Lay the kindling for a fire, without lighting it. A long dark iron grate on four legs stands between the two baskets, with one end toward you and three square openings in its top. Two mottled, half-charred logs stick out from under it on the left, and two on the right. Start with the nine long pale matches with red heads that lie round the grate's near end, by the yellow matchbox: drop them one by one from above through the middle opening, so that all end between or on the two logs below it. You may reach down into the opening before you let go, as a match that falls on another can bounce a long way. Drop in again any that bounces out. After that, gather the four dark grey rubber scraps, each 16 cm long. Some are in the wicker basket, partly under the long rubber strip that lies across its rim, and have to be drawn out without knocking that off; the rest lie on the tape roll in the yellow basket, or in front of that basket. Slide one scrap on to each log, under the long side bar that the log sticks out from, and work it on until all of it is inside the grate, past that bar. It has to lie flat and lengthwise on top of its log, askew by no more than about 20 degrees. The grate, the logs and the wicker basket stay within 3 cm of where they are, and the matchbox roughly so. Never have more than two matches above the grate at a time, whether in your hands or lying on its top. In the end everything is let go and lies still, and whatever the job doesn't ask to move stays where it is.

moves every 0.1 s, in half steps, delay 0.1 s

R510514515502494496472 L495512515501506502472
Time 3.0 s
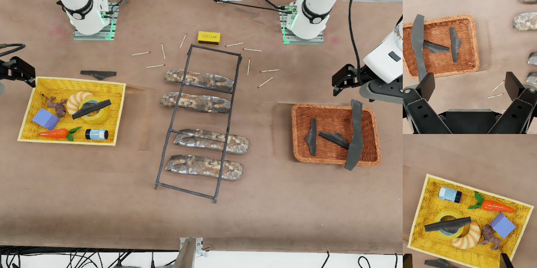C573 R381648326496600503403497476089e368585441 L600649322501600495402502519088e622584444

R522528528503488495472 L491524532505510503472
R539552551505476493473 L482542558507520502474
R556566571503468495490 L472554580507528502491
R571580594503460495500 L463566607508536501500
R580586613502456496500 L459572623508540501500
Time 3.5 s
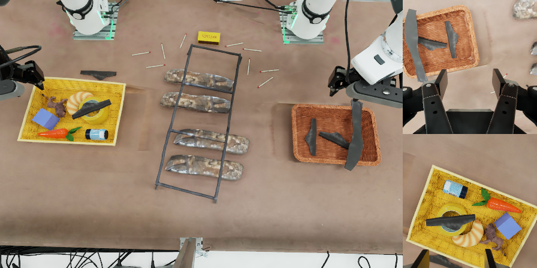C573 R387658331496600507407499463061e368584444 L597657330501600501405501530060e622583447

R582594628500450497500 L458580640507544499500
R580600635502444499500 L458586650509548498500
R578606639500440500500 L459594657509552498500
R574608637500438503500 L459598660509554495500
R573610633500436503500 L459600660509556495500
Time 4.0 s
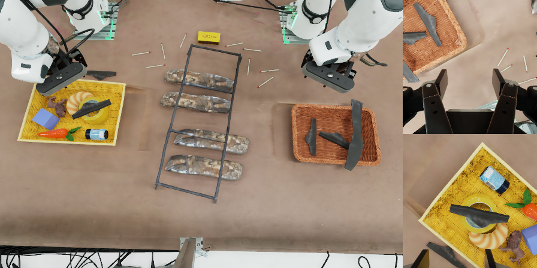C573 R403676350495599509422502438061e368582453 L590673351506599509416500555060e622581457

R570608630500434506500 L459602660508558493500
R566608625498432507500 L462602658506560492500
R565608621497432505500 L465602655506562489500
R566608618497432505500 L468602652505562488500
R566608615497434505500 L470600648502562487500
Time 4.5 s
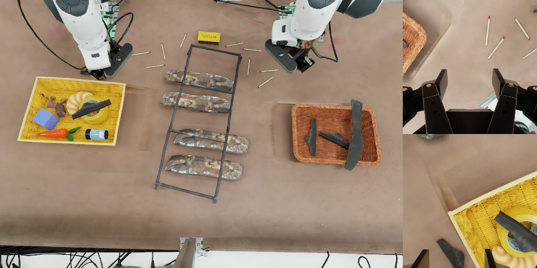C573 R421702375488599509457502410061e370582458 L579697383517597514445498583060e622581468

R566610612497436505500 L472602641501560486500
R570614608497438505500 L475602639501560486500
R570620601498440507500 L477602632498558486500
R571624594500444506500 L477602626498558486500
R568622584500450506500 L476604616498554486500
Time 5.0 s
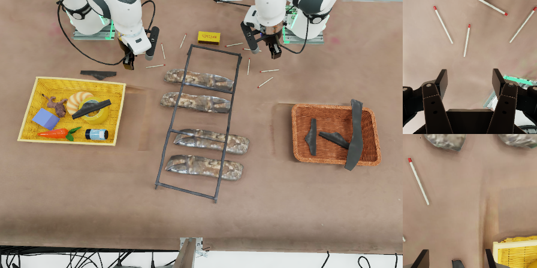C573 R433721395482598502490500400061e375582457 L572715408529595510474498597060e620581471

R565618578500458506500 L473608609498550486500
R555608563498468504500 L471608597498542486500
R547600554500474503500 L471608592499538487500
R533582532500484500500 L473602576501530492500
R523566512500492500500 L477596565502522493500
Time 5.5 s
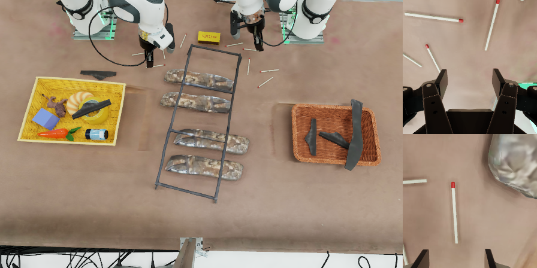C573 R442741410479598497516500401061e387587446 L567734428538592497505501600060e613582465

R519550497 L483582541502512496500
R515540490 L487568522503506497500
R514532488 L487554509
R512528492 L489544499
R512522495 L492536494
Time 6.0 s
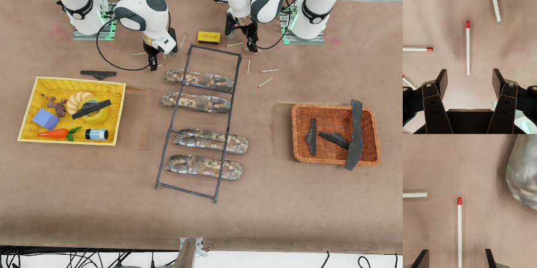C573 R443750411479598498518502402061e393591439 L566748435541591495513499599060e602586450

R512518495 L493532492
R512514495 L493526495
R510510494 L493520495
R510508494 L495516497
R510506494 L493512495
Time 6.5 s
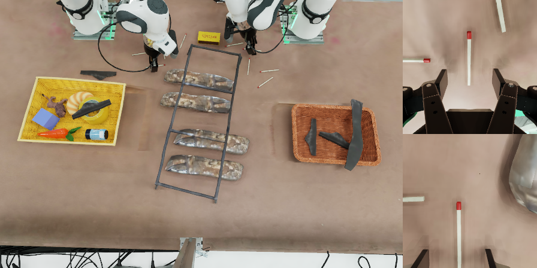C573 R443753411479598498518502402061e395592437 L566752435541591497513498599060e599588444

R510504494 L493508495
R510504494 L493506495
R510504494 L495506497
R509504495 L495506497
R506504498 L496504498
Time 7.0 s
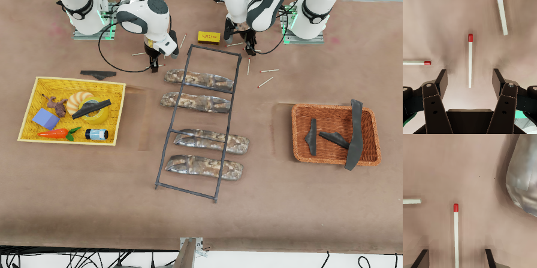C573 R444753410479598497518500402061e395593437 L565752434541591496513499599060e598589443

R504502499 L497504500
hold
hold
hold
hold
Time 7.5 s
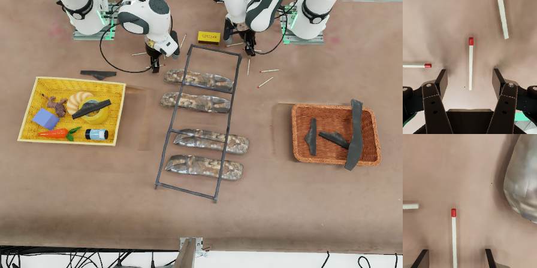C573 R445753410479598497518500402061e396593437 L565753434540591495513499599060e597589443

hold
L500498500500500500460
L500498500500500500460
L500498500500500500460
L504494502500500500460
L500500500
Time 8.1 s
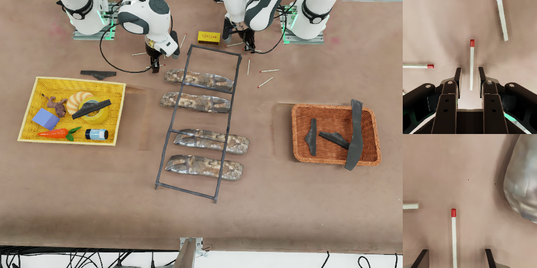C573 R445753410479598497518500402061e396593437 L564752434540591495513500599016e597589443

L500500500500500500508
L500500500500500500522
L500500500500500500520
L500500500500500500507
hold
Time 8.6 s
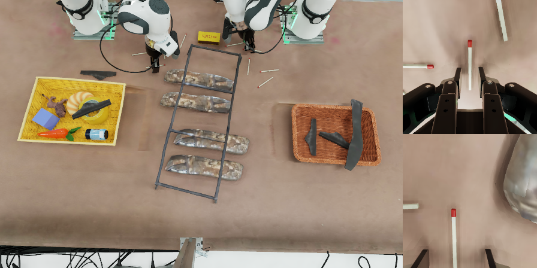C573 R445753410479598497518500402061e396593437 L564752434540591495513500599024e597589443

hold
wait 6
L500500500500500500477
L500502500500500500477
L500502500500500500479
hold
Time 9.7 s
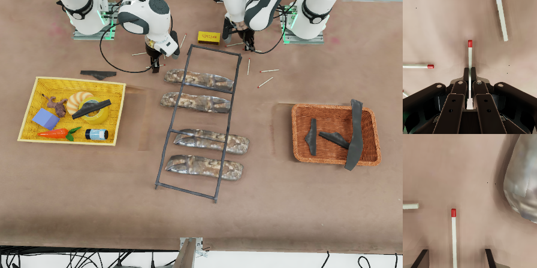C573 R445753410479598497518500402061e396593437 L564752434540591494513500599002e597589443

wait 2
L498494501
L498488501
L493466492
L490444482
L483416465
L480390446500502500498
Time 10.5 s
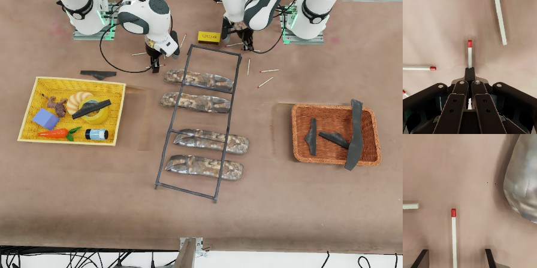C573 R445753410479598497518500402061e396593437 L562751434540592496512499599002e598589444

L474368427
L469358418497502503498
L462354411
L457358408500502503498
L449368401503500503498
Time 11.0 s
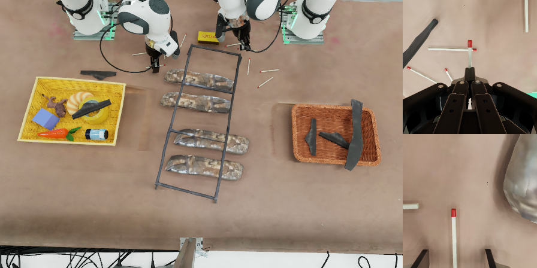C573 R445753410479598496518500402061e396593437 L553731419538592494513501599002e606584454

L440378398507500505498
L432396392508498506498
L424410386510498505498
L416434379511500504498
L408454373511500504498
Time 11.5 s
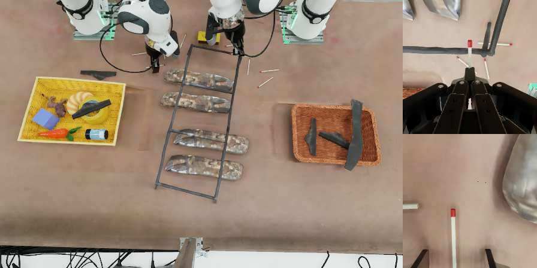C573 R445753410480598496518500402061e396593437 L541710397534594492511504599002e607584452

L404480366511502504498
L402498363512502505498
L403520364512504505498
L403532364512504505498
L407550372511504506498
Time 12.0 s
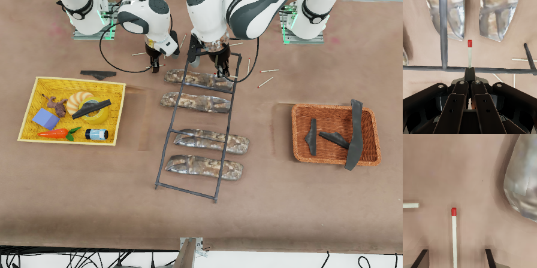C573 R445753410479598496518500402061e396593437 L525708370529596494510504599002e599593433

L408564376509506508498
L414580389508506506498
L418592399508508506498
L426598418507508508498
L434598430505508509498
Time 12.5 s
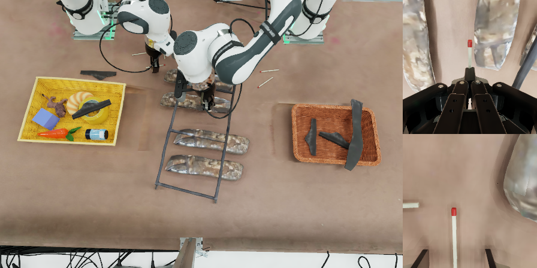C573 R445753410479598496518500402061e396593437 L512723348524597497509501600002e589611413

L451586455502508506498
L465570475503508503498
L474548491501508502498
L476528497501508502498
L480510499500508503498
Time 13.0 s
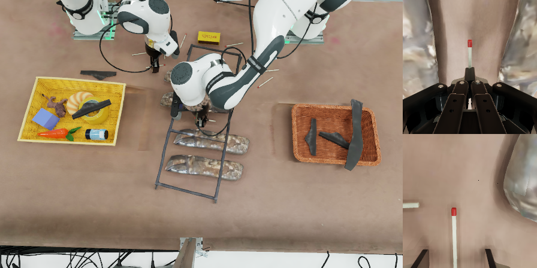C573 R445753410479598496518500402061e396593437 L507743341522598499509499600002e582626405

L483498496500508503498
L486490496498506501498
L487484498498506501498
L486484499500506500498
L486484499501506502498
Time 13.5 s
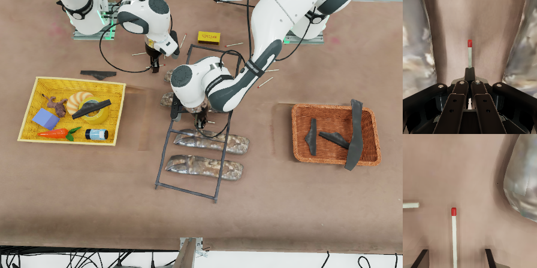C573 R445753410479598496518500402061e396593437 L507746340521598498510500599002e581628405

L486484499501506502498
L487484501501506502498
L489486502
L493490504
L498494504
L502496506
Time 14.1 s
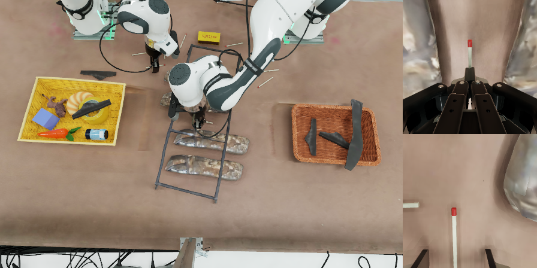C573 R445753410479598496518500402061e396593437 L504744340520598497513501599002e581629405

L504498505
L505498506
L502498506
L501498504
L500496503
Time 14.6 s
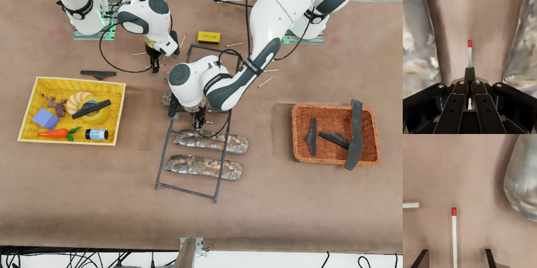C573 R445753410479598496518500402061e396593437 L505744340521598498513500599002e581629405

hold
hold
hold
hold
R500500500500500500460 L501488502499500498540
R500498500500500500460 L501476502499500498540
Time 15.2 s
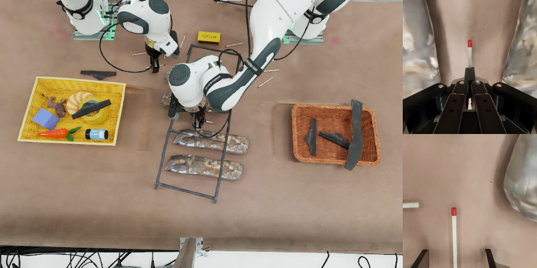C573 R445753410479598496518500402060e396593437 L505744340521598498513499599002e581628406

R500498500500500500460 L501454502497500500540
R498496501500500500460 L501436502497500500540
R497496503500500500474 L511414512498500501530
R497498503500500500482 L520400523500498503516
L533392541501496504500
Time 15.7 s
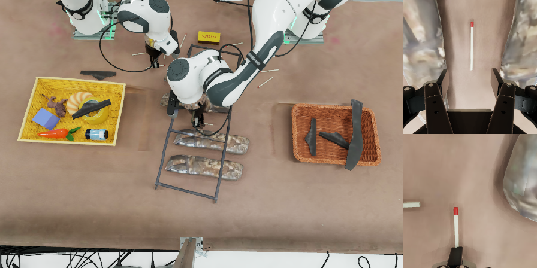C573 R445752410479598496518500402002e395593437 L504733340520598497512500599060e583622408

L550388557501494504500
L567394577502492506500
L580400592501490507500
R498492501 L593414613498486507500
R498484501 L596428626497484508500
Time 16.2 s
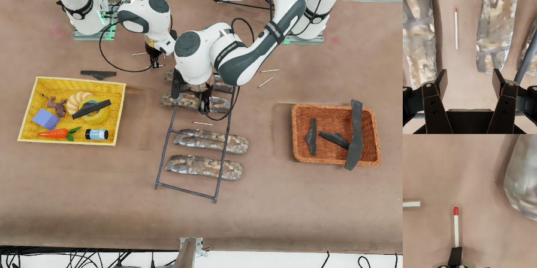C573 R445752410479598496518500402002e395592438 L510715349517599501508498600060e591608416

R509464486502502499498 L602450642494482508500
R519444473502502496498 L607466651494482508500
R535418449502504493498 L609486659491482508500
R550400430503504492498 L612498662490480506500
R569386411502506490498 L612514662488480505500
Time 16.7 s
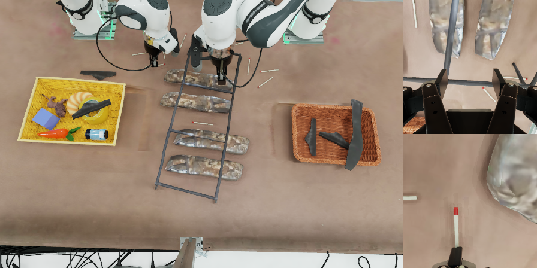C573 R446744406481598496518499402002e391590441 L523705375511599505500495600060e604589437

R581380401504506489498 L611522661487480503500
R594382394505506490498 L603536655486480502500
R601388391508508491498 L596544650487480501500
R614402387508508493498 L581556642486482499500
R626414385508510493498 L570562635486484496500
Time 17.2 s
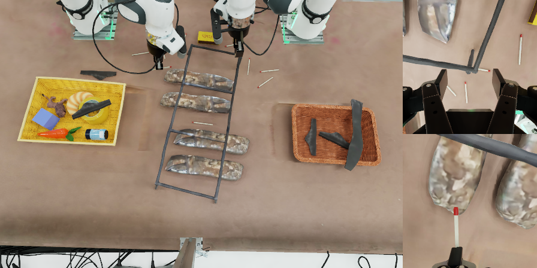C573 R458720387485599494514496401002e387587444 L538711406509599507491494599060e613582463

R638440385510510496498 L553572621488484495500
R648464384511510498498 L541578611488484492500
R652496386513512502498 L525586595489486491500
R654518387511512504498 L514592586492488491500
R644546391509512508498 L501598574495490491500
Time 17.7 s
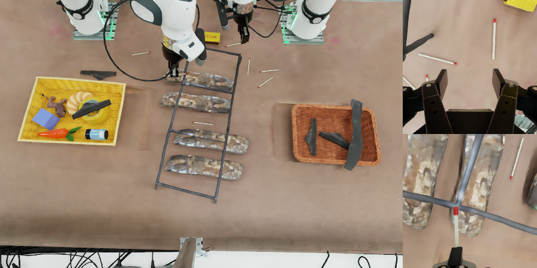C573 R477702368487599496508497400002e394593435 L545724430514599504483498598060e616582473

R630566390505514509498 L493604565499492490500
R608592395502514511498 L487604552501492492500
R591610400501514510498 L483604544505492493500
R564630412499512511498 L480592528506494498500
R545642421498512510498 L480580517507496499500
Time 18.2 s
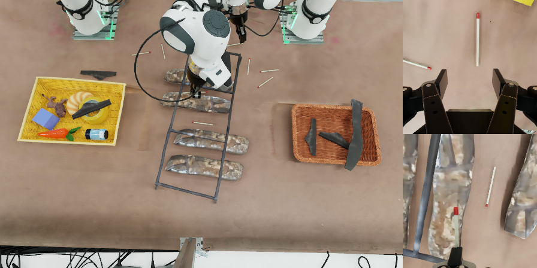C573 R495710352483599501502501400002e411615419 L546741442521598502479503598060e606584458

R526648435497512508498 L482564507505496503500
R512648447497510508498 L486554502
R508636464495508507498 L489542502
R513622473493504504498 L490536506
R517602480493504501498 L488528508
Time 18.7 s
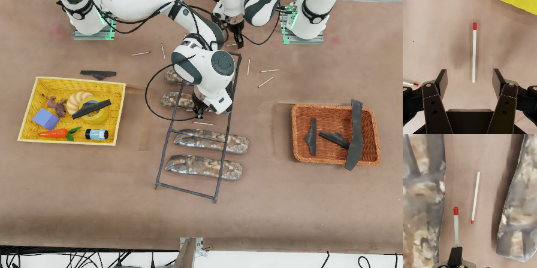C573 R495729345480598504497503400002e418630413 L545749442522597506477499597060e599588444

R518588484493502501498 L488524511
R515570484493502504498 L488518508
R514560485493502504498 L488516508
R514552485493502504498 L490514506
R514546485493502504498 L491512508
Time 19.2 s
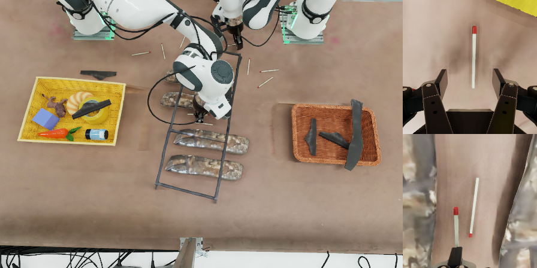C573 R496738345480598504497503400002e419635411 L545751442522597505477500597060e597590441

R512544484491502502498 L491512508
R512542484491502502498 L491510508
R511544485493502504498 L494510508
R509544486494502502498 L498508507
R511542488 L500504503
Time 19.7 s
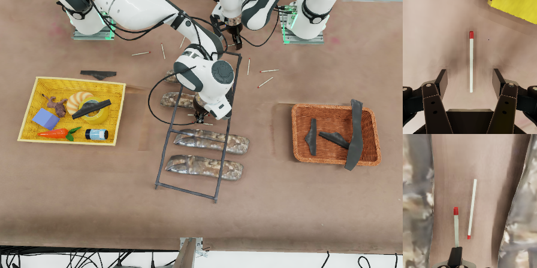C573 R496739344479598502496502400002e420636411 L544753443520598505477500597060e596590440

R509534492
R505520493
R502506496
R500494497
R499490498
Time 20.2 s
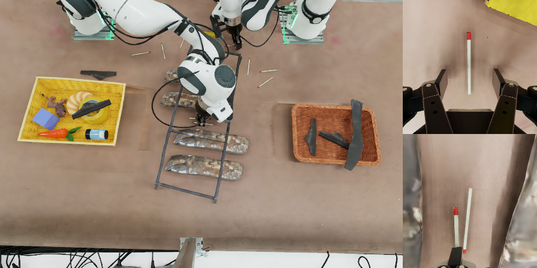C573 R498744343479598501496500400002e422641411 L544753443520598505477500597060e596591440

R497492503
R494496505
R492498507
R492498507
R492498507
R492498507
R494498505
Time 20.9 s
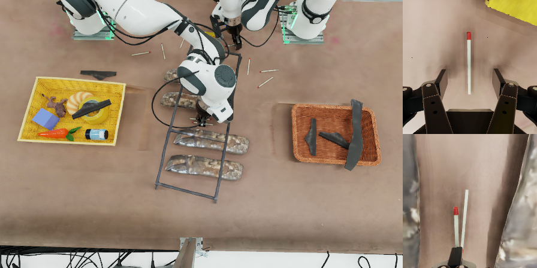C573 R498743342479598501496500400002e422641411 L544753443520598505477500597060e596591440

R495498507
R497498505
R497498505
R498496504
R497496503
R498496501
hold
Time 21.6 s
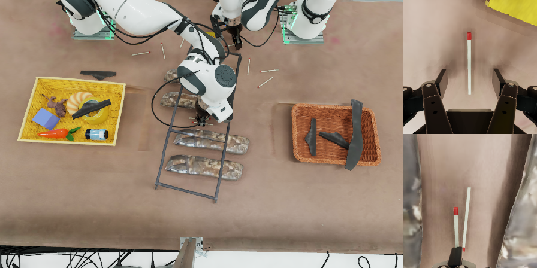C573 R498743343479598501496500400002e422641411 L544753443520598505477500597060e596591440

hold
hold
L504500502
R504502502 L504500502
R504502502 L504500502
R503492500500498500540 L504500502500500497460
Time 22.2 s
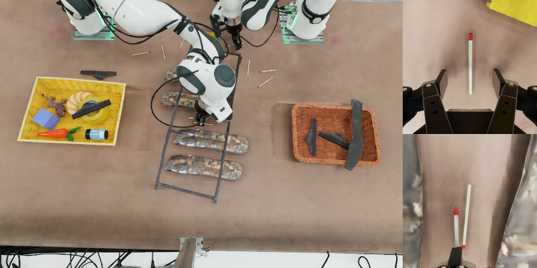C573 R497743343479598501496500400002e421640411 L544753443520598505477500597060e596591440

R503484500500500500540 L503500500500500497460
R502462499500500500540 L501500502502500499460
R500442500500500500540 L503500500500500497460
R492420509500498500530 L503502500502500499477
R487406519501498502517 L503500500502500499484
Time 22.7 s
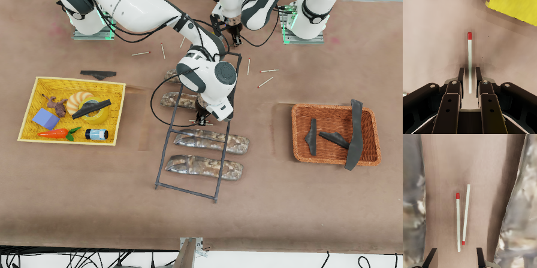C573 R498738343479598500496500400050e421637412 L544752443520598504477500597009e596591440

R473398536 L504496502
R461396550501496502500 L504496502
R447404567503494500500 L503496500
R433410582503494500500 L501496502
R421426595503494500500 L501490502
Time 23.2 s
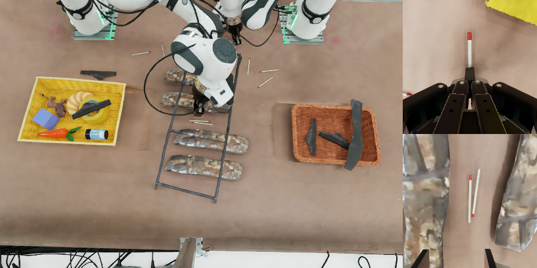C573 R494720348479598499499499400061e415622416 L544752443520598504478500597002e596590441

R415438603502494499500 L501482502
R403462614502492499500 L498462491502502499499
R395478620500492497500 L494442481
R388498627500492497500 L487418464500506500499
R382512632500492497500 L481400448498510501499
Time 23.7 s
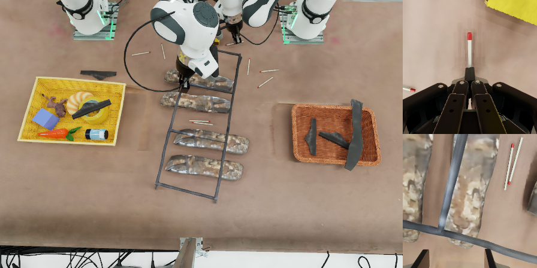C573 R478711370477597499505500400061e401599430 L543747441521598505478499598002e600588446

R379526635499492496500 L471386430498512501499
R379534635499490496500 L464376420498514501499
R380542633499490493500 L455374409500514503499
R383546631499492493500 L450376403503514503499
R388552624499492493500 L444384393505512503499
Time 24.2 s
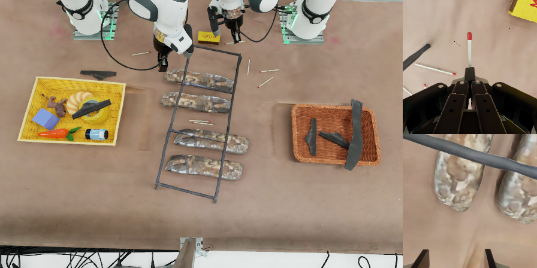C573 R457719393476597498512501401061e388588444 L540729427521598500485503599002e607583459

R395554618499490493500 L440394382508512503499
R406556608498490491500 L435410368511512504499
R415558603498492491500 L433424356510512502499
R430556593498494491500 L429446345511512501499
R442556585498494491500 L422470340513510499499
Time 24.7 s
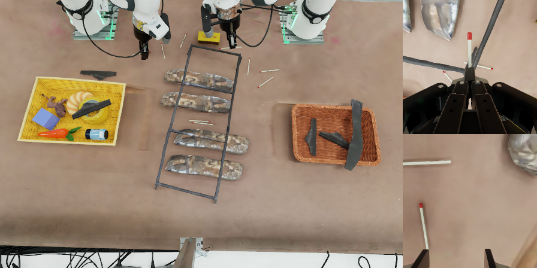C573 R435733416476597497519502402061e380583457 L532708403520598495492507599002e609583458

R461552568496496493500 L418498336516510500499
R477548552496498493500 L417522331518510500499
R498542525495498494500 L420548331518508500499
R517542507495500494500 L421566333518508500499
R530542498498502494500 L425590340516506500499
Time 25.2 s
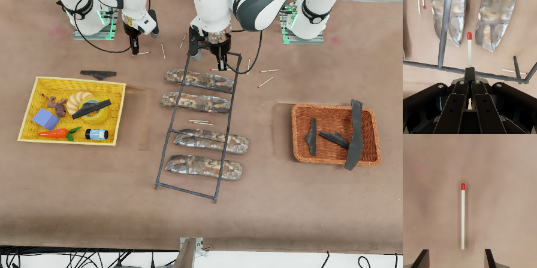C573 R422744428477597495522500403061e380583458 L521703370520598494498506600002e602592433

R536544495500502494500 L427608352514508498499
R536542493503504495500 L433628368511506498499
R536538490503504495500 L439642378510506496499
R539530484502504496500 L449650399510506496499
R540524481 L459650414510506496499
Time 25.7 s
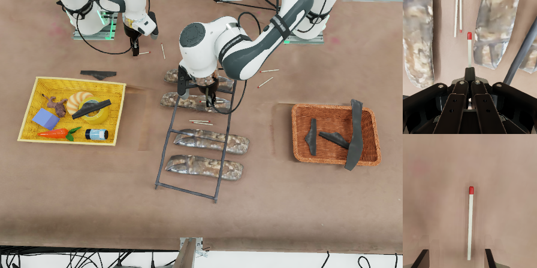C573 R421750430478597495523500403061e383584453 L513718348520598496501504600002e594608413

R540520481 L471638443507504496499
R540516481500502494500 L480626465506504498499
R540512481500502494500 L486604481506504498499
R538510483500504494500 L487588488
R538508483 L489568488
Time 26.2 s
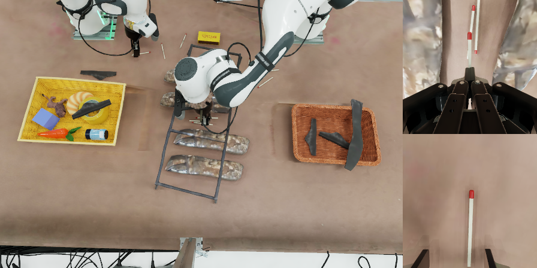C573 R422751430478597496523501403061e385585450 L510736340521598499501501600002e587623405

R537508481 L489558488
R534510484 L492550488
R523510490 L492544488
R513508497 L494544490
R504504502 L494544490
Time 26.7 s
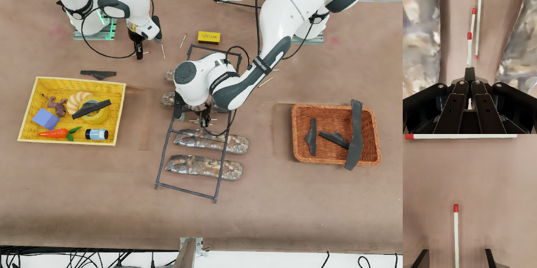C573 R426752427480598496521500402060e387586447 L510739340521598499502501600002e586625404

L492544491
R497494503 L492544491
R497492500 L493542492
R497492500 L495532497
R497492500 L497520497
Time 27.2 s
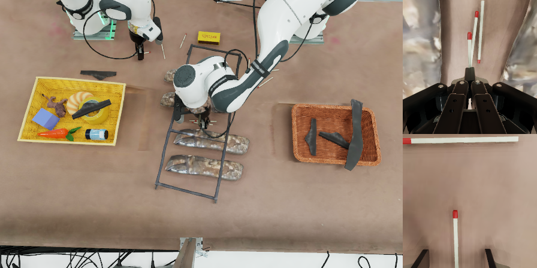C573 R427754428480598497520501402060e388587445 L509743339521598499503500600002e585627403

R497492500 L499504498
R497492500 L502492499
R497492500 L503488500
R496492498 L503490503
R496492498 L505492506
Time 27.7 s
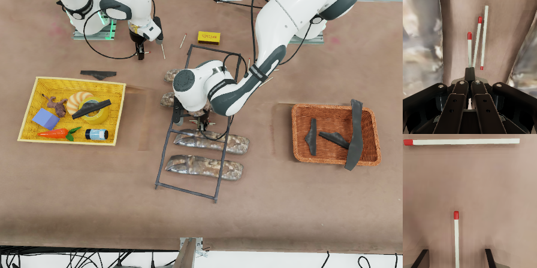C573 R427753428480598497521501402060e388587446 L508745338520598500503500600002e584630402

R494494500 L507494508
R493496501 L507494508
R494498502 L508494506
L508494506
L508496506
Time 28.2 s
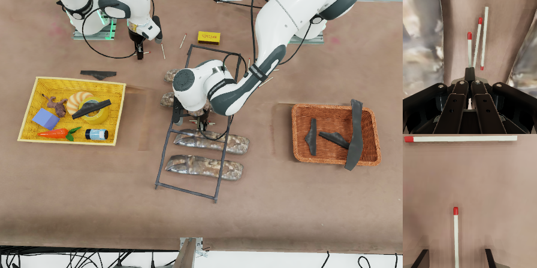C573 R426752428480598496521500402060e387586447 L508745338520598499503500600002e584630402

L508498506
L507498505
L505500503
hold
hold
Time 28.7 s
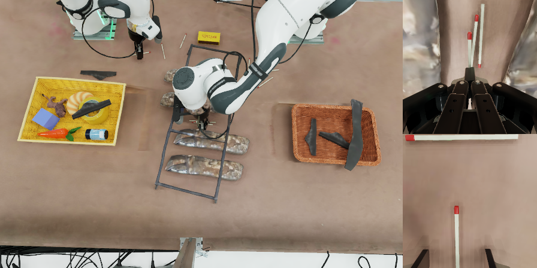C573 R426752428480598496521500402060e387586447 L508744339521598499504500600002e584629403

hold
hold
hold
hold
hold
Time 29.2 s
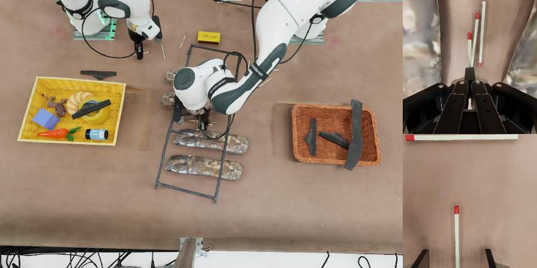C573 R426752428480598496521500402060e387586447 L509744339521598500504500600002e584629403

hold
R503502500500500500460 L497494500500498500540
R503504500500500500460 L497488500500498500540
R503504500500500500460 L497466500500498500540
R503504500500498500460 L498446501500498500540
R502504499500498500475 L505424506500504503529
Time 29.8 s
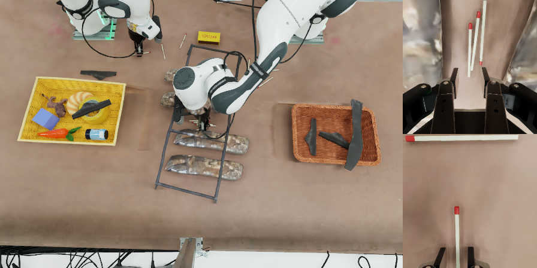C573 R426752428480598496521500402022e387586447 L509743338522598499503500600038e585627403

R502504499500498500483 L511410512501512504515
R502504499 L525404526504522507500
R502504499 L541402535507532508500
R502504499 L556406549508540509500
R502504499 L564410558508546512500
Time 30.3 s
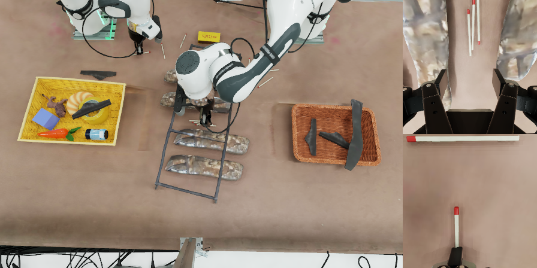C573 R426752428480598495522500402002e387586447 L513725340520598496516501599060e592615408

R502498499 L573420575507552515500
R502490499 L580426586506558516500
R514474488501502502498 L589438603506562516500
R526456478 L594448614506564516500
R542434460501502502498 L599460623505566514500
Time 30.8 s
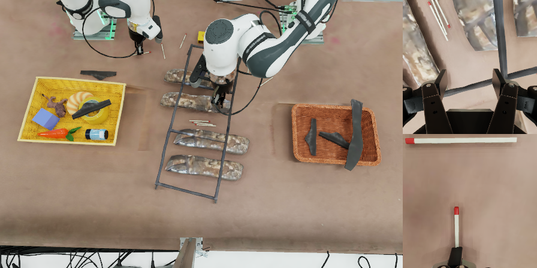C573 R428752427480598496520500402002e387586448 L526712354510600497549497587060e606596424

R556416446498502501498 L602468629503568513500
R569400430498504501498 L603480630503568513500
R576392423 L602486629501570513500
R588388415501504502498 L596496623499568511500
R597390413503506503498 L588500620496568511500
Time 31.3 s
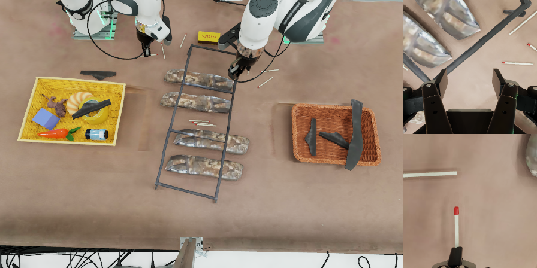C573 R440739416479598495517498402002e385585451 L542711379501600506579495561060e612584450

R604394407504508502498 L574510613498566510500
R612402403507508502498 L559516610499566511500
R619416399510508502498 L541528605502564511500
R623432395514508501498 L529536600505562512500
R630450390514510501498 L514548589508558512500
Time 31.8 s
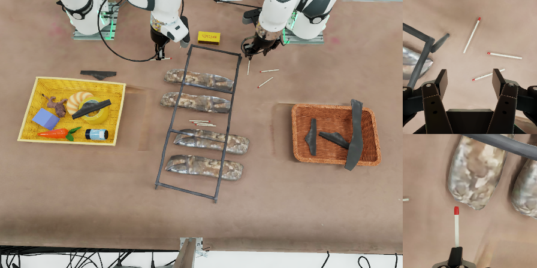C573 R461716395477597491512494401002e388587446 L560719405502599513598495521060e614583475

R631460386514508501498 L502558578509554511500
R631474383514508501498 L487566561509546511500
R630482381513506502498 L474574552509542511500
R626498380510506502498 L456584538511534509500
R622508381508504503498 L447590530514528509500
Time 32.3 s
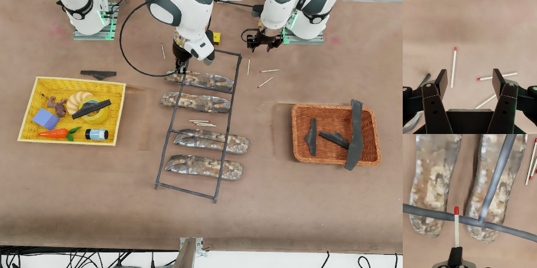C573 R480710376477597496504497400002e400597432 L565730417505599516600495496060e615583474

R613528386507504502498 L446584518512520508500
R605542390507504499498 L451578508509514508500
R592560396507502499498 L453562498507508508500
R579572399507502499498 L455548491504504507500
R564584409506500498498 L457534487504502507500
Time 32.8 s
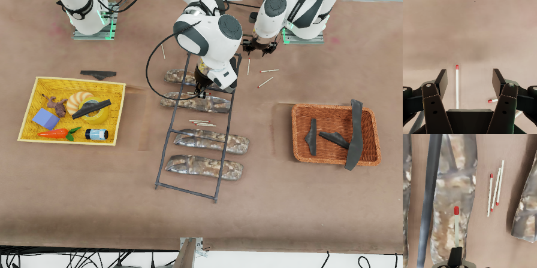C573 R498716356477597498498497400002e416620419 L563743422506598519599497486060e610583456

R553592417506500495498 L460524484502502506500
R539596432506500495498 L464516483501502507500
R529592443506498495498 L464512483500500506500
R521582460505496496498 L467508484
R517574477503496495498 L467508484
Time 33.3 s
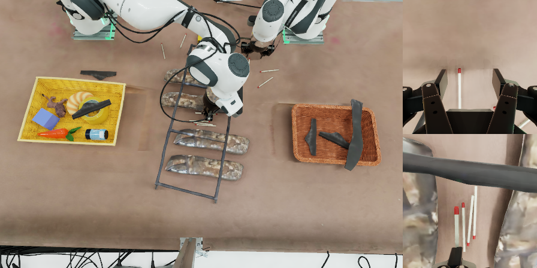C573 R504735344477597500495498400002e426647414 L562747422506598521599497486060e609584448

R514560488503494495498 L467508484
R509542495505494496498e507570505 L466508485500502506500
R508520491503494495498e503552503 L466508485500502506500
R510510494506496492498 L466508485501502507500
R502502493508500493498 L466512485501502507500
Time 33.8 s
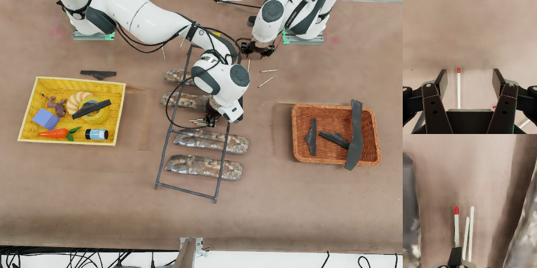C573 R506747342476597497497497400002e429663415 L563748422506598520599497486060e608585447

R496496493508500493498 L466516485501502507500
R495492494509500495498 L470520489
R497490497509498495498 L475524493
R497492497509498495498 L476524494
R499492498509498495498 L476522494
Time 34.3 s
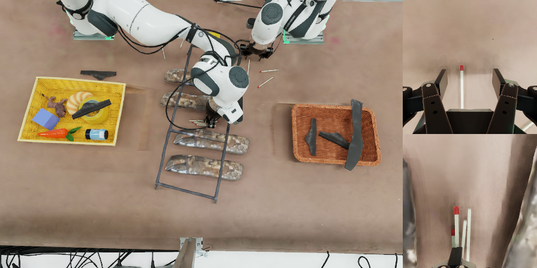C573 R506747342477597498496497400002e429666415 L561750421504598520599499485060e608586443

R499496498507498496498 L475518495
R499498498506498498498 L475516495
L475510495
R503502503 L475508495
R505500506 L475504495
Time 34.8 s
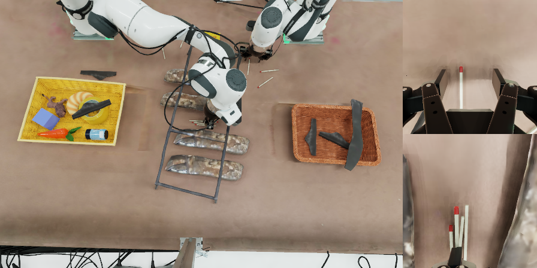C573 R506747341479598500497499400002e429667415 L561753420504598521599499486060e607587438

R505500506 L476504494
R505498506 L478502496
R504498505 L478502496
L479502497
L486504499
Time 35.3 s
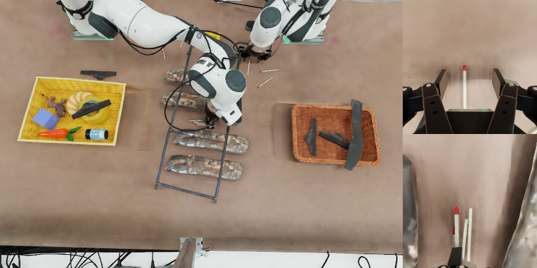C573 R506747342480598502497501400002e429668415 L560753420503598520599500485060e607588438

R500498497 L493504498
R500498497
R500498497
R500498497
hold
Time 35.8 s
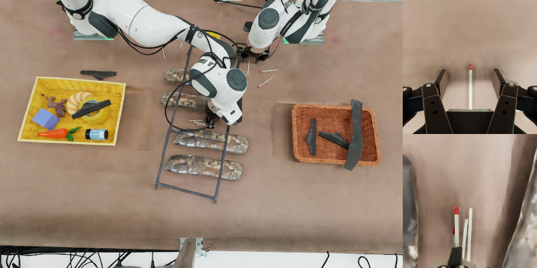C573 R506747342479598501497500400002e429668415 L558753420503598521599500485060e606589436

hold
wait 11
R497492500501500502540 L502494499499500498460
R497482500501500502540 L502492499499500498460
R497460500501500502540 L502492499499500498460
R497442503501500502540 L501494504502500499460
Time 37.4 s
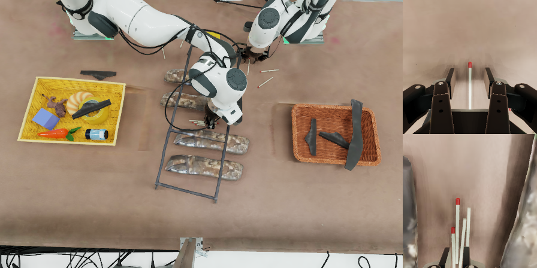C573 R507745341480598500497499400030e429667415 L558753419503598520599500485024e606588437

R485422510501506502530 L504492507502500499477
R476408518503512503517 L504492507502500499484
R462400530501520502500e445306474 L504492507
R456398541502528499500e425270475 L505492506
R439404555499540498500e400222476 L507494505
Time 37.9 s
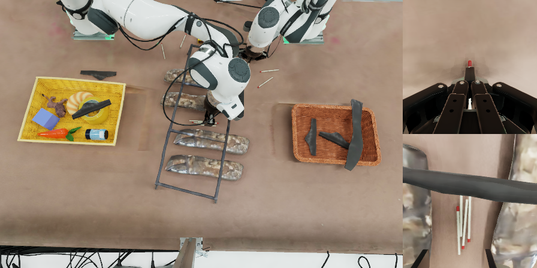C573 R506730343478598501496500400061e430663417 L558752419503598520599500485002e606588437

R411414562500556497500e367182470 L507494505
R384426577500570497500e329142466 L508488503
R366436596499580496500e296112463 L505482503
R355452623498586494500e263086468 L506454500497498500498
R351468648494590490500e232072476 L503430497496496501498
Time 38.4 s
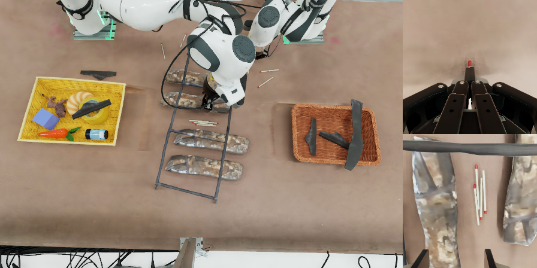C573 R501712351474596508479502402061e436656426 L558750420503598521599500487002e608586443

R348494675488592486500e209064488 L501398483493490501498
R344516699483594483500e188064507 L499376469489486499498
R339546720476594478500e172066526 L488362447487480498498
R329570742471598475500e157066547 L474356430489476499498
R314592765464604473500e144062566 L448362413493468501498
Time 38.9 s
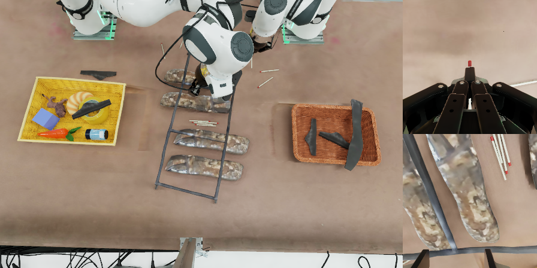C573 R494707364466592522455505411061e436646430 L557733417502598519600499495002e612582462

R300610794458612470500e131054585 L430370399497460503498
R288630817453618467500e122050601 L412390383500456503498
R276646843447624464500e113044616 L403408370503452503498
R282640822442616458500e113046616 L426446400504466502498
R282632810441612456500e112046615 L446480435508480501498
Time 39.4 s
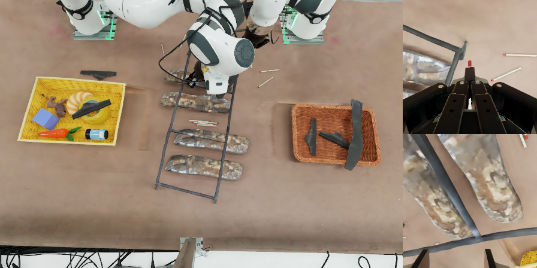C573 R490711374459585532441502419061e436645431 L545707398497599511598500522002e614582471

R274652843437622454500e109040626 L434498425510476502498
R284644842435616450500e109038626 L446506438508480501498
R298632835431610446500e110036628 L453506449507486502498
R291642854423614439500e108030640 L432500424507476502498
R293628842419610438500e108026640 L445502434507480502499
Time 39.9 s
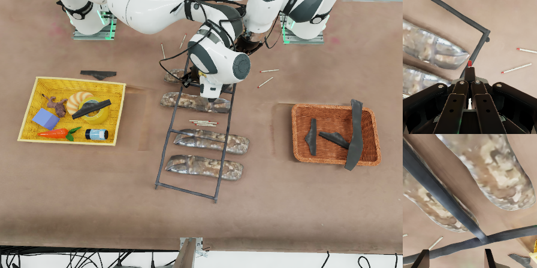C573 R485717380453580538434497425061e436646430 L539706391495599513595500532002e612582462

R295622837421608436500e108024640 L451502444506486500498
R500500500500500500500 L500500500500500500498
L500500500
L502504506
hold
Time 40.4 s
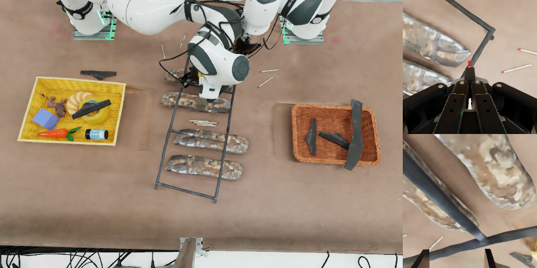C573 R485718380453579539433497426061e436646430 L538706390497599513594498535002e612582460

L499498496
L499498493
L498498491
L499500493
R496500495 L499500493
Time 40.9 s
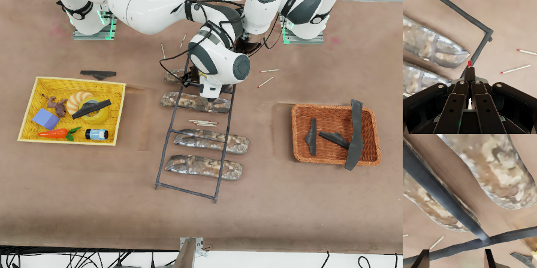C573 R485718380453579539433497425061e437646430 L538706390496599513594499534002e612582461

R496500495 L498500494
R495500494 L496500495
R495502494 L495500497
R495502494 L495500497
R495504494 L496500498
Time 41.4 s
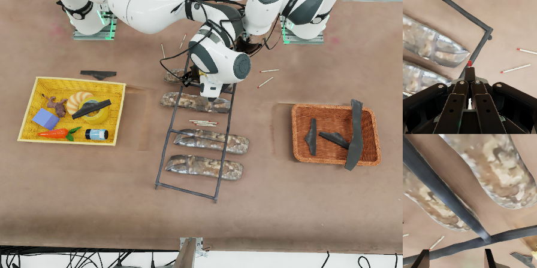C573 R485717380453579539434497425060e437646430 L539706390496599513594499534002e612582461

R493504495 L494500500
R493506495 L496500501
R493506495 L496500501
R493504498 L496500501
R493504498 L496502501
R493504498 L496502501
R493504498
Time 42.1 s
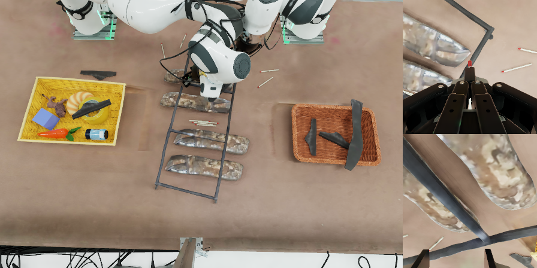C573 R486717380453580538434497425060e437646431 L538705390496599513594500534002e612582460

R493504498
R493504498
R494504500
R494504500
R494504500
R493504498
R493504498
R494504500
R494504500
R494504500
R494504500
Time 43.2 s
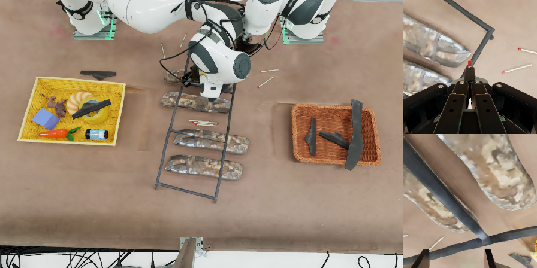C573 R486717380453580538434497425060e437646430 L538706390496599513594500534002e612582460

R494504500
R494504500
R494504500
R494504500
R494504500
R494504500
R494504500
R494504500
R494504500
R494504500
R494504500
R494504500
R494504500
R494504500
R494504500
R494504500
R494504500
R494504500
R494504500
R495490491500504500500
R495478486497504497500
R491452463495508494500
R490426445491510489500 L504502502
R477400422488514486500 L506502500
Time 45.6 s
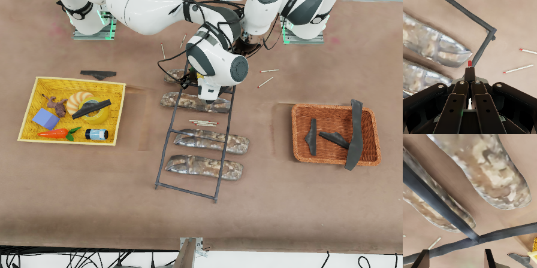C573 R483715376455580539432497427060e435644428 L537705390495599513594500535002e612582460

R467384404484516485500 L506502500
R452382393484520485500 L506502500
R441388390484520485500 L506502500
R438404398485520489500 L506502500
R440416409486518491500e463474463 L506502500
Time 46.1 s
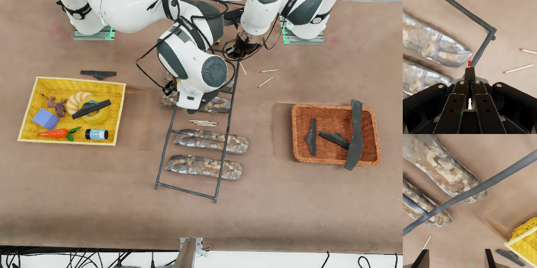C573 R473696356468587537422497437060e428636422 L537705390495599513594500535002e612582460

R462440441489510494500e476486476 L506502500
R487456469493504495500 L506502500
R508468491495498497500 L506502500
R517474498495496497500
R520472501495496497500
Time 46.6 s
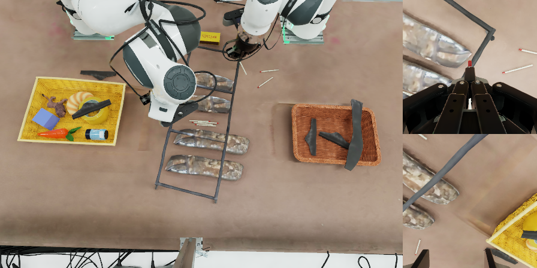C573 R464691347472589536417497444060e424633417 L538706390496599513594500534002e612582460

R522472504495496497500
R522472504496496495500
R524474506496496495500
R524476506496496495500
R524478506496496495500
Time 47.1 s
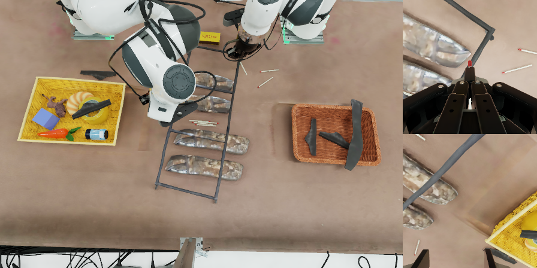C573 R464690346472589536417496444060e424633417 L538706390496599513594500535002e612582460

R524478506496496495500
R522480504497496497500
R518484503
R515488502
R517490504
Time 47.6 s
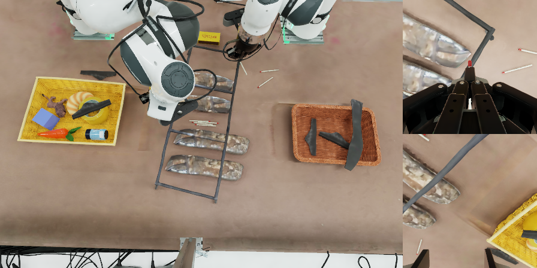C573 R464689346474589536417498444060e424633417 L538706390496599513594500535002e612582460

R521490506496494501500
R521490506496494501500
R521488506496494501500
R521490506496492501500
R522490504496492498500
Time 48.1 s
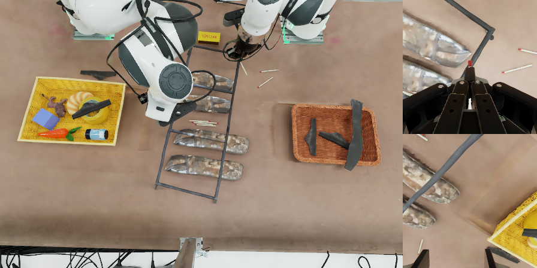C573 R464689346474589537416498446060e423633417 L538706390496599513594499535002e612582460

R524490503496490498500
R523490502494492500500
R518490500494492500500
R512490495494494500500
R505492490494496500500
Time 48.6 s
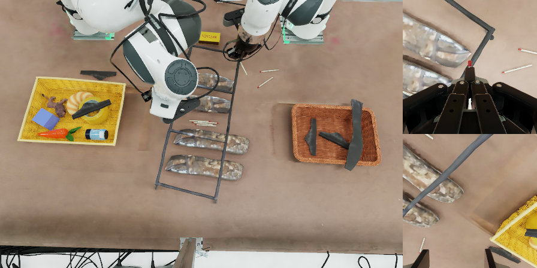C573 R467688348473589536417498444060e424633418 L538706390496599513594499535002e612582460

R499494487
R495496488
R494496490
R493496492
R495498494
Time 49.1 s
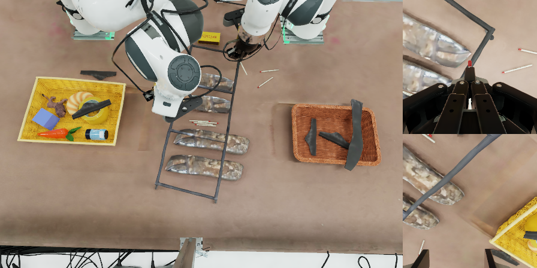C573 R467688347473590534418497443060e424633418 L538706390496599513594499535002e612582460

R496500495
hold
hold
hold
hold
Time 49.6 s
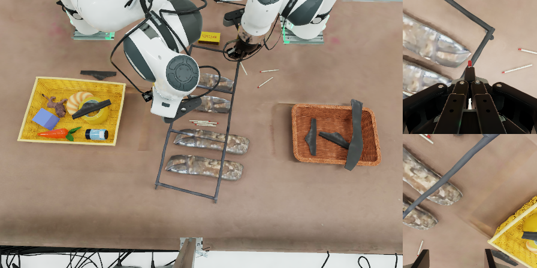C573 R467687347473590534418497443060e424633418 L538706390496599513594500534002e612582460

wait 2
R503498500e497502497
R509488498497498497500e497500497
R519470491493496495500e496496498
R531450487486494491500e496494498
R542428484481490487500e494488500
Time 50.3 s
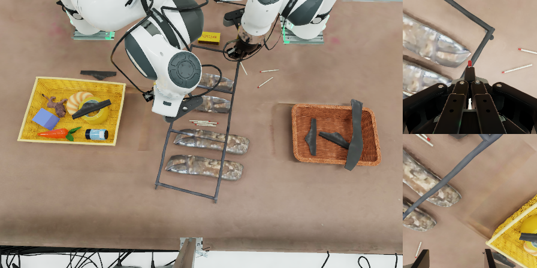C573 R469685345473592530419495441060e424632418 L538706390496599513594499534002e612582460

R553410485478488484500e492484499
R560396490477486483500e487482498
R565392496476484484500e483482493
R564394500474482485500e482482492
R563404509474482488500e481480490
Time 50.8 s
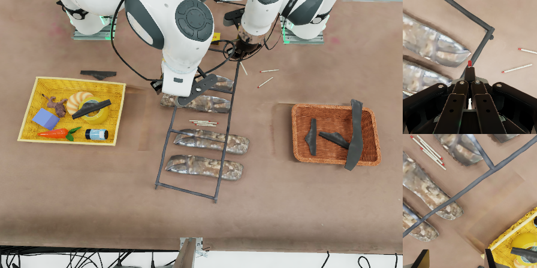C573 R479668343479597512426492433060e423629419 L538706390496599513594500534002e612582460

R561418518475484493500e479482491
R552434523479484497500e475480487
R543452529483486499500e465476478
R532472531489488502500e451470468
R516496528494492502500e436464457
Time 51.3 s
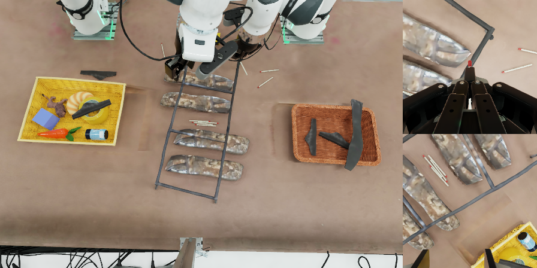C573 R488658346478598497435483426060e423627421 L538706390496599513594499534002e612582460

R494516518500498506500e417456445
R473548524512506505500e394448427
R444590530528516508500e372446405
R417626527536524511500e351448383
R392650525543532513500e335450368
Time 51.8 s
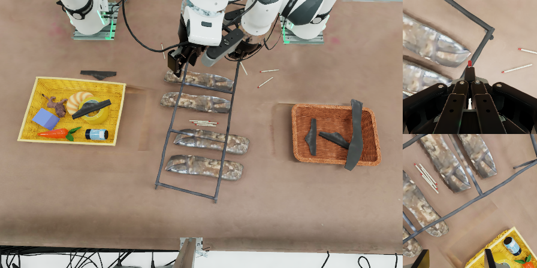C573 R487654344476596488435475428060e424622427 L538706390496599513594499534002e612582460

R374656520546538513500e323452360
R363648513545544509500e314450362
R365624506538548501500e313444376
R373588497526550493500e313434401
R383562496518552490500e315420428
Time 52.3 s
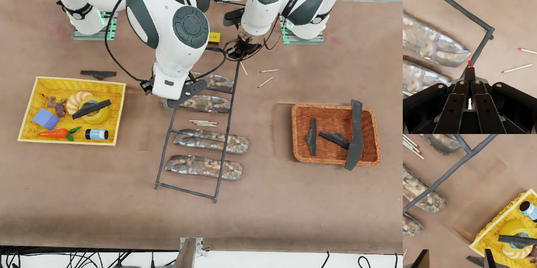C573 R463675341470593521419488443060e415620418 L538706390496599513594499534002e612582460

R395546501511550488500e320406455
R410542507505548485500e331396480
R427540513501542486500e344390503
R443538520498538483500e355384520
R461536529496534480500e362380530
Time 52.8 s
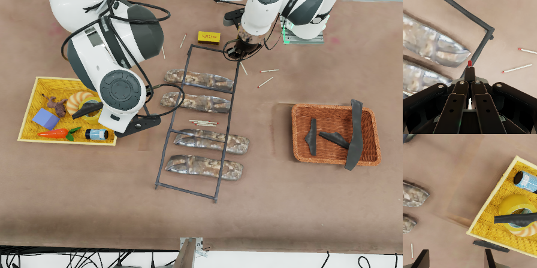C573 R443678333478590537407491465060e404621408 L538706390496599513594499534002e612582460

R476534534494526478500e368378538
R492530539491518481500e381376546
R508528546490512482500e390374553
R519528552488508484500e398374557
R525528553487506485500e401374560
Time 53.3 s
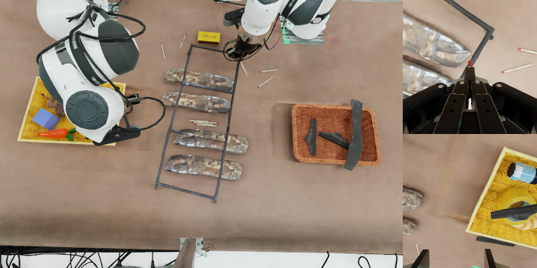C573 R437679331484589542404495474060e400621405 L538706390496599513594499534002e612582460

R518526548484506485500e401374560
R507522536481504485500e399370561
R497514527478504484500e394366561
R491508521476504484500e391362560
R489502518476504484500e389360562
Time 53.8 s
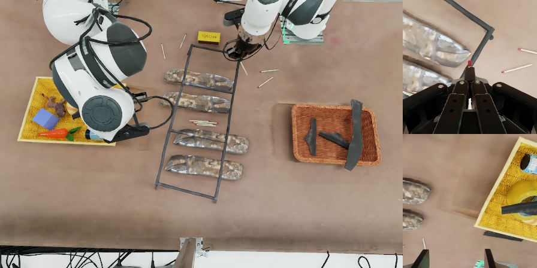C573 R442682335484587546403496474060e402623405 L538706390496599513594499534002e612582460

R488502516476504484500e389360562
R488502516476504484500e389360562
R488502516476504484500e389360562
R489502518476504484500e389360562
R489502518476504484500e389360562
R492502518476504484500e391360563
R493502519476504484500e391360563
R493504519476504484500e392362562
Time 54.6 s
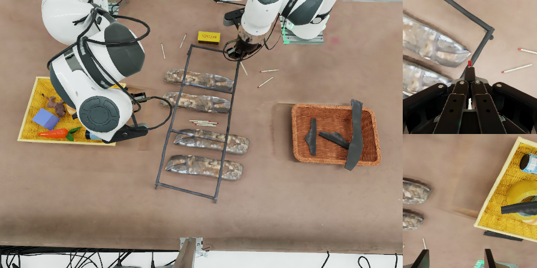C573 R441682335484587546403496475060e401623405 L538706390496599513594499534002e612582460

R493506519476504484500e392362562
R491508521476504484500e392364562
R491510521476504484500e392364562
R493510519476504484500e392364562
R493510519476504484500e392364562
R493510519476504484500e392364562
R493510519476504484500e392364562
R493510519476504484500e392364562
R493510519476504484500e392364562
R503500495500500500500
R506498489
R510496484
R510496475
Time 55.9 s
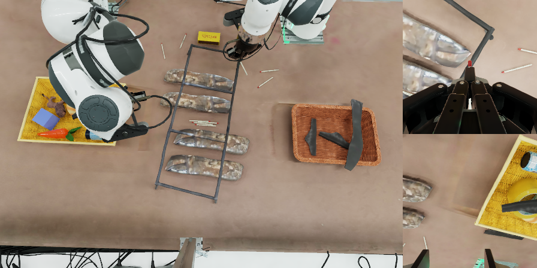C573 R441681336485587547403497475060e401623404 L538706390496599513594499534002e612582460

R511502467
R508512461493498498500e490608443
R510518451487496498500
R511520445482496497500
R516516439476494497500
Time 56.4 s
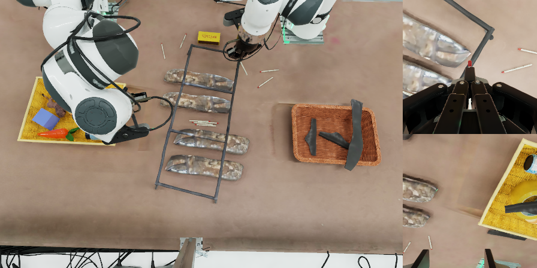C573 R443679333487587547403499475060e400632399 L538706390496599513594499534002e612582460

R523512432472492495500e506526492
R528510423469490492500e509514498
R527508418467488492500
R524502418467488492500
R523498417465488493500
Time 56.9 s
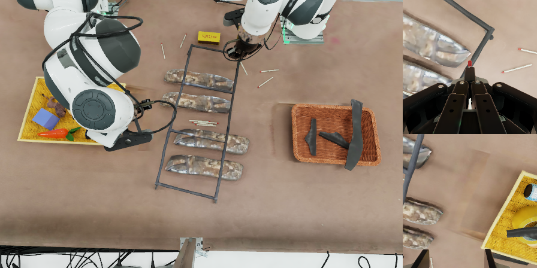C573 R449679323493594533404502473060e400634398 L538706390496599513594499534002e612582460

R520494414464488495500
R520492411464488495500e504510499
R519492409462488496500e506508500
R518490410464488495500
R514482416464488495500
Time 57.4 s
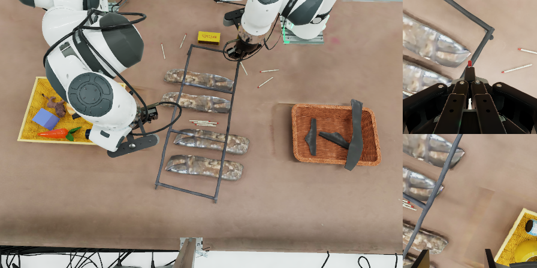C573 R455678312498599517405503469060e401635398 L538706390496599513594499534002e612582460

R518472423465488493500
R519470428467488492500e467550465
R519476430467486492500
R514492440472488495500
R515498447472490495500
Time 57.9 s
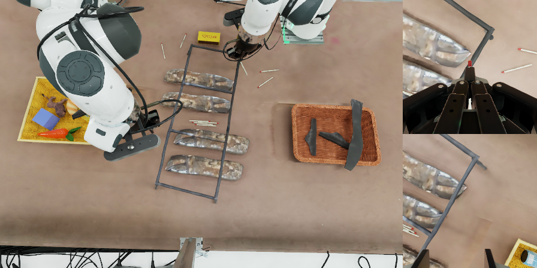C573 R459671302503600501406503465060e399637396 L538706390496599513594499534002e612582460

R518498450471490494500
R517498459471490494500
R512498468469492492500e427588452
R507502481472492492500e417588453
R498506489473494494500
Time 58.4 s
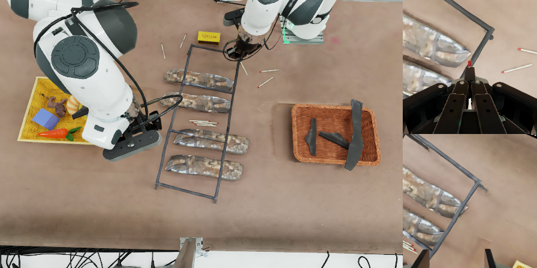C573 R462667297508599489408503461060e394645392 L538706390496599513594499534002e612582460

R495510497476494497500
R497514503480494496500
R503516503485496498500e443550480
R504516502487496498500e456534486
R502514496489498499500
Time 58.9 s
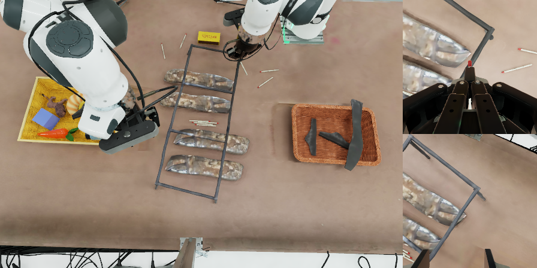C573 R461667298511598482409502459060e384653387 L538706390496599513594499534002e612582460

R501510492492498499500
R502510490493498498500
R503510492493500498500
R502512493494500500500
R500510494
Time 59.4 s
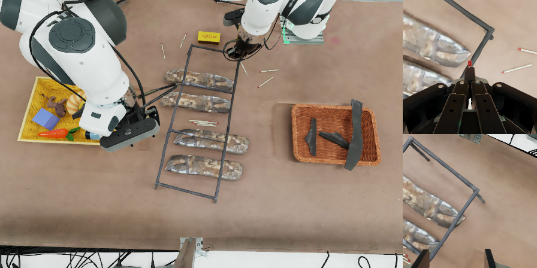C573 R461668297510597478409501458060e381654386 L538706390496599513594499534002e612582460

R500506497
hold
hold
R499496498
hold
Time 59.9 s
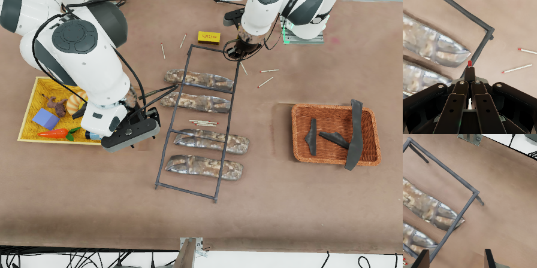C573 R461669297511597477409500458060e380655386 L538706390496599513594499534002e612582460

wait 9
Re482476500
Re463452500
R495496497e450426504
R481492490497502505500e447408509
R477488488495504507500e453400517
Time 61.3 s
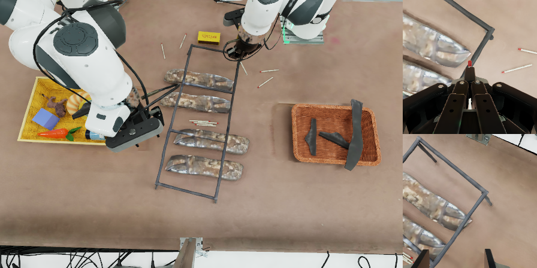C573 R463670298514597479410504456060e376650386 L538706390496599513594500534002e612582460

R485488495497504505500e466396525
R494494500e478398530
Re491402535
R501508502e497408540
R499510498e503412543
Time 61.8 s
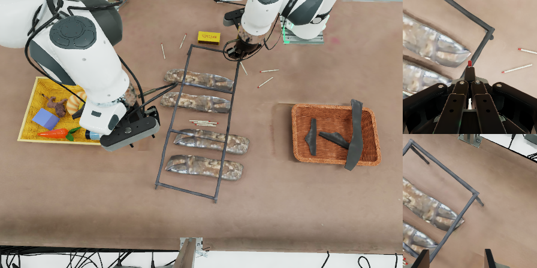C573 R461667297511597477409500458060e370632390 L538706390496599513594500534002e612582460

R495510497e508416546
R493508498e516418549
R496506501e528422553
R500504503e540424558
Re551430562
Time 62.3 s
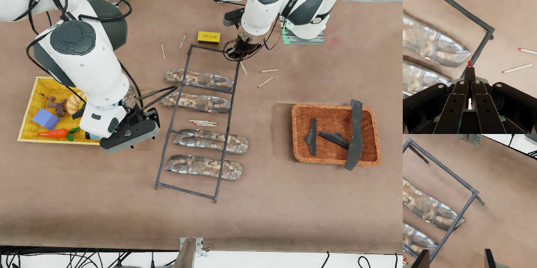C573 R461669297511597478409501458060e374618398 L538706390496599513594500534002e612582460

R500492500e559436562
R500488497e566446564
R500488497e569458562
R503490495e573470556
R506494495
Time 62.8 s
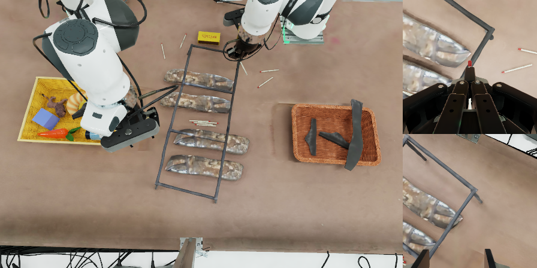C573 R460669297509597478409499458060e384607409 L538706390496599513594500534002e612582460

R510496496
R511498498
R507498499502498493500
R502494496
R502494499
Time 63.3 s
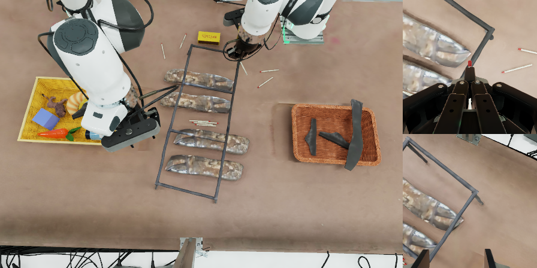C573 R460669297511597477409501458060e390606413 L538706390496599513594500534002e612582460

R504492502
R507492505
R507494505
R503496503
hold
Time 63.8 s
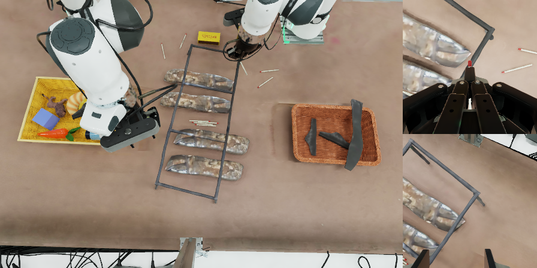C573 R461668297512597477409501458060e390605413 L538706390496599513594500534002e612582460

R496502498
R496502498
hold
hold
hold
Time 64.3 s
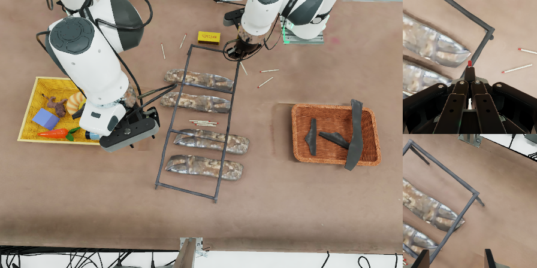C573 R461668297512597477409501458060e390605414 L538706390496599513594500534002e612582460

hold
R499510517503500503500 L496500495500498500499
R498518534 L492500491500496500499
R494530561504504505500 L486500483501492502499
R493540586505504506500 L479500476503488500498
R489546613507508505500 L471500467506486500499
R487552631507508505500 L463502461506484500499
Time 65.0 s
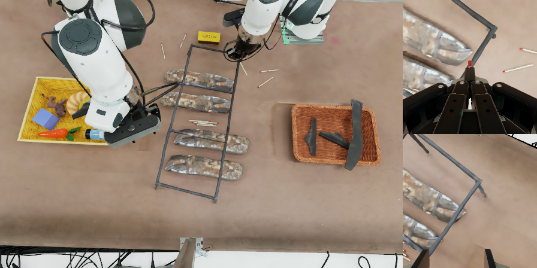C573 R460674305509598481409500458060e389601418 L537705388494599512592501538002e612582459

R483558648507510505500 L456506453508484501498
R479564659507510505500 L454510447508484501498
R477570669508512503500 L452514441508482501499
R475572675508512503500 L450516437508482501499
R475576678510512505500 L448518434508480501498
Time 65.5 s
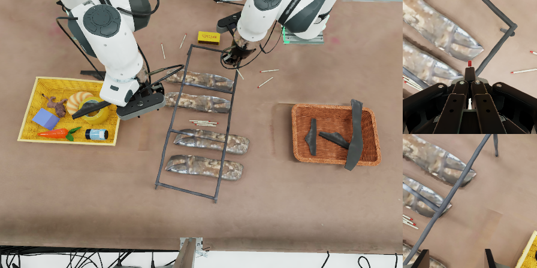C573 R459685328505599488407500462060e385593429 L532704382491599513588501547002e612583451

R475576681510512505500 L447520433508478501498
R478576681510512505500 L447522430508478501499
R479576680508510503500 L447524427508478501499
R481576676508510503500 L444528427507476499499
R482576675508510503500 L443532428507476499498
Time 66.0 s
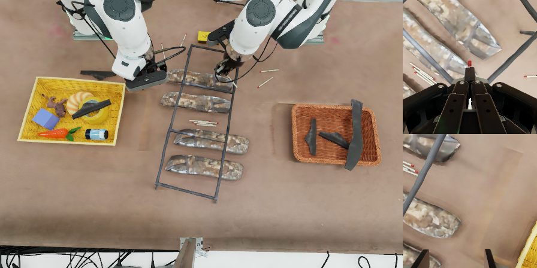C573 R456701360501600499405500467060e382587441 L524704373487598515581502558002e611587438

R484576673508510503500 L441538432506476498499
R487576671508510503500 L441542432506476498499
R490576665508510503500 L441548432504476499499
R492574661508508503500 L441552429503476497499
R495574653507508502500 L442558431502476496499
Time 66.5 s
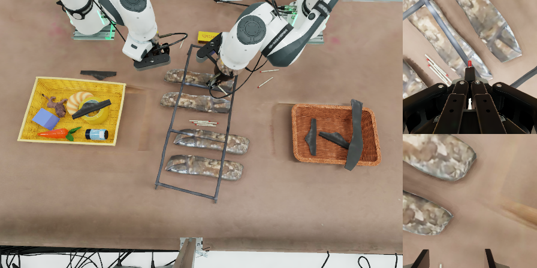C573 R454717393497600509404500472060e381584450 L514707363483597515572502570002e608593426

R497572646507506502500 L444562432502476496499
R501570635505506503500 L445568434502478496499
R504570626505506503500 L449574436500478494499
R508570613506506500500 L453578437500478494499
R511574601507504499500 L457582439500478494498
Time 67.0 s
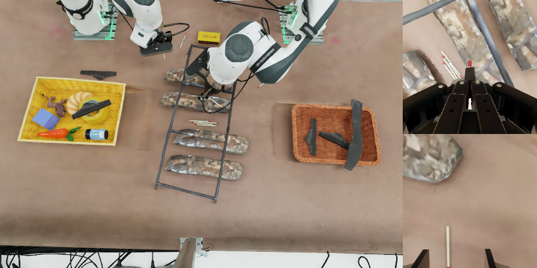C573 R453730419495598517403499475060e383584452 L506714354481597514561501579002e603601416

R511576583506504500500 L460588442499480493499
R514576570506504500500 L464590444499480493499
R515572548 L468596448499482493498
R515566529 L472598453499484493498
R514558517 L477602459498488491499
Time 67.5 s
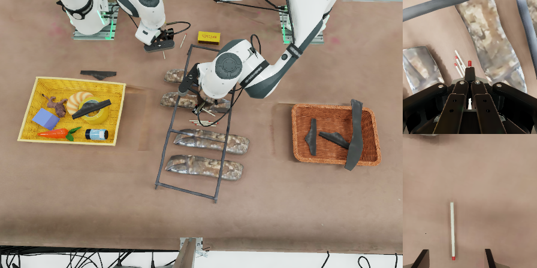C573 R453742432494598521403499477060e389587448 L499724347479597512552501586002e597609409

R512550508 L481604463498490491498
R511542504 L488608471498492491498
R511536501 L493610477499494493499
R513528499 L497602481499496493498
R514524501 L500592484496498493498
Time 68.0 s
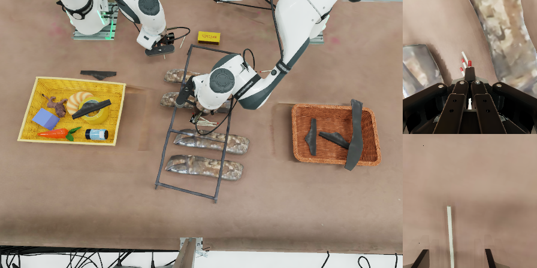C573 R453749434495597523402500479060e393590442 L497737343479597512547500588002e593618404

R516520500 L501574486496498493499
R517516501 L502562487496498493498
R517514501 L502548487496498493498
R517512501 L502540487496500493499
R516510500 L504538489498500491498
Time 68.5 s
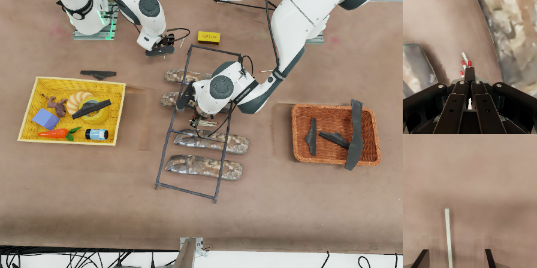C573 R453751434495597523402500479060e394591441 L496743343478597511547500588002e592622402

R517510498 L504538489498500491499
R517510498 L505538490498500491498
R514510501 L506540492498500491498
R510508502 L503536495499498493498
R504506502 L502526496
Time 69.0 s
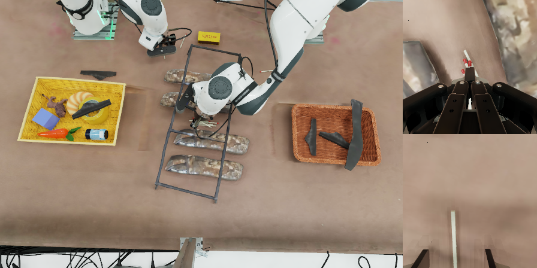C573 R454752434495598521402500478060e395591440 L497746342480597510547500588002e591623402

L500512497
hold
R499496498 L504492499
R499496498 L504490502
R499496498 L505492503
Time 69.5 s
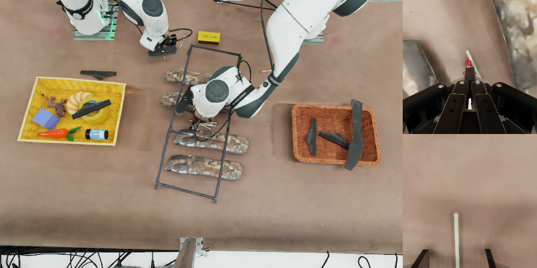C573 R455753434495598521403500478060e396592439 L496749341481598510546500589002e590626401

R499496498 L505494506
R497496500 L505496506
R497496500 L505494506
R497496500 L504494505
R497496500 L504494505
R497496500 L504496505
R497496500 L504498505
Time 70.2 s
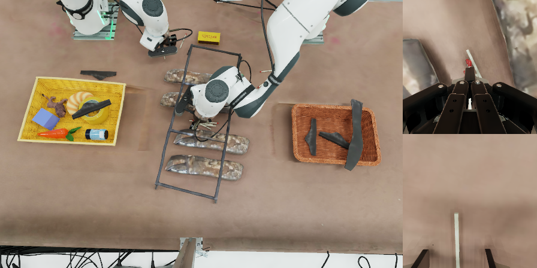C573 R455753434495598521403500478060e396592439 L496748341482598510546500589002e590626401

R497496500 L504500505
R497496500 L504500505
R497496500
R497496500
R497496500
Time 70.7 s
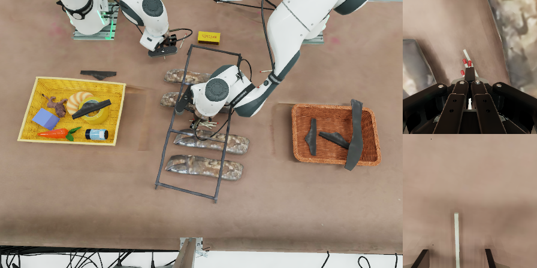C573 R455753434495598521403500478060e396592439 L497748342482598510546499589002e590625401

R497496500
R497496500
R496498501
R496498501
R494500502
R494500502
R496500501
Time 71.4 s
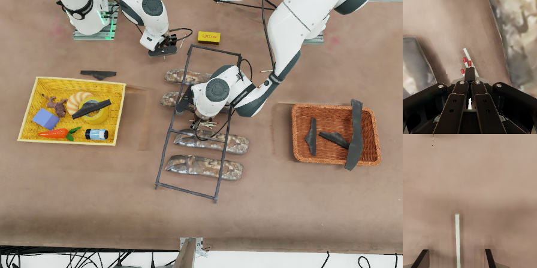C573 R455752434495598521403500478060e396592440 L497748342482598510546499589002e590625401

hold
hold
hold
hold
R502500499500498500460 L497492500500502500540
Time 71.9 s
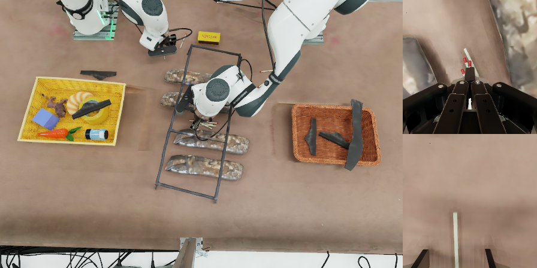C573 R455752434495598521403500477060e396592440 L497748341482598510546499589002e590625401

R500500497500498500460 L496482498500502500540
R500500497500498500460 L497460500500502500540
R500500497500498500460 L497440500500502500540
R502500496500498500475 L511418506500496497530
R502500496500498500483 L529402515500490494517
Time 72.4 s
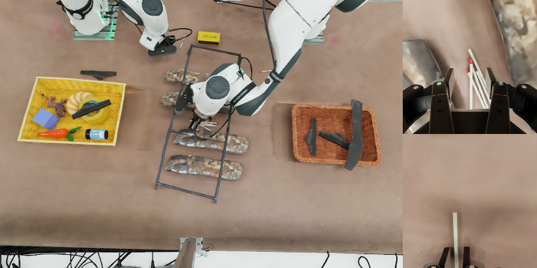C573 R455752434495598521403500477003e396592440 L496742340481598508546502589056e592621403

L554390525501482492500
L570384535501476489500
L589386547501468486500
R503500500 L600390557502464485500
R503494500 L613404569502458485500
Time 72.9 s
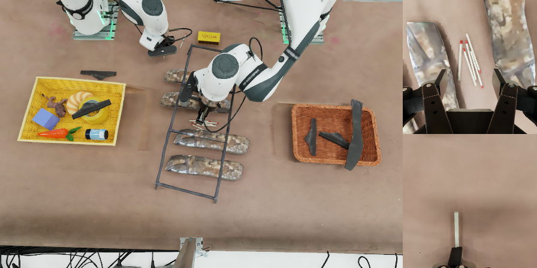C573 R454752433495598520403499477002e396592440 L504724342485599503534502594060e597608411

R503486500 L621416575501454483500
R509468486500498500498 L632436584503450482500
R517450474499494498498 L637452590501448480500
R530428455499490498498 L639474596503448482500
R537412442497488497498 L640490600503448482500
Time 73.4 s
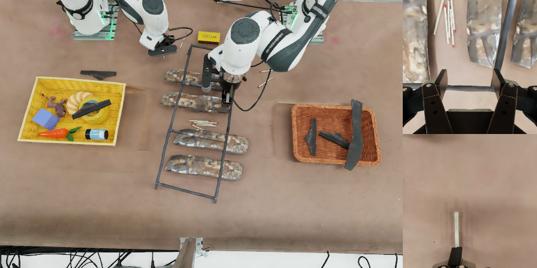C573 R455747430493598520403499474002e393590442 L528712355498600499502501600060e606591431

R546400425497484497498 L639512605506446482500
R553396414496480495498 L636526604506446482500
R561396402496476495498 L629540602505448485500
R567398394497474497498 L624548599505450488500
R575406385497472497498 L611558591505452490500
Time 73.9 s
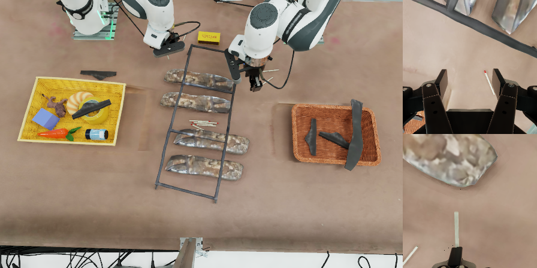C573 R463729416493598516407499464002e388587447 L552718372510599503473500596060e611585444

R581412379497470497498 L603564585505454490500
R588428373499468496498 L591566574505460493500
R597444371502466496498 L579568566503464495500
R604470367502464496498 L560566551503470497500
R609490363505464496498 L547564539502474499500
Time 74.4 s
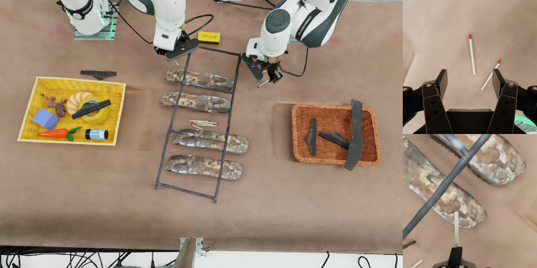C573 R473707393492599508416497446002e388588443 L573733389517598510449500586060e614583448

R610516362505464496498 L523558517500484500500
R610532362505462496498 L504558499500492500500
R604556364503462495498 L492554488
R600572371502464493498 L486550483
R589596380503464492498 L484542482
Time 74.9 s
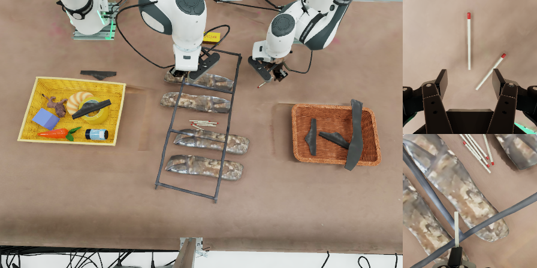C573 R487703368492600503431497428002e398599428 L580742395517598511441501581060e613584445

R580612388502466493498 L484532479
R569630400501468492498 L483524478
R563644408499470490498 L483516475
R556652425499474490498 L482512473
R547654438499478490498 L483512475
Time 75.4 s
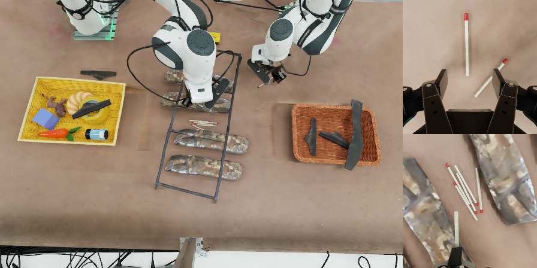C573 R495719348495600500446498416002e406614415 L580747396517598512441500581060e612586440

R540642460501486492498 L483512475
R535628480502492493498 L483512478
R532606491502496493498 L483512478
R530590498500496494498 L483512478
R526570499 L482516476
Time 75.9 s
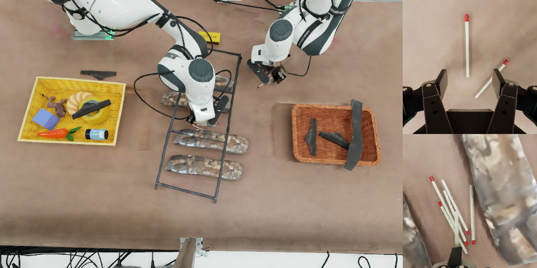C573 R497738342498600500452499412002e410626409 L580747396517598512441500581060e611586439

R524560500 L482520476
R524550500 L484524479
R524544500 L487528485
R524542500 L488526486
R523542502 L488524489
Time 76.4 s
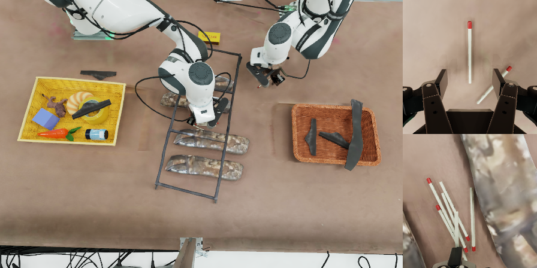C573 R498740341498600500452499412002e411628408 L579750394517598512441501581060e611587436

R523544502 L487520488
R521542503 L487518488
R515532502 L487512488
R510518502 L487510488
R504502499 L487506488
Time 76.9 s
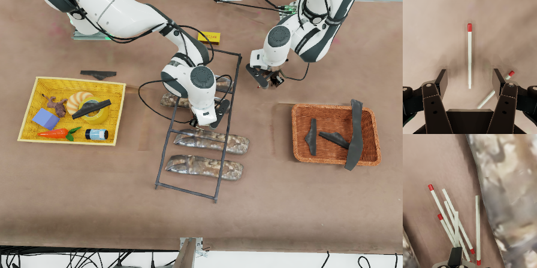C573 R500746342500600500453500412002e413632407 L579752394517598512441500581060e610589433

R499492498 L487506488
R496488498 L487504488
R493490501 L488506489
R493494504 L489506491
R492496507 L492506494
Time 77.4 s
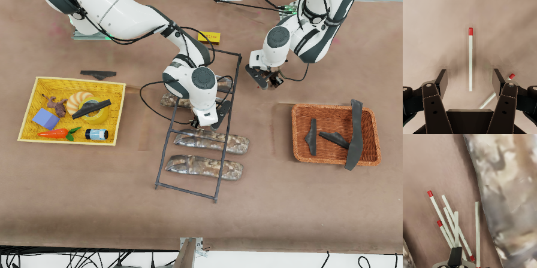C573 R501746341500600500453500412002e413633407 L578752393517598512441500581060e610589432

R492496507 L496504498
R492496507
R492496507
R492496507 L503496500
R492496507 L503496500
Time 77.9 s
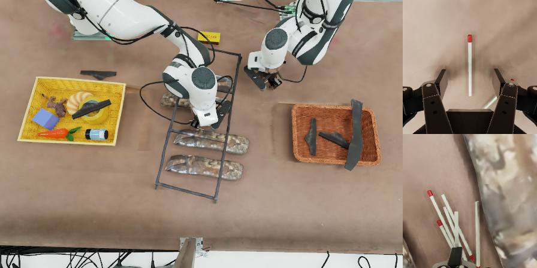C573 R501746341500600500453500412002e413633407 L577754393517598512441500581060e609590431

R494496505 L503496500
R494498505 L503496500
R495500504 L503496500
L503496500
L503496500
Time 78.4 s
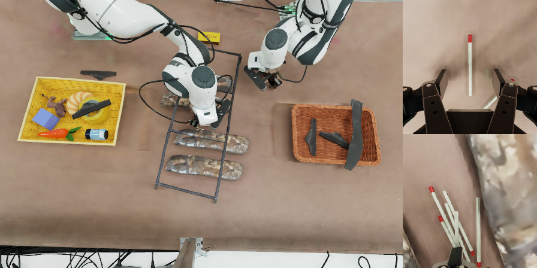C573 R500746342499600500454499411002e413632407 L577754393517598512441500581060e609590431

L503496500
L503496500
L503496500
L503496500
R504500499 L503496500
R504500499 L503496500
R506500500 L503496500
R506490500502500499540 L503494500500500500460
R506480500502500499540 L503490500500500500460
R506460500502500499540 L503492503500500500460
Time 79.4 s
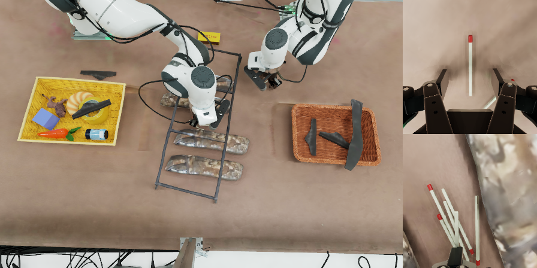C573 R500746342499600500453499412010e413631407 L577753392517598512441500581049e609590431

R504442502502500499540 L505496506503500500460
R494422511503494500530 L505500509503500500477
R483410520504488499517 L504502507503500500484
R471404536504478499500 L502500506
R457402548503470497500 L502500506
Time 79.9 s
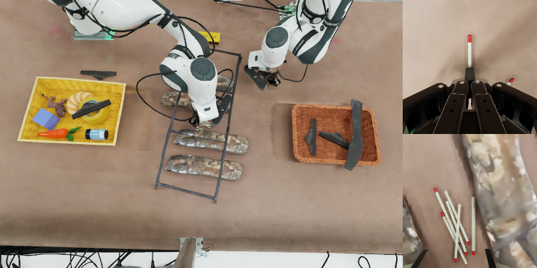C573 R500732341501600498457498410061e409624410 L577752392517598511441501581002e609589432

R444406567503462497500 L502500506
R438410581505456496500 L502500506
R435422599503450495500 L502494506
R433432609502446493500 L502486506
R432448626501442492500 L489462496
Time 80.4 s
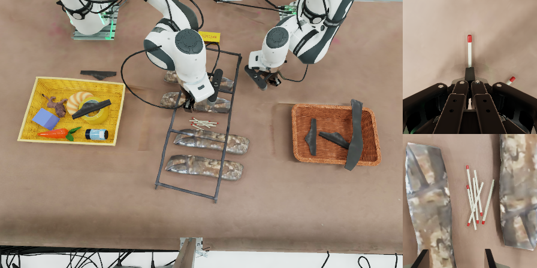C573 R492716353503600499484500401061e399607418 L578752392517598512441500581002e610589433

R432460636501438492500 L474438488501502502499
R433476648501436492500 L452408473498506501499
R434486653501434492500 L436386460497510503499
R439500659501434489500 L417370447497512503499
R444508661501434489500 L405364442497514503499
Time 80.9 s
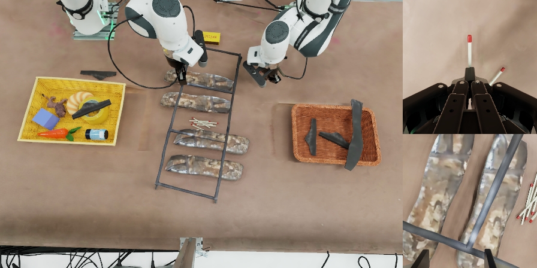C573 R482713380508600505526502404061e388592433 L572738389517598512444500583002e612586442

R451518660499434490500 L390368437498516504499
R457524657498434491500 L377374435500518503499
R468530652499434490500 L364390432503520503499
R478534649499434490500 L353404429504520502499
R492540640499436490500 L345430425505522503499
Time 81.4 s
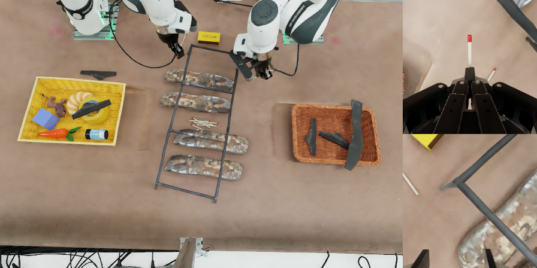C573 R474720409509599511561503421061e384585448 L557715379518598507452503588002e612584448

R508546637499438490500 L340456417507524502499
R522552629502442490500 L340492408507526499499
R534556624505444490500 L344518400507528496499
R548562612508450491500 L348548396507528496499
R560570602509454492500 L356568395506526495499
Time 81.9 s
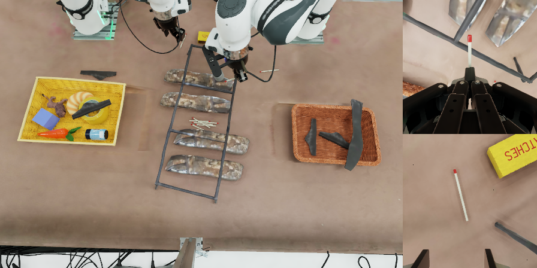C573 R470730433506599514586502449061e386585453 L533702367518598505467502594002e605589436

R564574585512462492500 L371592398505526496499
R565578571513470494500 L385608398505524496499
R559570547512482495500 L406624404503522497499
R555564526509492495500 L423634408502522496499
R550552512507498496500 L442640418500518497499
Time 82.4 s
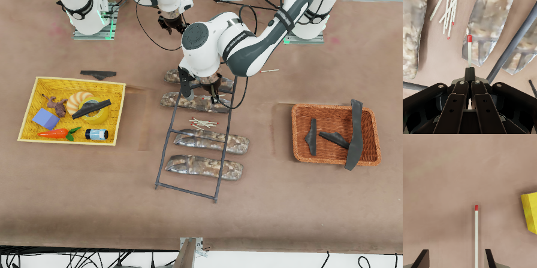C573 R473744447504598518595501470061e394591441 L514717351519598504484499599002e592607416

R546544507 L454640429499516498499
R542534506 L464630446497512500499
R542528506 L470620460496508498499
R541522507 L475600471496504498499
R539520506 L477584477494502500499
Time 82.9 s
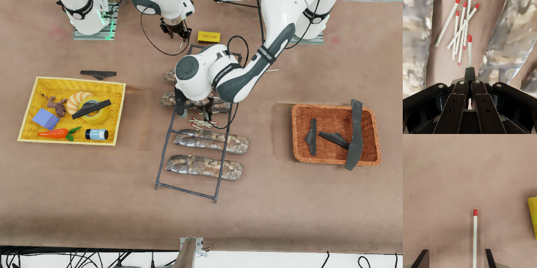C573 R474750447504598520595502470061e399595435 L511735345521598505490497599002e585620408

R539516506 L479568479494502500499
R539514506 L482556479494502500499
R538510504 L482546479493502498499
R538508504 L482540479493502498499
R538508504 L482538479492502499499
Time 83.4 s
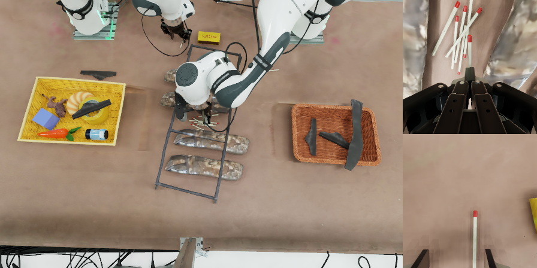C573 R474751447504598520595502470061e401596434 L510740345520598505490497599002e584623407

R538508504 L483538480494502500499
R534508505 L484538482494502500499
R524508503 L484538482494502500499
R513506502 L485536486
L488530492
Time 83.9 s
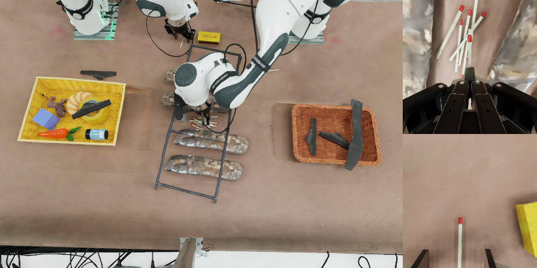C573 R479753448506598521595501469061e403598433 L509742343520598503492499600002e583625406

L492518497
R496494498 L497504497
R496494498 L500494497
R496494498 L504490499
R496494498 L504492502
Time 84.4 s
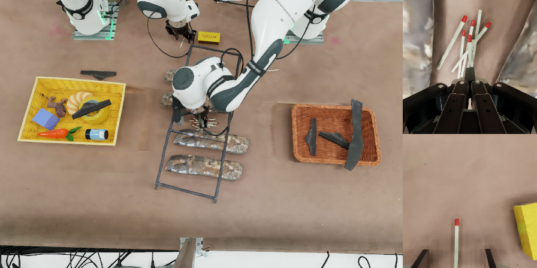C573 R480753448506598521595501469061e403599432 L507745342520598502492500600002e581628406

R496494498 L507494505
R496494498 L508494506
R496494498 L508494506
R496494498 L508494506
R496494498 L508494506
R496494498 L508496506
R494494500 L508496506
R493496501 L507498505
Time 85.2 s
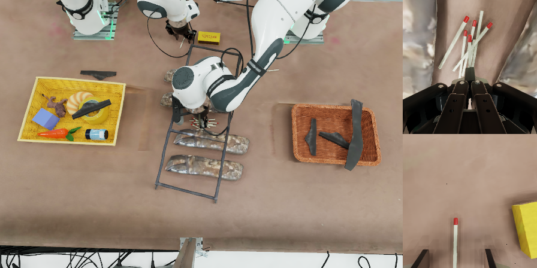C573 R480753448506598521595500469061e403599432 L507745342520598502491500600002e581628406

R493498501 L505498503
R494500502 L504500502
R496500501
hold
hold
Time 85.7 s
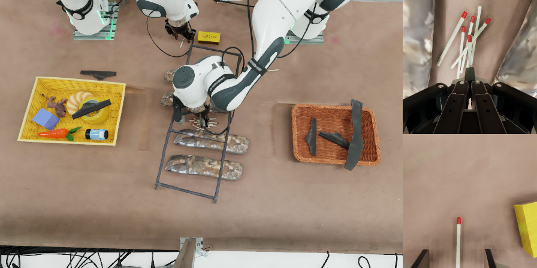C573 R479752448506598520595501470061e403598433 L508744342521598502491500600002e582627406

hold
hold
R502502499500500500460 L497492500500500500540
R502502499500500500460 L497482500500500500540
R502502499500500500460 L497460500500500500540
R502502499500500500460 L496442501500500500540
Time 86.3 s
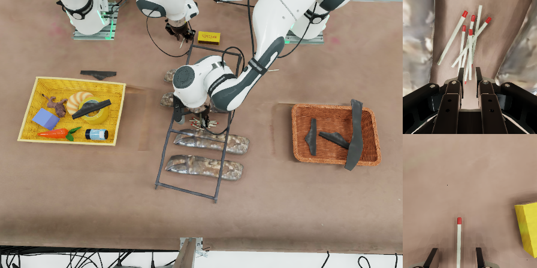C573 R479752448506598520595501470026e403598433 L509743342521598502491500600030e582625407

R502502499500500500475 L504420505500500500530
R502502499500500500483 L512404511502498499517
L530396519
L543392529504498499500
L558398542506498498500
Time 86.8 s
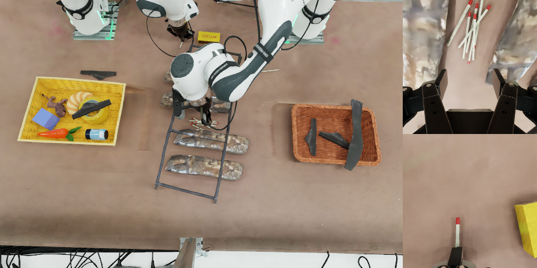C573 R479752448506598520595501470002e403598433 L511728341523597499491503600060e585618410

L569404554509498498500
R502496499 L580420568509498498500
R502488499 L590434578509500498500
R500466484500504500498 L601456592507500496500
R498446470500508500498 L609472601507500496500
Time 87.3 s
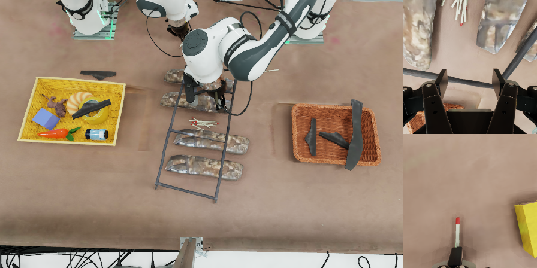C573 R479752448506598520595500469002e402597433 L525712349528596501488503599060e594604418

R494420444500514500498 L614494610507502496500
R489402427503518500498 L615510614504502499500
R488388407503520500498 L618528617504502502500
R489382396502522499498 L621538620504502502500
R497380384500526500498 L621548620504502502500
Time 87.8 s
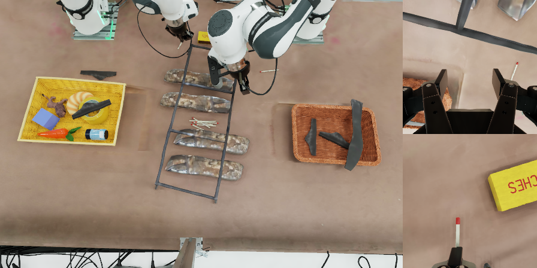C573 R479737433509598520590500457002e391591438 L550714370536593504487501599060e604590435

R507380380502528499498 L619554619503502503500
R520384374503530497498 L614560616503502503500
R532390369505532496498 L608564612501500504500
R542404363506534495498 L599566602500500503500
R551418358507538496498 L591568596
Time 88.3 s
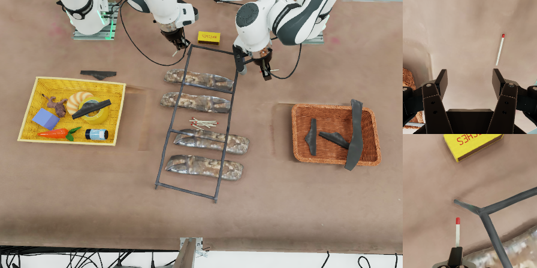C573 R479719410512598515581499441002e384586445 L572725390540591506487500599060e611584447

R560438352507540496498 L577568582498498504500
R568458350509540498498 L569568570
R577488351510540496498 L552564550495500504500
R584510353513540497498 L540560534
R585534357513540497498 L516554512495502504500
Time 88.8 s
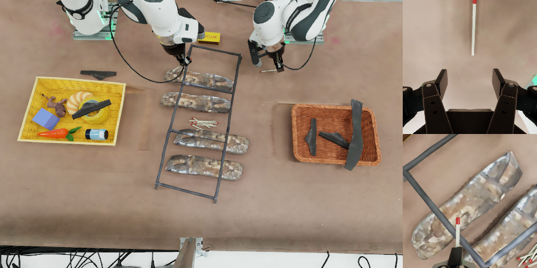C573 R486705378516598508559496419002e385591434 L591741408542590507486499599060e612583451

R585550363513538497498 L496554498
R581566371511536498498 L481552490500500506500
R575576379510534499498 L473552487504498507500
R568588393508532501498 L471548488504498507500
R562598404507530499498 L470544484504498507500
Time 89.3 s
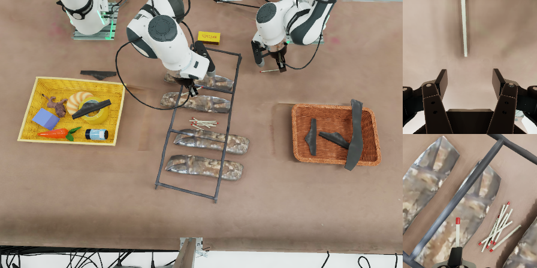C573 R495713354519598506537498407002e392604417 L594747410543590504487501599060e611584446

R554608419506526500498 L470536481501498507500
R547616430506524500498 L472530480501498507500
R544620443504518499498 L472524480501498507500
R540620455502516499498 L472520480501500507500
R533614468502510499498 L472516480501500507500
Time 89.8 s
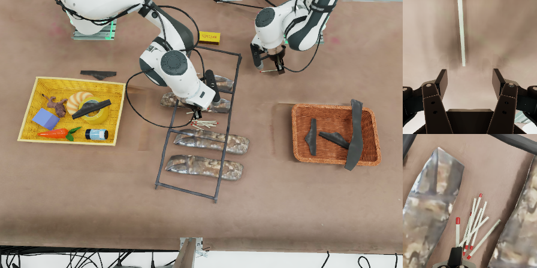C573 R500728344519598505523500403002e400616408 L594750410543590505487501599060e610586441

R527608479 L473516481501500507500
R524590487 L473514481501498507500
R521578490 L473514481501498507500
R518560493 L478514484
R516548491 L485512489
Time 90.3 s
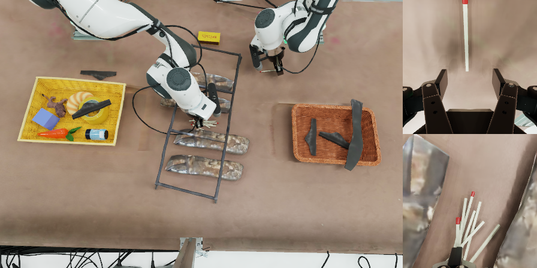C573 R501742341519598505520501402002e403626404 L592751409541591505487501599060e609587439

R515536493 L492508497
R515530493 L497502500
R515526493
R514526495 L501494502
R500500500 L500500500
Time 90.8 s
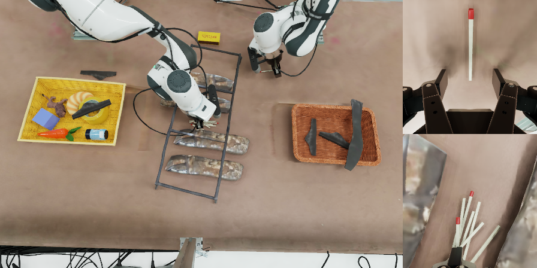C573 R502744341520598505520501402002e404627404 L591753408540591506486499599060e608588436

hold
hold
L500498503
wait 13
L500492503
L500488503
L501486504
L502486506
L504488505
L504492505
L504492505
L504492505
L504492505
L504492505
L504492505
L504492505
L504492502
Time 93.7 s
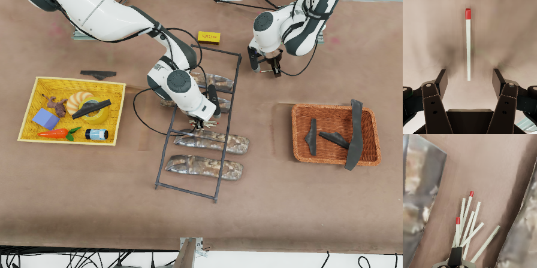C573 R502744341520598505520501402002e404627404 L591753408540591506487500599060e608588436

L500492497
L498492494
L498494494
L499496496
hold
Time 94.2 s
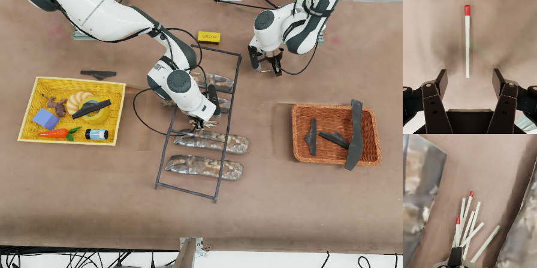C573 R501744341520598505520501402002e404627404 L591752408540592505486500599060e609587438

hold
hold
hold
R500488500500500500540 L503504500503500497460
R500478500500500500540 L503506497503502497460
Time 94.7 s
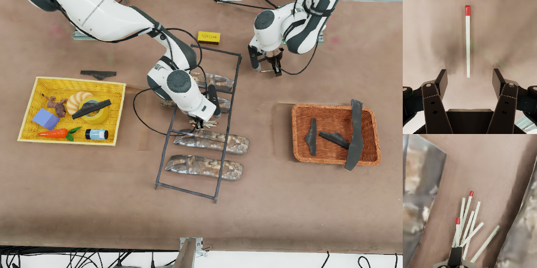C573 R501744341520598505520501402003e404626404 L591752408540592505487500599058e609587438

R500456500500500500540 L503506497503502497460
R500440503500500500540 L503506497503500497460
R495426510501506502527 L503506497503500497477
R487420519503512503514 L503506497503500497484
R478420527503522503500 L503506497
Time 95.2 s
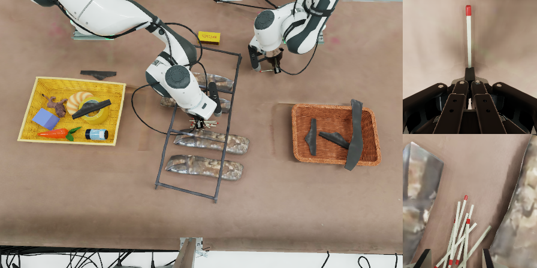C573 R502736340521598503519499402057e403623405 L591752408540592506487499599002e609587438

R474424534504530502500 L502506499
R465428541505540503500 L500506497
R459430544504546502500 L500508497
R454434548503552503500 L497502497
R451438548501556502500 L497494497
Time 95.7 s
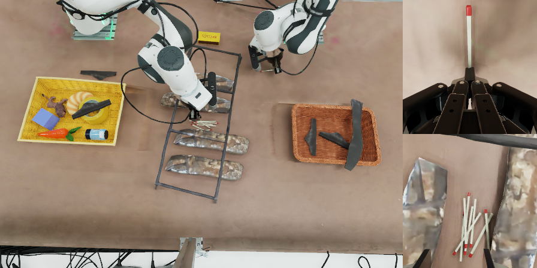C573 R498722345522598500497501400058e398610413 L591752408541591506488499599002e609587438

R444444549498562501500 L485472489501500502499
R439448548498566501500 L473452481501500504499
R431454552498570501500 L452422463498502507499
R431456555497572500500 L438398448494504508499
R428462557497576500500 L425376432489506509499
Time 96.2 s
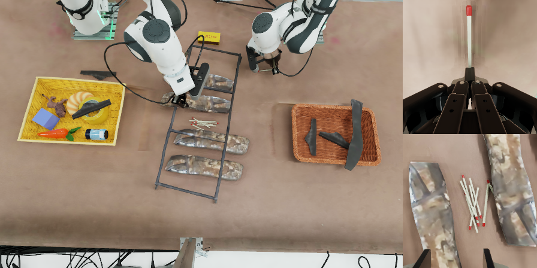C573 R487713352520598492458501409058e392598425 L585746405538592510487494599002e610586441

R426466562497578500500 L417366426489508509499
R422474563497578500500 L405366421491508511499
R421478561496580498500 L395370419491508511499
R417484559494580500500 L384382415494508511499
R414488556493580501500 L374394413495508510499
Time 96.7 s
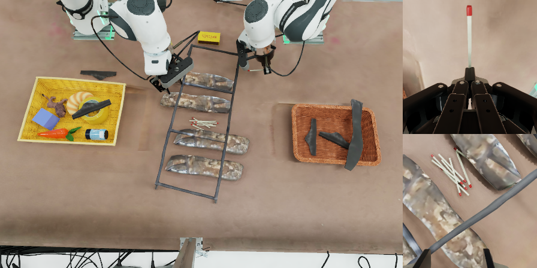C573 R474711362515598485422502437058e386589438 L569726391533594505491498600002e612583450

R413494555491580502500 L367412411498508510499
R411496553490580501500 L359432408501508510499
R411500553490580501500 L355462403502506509499
R410502552490578501500 L354484399504506507499
R411504551490578501500 L359506392504508505499
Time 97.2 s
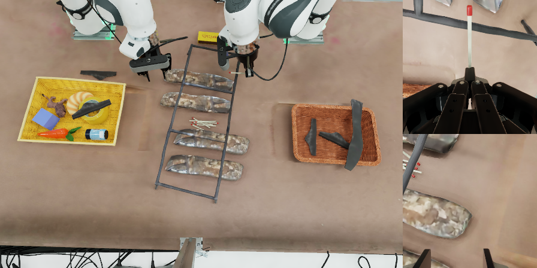C573 R455713374502598479400501490058e379584451 L543708374525597501497499600002e607587442

R413504549489578502500 L365522387501508502499
R410506546490578504500 L373540388500508500498
R409508545490578504500 L380552390498506501499
R408508543490576506500 L394568393497506500499
R407508539490576506500 L406578399496504501498
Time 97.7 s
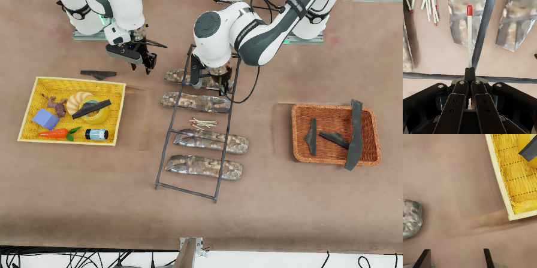C573 R438719385491598481409500541058e374582459 L522714357522598503503497600002e596600422

R410510536490574506500 L423588408494504500499
R411512535488574508500 L434596415494504500499
R414514532488570508500 L448596426494506500499
R418516531490568506500 L458596433494506500499
R424518529490564506500 L469588450492504499499
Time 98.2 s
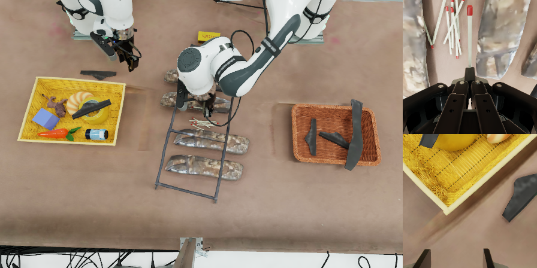C573 R422725393481597486435498576058e371581464 L512730346521598504505495600002e587615410

R427518526490562506500 L476582460492502499499
R433520524492558507500 L481564472490502501499
R439522521491554505500 L483550475490502501499
R448526516493548504500 L485532476490502501499
R457528514493544504500 L487518476490502501499
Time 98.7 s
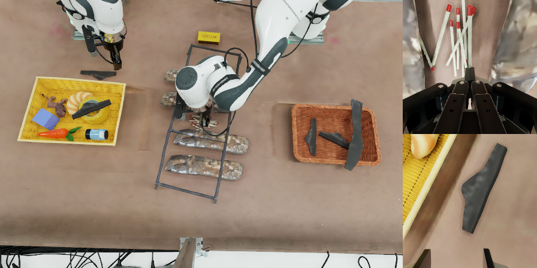C573 R407732401473596494468497595058e371581465 L511745344521598505506494600002e583626405

R467534508491534502500 L487508476489500499499
R476540503493528501500 L487502476487502501499
R488548495494516502500 L487500476487502501499
R498556489496508501500 L489500478490500501499
R508554485 L490500479490500501499
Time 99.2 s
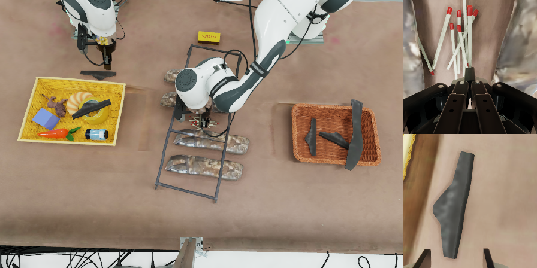C573 R398738404471596497488499599058e371581463 L510746343521598505506494600002e583627405

R515552484 L490500479490500501499
R518542481 L490502482490500501499
R520532477 L492502491493498501499
R523522472 L495504497
R525516471
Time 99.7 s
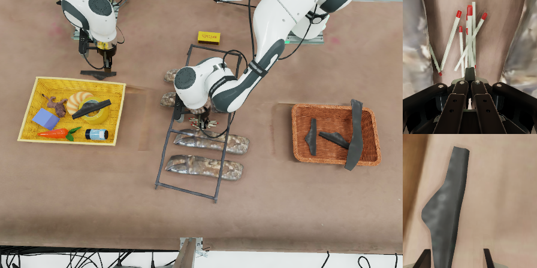C573 R396746405471596498490499599058e374583453 L509746341521598500507498600002e582627405

R525512471
R523510472
R522510473
R520510472
R520510472
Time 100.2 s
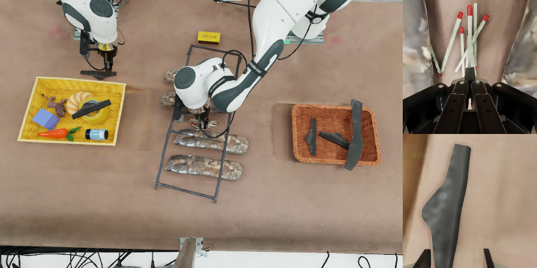C573 R396747405471596498490499599058e374583451 L509746341521598500506499600002e582627405

R520510472
R520514472
R519520470
R519524470
R518528469
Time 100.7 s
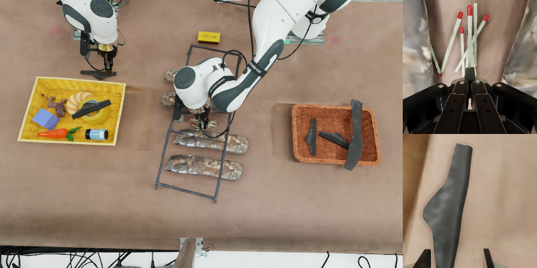C573 R396747405471596498489499599058e374583449 L509746341521598500506499600002e582627405

R518530469
R518530469
R519526470
R519524470
R518518471
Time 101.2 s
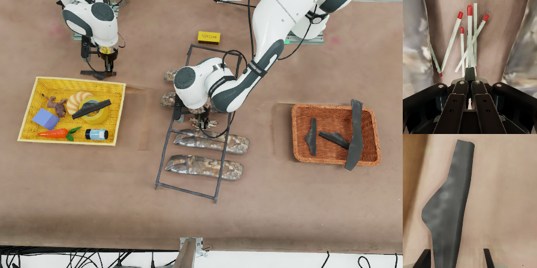C573 R396750404471596498489499599058e375585444 L509746341521598500506499600002e582627405

R518514471
R518512471
R518510471
R519510473
R516510478
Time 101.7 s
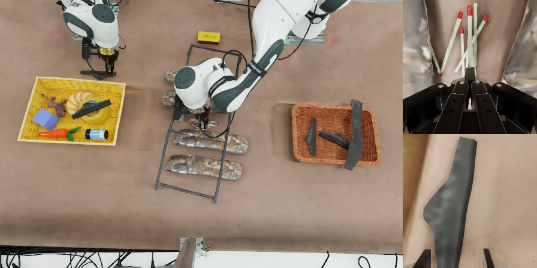C573 R396751403471596498489499599058e375585442 L509746341521598500506499600002e582627405

R511510485
R505506493
hold
hold
R498494501
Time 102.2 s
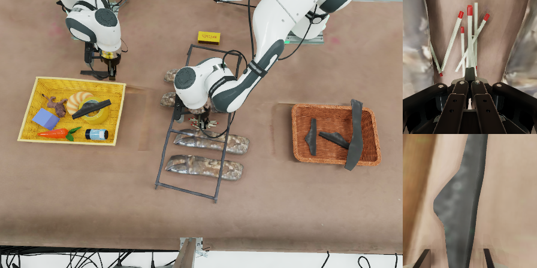C573 R398753400471596498489499599058e376587438 L509746341521598500506499600002e582627405

R497494500
R497494500
R497494500
R497494500
R498494501
R498494501
R498494501
R497494500
R497494500
R497494503
R497494503
R495496504
R497498505
R498498504
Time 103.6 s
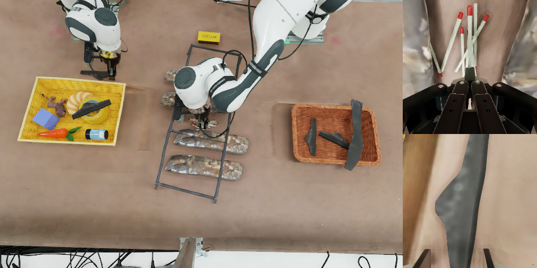C573 R398752400471596497489500599058e376587438 L509746341521598500506499600002e582627405

hold
hold
hold
hold
L502486499502500499540
L502472499500500500540
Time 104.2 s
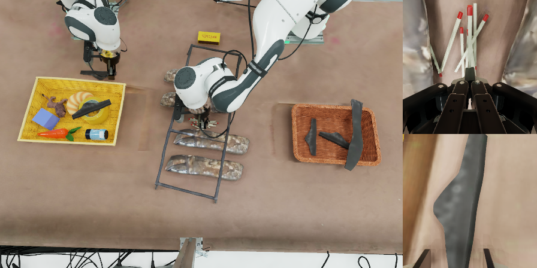C573 R398752400471596497489500599058e376586439 L509746341521598500506499600003e582627405

L502450499500500500540
L502430499500500497540
L517400504502496499527
L529378509503490500513
L550362515503482503500
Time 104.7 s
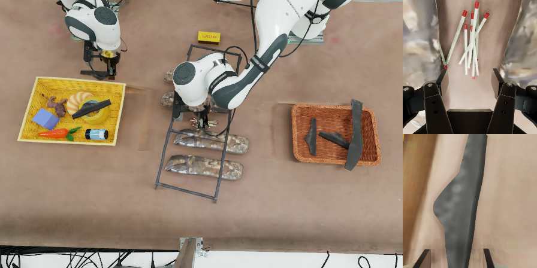C573 R398752400471596497489500599058e376586439 L508738340520598499505500600058e584623407

L572354522502474506500
L597358529504466507500
L615366535502460509500
L635386536502454509500
L646404537501450510500
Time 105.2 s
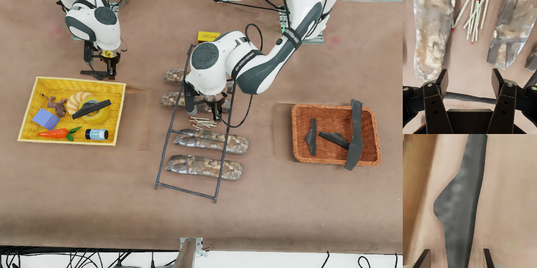C573 R398752400471596497489500599058e376586439 L523711340514599503485500599058e597605415

L658434535498446513500
L664456533495442515500
L674482529493440517500
L681498525490436516500
L683512521489436515500
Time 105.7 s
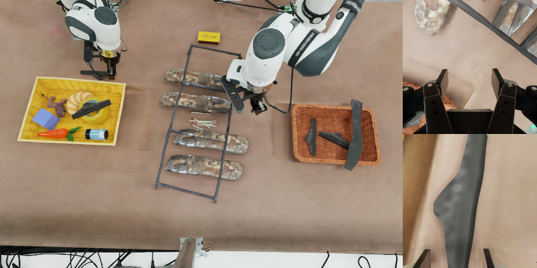C573 R398752400471596497489500599058e376586439 L553705342505600504453499588058e611590430

L682522520486434515500
L676532519486434515500
L670538516486434515500
L665546513485438513500
L661550508484438512500
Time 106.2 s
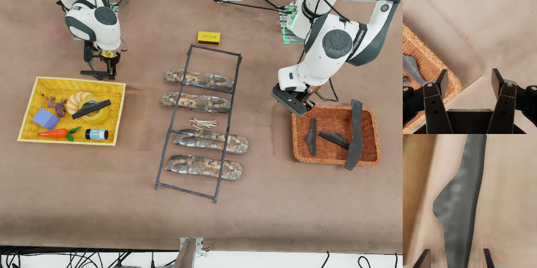C573 R398752401471596497489500599058e376586439 L584713344499600499425500566058e619585441

L650554505485442510500
L643558503485444510500
L626558499487450509500
L614562494487454506500
L590566488490462506500
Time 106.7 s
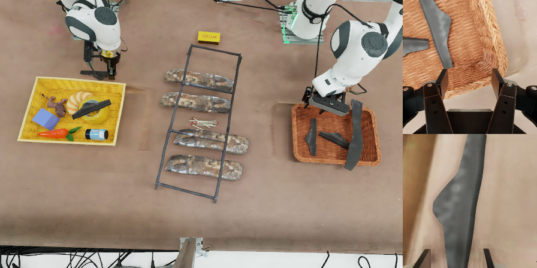C573 R398752401471596497489500599058e376586439 L614725346497599489407501537058e624584441

L572572482491468505500
L543570479495478504500
L522566476497486503500
L507554475497492503500
L503544473498494501500
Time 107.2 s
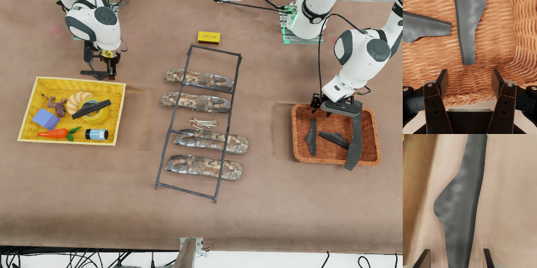C573 R398752400471596497489500599058e376586439 L624738347497599485403501524058e627587433

L505530472
L503520470
L505512472
L505508472
L505506475
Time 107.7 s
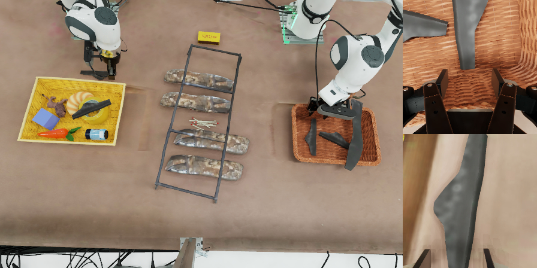C573 R398752400471596497489500599058e376586439 L624743346496599485403500523058e627590427

L506504476
L506504476
L506504476
L506504476
L506504476
L503510479
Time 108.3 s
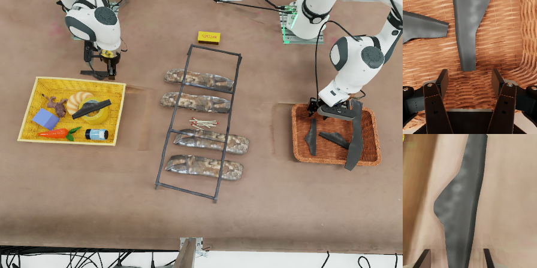C573 R398752400471596497489500599058e376586439 L624744346496599485403500523058e627590426

L500514484
L495520491
L496524495
L496524498
L497522497
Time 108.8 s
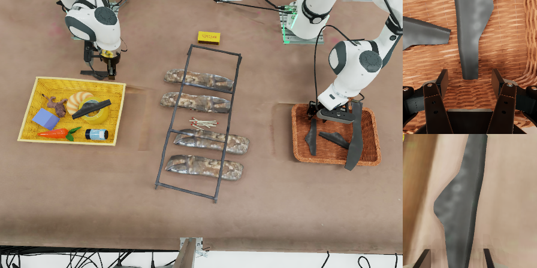C573 R398752400471596497489500599058e376586439 L624747343497599484402500522058e627592422

L497518497
L497516497
L497512497
L500508497
L500504497
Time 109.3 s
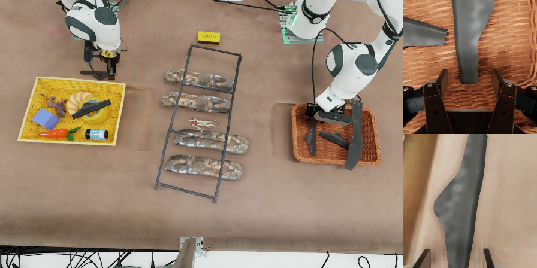C573 R398752400471596497489500599058e376586439 L624750343497599484402500522058e627594419

hold
hold
hold
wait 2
R500504500501500502460 L500498500500500500460
R501504502501500502460 L498498501498500501460
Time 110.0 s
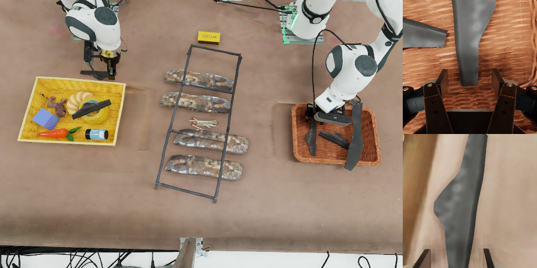C573 R398752400471596497489500599057e376586439 L624751343497599484402500521057e627595418

R501504502501500502460 L500498500498500501460
R504504502500500500461 L500498503500500500462
R503504500500500500470 L500500503500500500472
R503504500500500500470 L500500503500500500472
R503504500500500500470 L500500503500500500472
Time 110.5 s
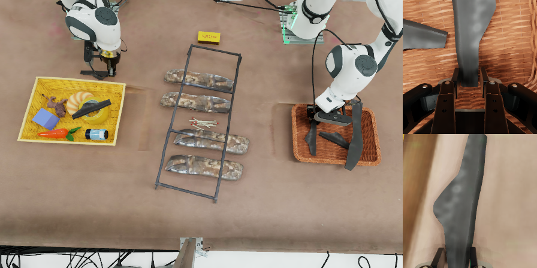C573 R398752401470595497489500599030e376586439 L624751342497599484402500521029e627594419

R503504500 L500500503
R503504500 L500500503
R503504500
R503498500 L500494503
R503494500 L500490503
R508480501500496500490 L498470501498506501490
R514466504500490503490 L496450501496512501490
R522446504498480504490 L490426498494522502490
R524428503495472507490 L490408498494530502490
R526412499492464507490 L483400496494538502490
R523402496490458506490 L478398496494544502490
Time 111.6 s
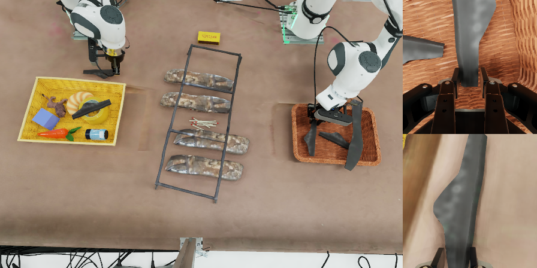C573 R403749402470595498480496598030e377585443 L621744340494598481405500531029e628592423

R523400496488450505490 L463406485497550503490
R521402497488446505490 L449416475498554501490
R523410499489442502490e446484627 L434430454500560503490
R523418499490438501490e441490615 L419442435503562503490
R524428497493434498490 L406456420504566502490
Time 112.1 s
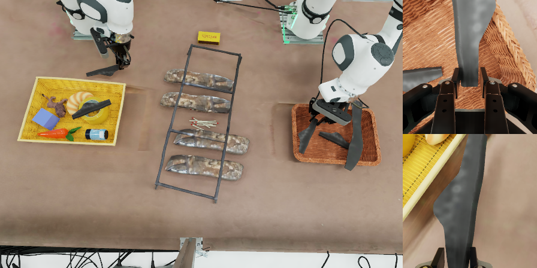C573 R414735401471594484446497584030e374582460 L612729333487597481422502563029e628588430

R524436495497430497490 L399470408505568503490
R526444490499428496490 L388488396506570500490
R531452489499426493490 L382504388507572499490
R533460490501424492490 L373516382509572498490
R533466490501422492490 L368520379509572498490
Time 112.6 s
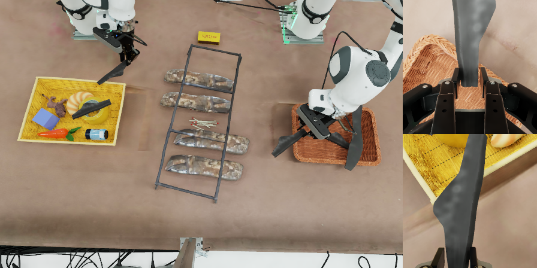C573 R422728399480595475416497554030e369581466 L596723320484598488450502587029e627592423

R532472491502420493490 L368524379507570496490
R531474489502420493490 L367524380507568496490
R529478493500420494490 L367524387506564495490
R530482495500420494490 L369524392506562495490
R528488499500420494490 L372522402505556496490
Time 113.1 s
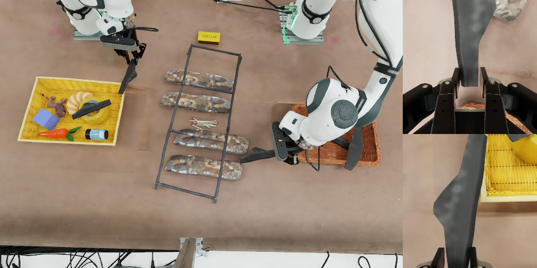C573 R431725396497596474400497501030e366581465 L570727300486599498493501600029e622610402

R528492502502420496490 L376522409505550496490
R530500503502420496490 L381520424503542497490
R531504505505420496490 L385520435503534497490
R532510506505420496490 L392516459502524499490
R534512505503420497490 L401512478502516499490
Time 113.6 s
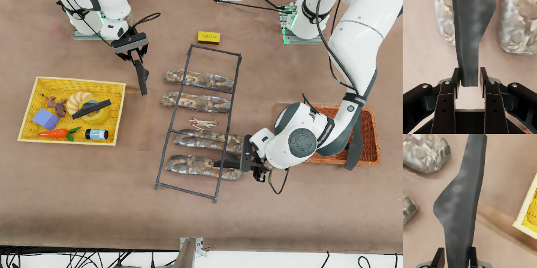C573 R436724396509597477411498455030e365581462 L549730290488599502516500599029e611628391

R537512503502420496490 L417510490502510499490
R540510500500420497490 L432506495502506499490
R544508496500422497490 L454506495
R546508492497426497490 L468506494
R552508489497430497490 L482510494
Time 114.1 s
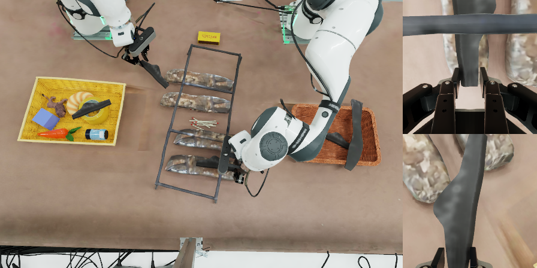C573 R442727398519598488445500416030e367582455 L534733289488599502521500598029e602639390

R552510487497432497490 L490514495
R556510485497440497490 L496516495
R558512484497444500490 L500518497
R564512482497454500490 L500516497
R568510478497462503490 L497516497
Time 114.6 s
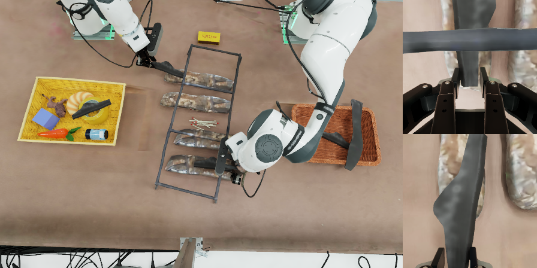C573 R453729398524597498486501401030e377583452 L533736289488599503520499598029e600643389

R577510473497478503490 L496514495
R584510469498488501490 L495512494
R581510472 L495508494
R573510474 L493506492
R554512477 L495502491
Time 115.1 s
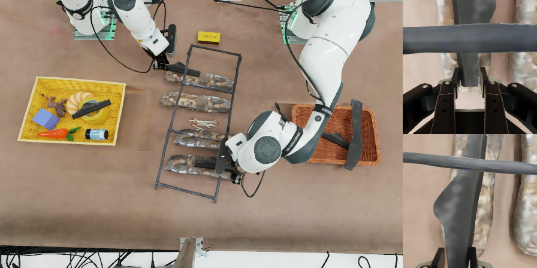C573 R467731396523597500496501400030e391587453 L533739290489599504520498598029e600644389

R538512477 L495500491
R521514479 L495500491
R510514481 L495500491
R503514482 L493500492
R498512483 L496500495
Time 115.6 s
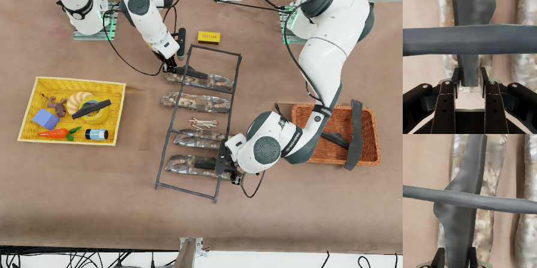C573 R472734396522598500497501400030e399590453 L533739289489599503520499598029e599645389

R497510481
R499510480
R499508480 L505500503
R500508479 L504498505
R500506479496502495490 L503498503
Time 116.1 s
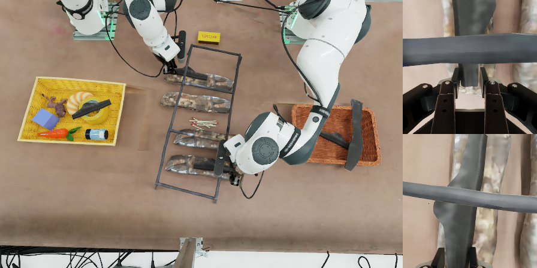C573 R472738396521598501497502400030e401591452 L532739288489599503520499598029e598647389

R500504479496502495490
R500502479496502495490
R500500479
R499500480
R499500480
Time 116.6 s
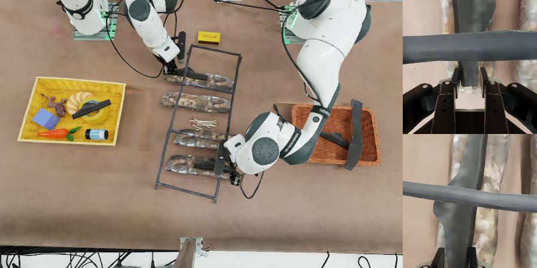C573 R472738396522598501497502400030e402591452 L532739288489599503521499598029e598647389

R499500480
R498500483
R499498487
R499498493
R500496497
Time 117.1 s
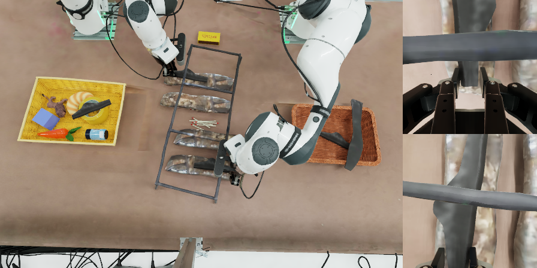C573 R472739394523597500496500400030e402592451 L532739288489599503521499598029e598647389

hold
R501496502
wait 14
R500496503500500500539 L500498503500500500540
R500496503500500500539 L501498502500500500540
R500496503500500500539 L501498502500500500540
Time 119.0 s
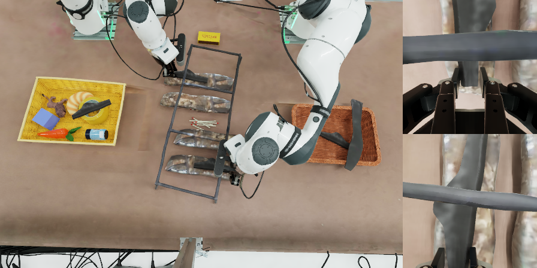C573 R472739393523597499496500400040e402592451 L532739288489599503521499598040e599647389

R498496501500500500528 L501500502501500502529
R498498501500500497516 L500500503501500504515
R498498501499500493500 L500500503502500509500
R498498501498500483500 L500500503504500517500
R496498501499500474500 L497498503507500526500
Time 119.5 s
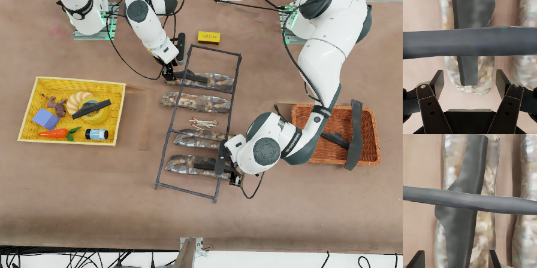C573 R473738393526597499496500400069e402592451 L532739288488599504521499598068e600646388

R489498499498500467500 L494498500507500536500
R483496496500500463500 L496498498507500542500
R483494496497500460500 L496500498508498546500
R486492493497500457500 L494500500508498546500
R493492495499500456500 L493502501508498546500
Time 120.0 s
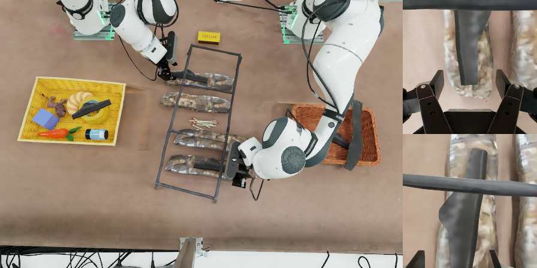C573 R473738394546589498496500400069e400591447 L533738288467594509522498597068e609645386

R499494496499500456500 L489506499508496546500
R499496496499502456500 L486510496507496542500
R494500500499502456500 L486516493507496539500
R490502501498502462500 L485518489505494530500
R487506501498502467500 L484518488504494526500
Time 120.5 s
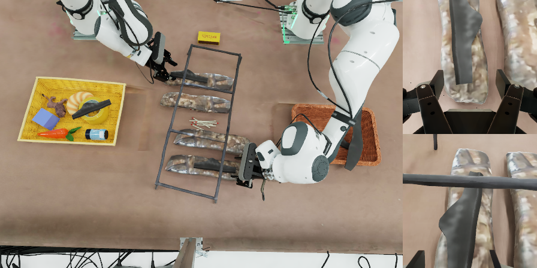C573 R474737393572570497496500400069e396591442 L533737290445582515524498597068e619646384

R489508499500502476500 L485514486500494518500
R492510499500502482500 L485512486501494513500
R492512499501502489500 L487510485501494510500
R490516498 L488510486499494508500
R490518498 L490510485499494508500
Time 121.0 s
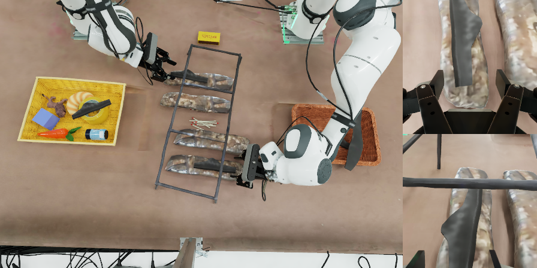C573 R474736394580560497496500400069e395591440 L532737290441579516523498597068e621648384

R490518498 L493512485498496507500
R489518496 L496510490
R490518498 L498506491
R492516497 L499500493
R497512497 L499496496
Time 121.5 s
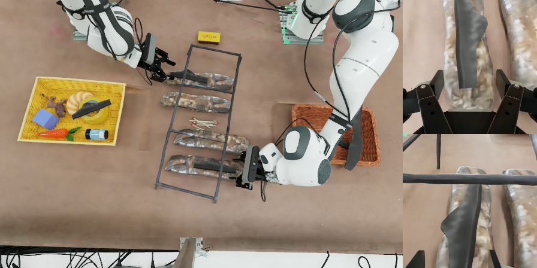C573 R473737394580560496495500400069e395591440 L532739289438577514521499598068e621650383

R502506499 L499494498
R504500499
R506496498
R506496498 L501502504
R506496498 L501502504
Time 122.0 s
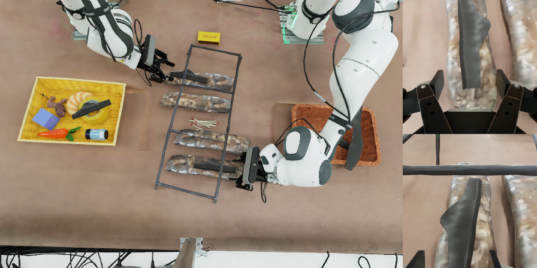C573 R472738394580560496495501400069e396592439 L531739288438577514521500598068e621650383

R506496498 L501502504
R504498499 L501502504
L501502504
L501502504
L501502504
L503502503
L504502502
L504502502
L504500502
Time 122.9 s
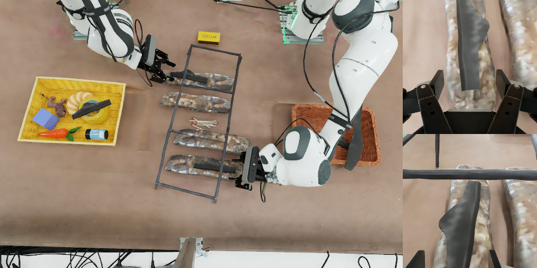C573 R473738393580560496495500400069e396592439 L531739288438577514522499598068e621650383

L503500500
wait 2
R498500501500500503460 L503498500502500499460
R498500501500500503460 L503498500502500499460
R501498502500500500460 L502496499502498499460
R503496500500500500460 L500496497499498498460
R502496499500500500467 L500496497500498500468
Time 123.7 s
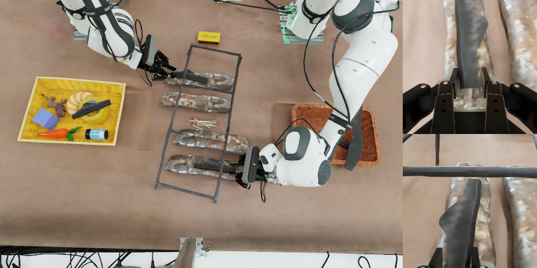C573 R473738393579561496495500400031e396592439 L531739288438577515522499598030e621650383

R500496500500500500473 L500496497500498500472
R500498500500500500474 L500498500500498500472
R500498500502500499474e508498512 L500500500500498500472
Re508500512
hold
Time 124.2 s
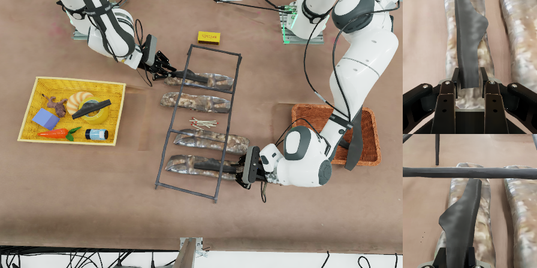C573 R473738393579561496495500400027e396592439 L532739288438577514522499598028e621650383

R504492502 L496494501
R506488500 L491488502
R519486494502498499490 L470484505
R536482490500494500490 L451482508499500498490
R556486485500490500490 L430490514
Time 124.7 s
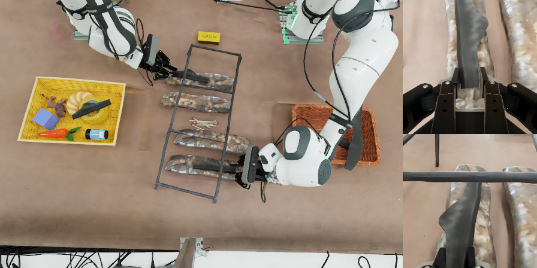C573 R475737393580561496495501400027e397592441 L530737288439578514521499598028e620649383

R568494483500488503490 L418498513
R571508484500486506490 L422506507499498498490
R571522484499486508490e559534494 L431512499
R562532486499486508490e562536492 L444514493
R555538484501488510490 L455518488497498500490
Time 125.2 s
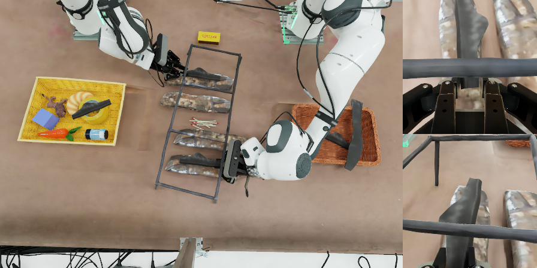C573 R489733391581559501501500400027e401594441 L515736293441579515522498597028e612649385

R541538483499490508490 L468520485
R530534479499490508490 L477522483
R518530481498492507490 L486520483
R512526484500494506490 L494518484
R505522488500496506490 L498518486
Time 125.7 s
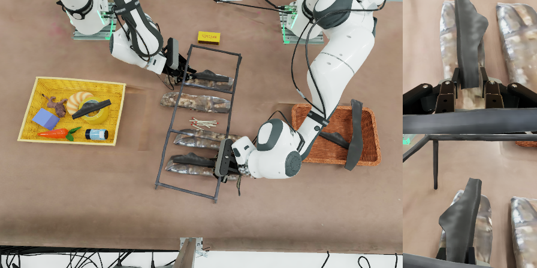C573 R495736390580560504504500400027e407598440 L511736293441579515522499598028e608651385

R501518492500496506490 L499516487
R498516494500496506490 L498514489
R496516495500496506490 L498514489
R496516495500496506490 L496514490
R495516494500496506490 L496510493
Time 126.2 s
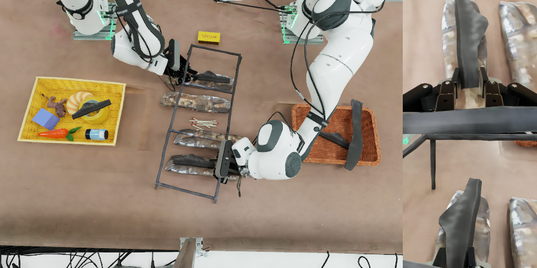C573 R496736389580560504505500400027e408599440 L511738292440579514521499598028e608653385

R495514494500496506490 L497506497
R498510494
R499506496 L500494503
L501492502
L503494503
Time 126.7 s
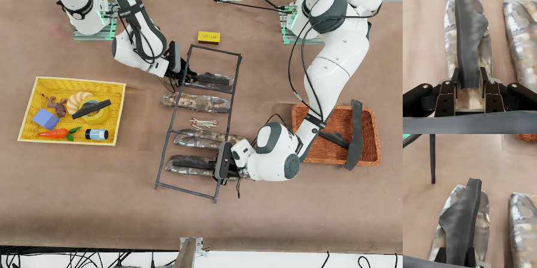C573 R496738388578562505506500400027e409600439 L510739291440579514521499598028e607656385

L503498503
L503500503
L503500503
L503500503
L503500503
L503500503
L503500503
L503500503
L503500503
L503500503
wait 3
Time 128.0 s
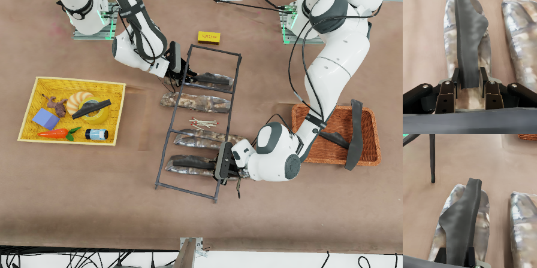C573 R496738388578563505507500400027e410600439 L511739291440579514521499598028e607656385

hold
hold
R498498501502500499531 L500494500500500500530
R498496501502500499531 L500492500500500500530
R498496501502500499531 L500492500500500500530
R498496501500500497521 L501496502500500500519
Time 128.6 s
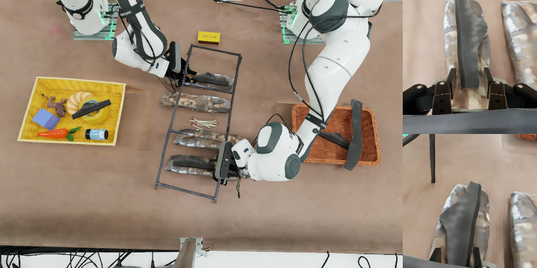C573 R496739388578563505506500400050e410600439 L511738291440579514521499598052e607655385

R493494501500500497508 L508496501500500500506
R484490500 L516494500
R466482500 L533486492
R449474502 L546478489
R426464503 L569468485
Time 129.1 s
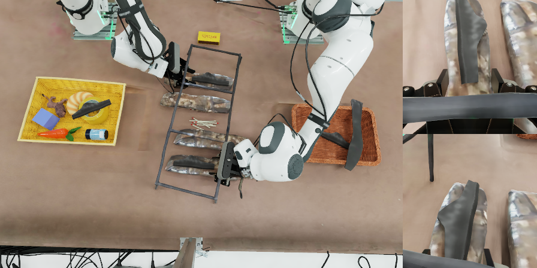C573 R494738387577563505506500400058e408599439 L513737291440579514521499598057e609653385

R408454504 L585462485
R388446497500498497500 L593462491500498500500
R375444490502496499500 L592462496500494500500
R363442479500492500500 L587466506500486500500
R356442472501490502500 L580470510498480501500
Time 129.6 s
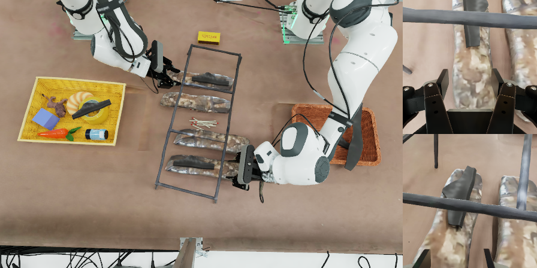C573 R476733384575565506508500400058e398593440 L529731287441580512517498599057e619646384

R349444464501488502500 L574474515498472501500
R347448458501486504500 L574476521500464500500
R343452451500484506500 L574478524500458500500
R342454447498482507500 L575478528500452500500
R342458441498482510500 L576478529500448500500
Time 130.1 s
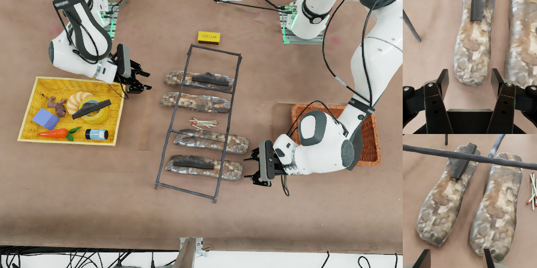C573 R446726375570570513518501402058e382587440 L544728288440580500499500600057e631631389

R344460437498480510500 L577478531502446499500
R349462427496480511500 L576478532502442499500
R351464420495478512500 L577478531502440499500
R353472416495478512500 L576478529500436497500
R354480415495476512500 L576478529500436497500
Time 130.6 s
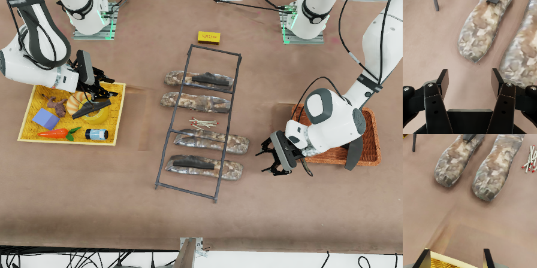C573 R411718362560577521532501405058e373586438 L559726293445581479463499593057e637615398

R357492415493476514500 L577478528500434497500
R358506416493472517500 L582480527499432496500
R368518421493472517500 L583480526499430496500
R378524426495472515500e526544414 L582478524500428494500
R391532433496474514500e521546415 L578476522500428494500
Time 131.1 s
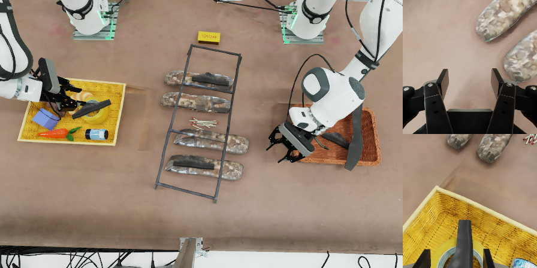C573 R387714351552582523542499409058e372588433 L570726300457582463432498573057e634605407

R405536440496476511500 L574472521499428496500
R428542451497478508500 L570466519496426495500
R446548459498480507500 L568466520496426495500
R476560476501484504500 L561466518496430498500
R493550485501486502500 L538464510494448500500
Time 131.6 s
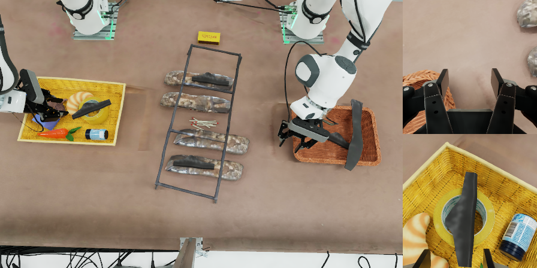C573 R371719343543587525550500413058e373594423 L586727308483585451405500533057e617597416

R506556492502490499500e501528459 L532468506493454501500
R509542489500492497500e495520470 L526470499493464501500
R508544488497494497500 L534476500494460500500
R501534489497494497500 L524474495493466501500
R503540492499494498500 L528476502494456500500
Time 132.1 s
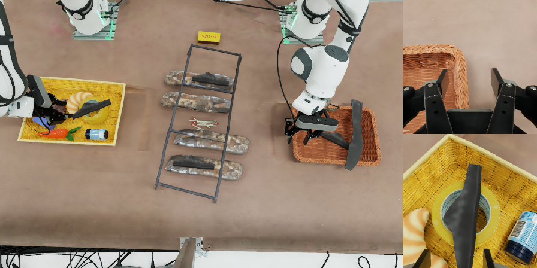C573 R372725343542587527552502414058e374596420 L593726312495585448400500509057e603595424

R506544495499494498500 L532480506496448501500
R509550495497494497500e495518476 L543484507496438498500
R509550495497494497500e492518475 L546482505493434495500
R509548498497496497500 L543478497491434492500
R506544500 L540474489488438492500
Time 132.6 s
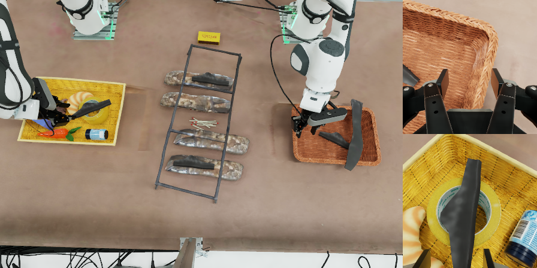C573 R373730343541587528552502415058e374597417 L604728322513589455405499470057e586599435

R504540502 L542472484486440491500
R506536500497496497500 L541470483486442491500
R507536499496496495500 L537468481488444492500
R506532498496496495500e484510485 L528468478486448493500
R507530496496496495500e481510485 L522466473486450493500
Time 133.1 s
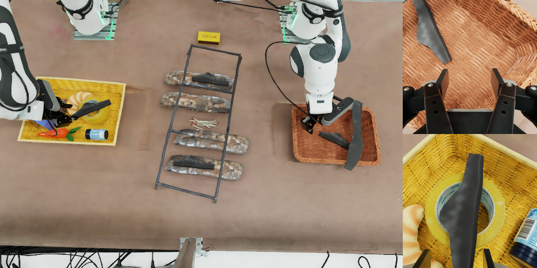C573 R374733344540587528553503415058e374598416 L616731329531589466423503436057e569609442

R506526498498496494500 L515468471486454493500
R500520500499496496500 L511470470488458495500
R500516500 L507474465486464496500
R500516500 L504478465486466496500
R502516499 L500484460486472496500
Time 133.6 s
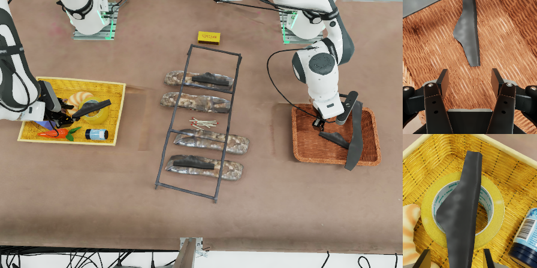C573 R374735344541587527552502415058e372599415 L627734335544588481451505413057e561620442

R502516499 L499490456487476498500
R499514498e482504494 L496496450487482498500
R499510498e480502496 L492506446489486499500
R497504497 L487518440489494499500
R497498497 L482526436489502499500
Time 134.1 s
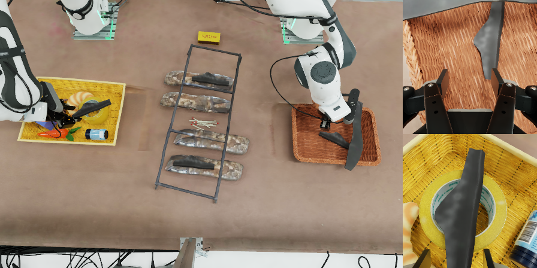C573 R375737344542587528554501416058e370599415 L634738338548587489468505405057e559625439

R500496497 L478524435489506499500
R503496497 L476518430487508498500
R503494497 L474504430486510499500
R503494497 L471496430486512499500
R502496499 L469490431486512499500
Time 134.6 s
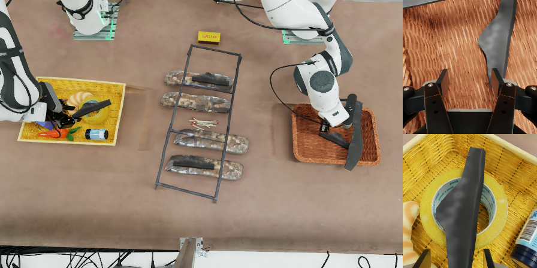C573 R374737344542587528555501416058e369599414 L636746337548587491470506405057e559629434

R502496499e486496505 L468488435487512501500
Re483496504 L466486437487512501500
L466484437487512501500
R498494501 L466482437487512498500
R497492503 L466482437487512498500
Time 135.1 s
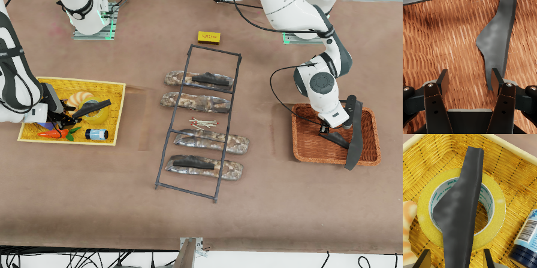C573 R374738343541587528554501416058e367599414 L636747337548587490470506405057e559630432

R500494503 L466482437487512498500
R503494503 L466482437487512498500
R504498505 L473488444490512498500
R502500506 L486498462493508498500
R501502507 L499506480496506498500
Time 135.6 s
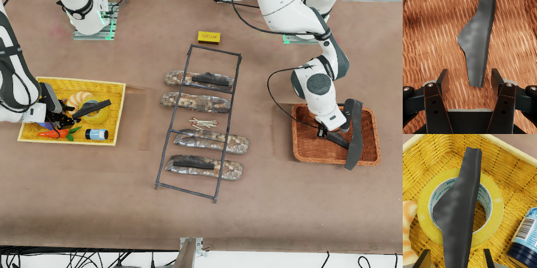C573 R374737343542587527554501416058e367599415 L633746330547587485467501406057e558632432

R498502507e486496505 L506512492
R500502506e486496505 L508514493
L508514493
L505510493
L503508492
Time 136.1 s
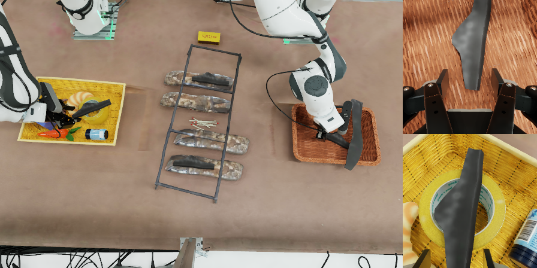C573 R374737344542586528554501416058e365599415 L634749329548586483466501406057e557635431

L501502492
L499500493
L498498494
L498498494
L498498494
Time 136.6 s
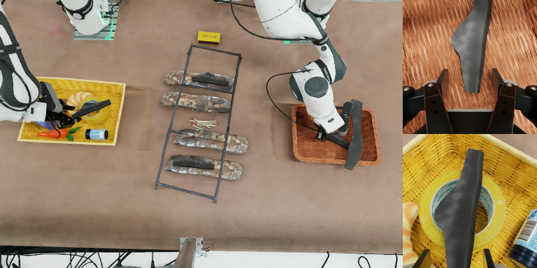C573 R375737344542587528554501416058e365599415 L634750329548586483466501406057e558635430

L498496494
L499498496
L497498497
hold
hold
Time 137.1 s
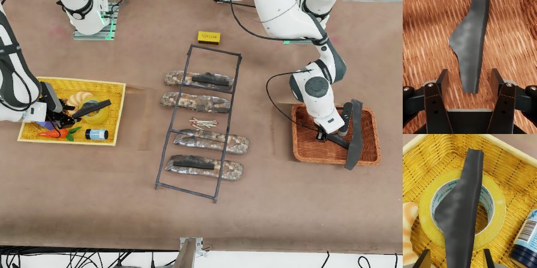C573 R375737344542587528554501416058e365599415 L634750328548586483465500406057e558635430

hold
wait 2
R500500500500500500460 L498500501501500502460
R499500498500500500460 L498502501501500502460
R500500500500500500460 L498502501501500502460
R500500500500500500461 L498502501501498502463
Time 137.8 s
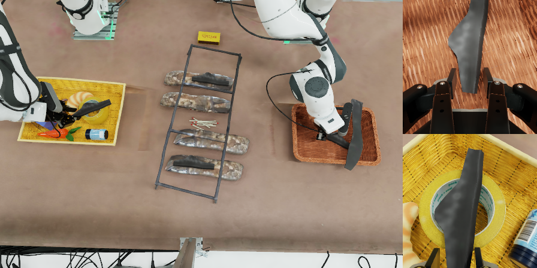C573 R375737344542587528554501416033e365599415 L634750328548586483465501406028e558635430

R499500498500500500468 L497502503501498502472
R499500498500500500468 L497502503501498502472
R500500500500500500468 L497502503501498502472
L497502503
Re487498501 L497502503
R499500498e486498502 L497502503
R499496498 L497498503
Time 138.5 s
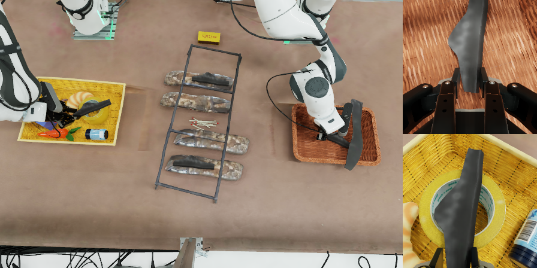C573 R375737344541587528554501416033e365599415 L634750328548586483465501406028e558635430

R500492500 L497492503
R500480500 L492486507501504502490
R502470499 L488482511501508502490
R522464507499504498490 L481476514501516502490
R543462516500508500490 L476470521501522504490
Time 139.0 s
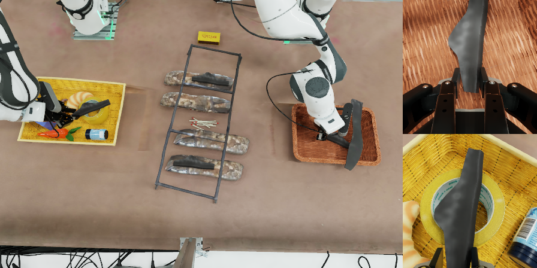C573 R374735343541587527553501416033e364597417 L633749328547587483463501407028e558633430

R573466532500516500490 L471466531500530503490
R598472542500520500490 L469464538500534503490
R626478550497526500490 L463466546501538504490
R645482554496530498490 L460468548501540504490
R656484558496534498490 L458468550501544504490
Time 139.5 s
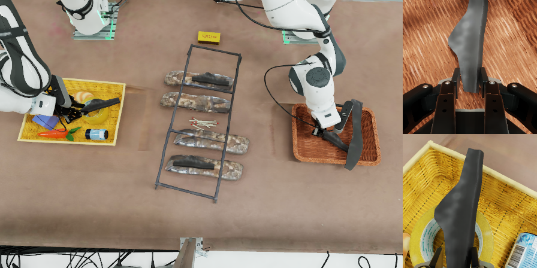C573 R387731347542588523545502411033e366593423 L628745330542588476448502415028e561626433

R662486561497536500490 L458466550501546504490
R664488561497538500490 L457464551501548504490
R669490560497538500490 L455462549500550506490
R669492557499536498490 L454460548498552504490
R666494554499536498490 L456460547498552504490
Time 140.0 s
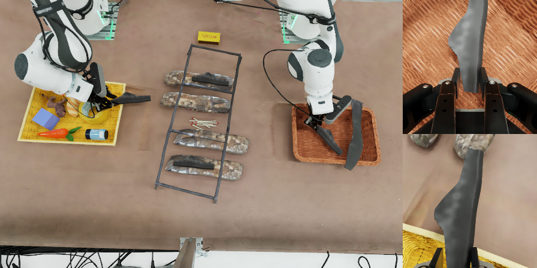C573 R418730357543589512525501403033e373588433 L621741334533588466426502433028e569612437

R661498545499534498490 L455458542498554504490
R656500539499532498490 L458458537500556503490
R645502530502526499490 L458458528498558501490
R639506522503522497490 L457458521497560503490
R624514506503516497490 L457458514497562503490
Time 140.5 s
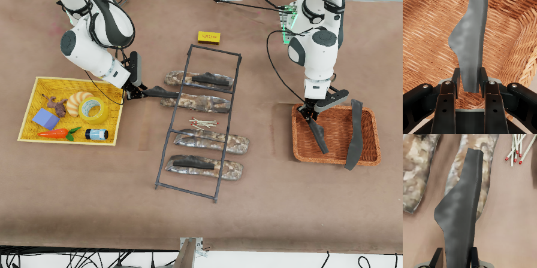C573 R449729367543590502506499400033e381588437 L612734339519588456407502464028e588597437

R616520487505510496490 L457458508498564504490
R602526477505506496490 L459456501498564504490
R590530472503504497490 L457460500497564503490
R570534474 L458464497496564501490
R558536479 L458474497496564501490
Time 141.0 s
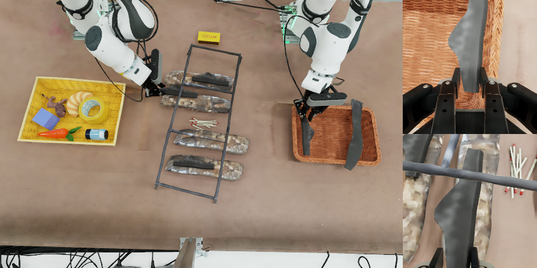C573 R464729367544590500503499400033e387590435 L605729336501588453400500499028e608589434

R544536483 L455484497498562501490
R534536487 L451494498501564502490e614506470
R526536488e517526461 L448504498503562500490e616514460
R522530489e514522467 L448504492503556500490e613518460
R521530490 L443510486504560502490e637530450
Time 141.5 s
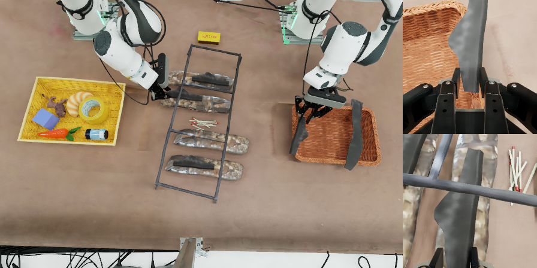C573 R468733366544590500502499400033e390593431 L600724334486587453405502532028e626587433

R516526488 L447510482504550502490e627532451
R516526488 L438512472505558506490e654550440
R516528488 L426510461505564509490e678568433
R516530488 L412508454503570513490e692588428
R516532488 L403502449503572516490e692606425
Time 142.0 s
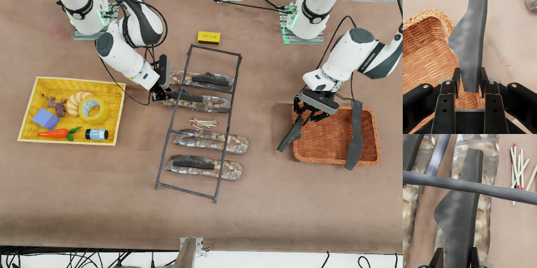C573 R468735366543590500502499400033e391594429 L597725331479590462420507560028e642592429

R516530488 L399504448504566520490
R516528488 L394508454504564520490
R516522488 L392510461506562519490
R516518488 L392510467506560516490
R516516488 L393508468505558514490
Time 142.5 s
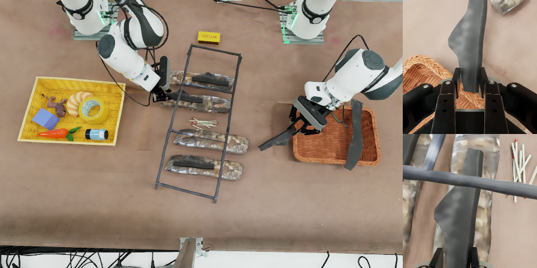C573 R468737366543590500501499400033e391595428 L588725323466591474446504584028e663604420

R518516490 L394508470503554513490
R516516491 L391512473505552512490
R510514494 L387514477506550510490
R507508496 L384514482506546510490
L381512485506544510490
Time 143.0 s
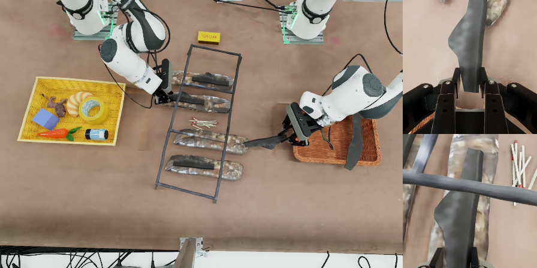C573 R470739364544590501502500400033e392597426 L578726316460591487475503597027e670619410

R501496502 L379514492506538510490
R501494504 L378514497508536509490
R498496504 L376514507508530509490
R497496503 L374516511508524509490
R497496503 L371516519509516511490
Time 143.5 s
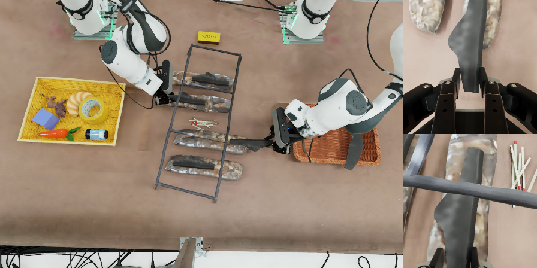C573 R471739364544590501502500400033e393598425 L562727312459591496498503600027e663628400

R497496503 L369520526508510509490
R497496503 L380524530509508508490e439528460
R497496503 L389526531509504508490
R497496503 L409528526508500506490
R497496503 L422528523508498506490
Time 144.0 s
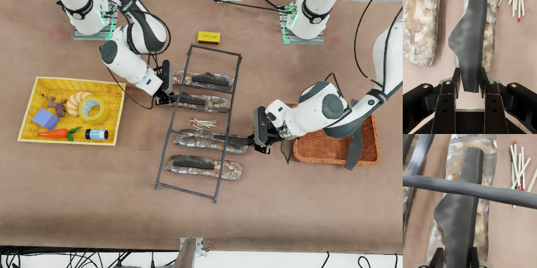C573 R471739364544590501502500400033e393598425 L547728314458591499504502600027e655630394

R497496503 L439532521507498508490
R497496503 L448534519507498508490
R497496503 L455536518507498508490
R497496503 L456538520508498509490
R497496503 L453538519508498509490
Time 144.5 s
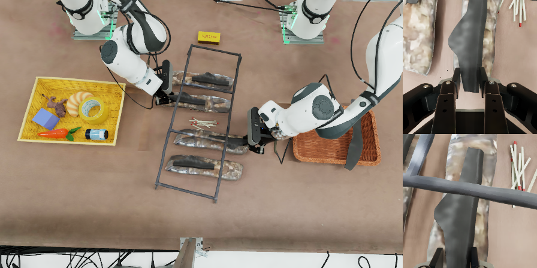C573 R471739364544590501502500400033e393598425 L545731314459591500503502600027e652631393

R495498504 L453538519506498510490
R495498504 L450536519505498509490
R495500504 L452536521505500509490
R497500503 L452532521505500509490
L453530519504500507490
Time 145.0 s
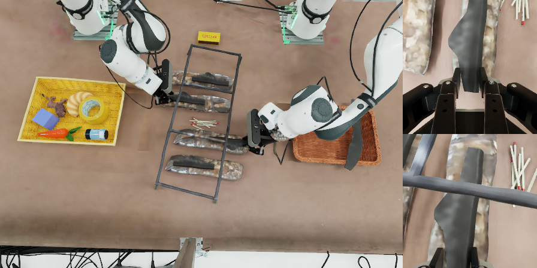C573 R470739364544590501502500400033e392597425 L545734314458591500502501600027e652632392

L453526519504500507490
L455524518504500507490
L453522519504500507490
L455522518504500507490
L453522519505500506490
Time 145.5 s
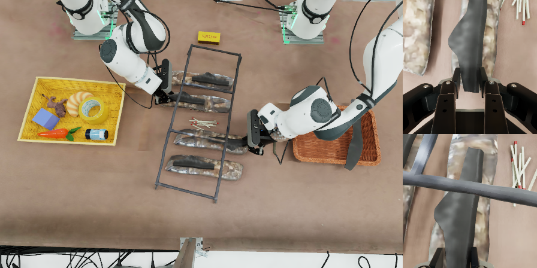C573 R470739364544590501502500400033e392597425 L544735314458591500502501600027e652633392

L459520517505500506490
L471514512
L486506502
hold
L509496495
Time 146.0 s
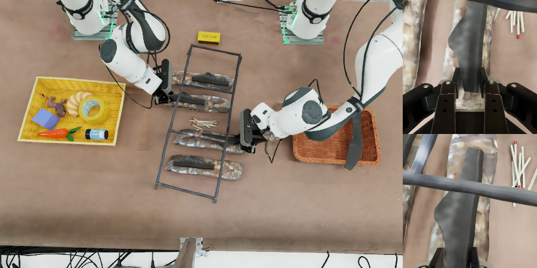C573 R470739364544590501502500400033e392597425 L538738317454589503503498600027e650637390

L510494496
L507496502
L507496505
L505496506
L505496506
L505496506
L505496506
L505496506
L504496507
L504498507
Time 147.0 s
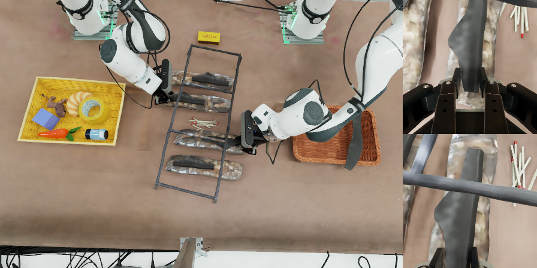C573 R470739364544590501502500400033e392597426 L538738316454589502502499600027e650637390

L504498507
L504498505
L504498502
hold
hold
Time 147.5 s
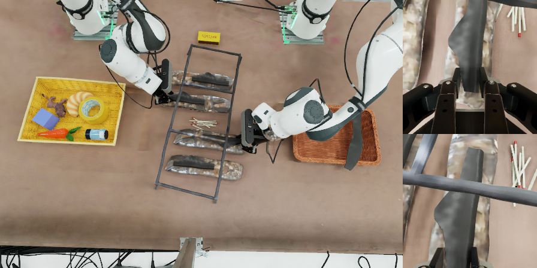C573 R470739364544590501502500400033e392597426 L539737316455589502502499600027e651636390

hold
hold
hold
hold
R502500499502500499536 L499504498500500500540
R502500499502500499536 L499504498500500500540
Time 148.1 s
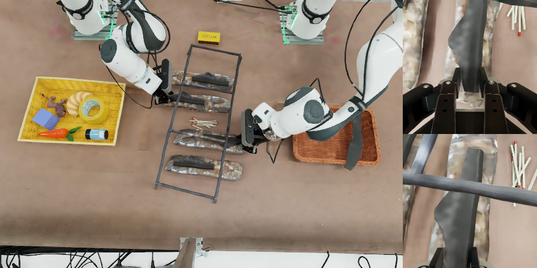C573 R470739364544590501502500400033e392597426 L539737317455589502502499600027e651636390

R502500499502500499536 L499506498500500500540
R502500499502500499526 L499506498500500500530
R502500499500500494513 L499504498500500503517
R500498500501500489500 L499504498499500508500
R499496498500498479500 L499502498499500517500
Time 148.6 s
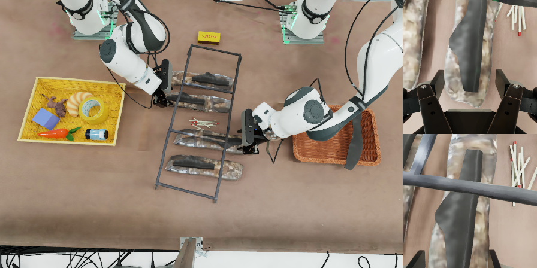C573 R470739364545589501501501400068e392597425 L539737317455589502502499600068e651636390

R496494498499498472500 L499502498500500527500
R492498497500498463500 L495502497500502537500
R487502498500498457500 L490502498501504547500
R487512501500498460500 L483502496502504551500
R487520503501498465500 L478500496503502553500
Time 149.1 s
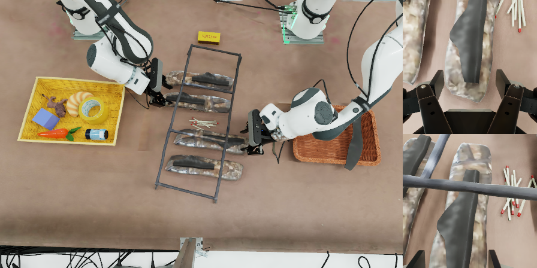C573 R470735364567575500501500400068e385597421 L543738316445584502503500600068e658641392

R492524507502496475500 L475498495503502546500
R496522511503496482500 L472494495502502538500
R501520513502498490500 L470490497501500528500
R503516513 L472488495500500521500
R502514511 L475488495500500516500
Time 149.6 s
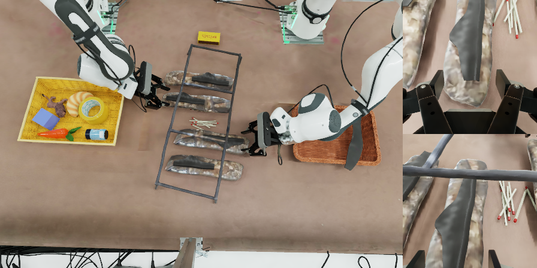C573 R469736363576565501501500400068e380599417 L542740316434575503503499600068e665652393

R502514511 L479488494499502514500
R498514510 L480490496499500514500
R495516507 L485494495499500511500
R493514504 L489500496499500508500
R493512501 L493502498
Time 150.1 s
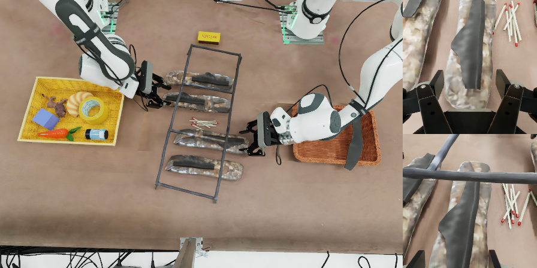C573 R470737364576565502502501400068e380600416 L540738316430571503503499600068e666654393

R496506501 L497500497
L502500496
L503498495
L503498497
hold
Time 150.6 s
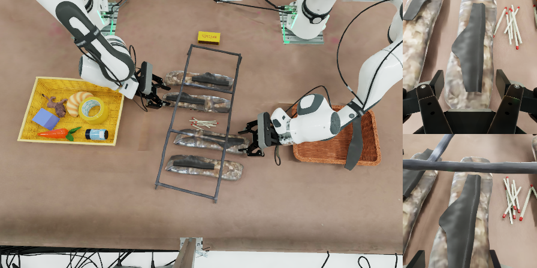C573 R469738365576565502502501400068e380600415 L539738316428570503503499600068e666656393

hold
L503502503
L503504503
L503504503
L503504503
L503504503
L503504503
L503504503
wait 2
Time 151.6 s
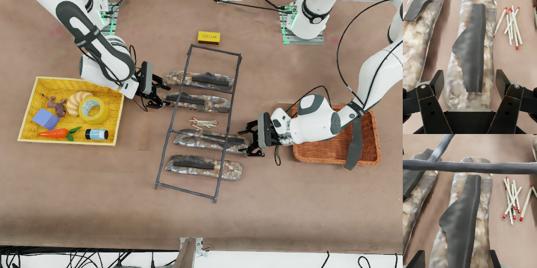C573 R469738365576565502502501400068e380600415 L539738316428570503503499600068e666656393

hold
hold
hold
hold
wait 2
R498502501501500502460 L502500499500500497460
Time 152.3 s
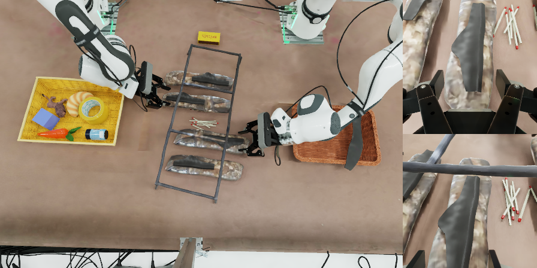C573 R469738364576565501502500400068e380600415 L539738316429570503503499600068e666656393

R498502501501500502460 L502500499500500497460
R500500503501500502460 L500498500500500497460
R501500502500500500460 L500498500500500497460
R501500502500500500467 L500500500500500500468
R500500500500500500474 L500500500500498500473
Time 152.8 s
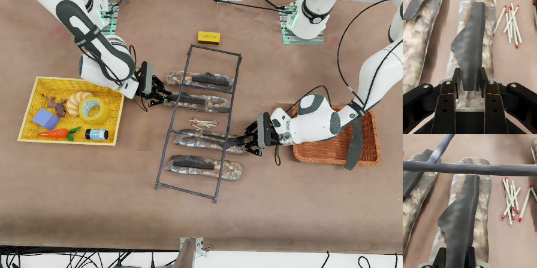C573 R469738364576565501502500400027e380600415 L539738316429571503504500600027e666655392

R499500498500500500474 L500502500501498502473
R499500498500500500474 L500500500501498502473
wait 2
R503494500 L496496501
R506488500 L493490501
R520484499 L477486504e485484495
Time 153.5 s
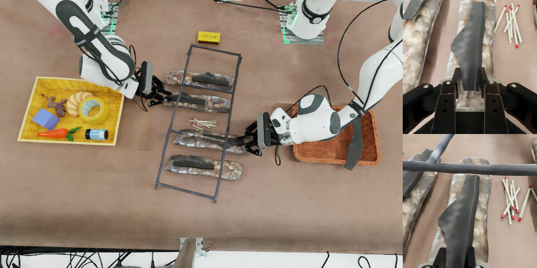C573 R469738364576565501501500400027e380600416 L539738316430571503504499600027e665654392

R534482497 L460482509e474480488
R556486494500498503490 L438484511499500498490
R572494488 L424490513
R579504487 L420496511
R579514487 L423500509
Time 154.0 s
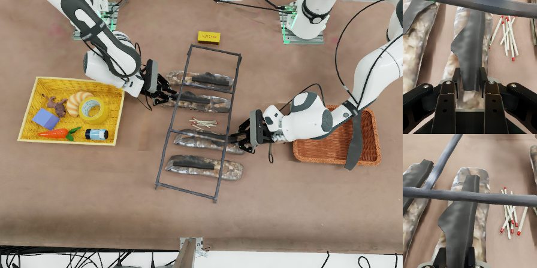C573 R477733364575566500500500400027e383600417 L530737319430571504504498600027e660653390

R569526485 L435504501497498497490
R562536483 L444506496
R552540481503498503490 L457506493
R545540479 L465504491
R537536481 L475504490
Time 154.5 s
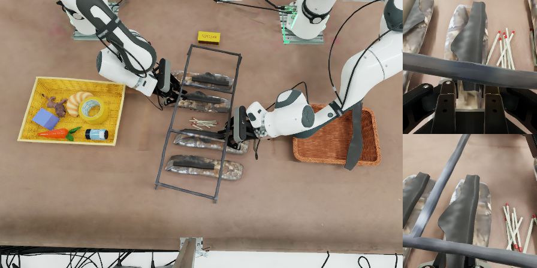C573 R486733363574567500501500400027e387602416 L519738322431572504504498600027e652651387

R531532484 L481504490
R521528487 L488502489
R515526487 L492500488
R511526488 L494500490
R511524488 L494500490
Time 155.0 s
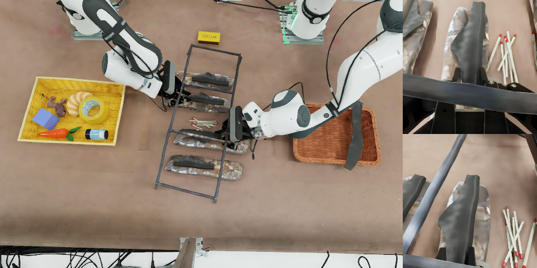C573 R489735363574567501501500400027e389604414 L517738322431572504504498600027e650651386

R509524489 L494500490
R509526489 L494500490
R509524492 L493500492
R508520493 L495500494
R506512498
hold
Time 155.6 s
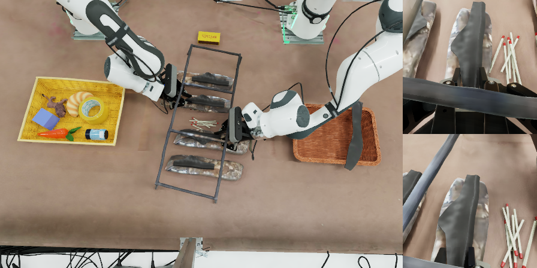C573 R490738361574568502502501400027e390607412 L516738320431572503503499600027e649651386

R500494500
R496492501
R496492501
R494494502
R494496502
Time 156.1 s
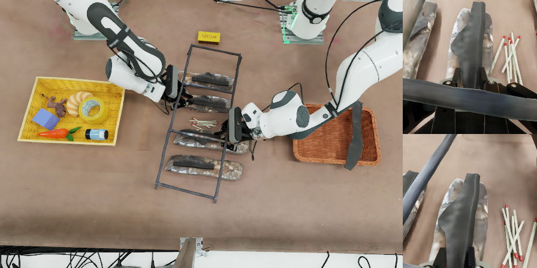C573 R491738361574567501501501400027e390608411 L516738320431572503503499600027e649651386

R495496504
R495496504
R497496505
R497496505
R497496505
R495496504
R495496504
R495496504
R495496504
R497496503
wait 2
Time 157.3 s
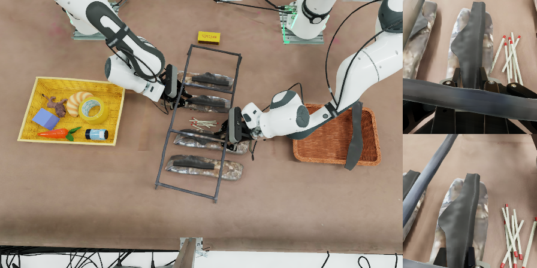C573 R491738361574568501502500400027e389607411 L516738320431572503503499600027e649651386

hold
hold
hold
R500502500502500499514 L501500502500498500514
R500502500500500500514 L501498502500498500514
R499502498500500500514 L500498503500498500513
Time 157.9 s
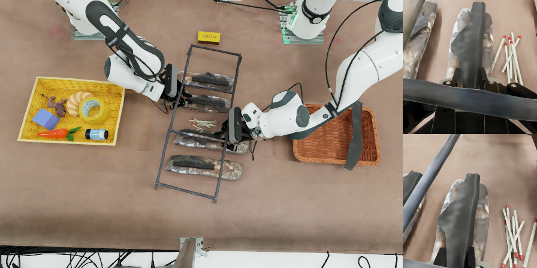C573 R491738362574567502502501400034e389607411 L516738320431572502503499600035e649651386

R499502498500500500507 L501500504500500500505
R493498498 L508498503
R486496499 L515494502
R467488499 L534486502
R452478500 L549478502
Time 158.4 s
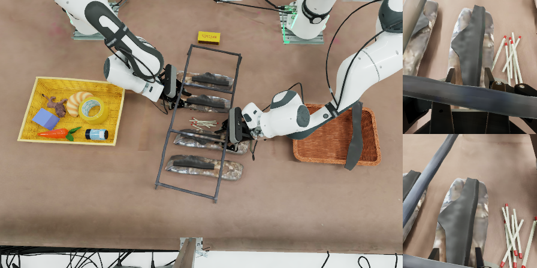C573 R490738361574567502502501400041e389606412 L517738320431572502502499600040e650651386

R428466499 L574466502
R411458501 L592456505
R402450506497498505500 L605448514499506493500
R397444513498500510500 L610444523499508487500
R401438520499500520500 L608440533499508480500
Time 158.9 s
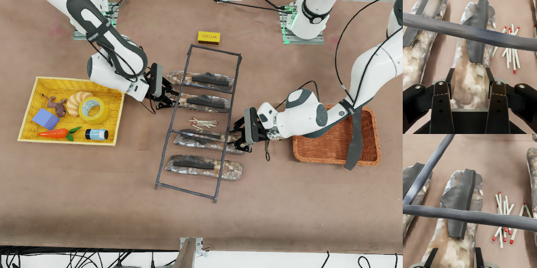C573 R476733360574567502502501400041e383600417 L530733318430571500499499600040e660649391

R408434525500500524500 L604438540497508476500
R413430528498500528500 L599438547498508470500
R419428528498502531500 L597438548500506466500
R424430529498502531500 L593440549501504465500
R429432528498502531500 L590440546503502463500
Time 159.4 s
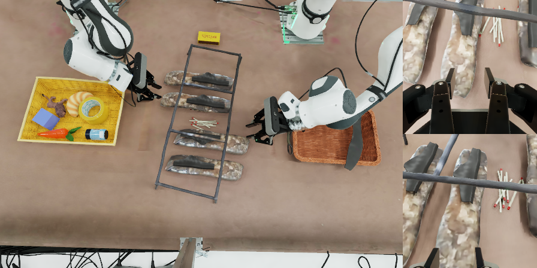C573 R459723363562579503503501400041e378589433 L547722322438578501502500600040e670636400

R440438526497502530500 L582444545501502465500e490380567
R447442522495502528500 L574448542502502466500e484388564
R460450519497502524500 L563456538502500472500
R472456514496502520500 L553460533503500476500
R488468508496500511500 L535470525504500483500
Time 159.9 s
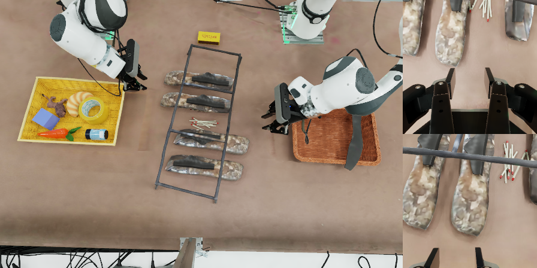C573 R446714367545589503502502400041e375584449 L560714328452588500503501600040e671621409

R498478501497500505500 L521480518504500489500
R507484496 L511484512505500493500
R510488494 L505486509505500496500
R512488492 L502486506
R513488491 L502484506
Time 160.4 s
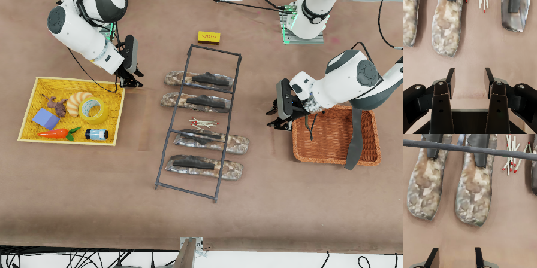C573 R444712369542591503502502400041e375583453 L563713330457590500503501600040e671617413

R515488493 L504484502
R513488491 L504486499
R511490491 L505490496
R506494492 L505496496
R502498493 L502500496
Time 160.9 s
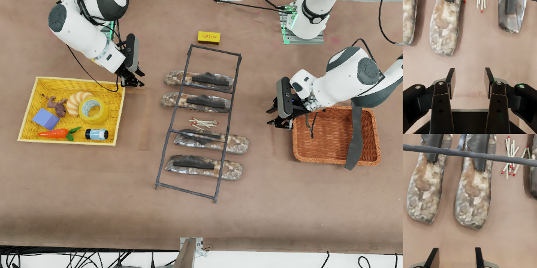C573 R445711369542591502502501400041e375583453 L564711331458591502502499600040e669614414

R500502497 L500502497
L499502496
L497502497
L497502497
L496502498
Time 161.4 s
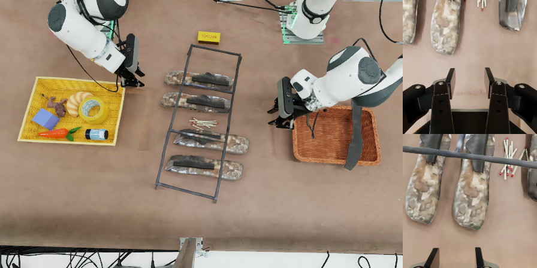C573 R445710368542591501502501400041e375583453 L564710331459591501502500600040e669613414

L497504500
L496504501
L494504500
L494502500
L493500501
L493500501
L493500501
L494500500
L494500500
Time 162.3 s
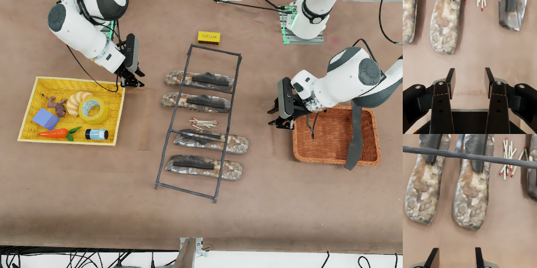C573 R446710368542591501502500400041e375583453 L564711331458591502503499600040e669614414

L496498498
L497498497
hold
hold
hold
hold
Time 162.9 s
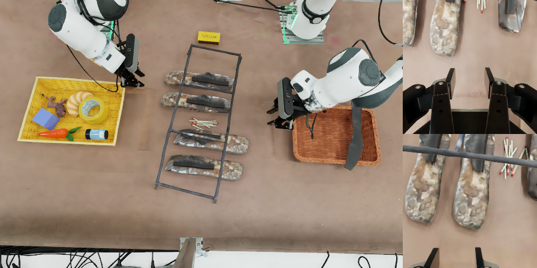C573 R445711368542591501502501400041e375583453 L564711331457590502503499600040e669615413

hold
hold
hold
hold
hold
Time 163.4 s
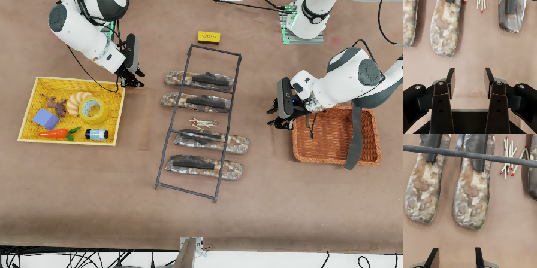C573 R445711368542591501502501400041e375583453 L564711331457590502503499600040e669615413

hold
hold
hold
hold
hold
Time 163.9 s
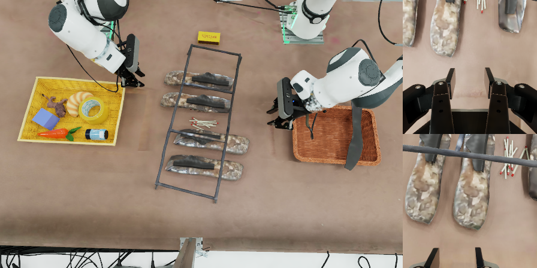C573 R445711368542591501502501400041e375583453 L564711331457590502503499600040e669615413

hold
hold
hold
hold
hold
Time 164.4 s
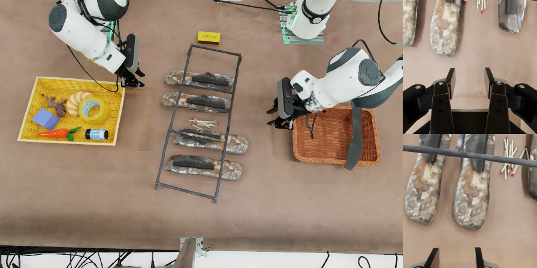C573 R445711368542591501502501400041e375583453 L564711331457590502503499600040e669615413

done
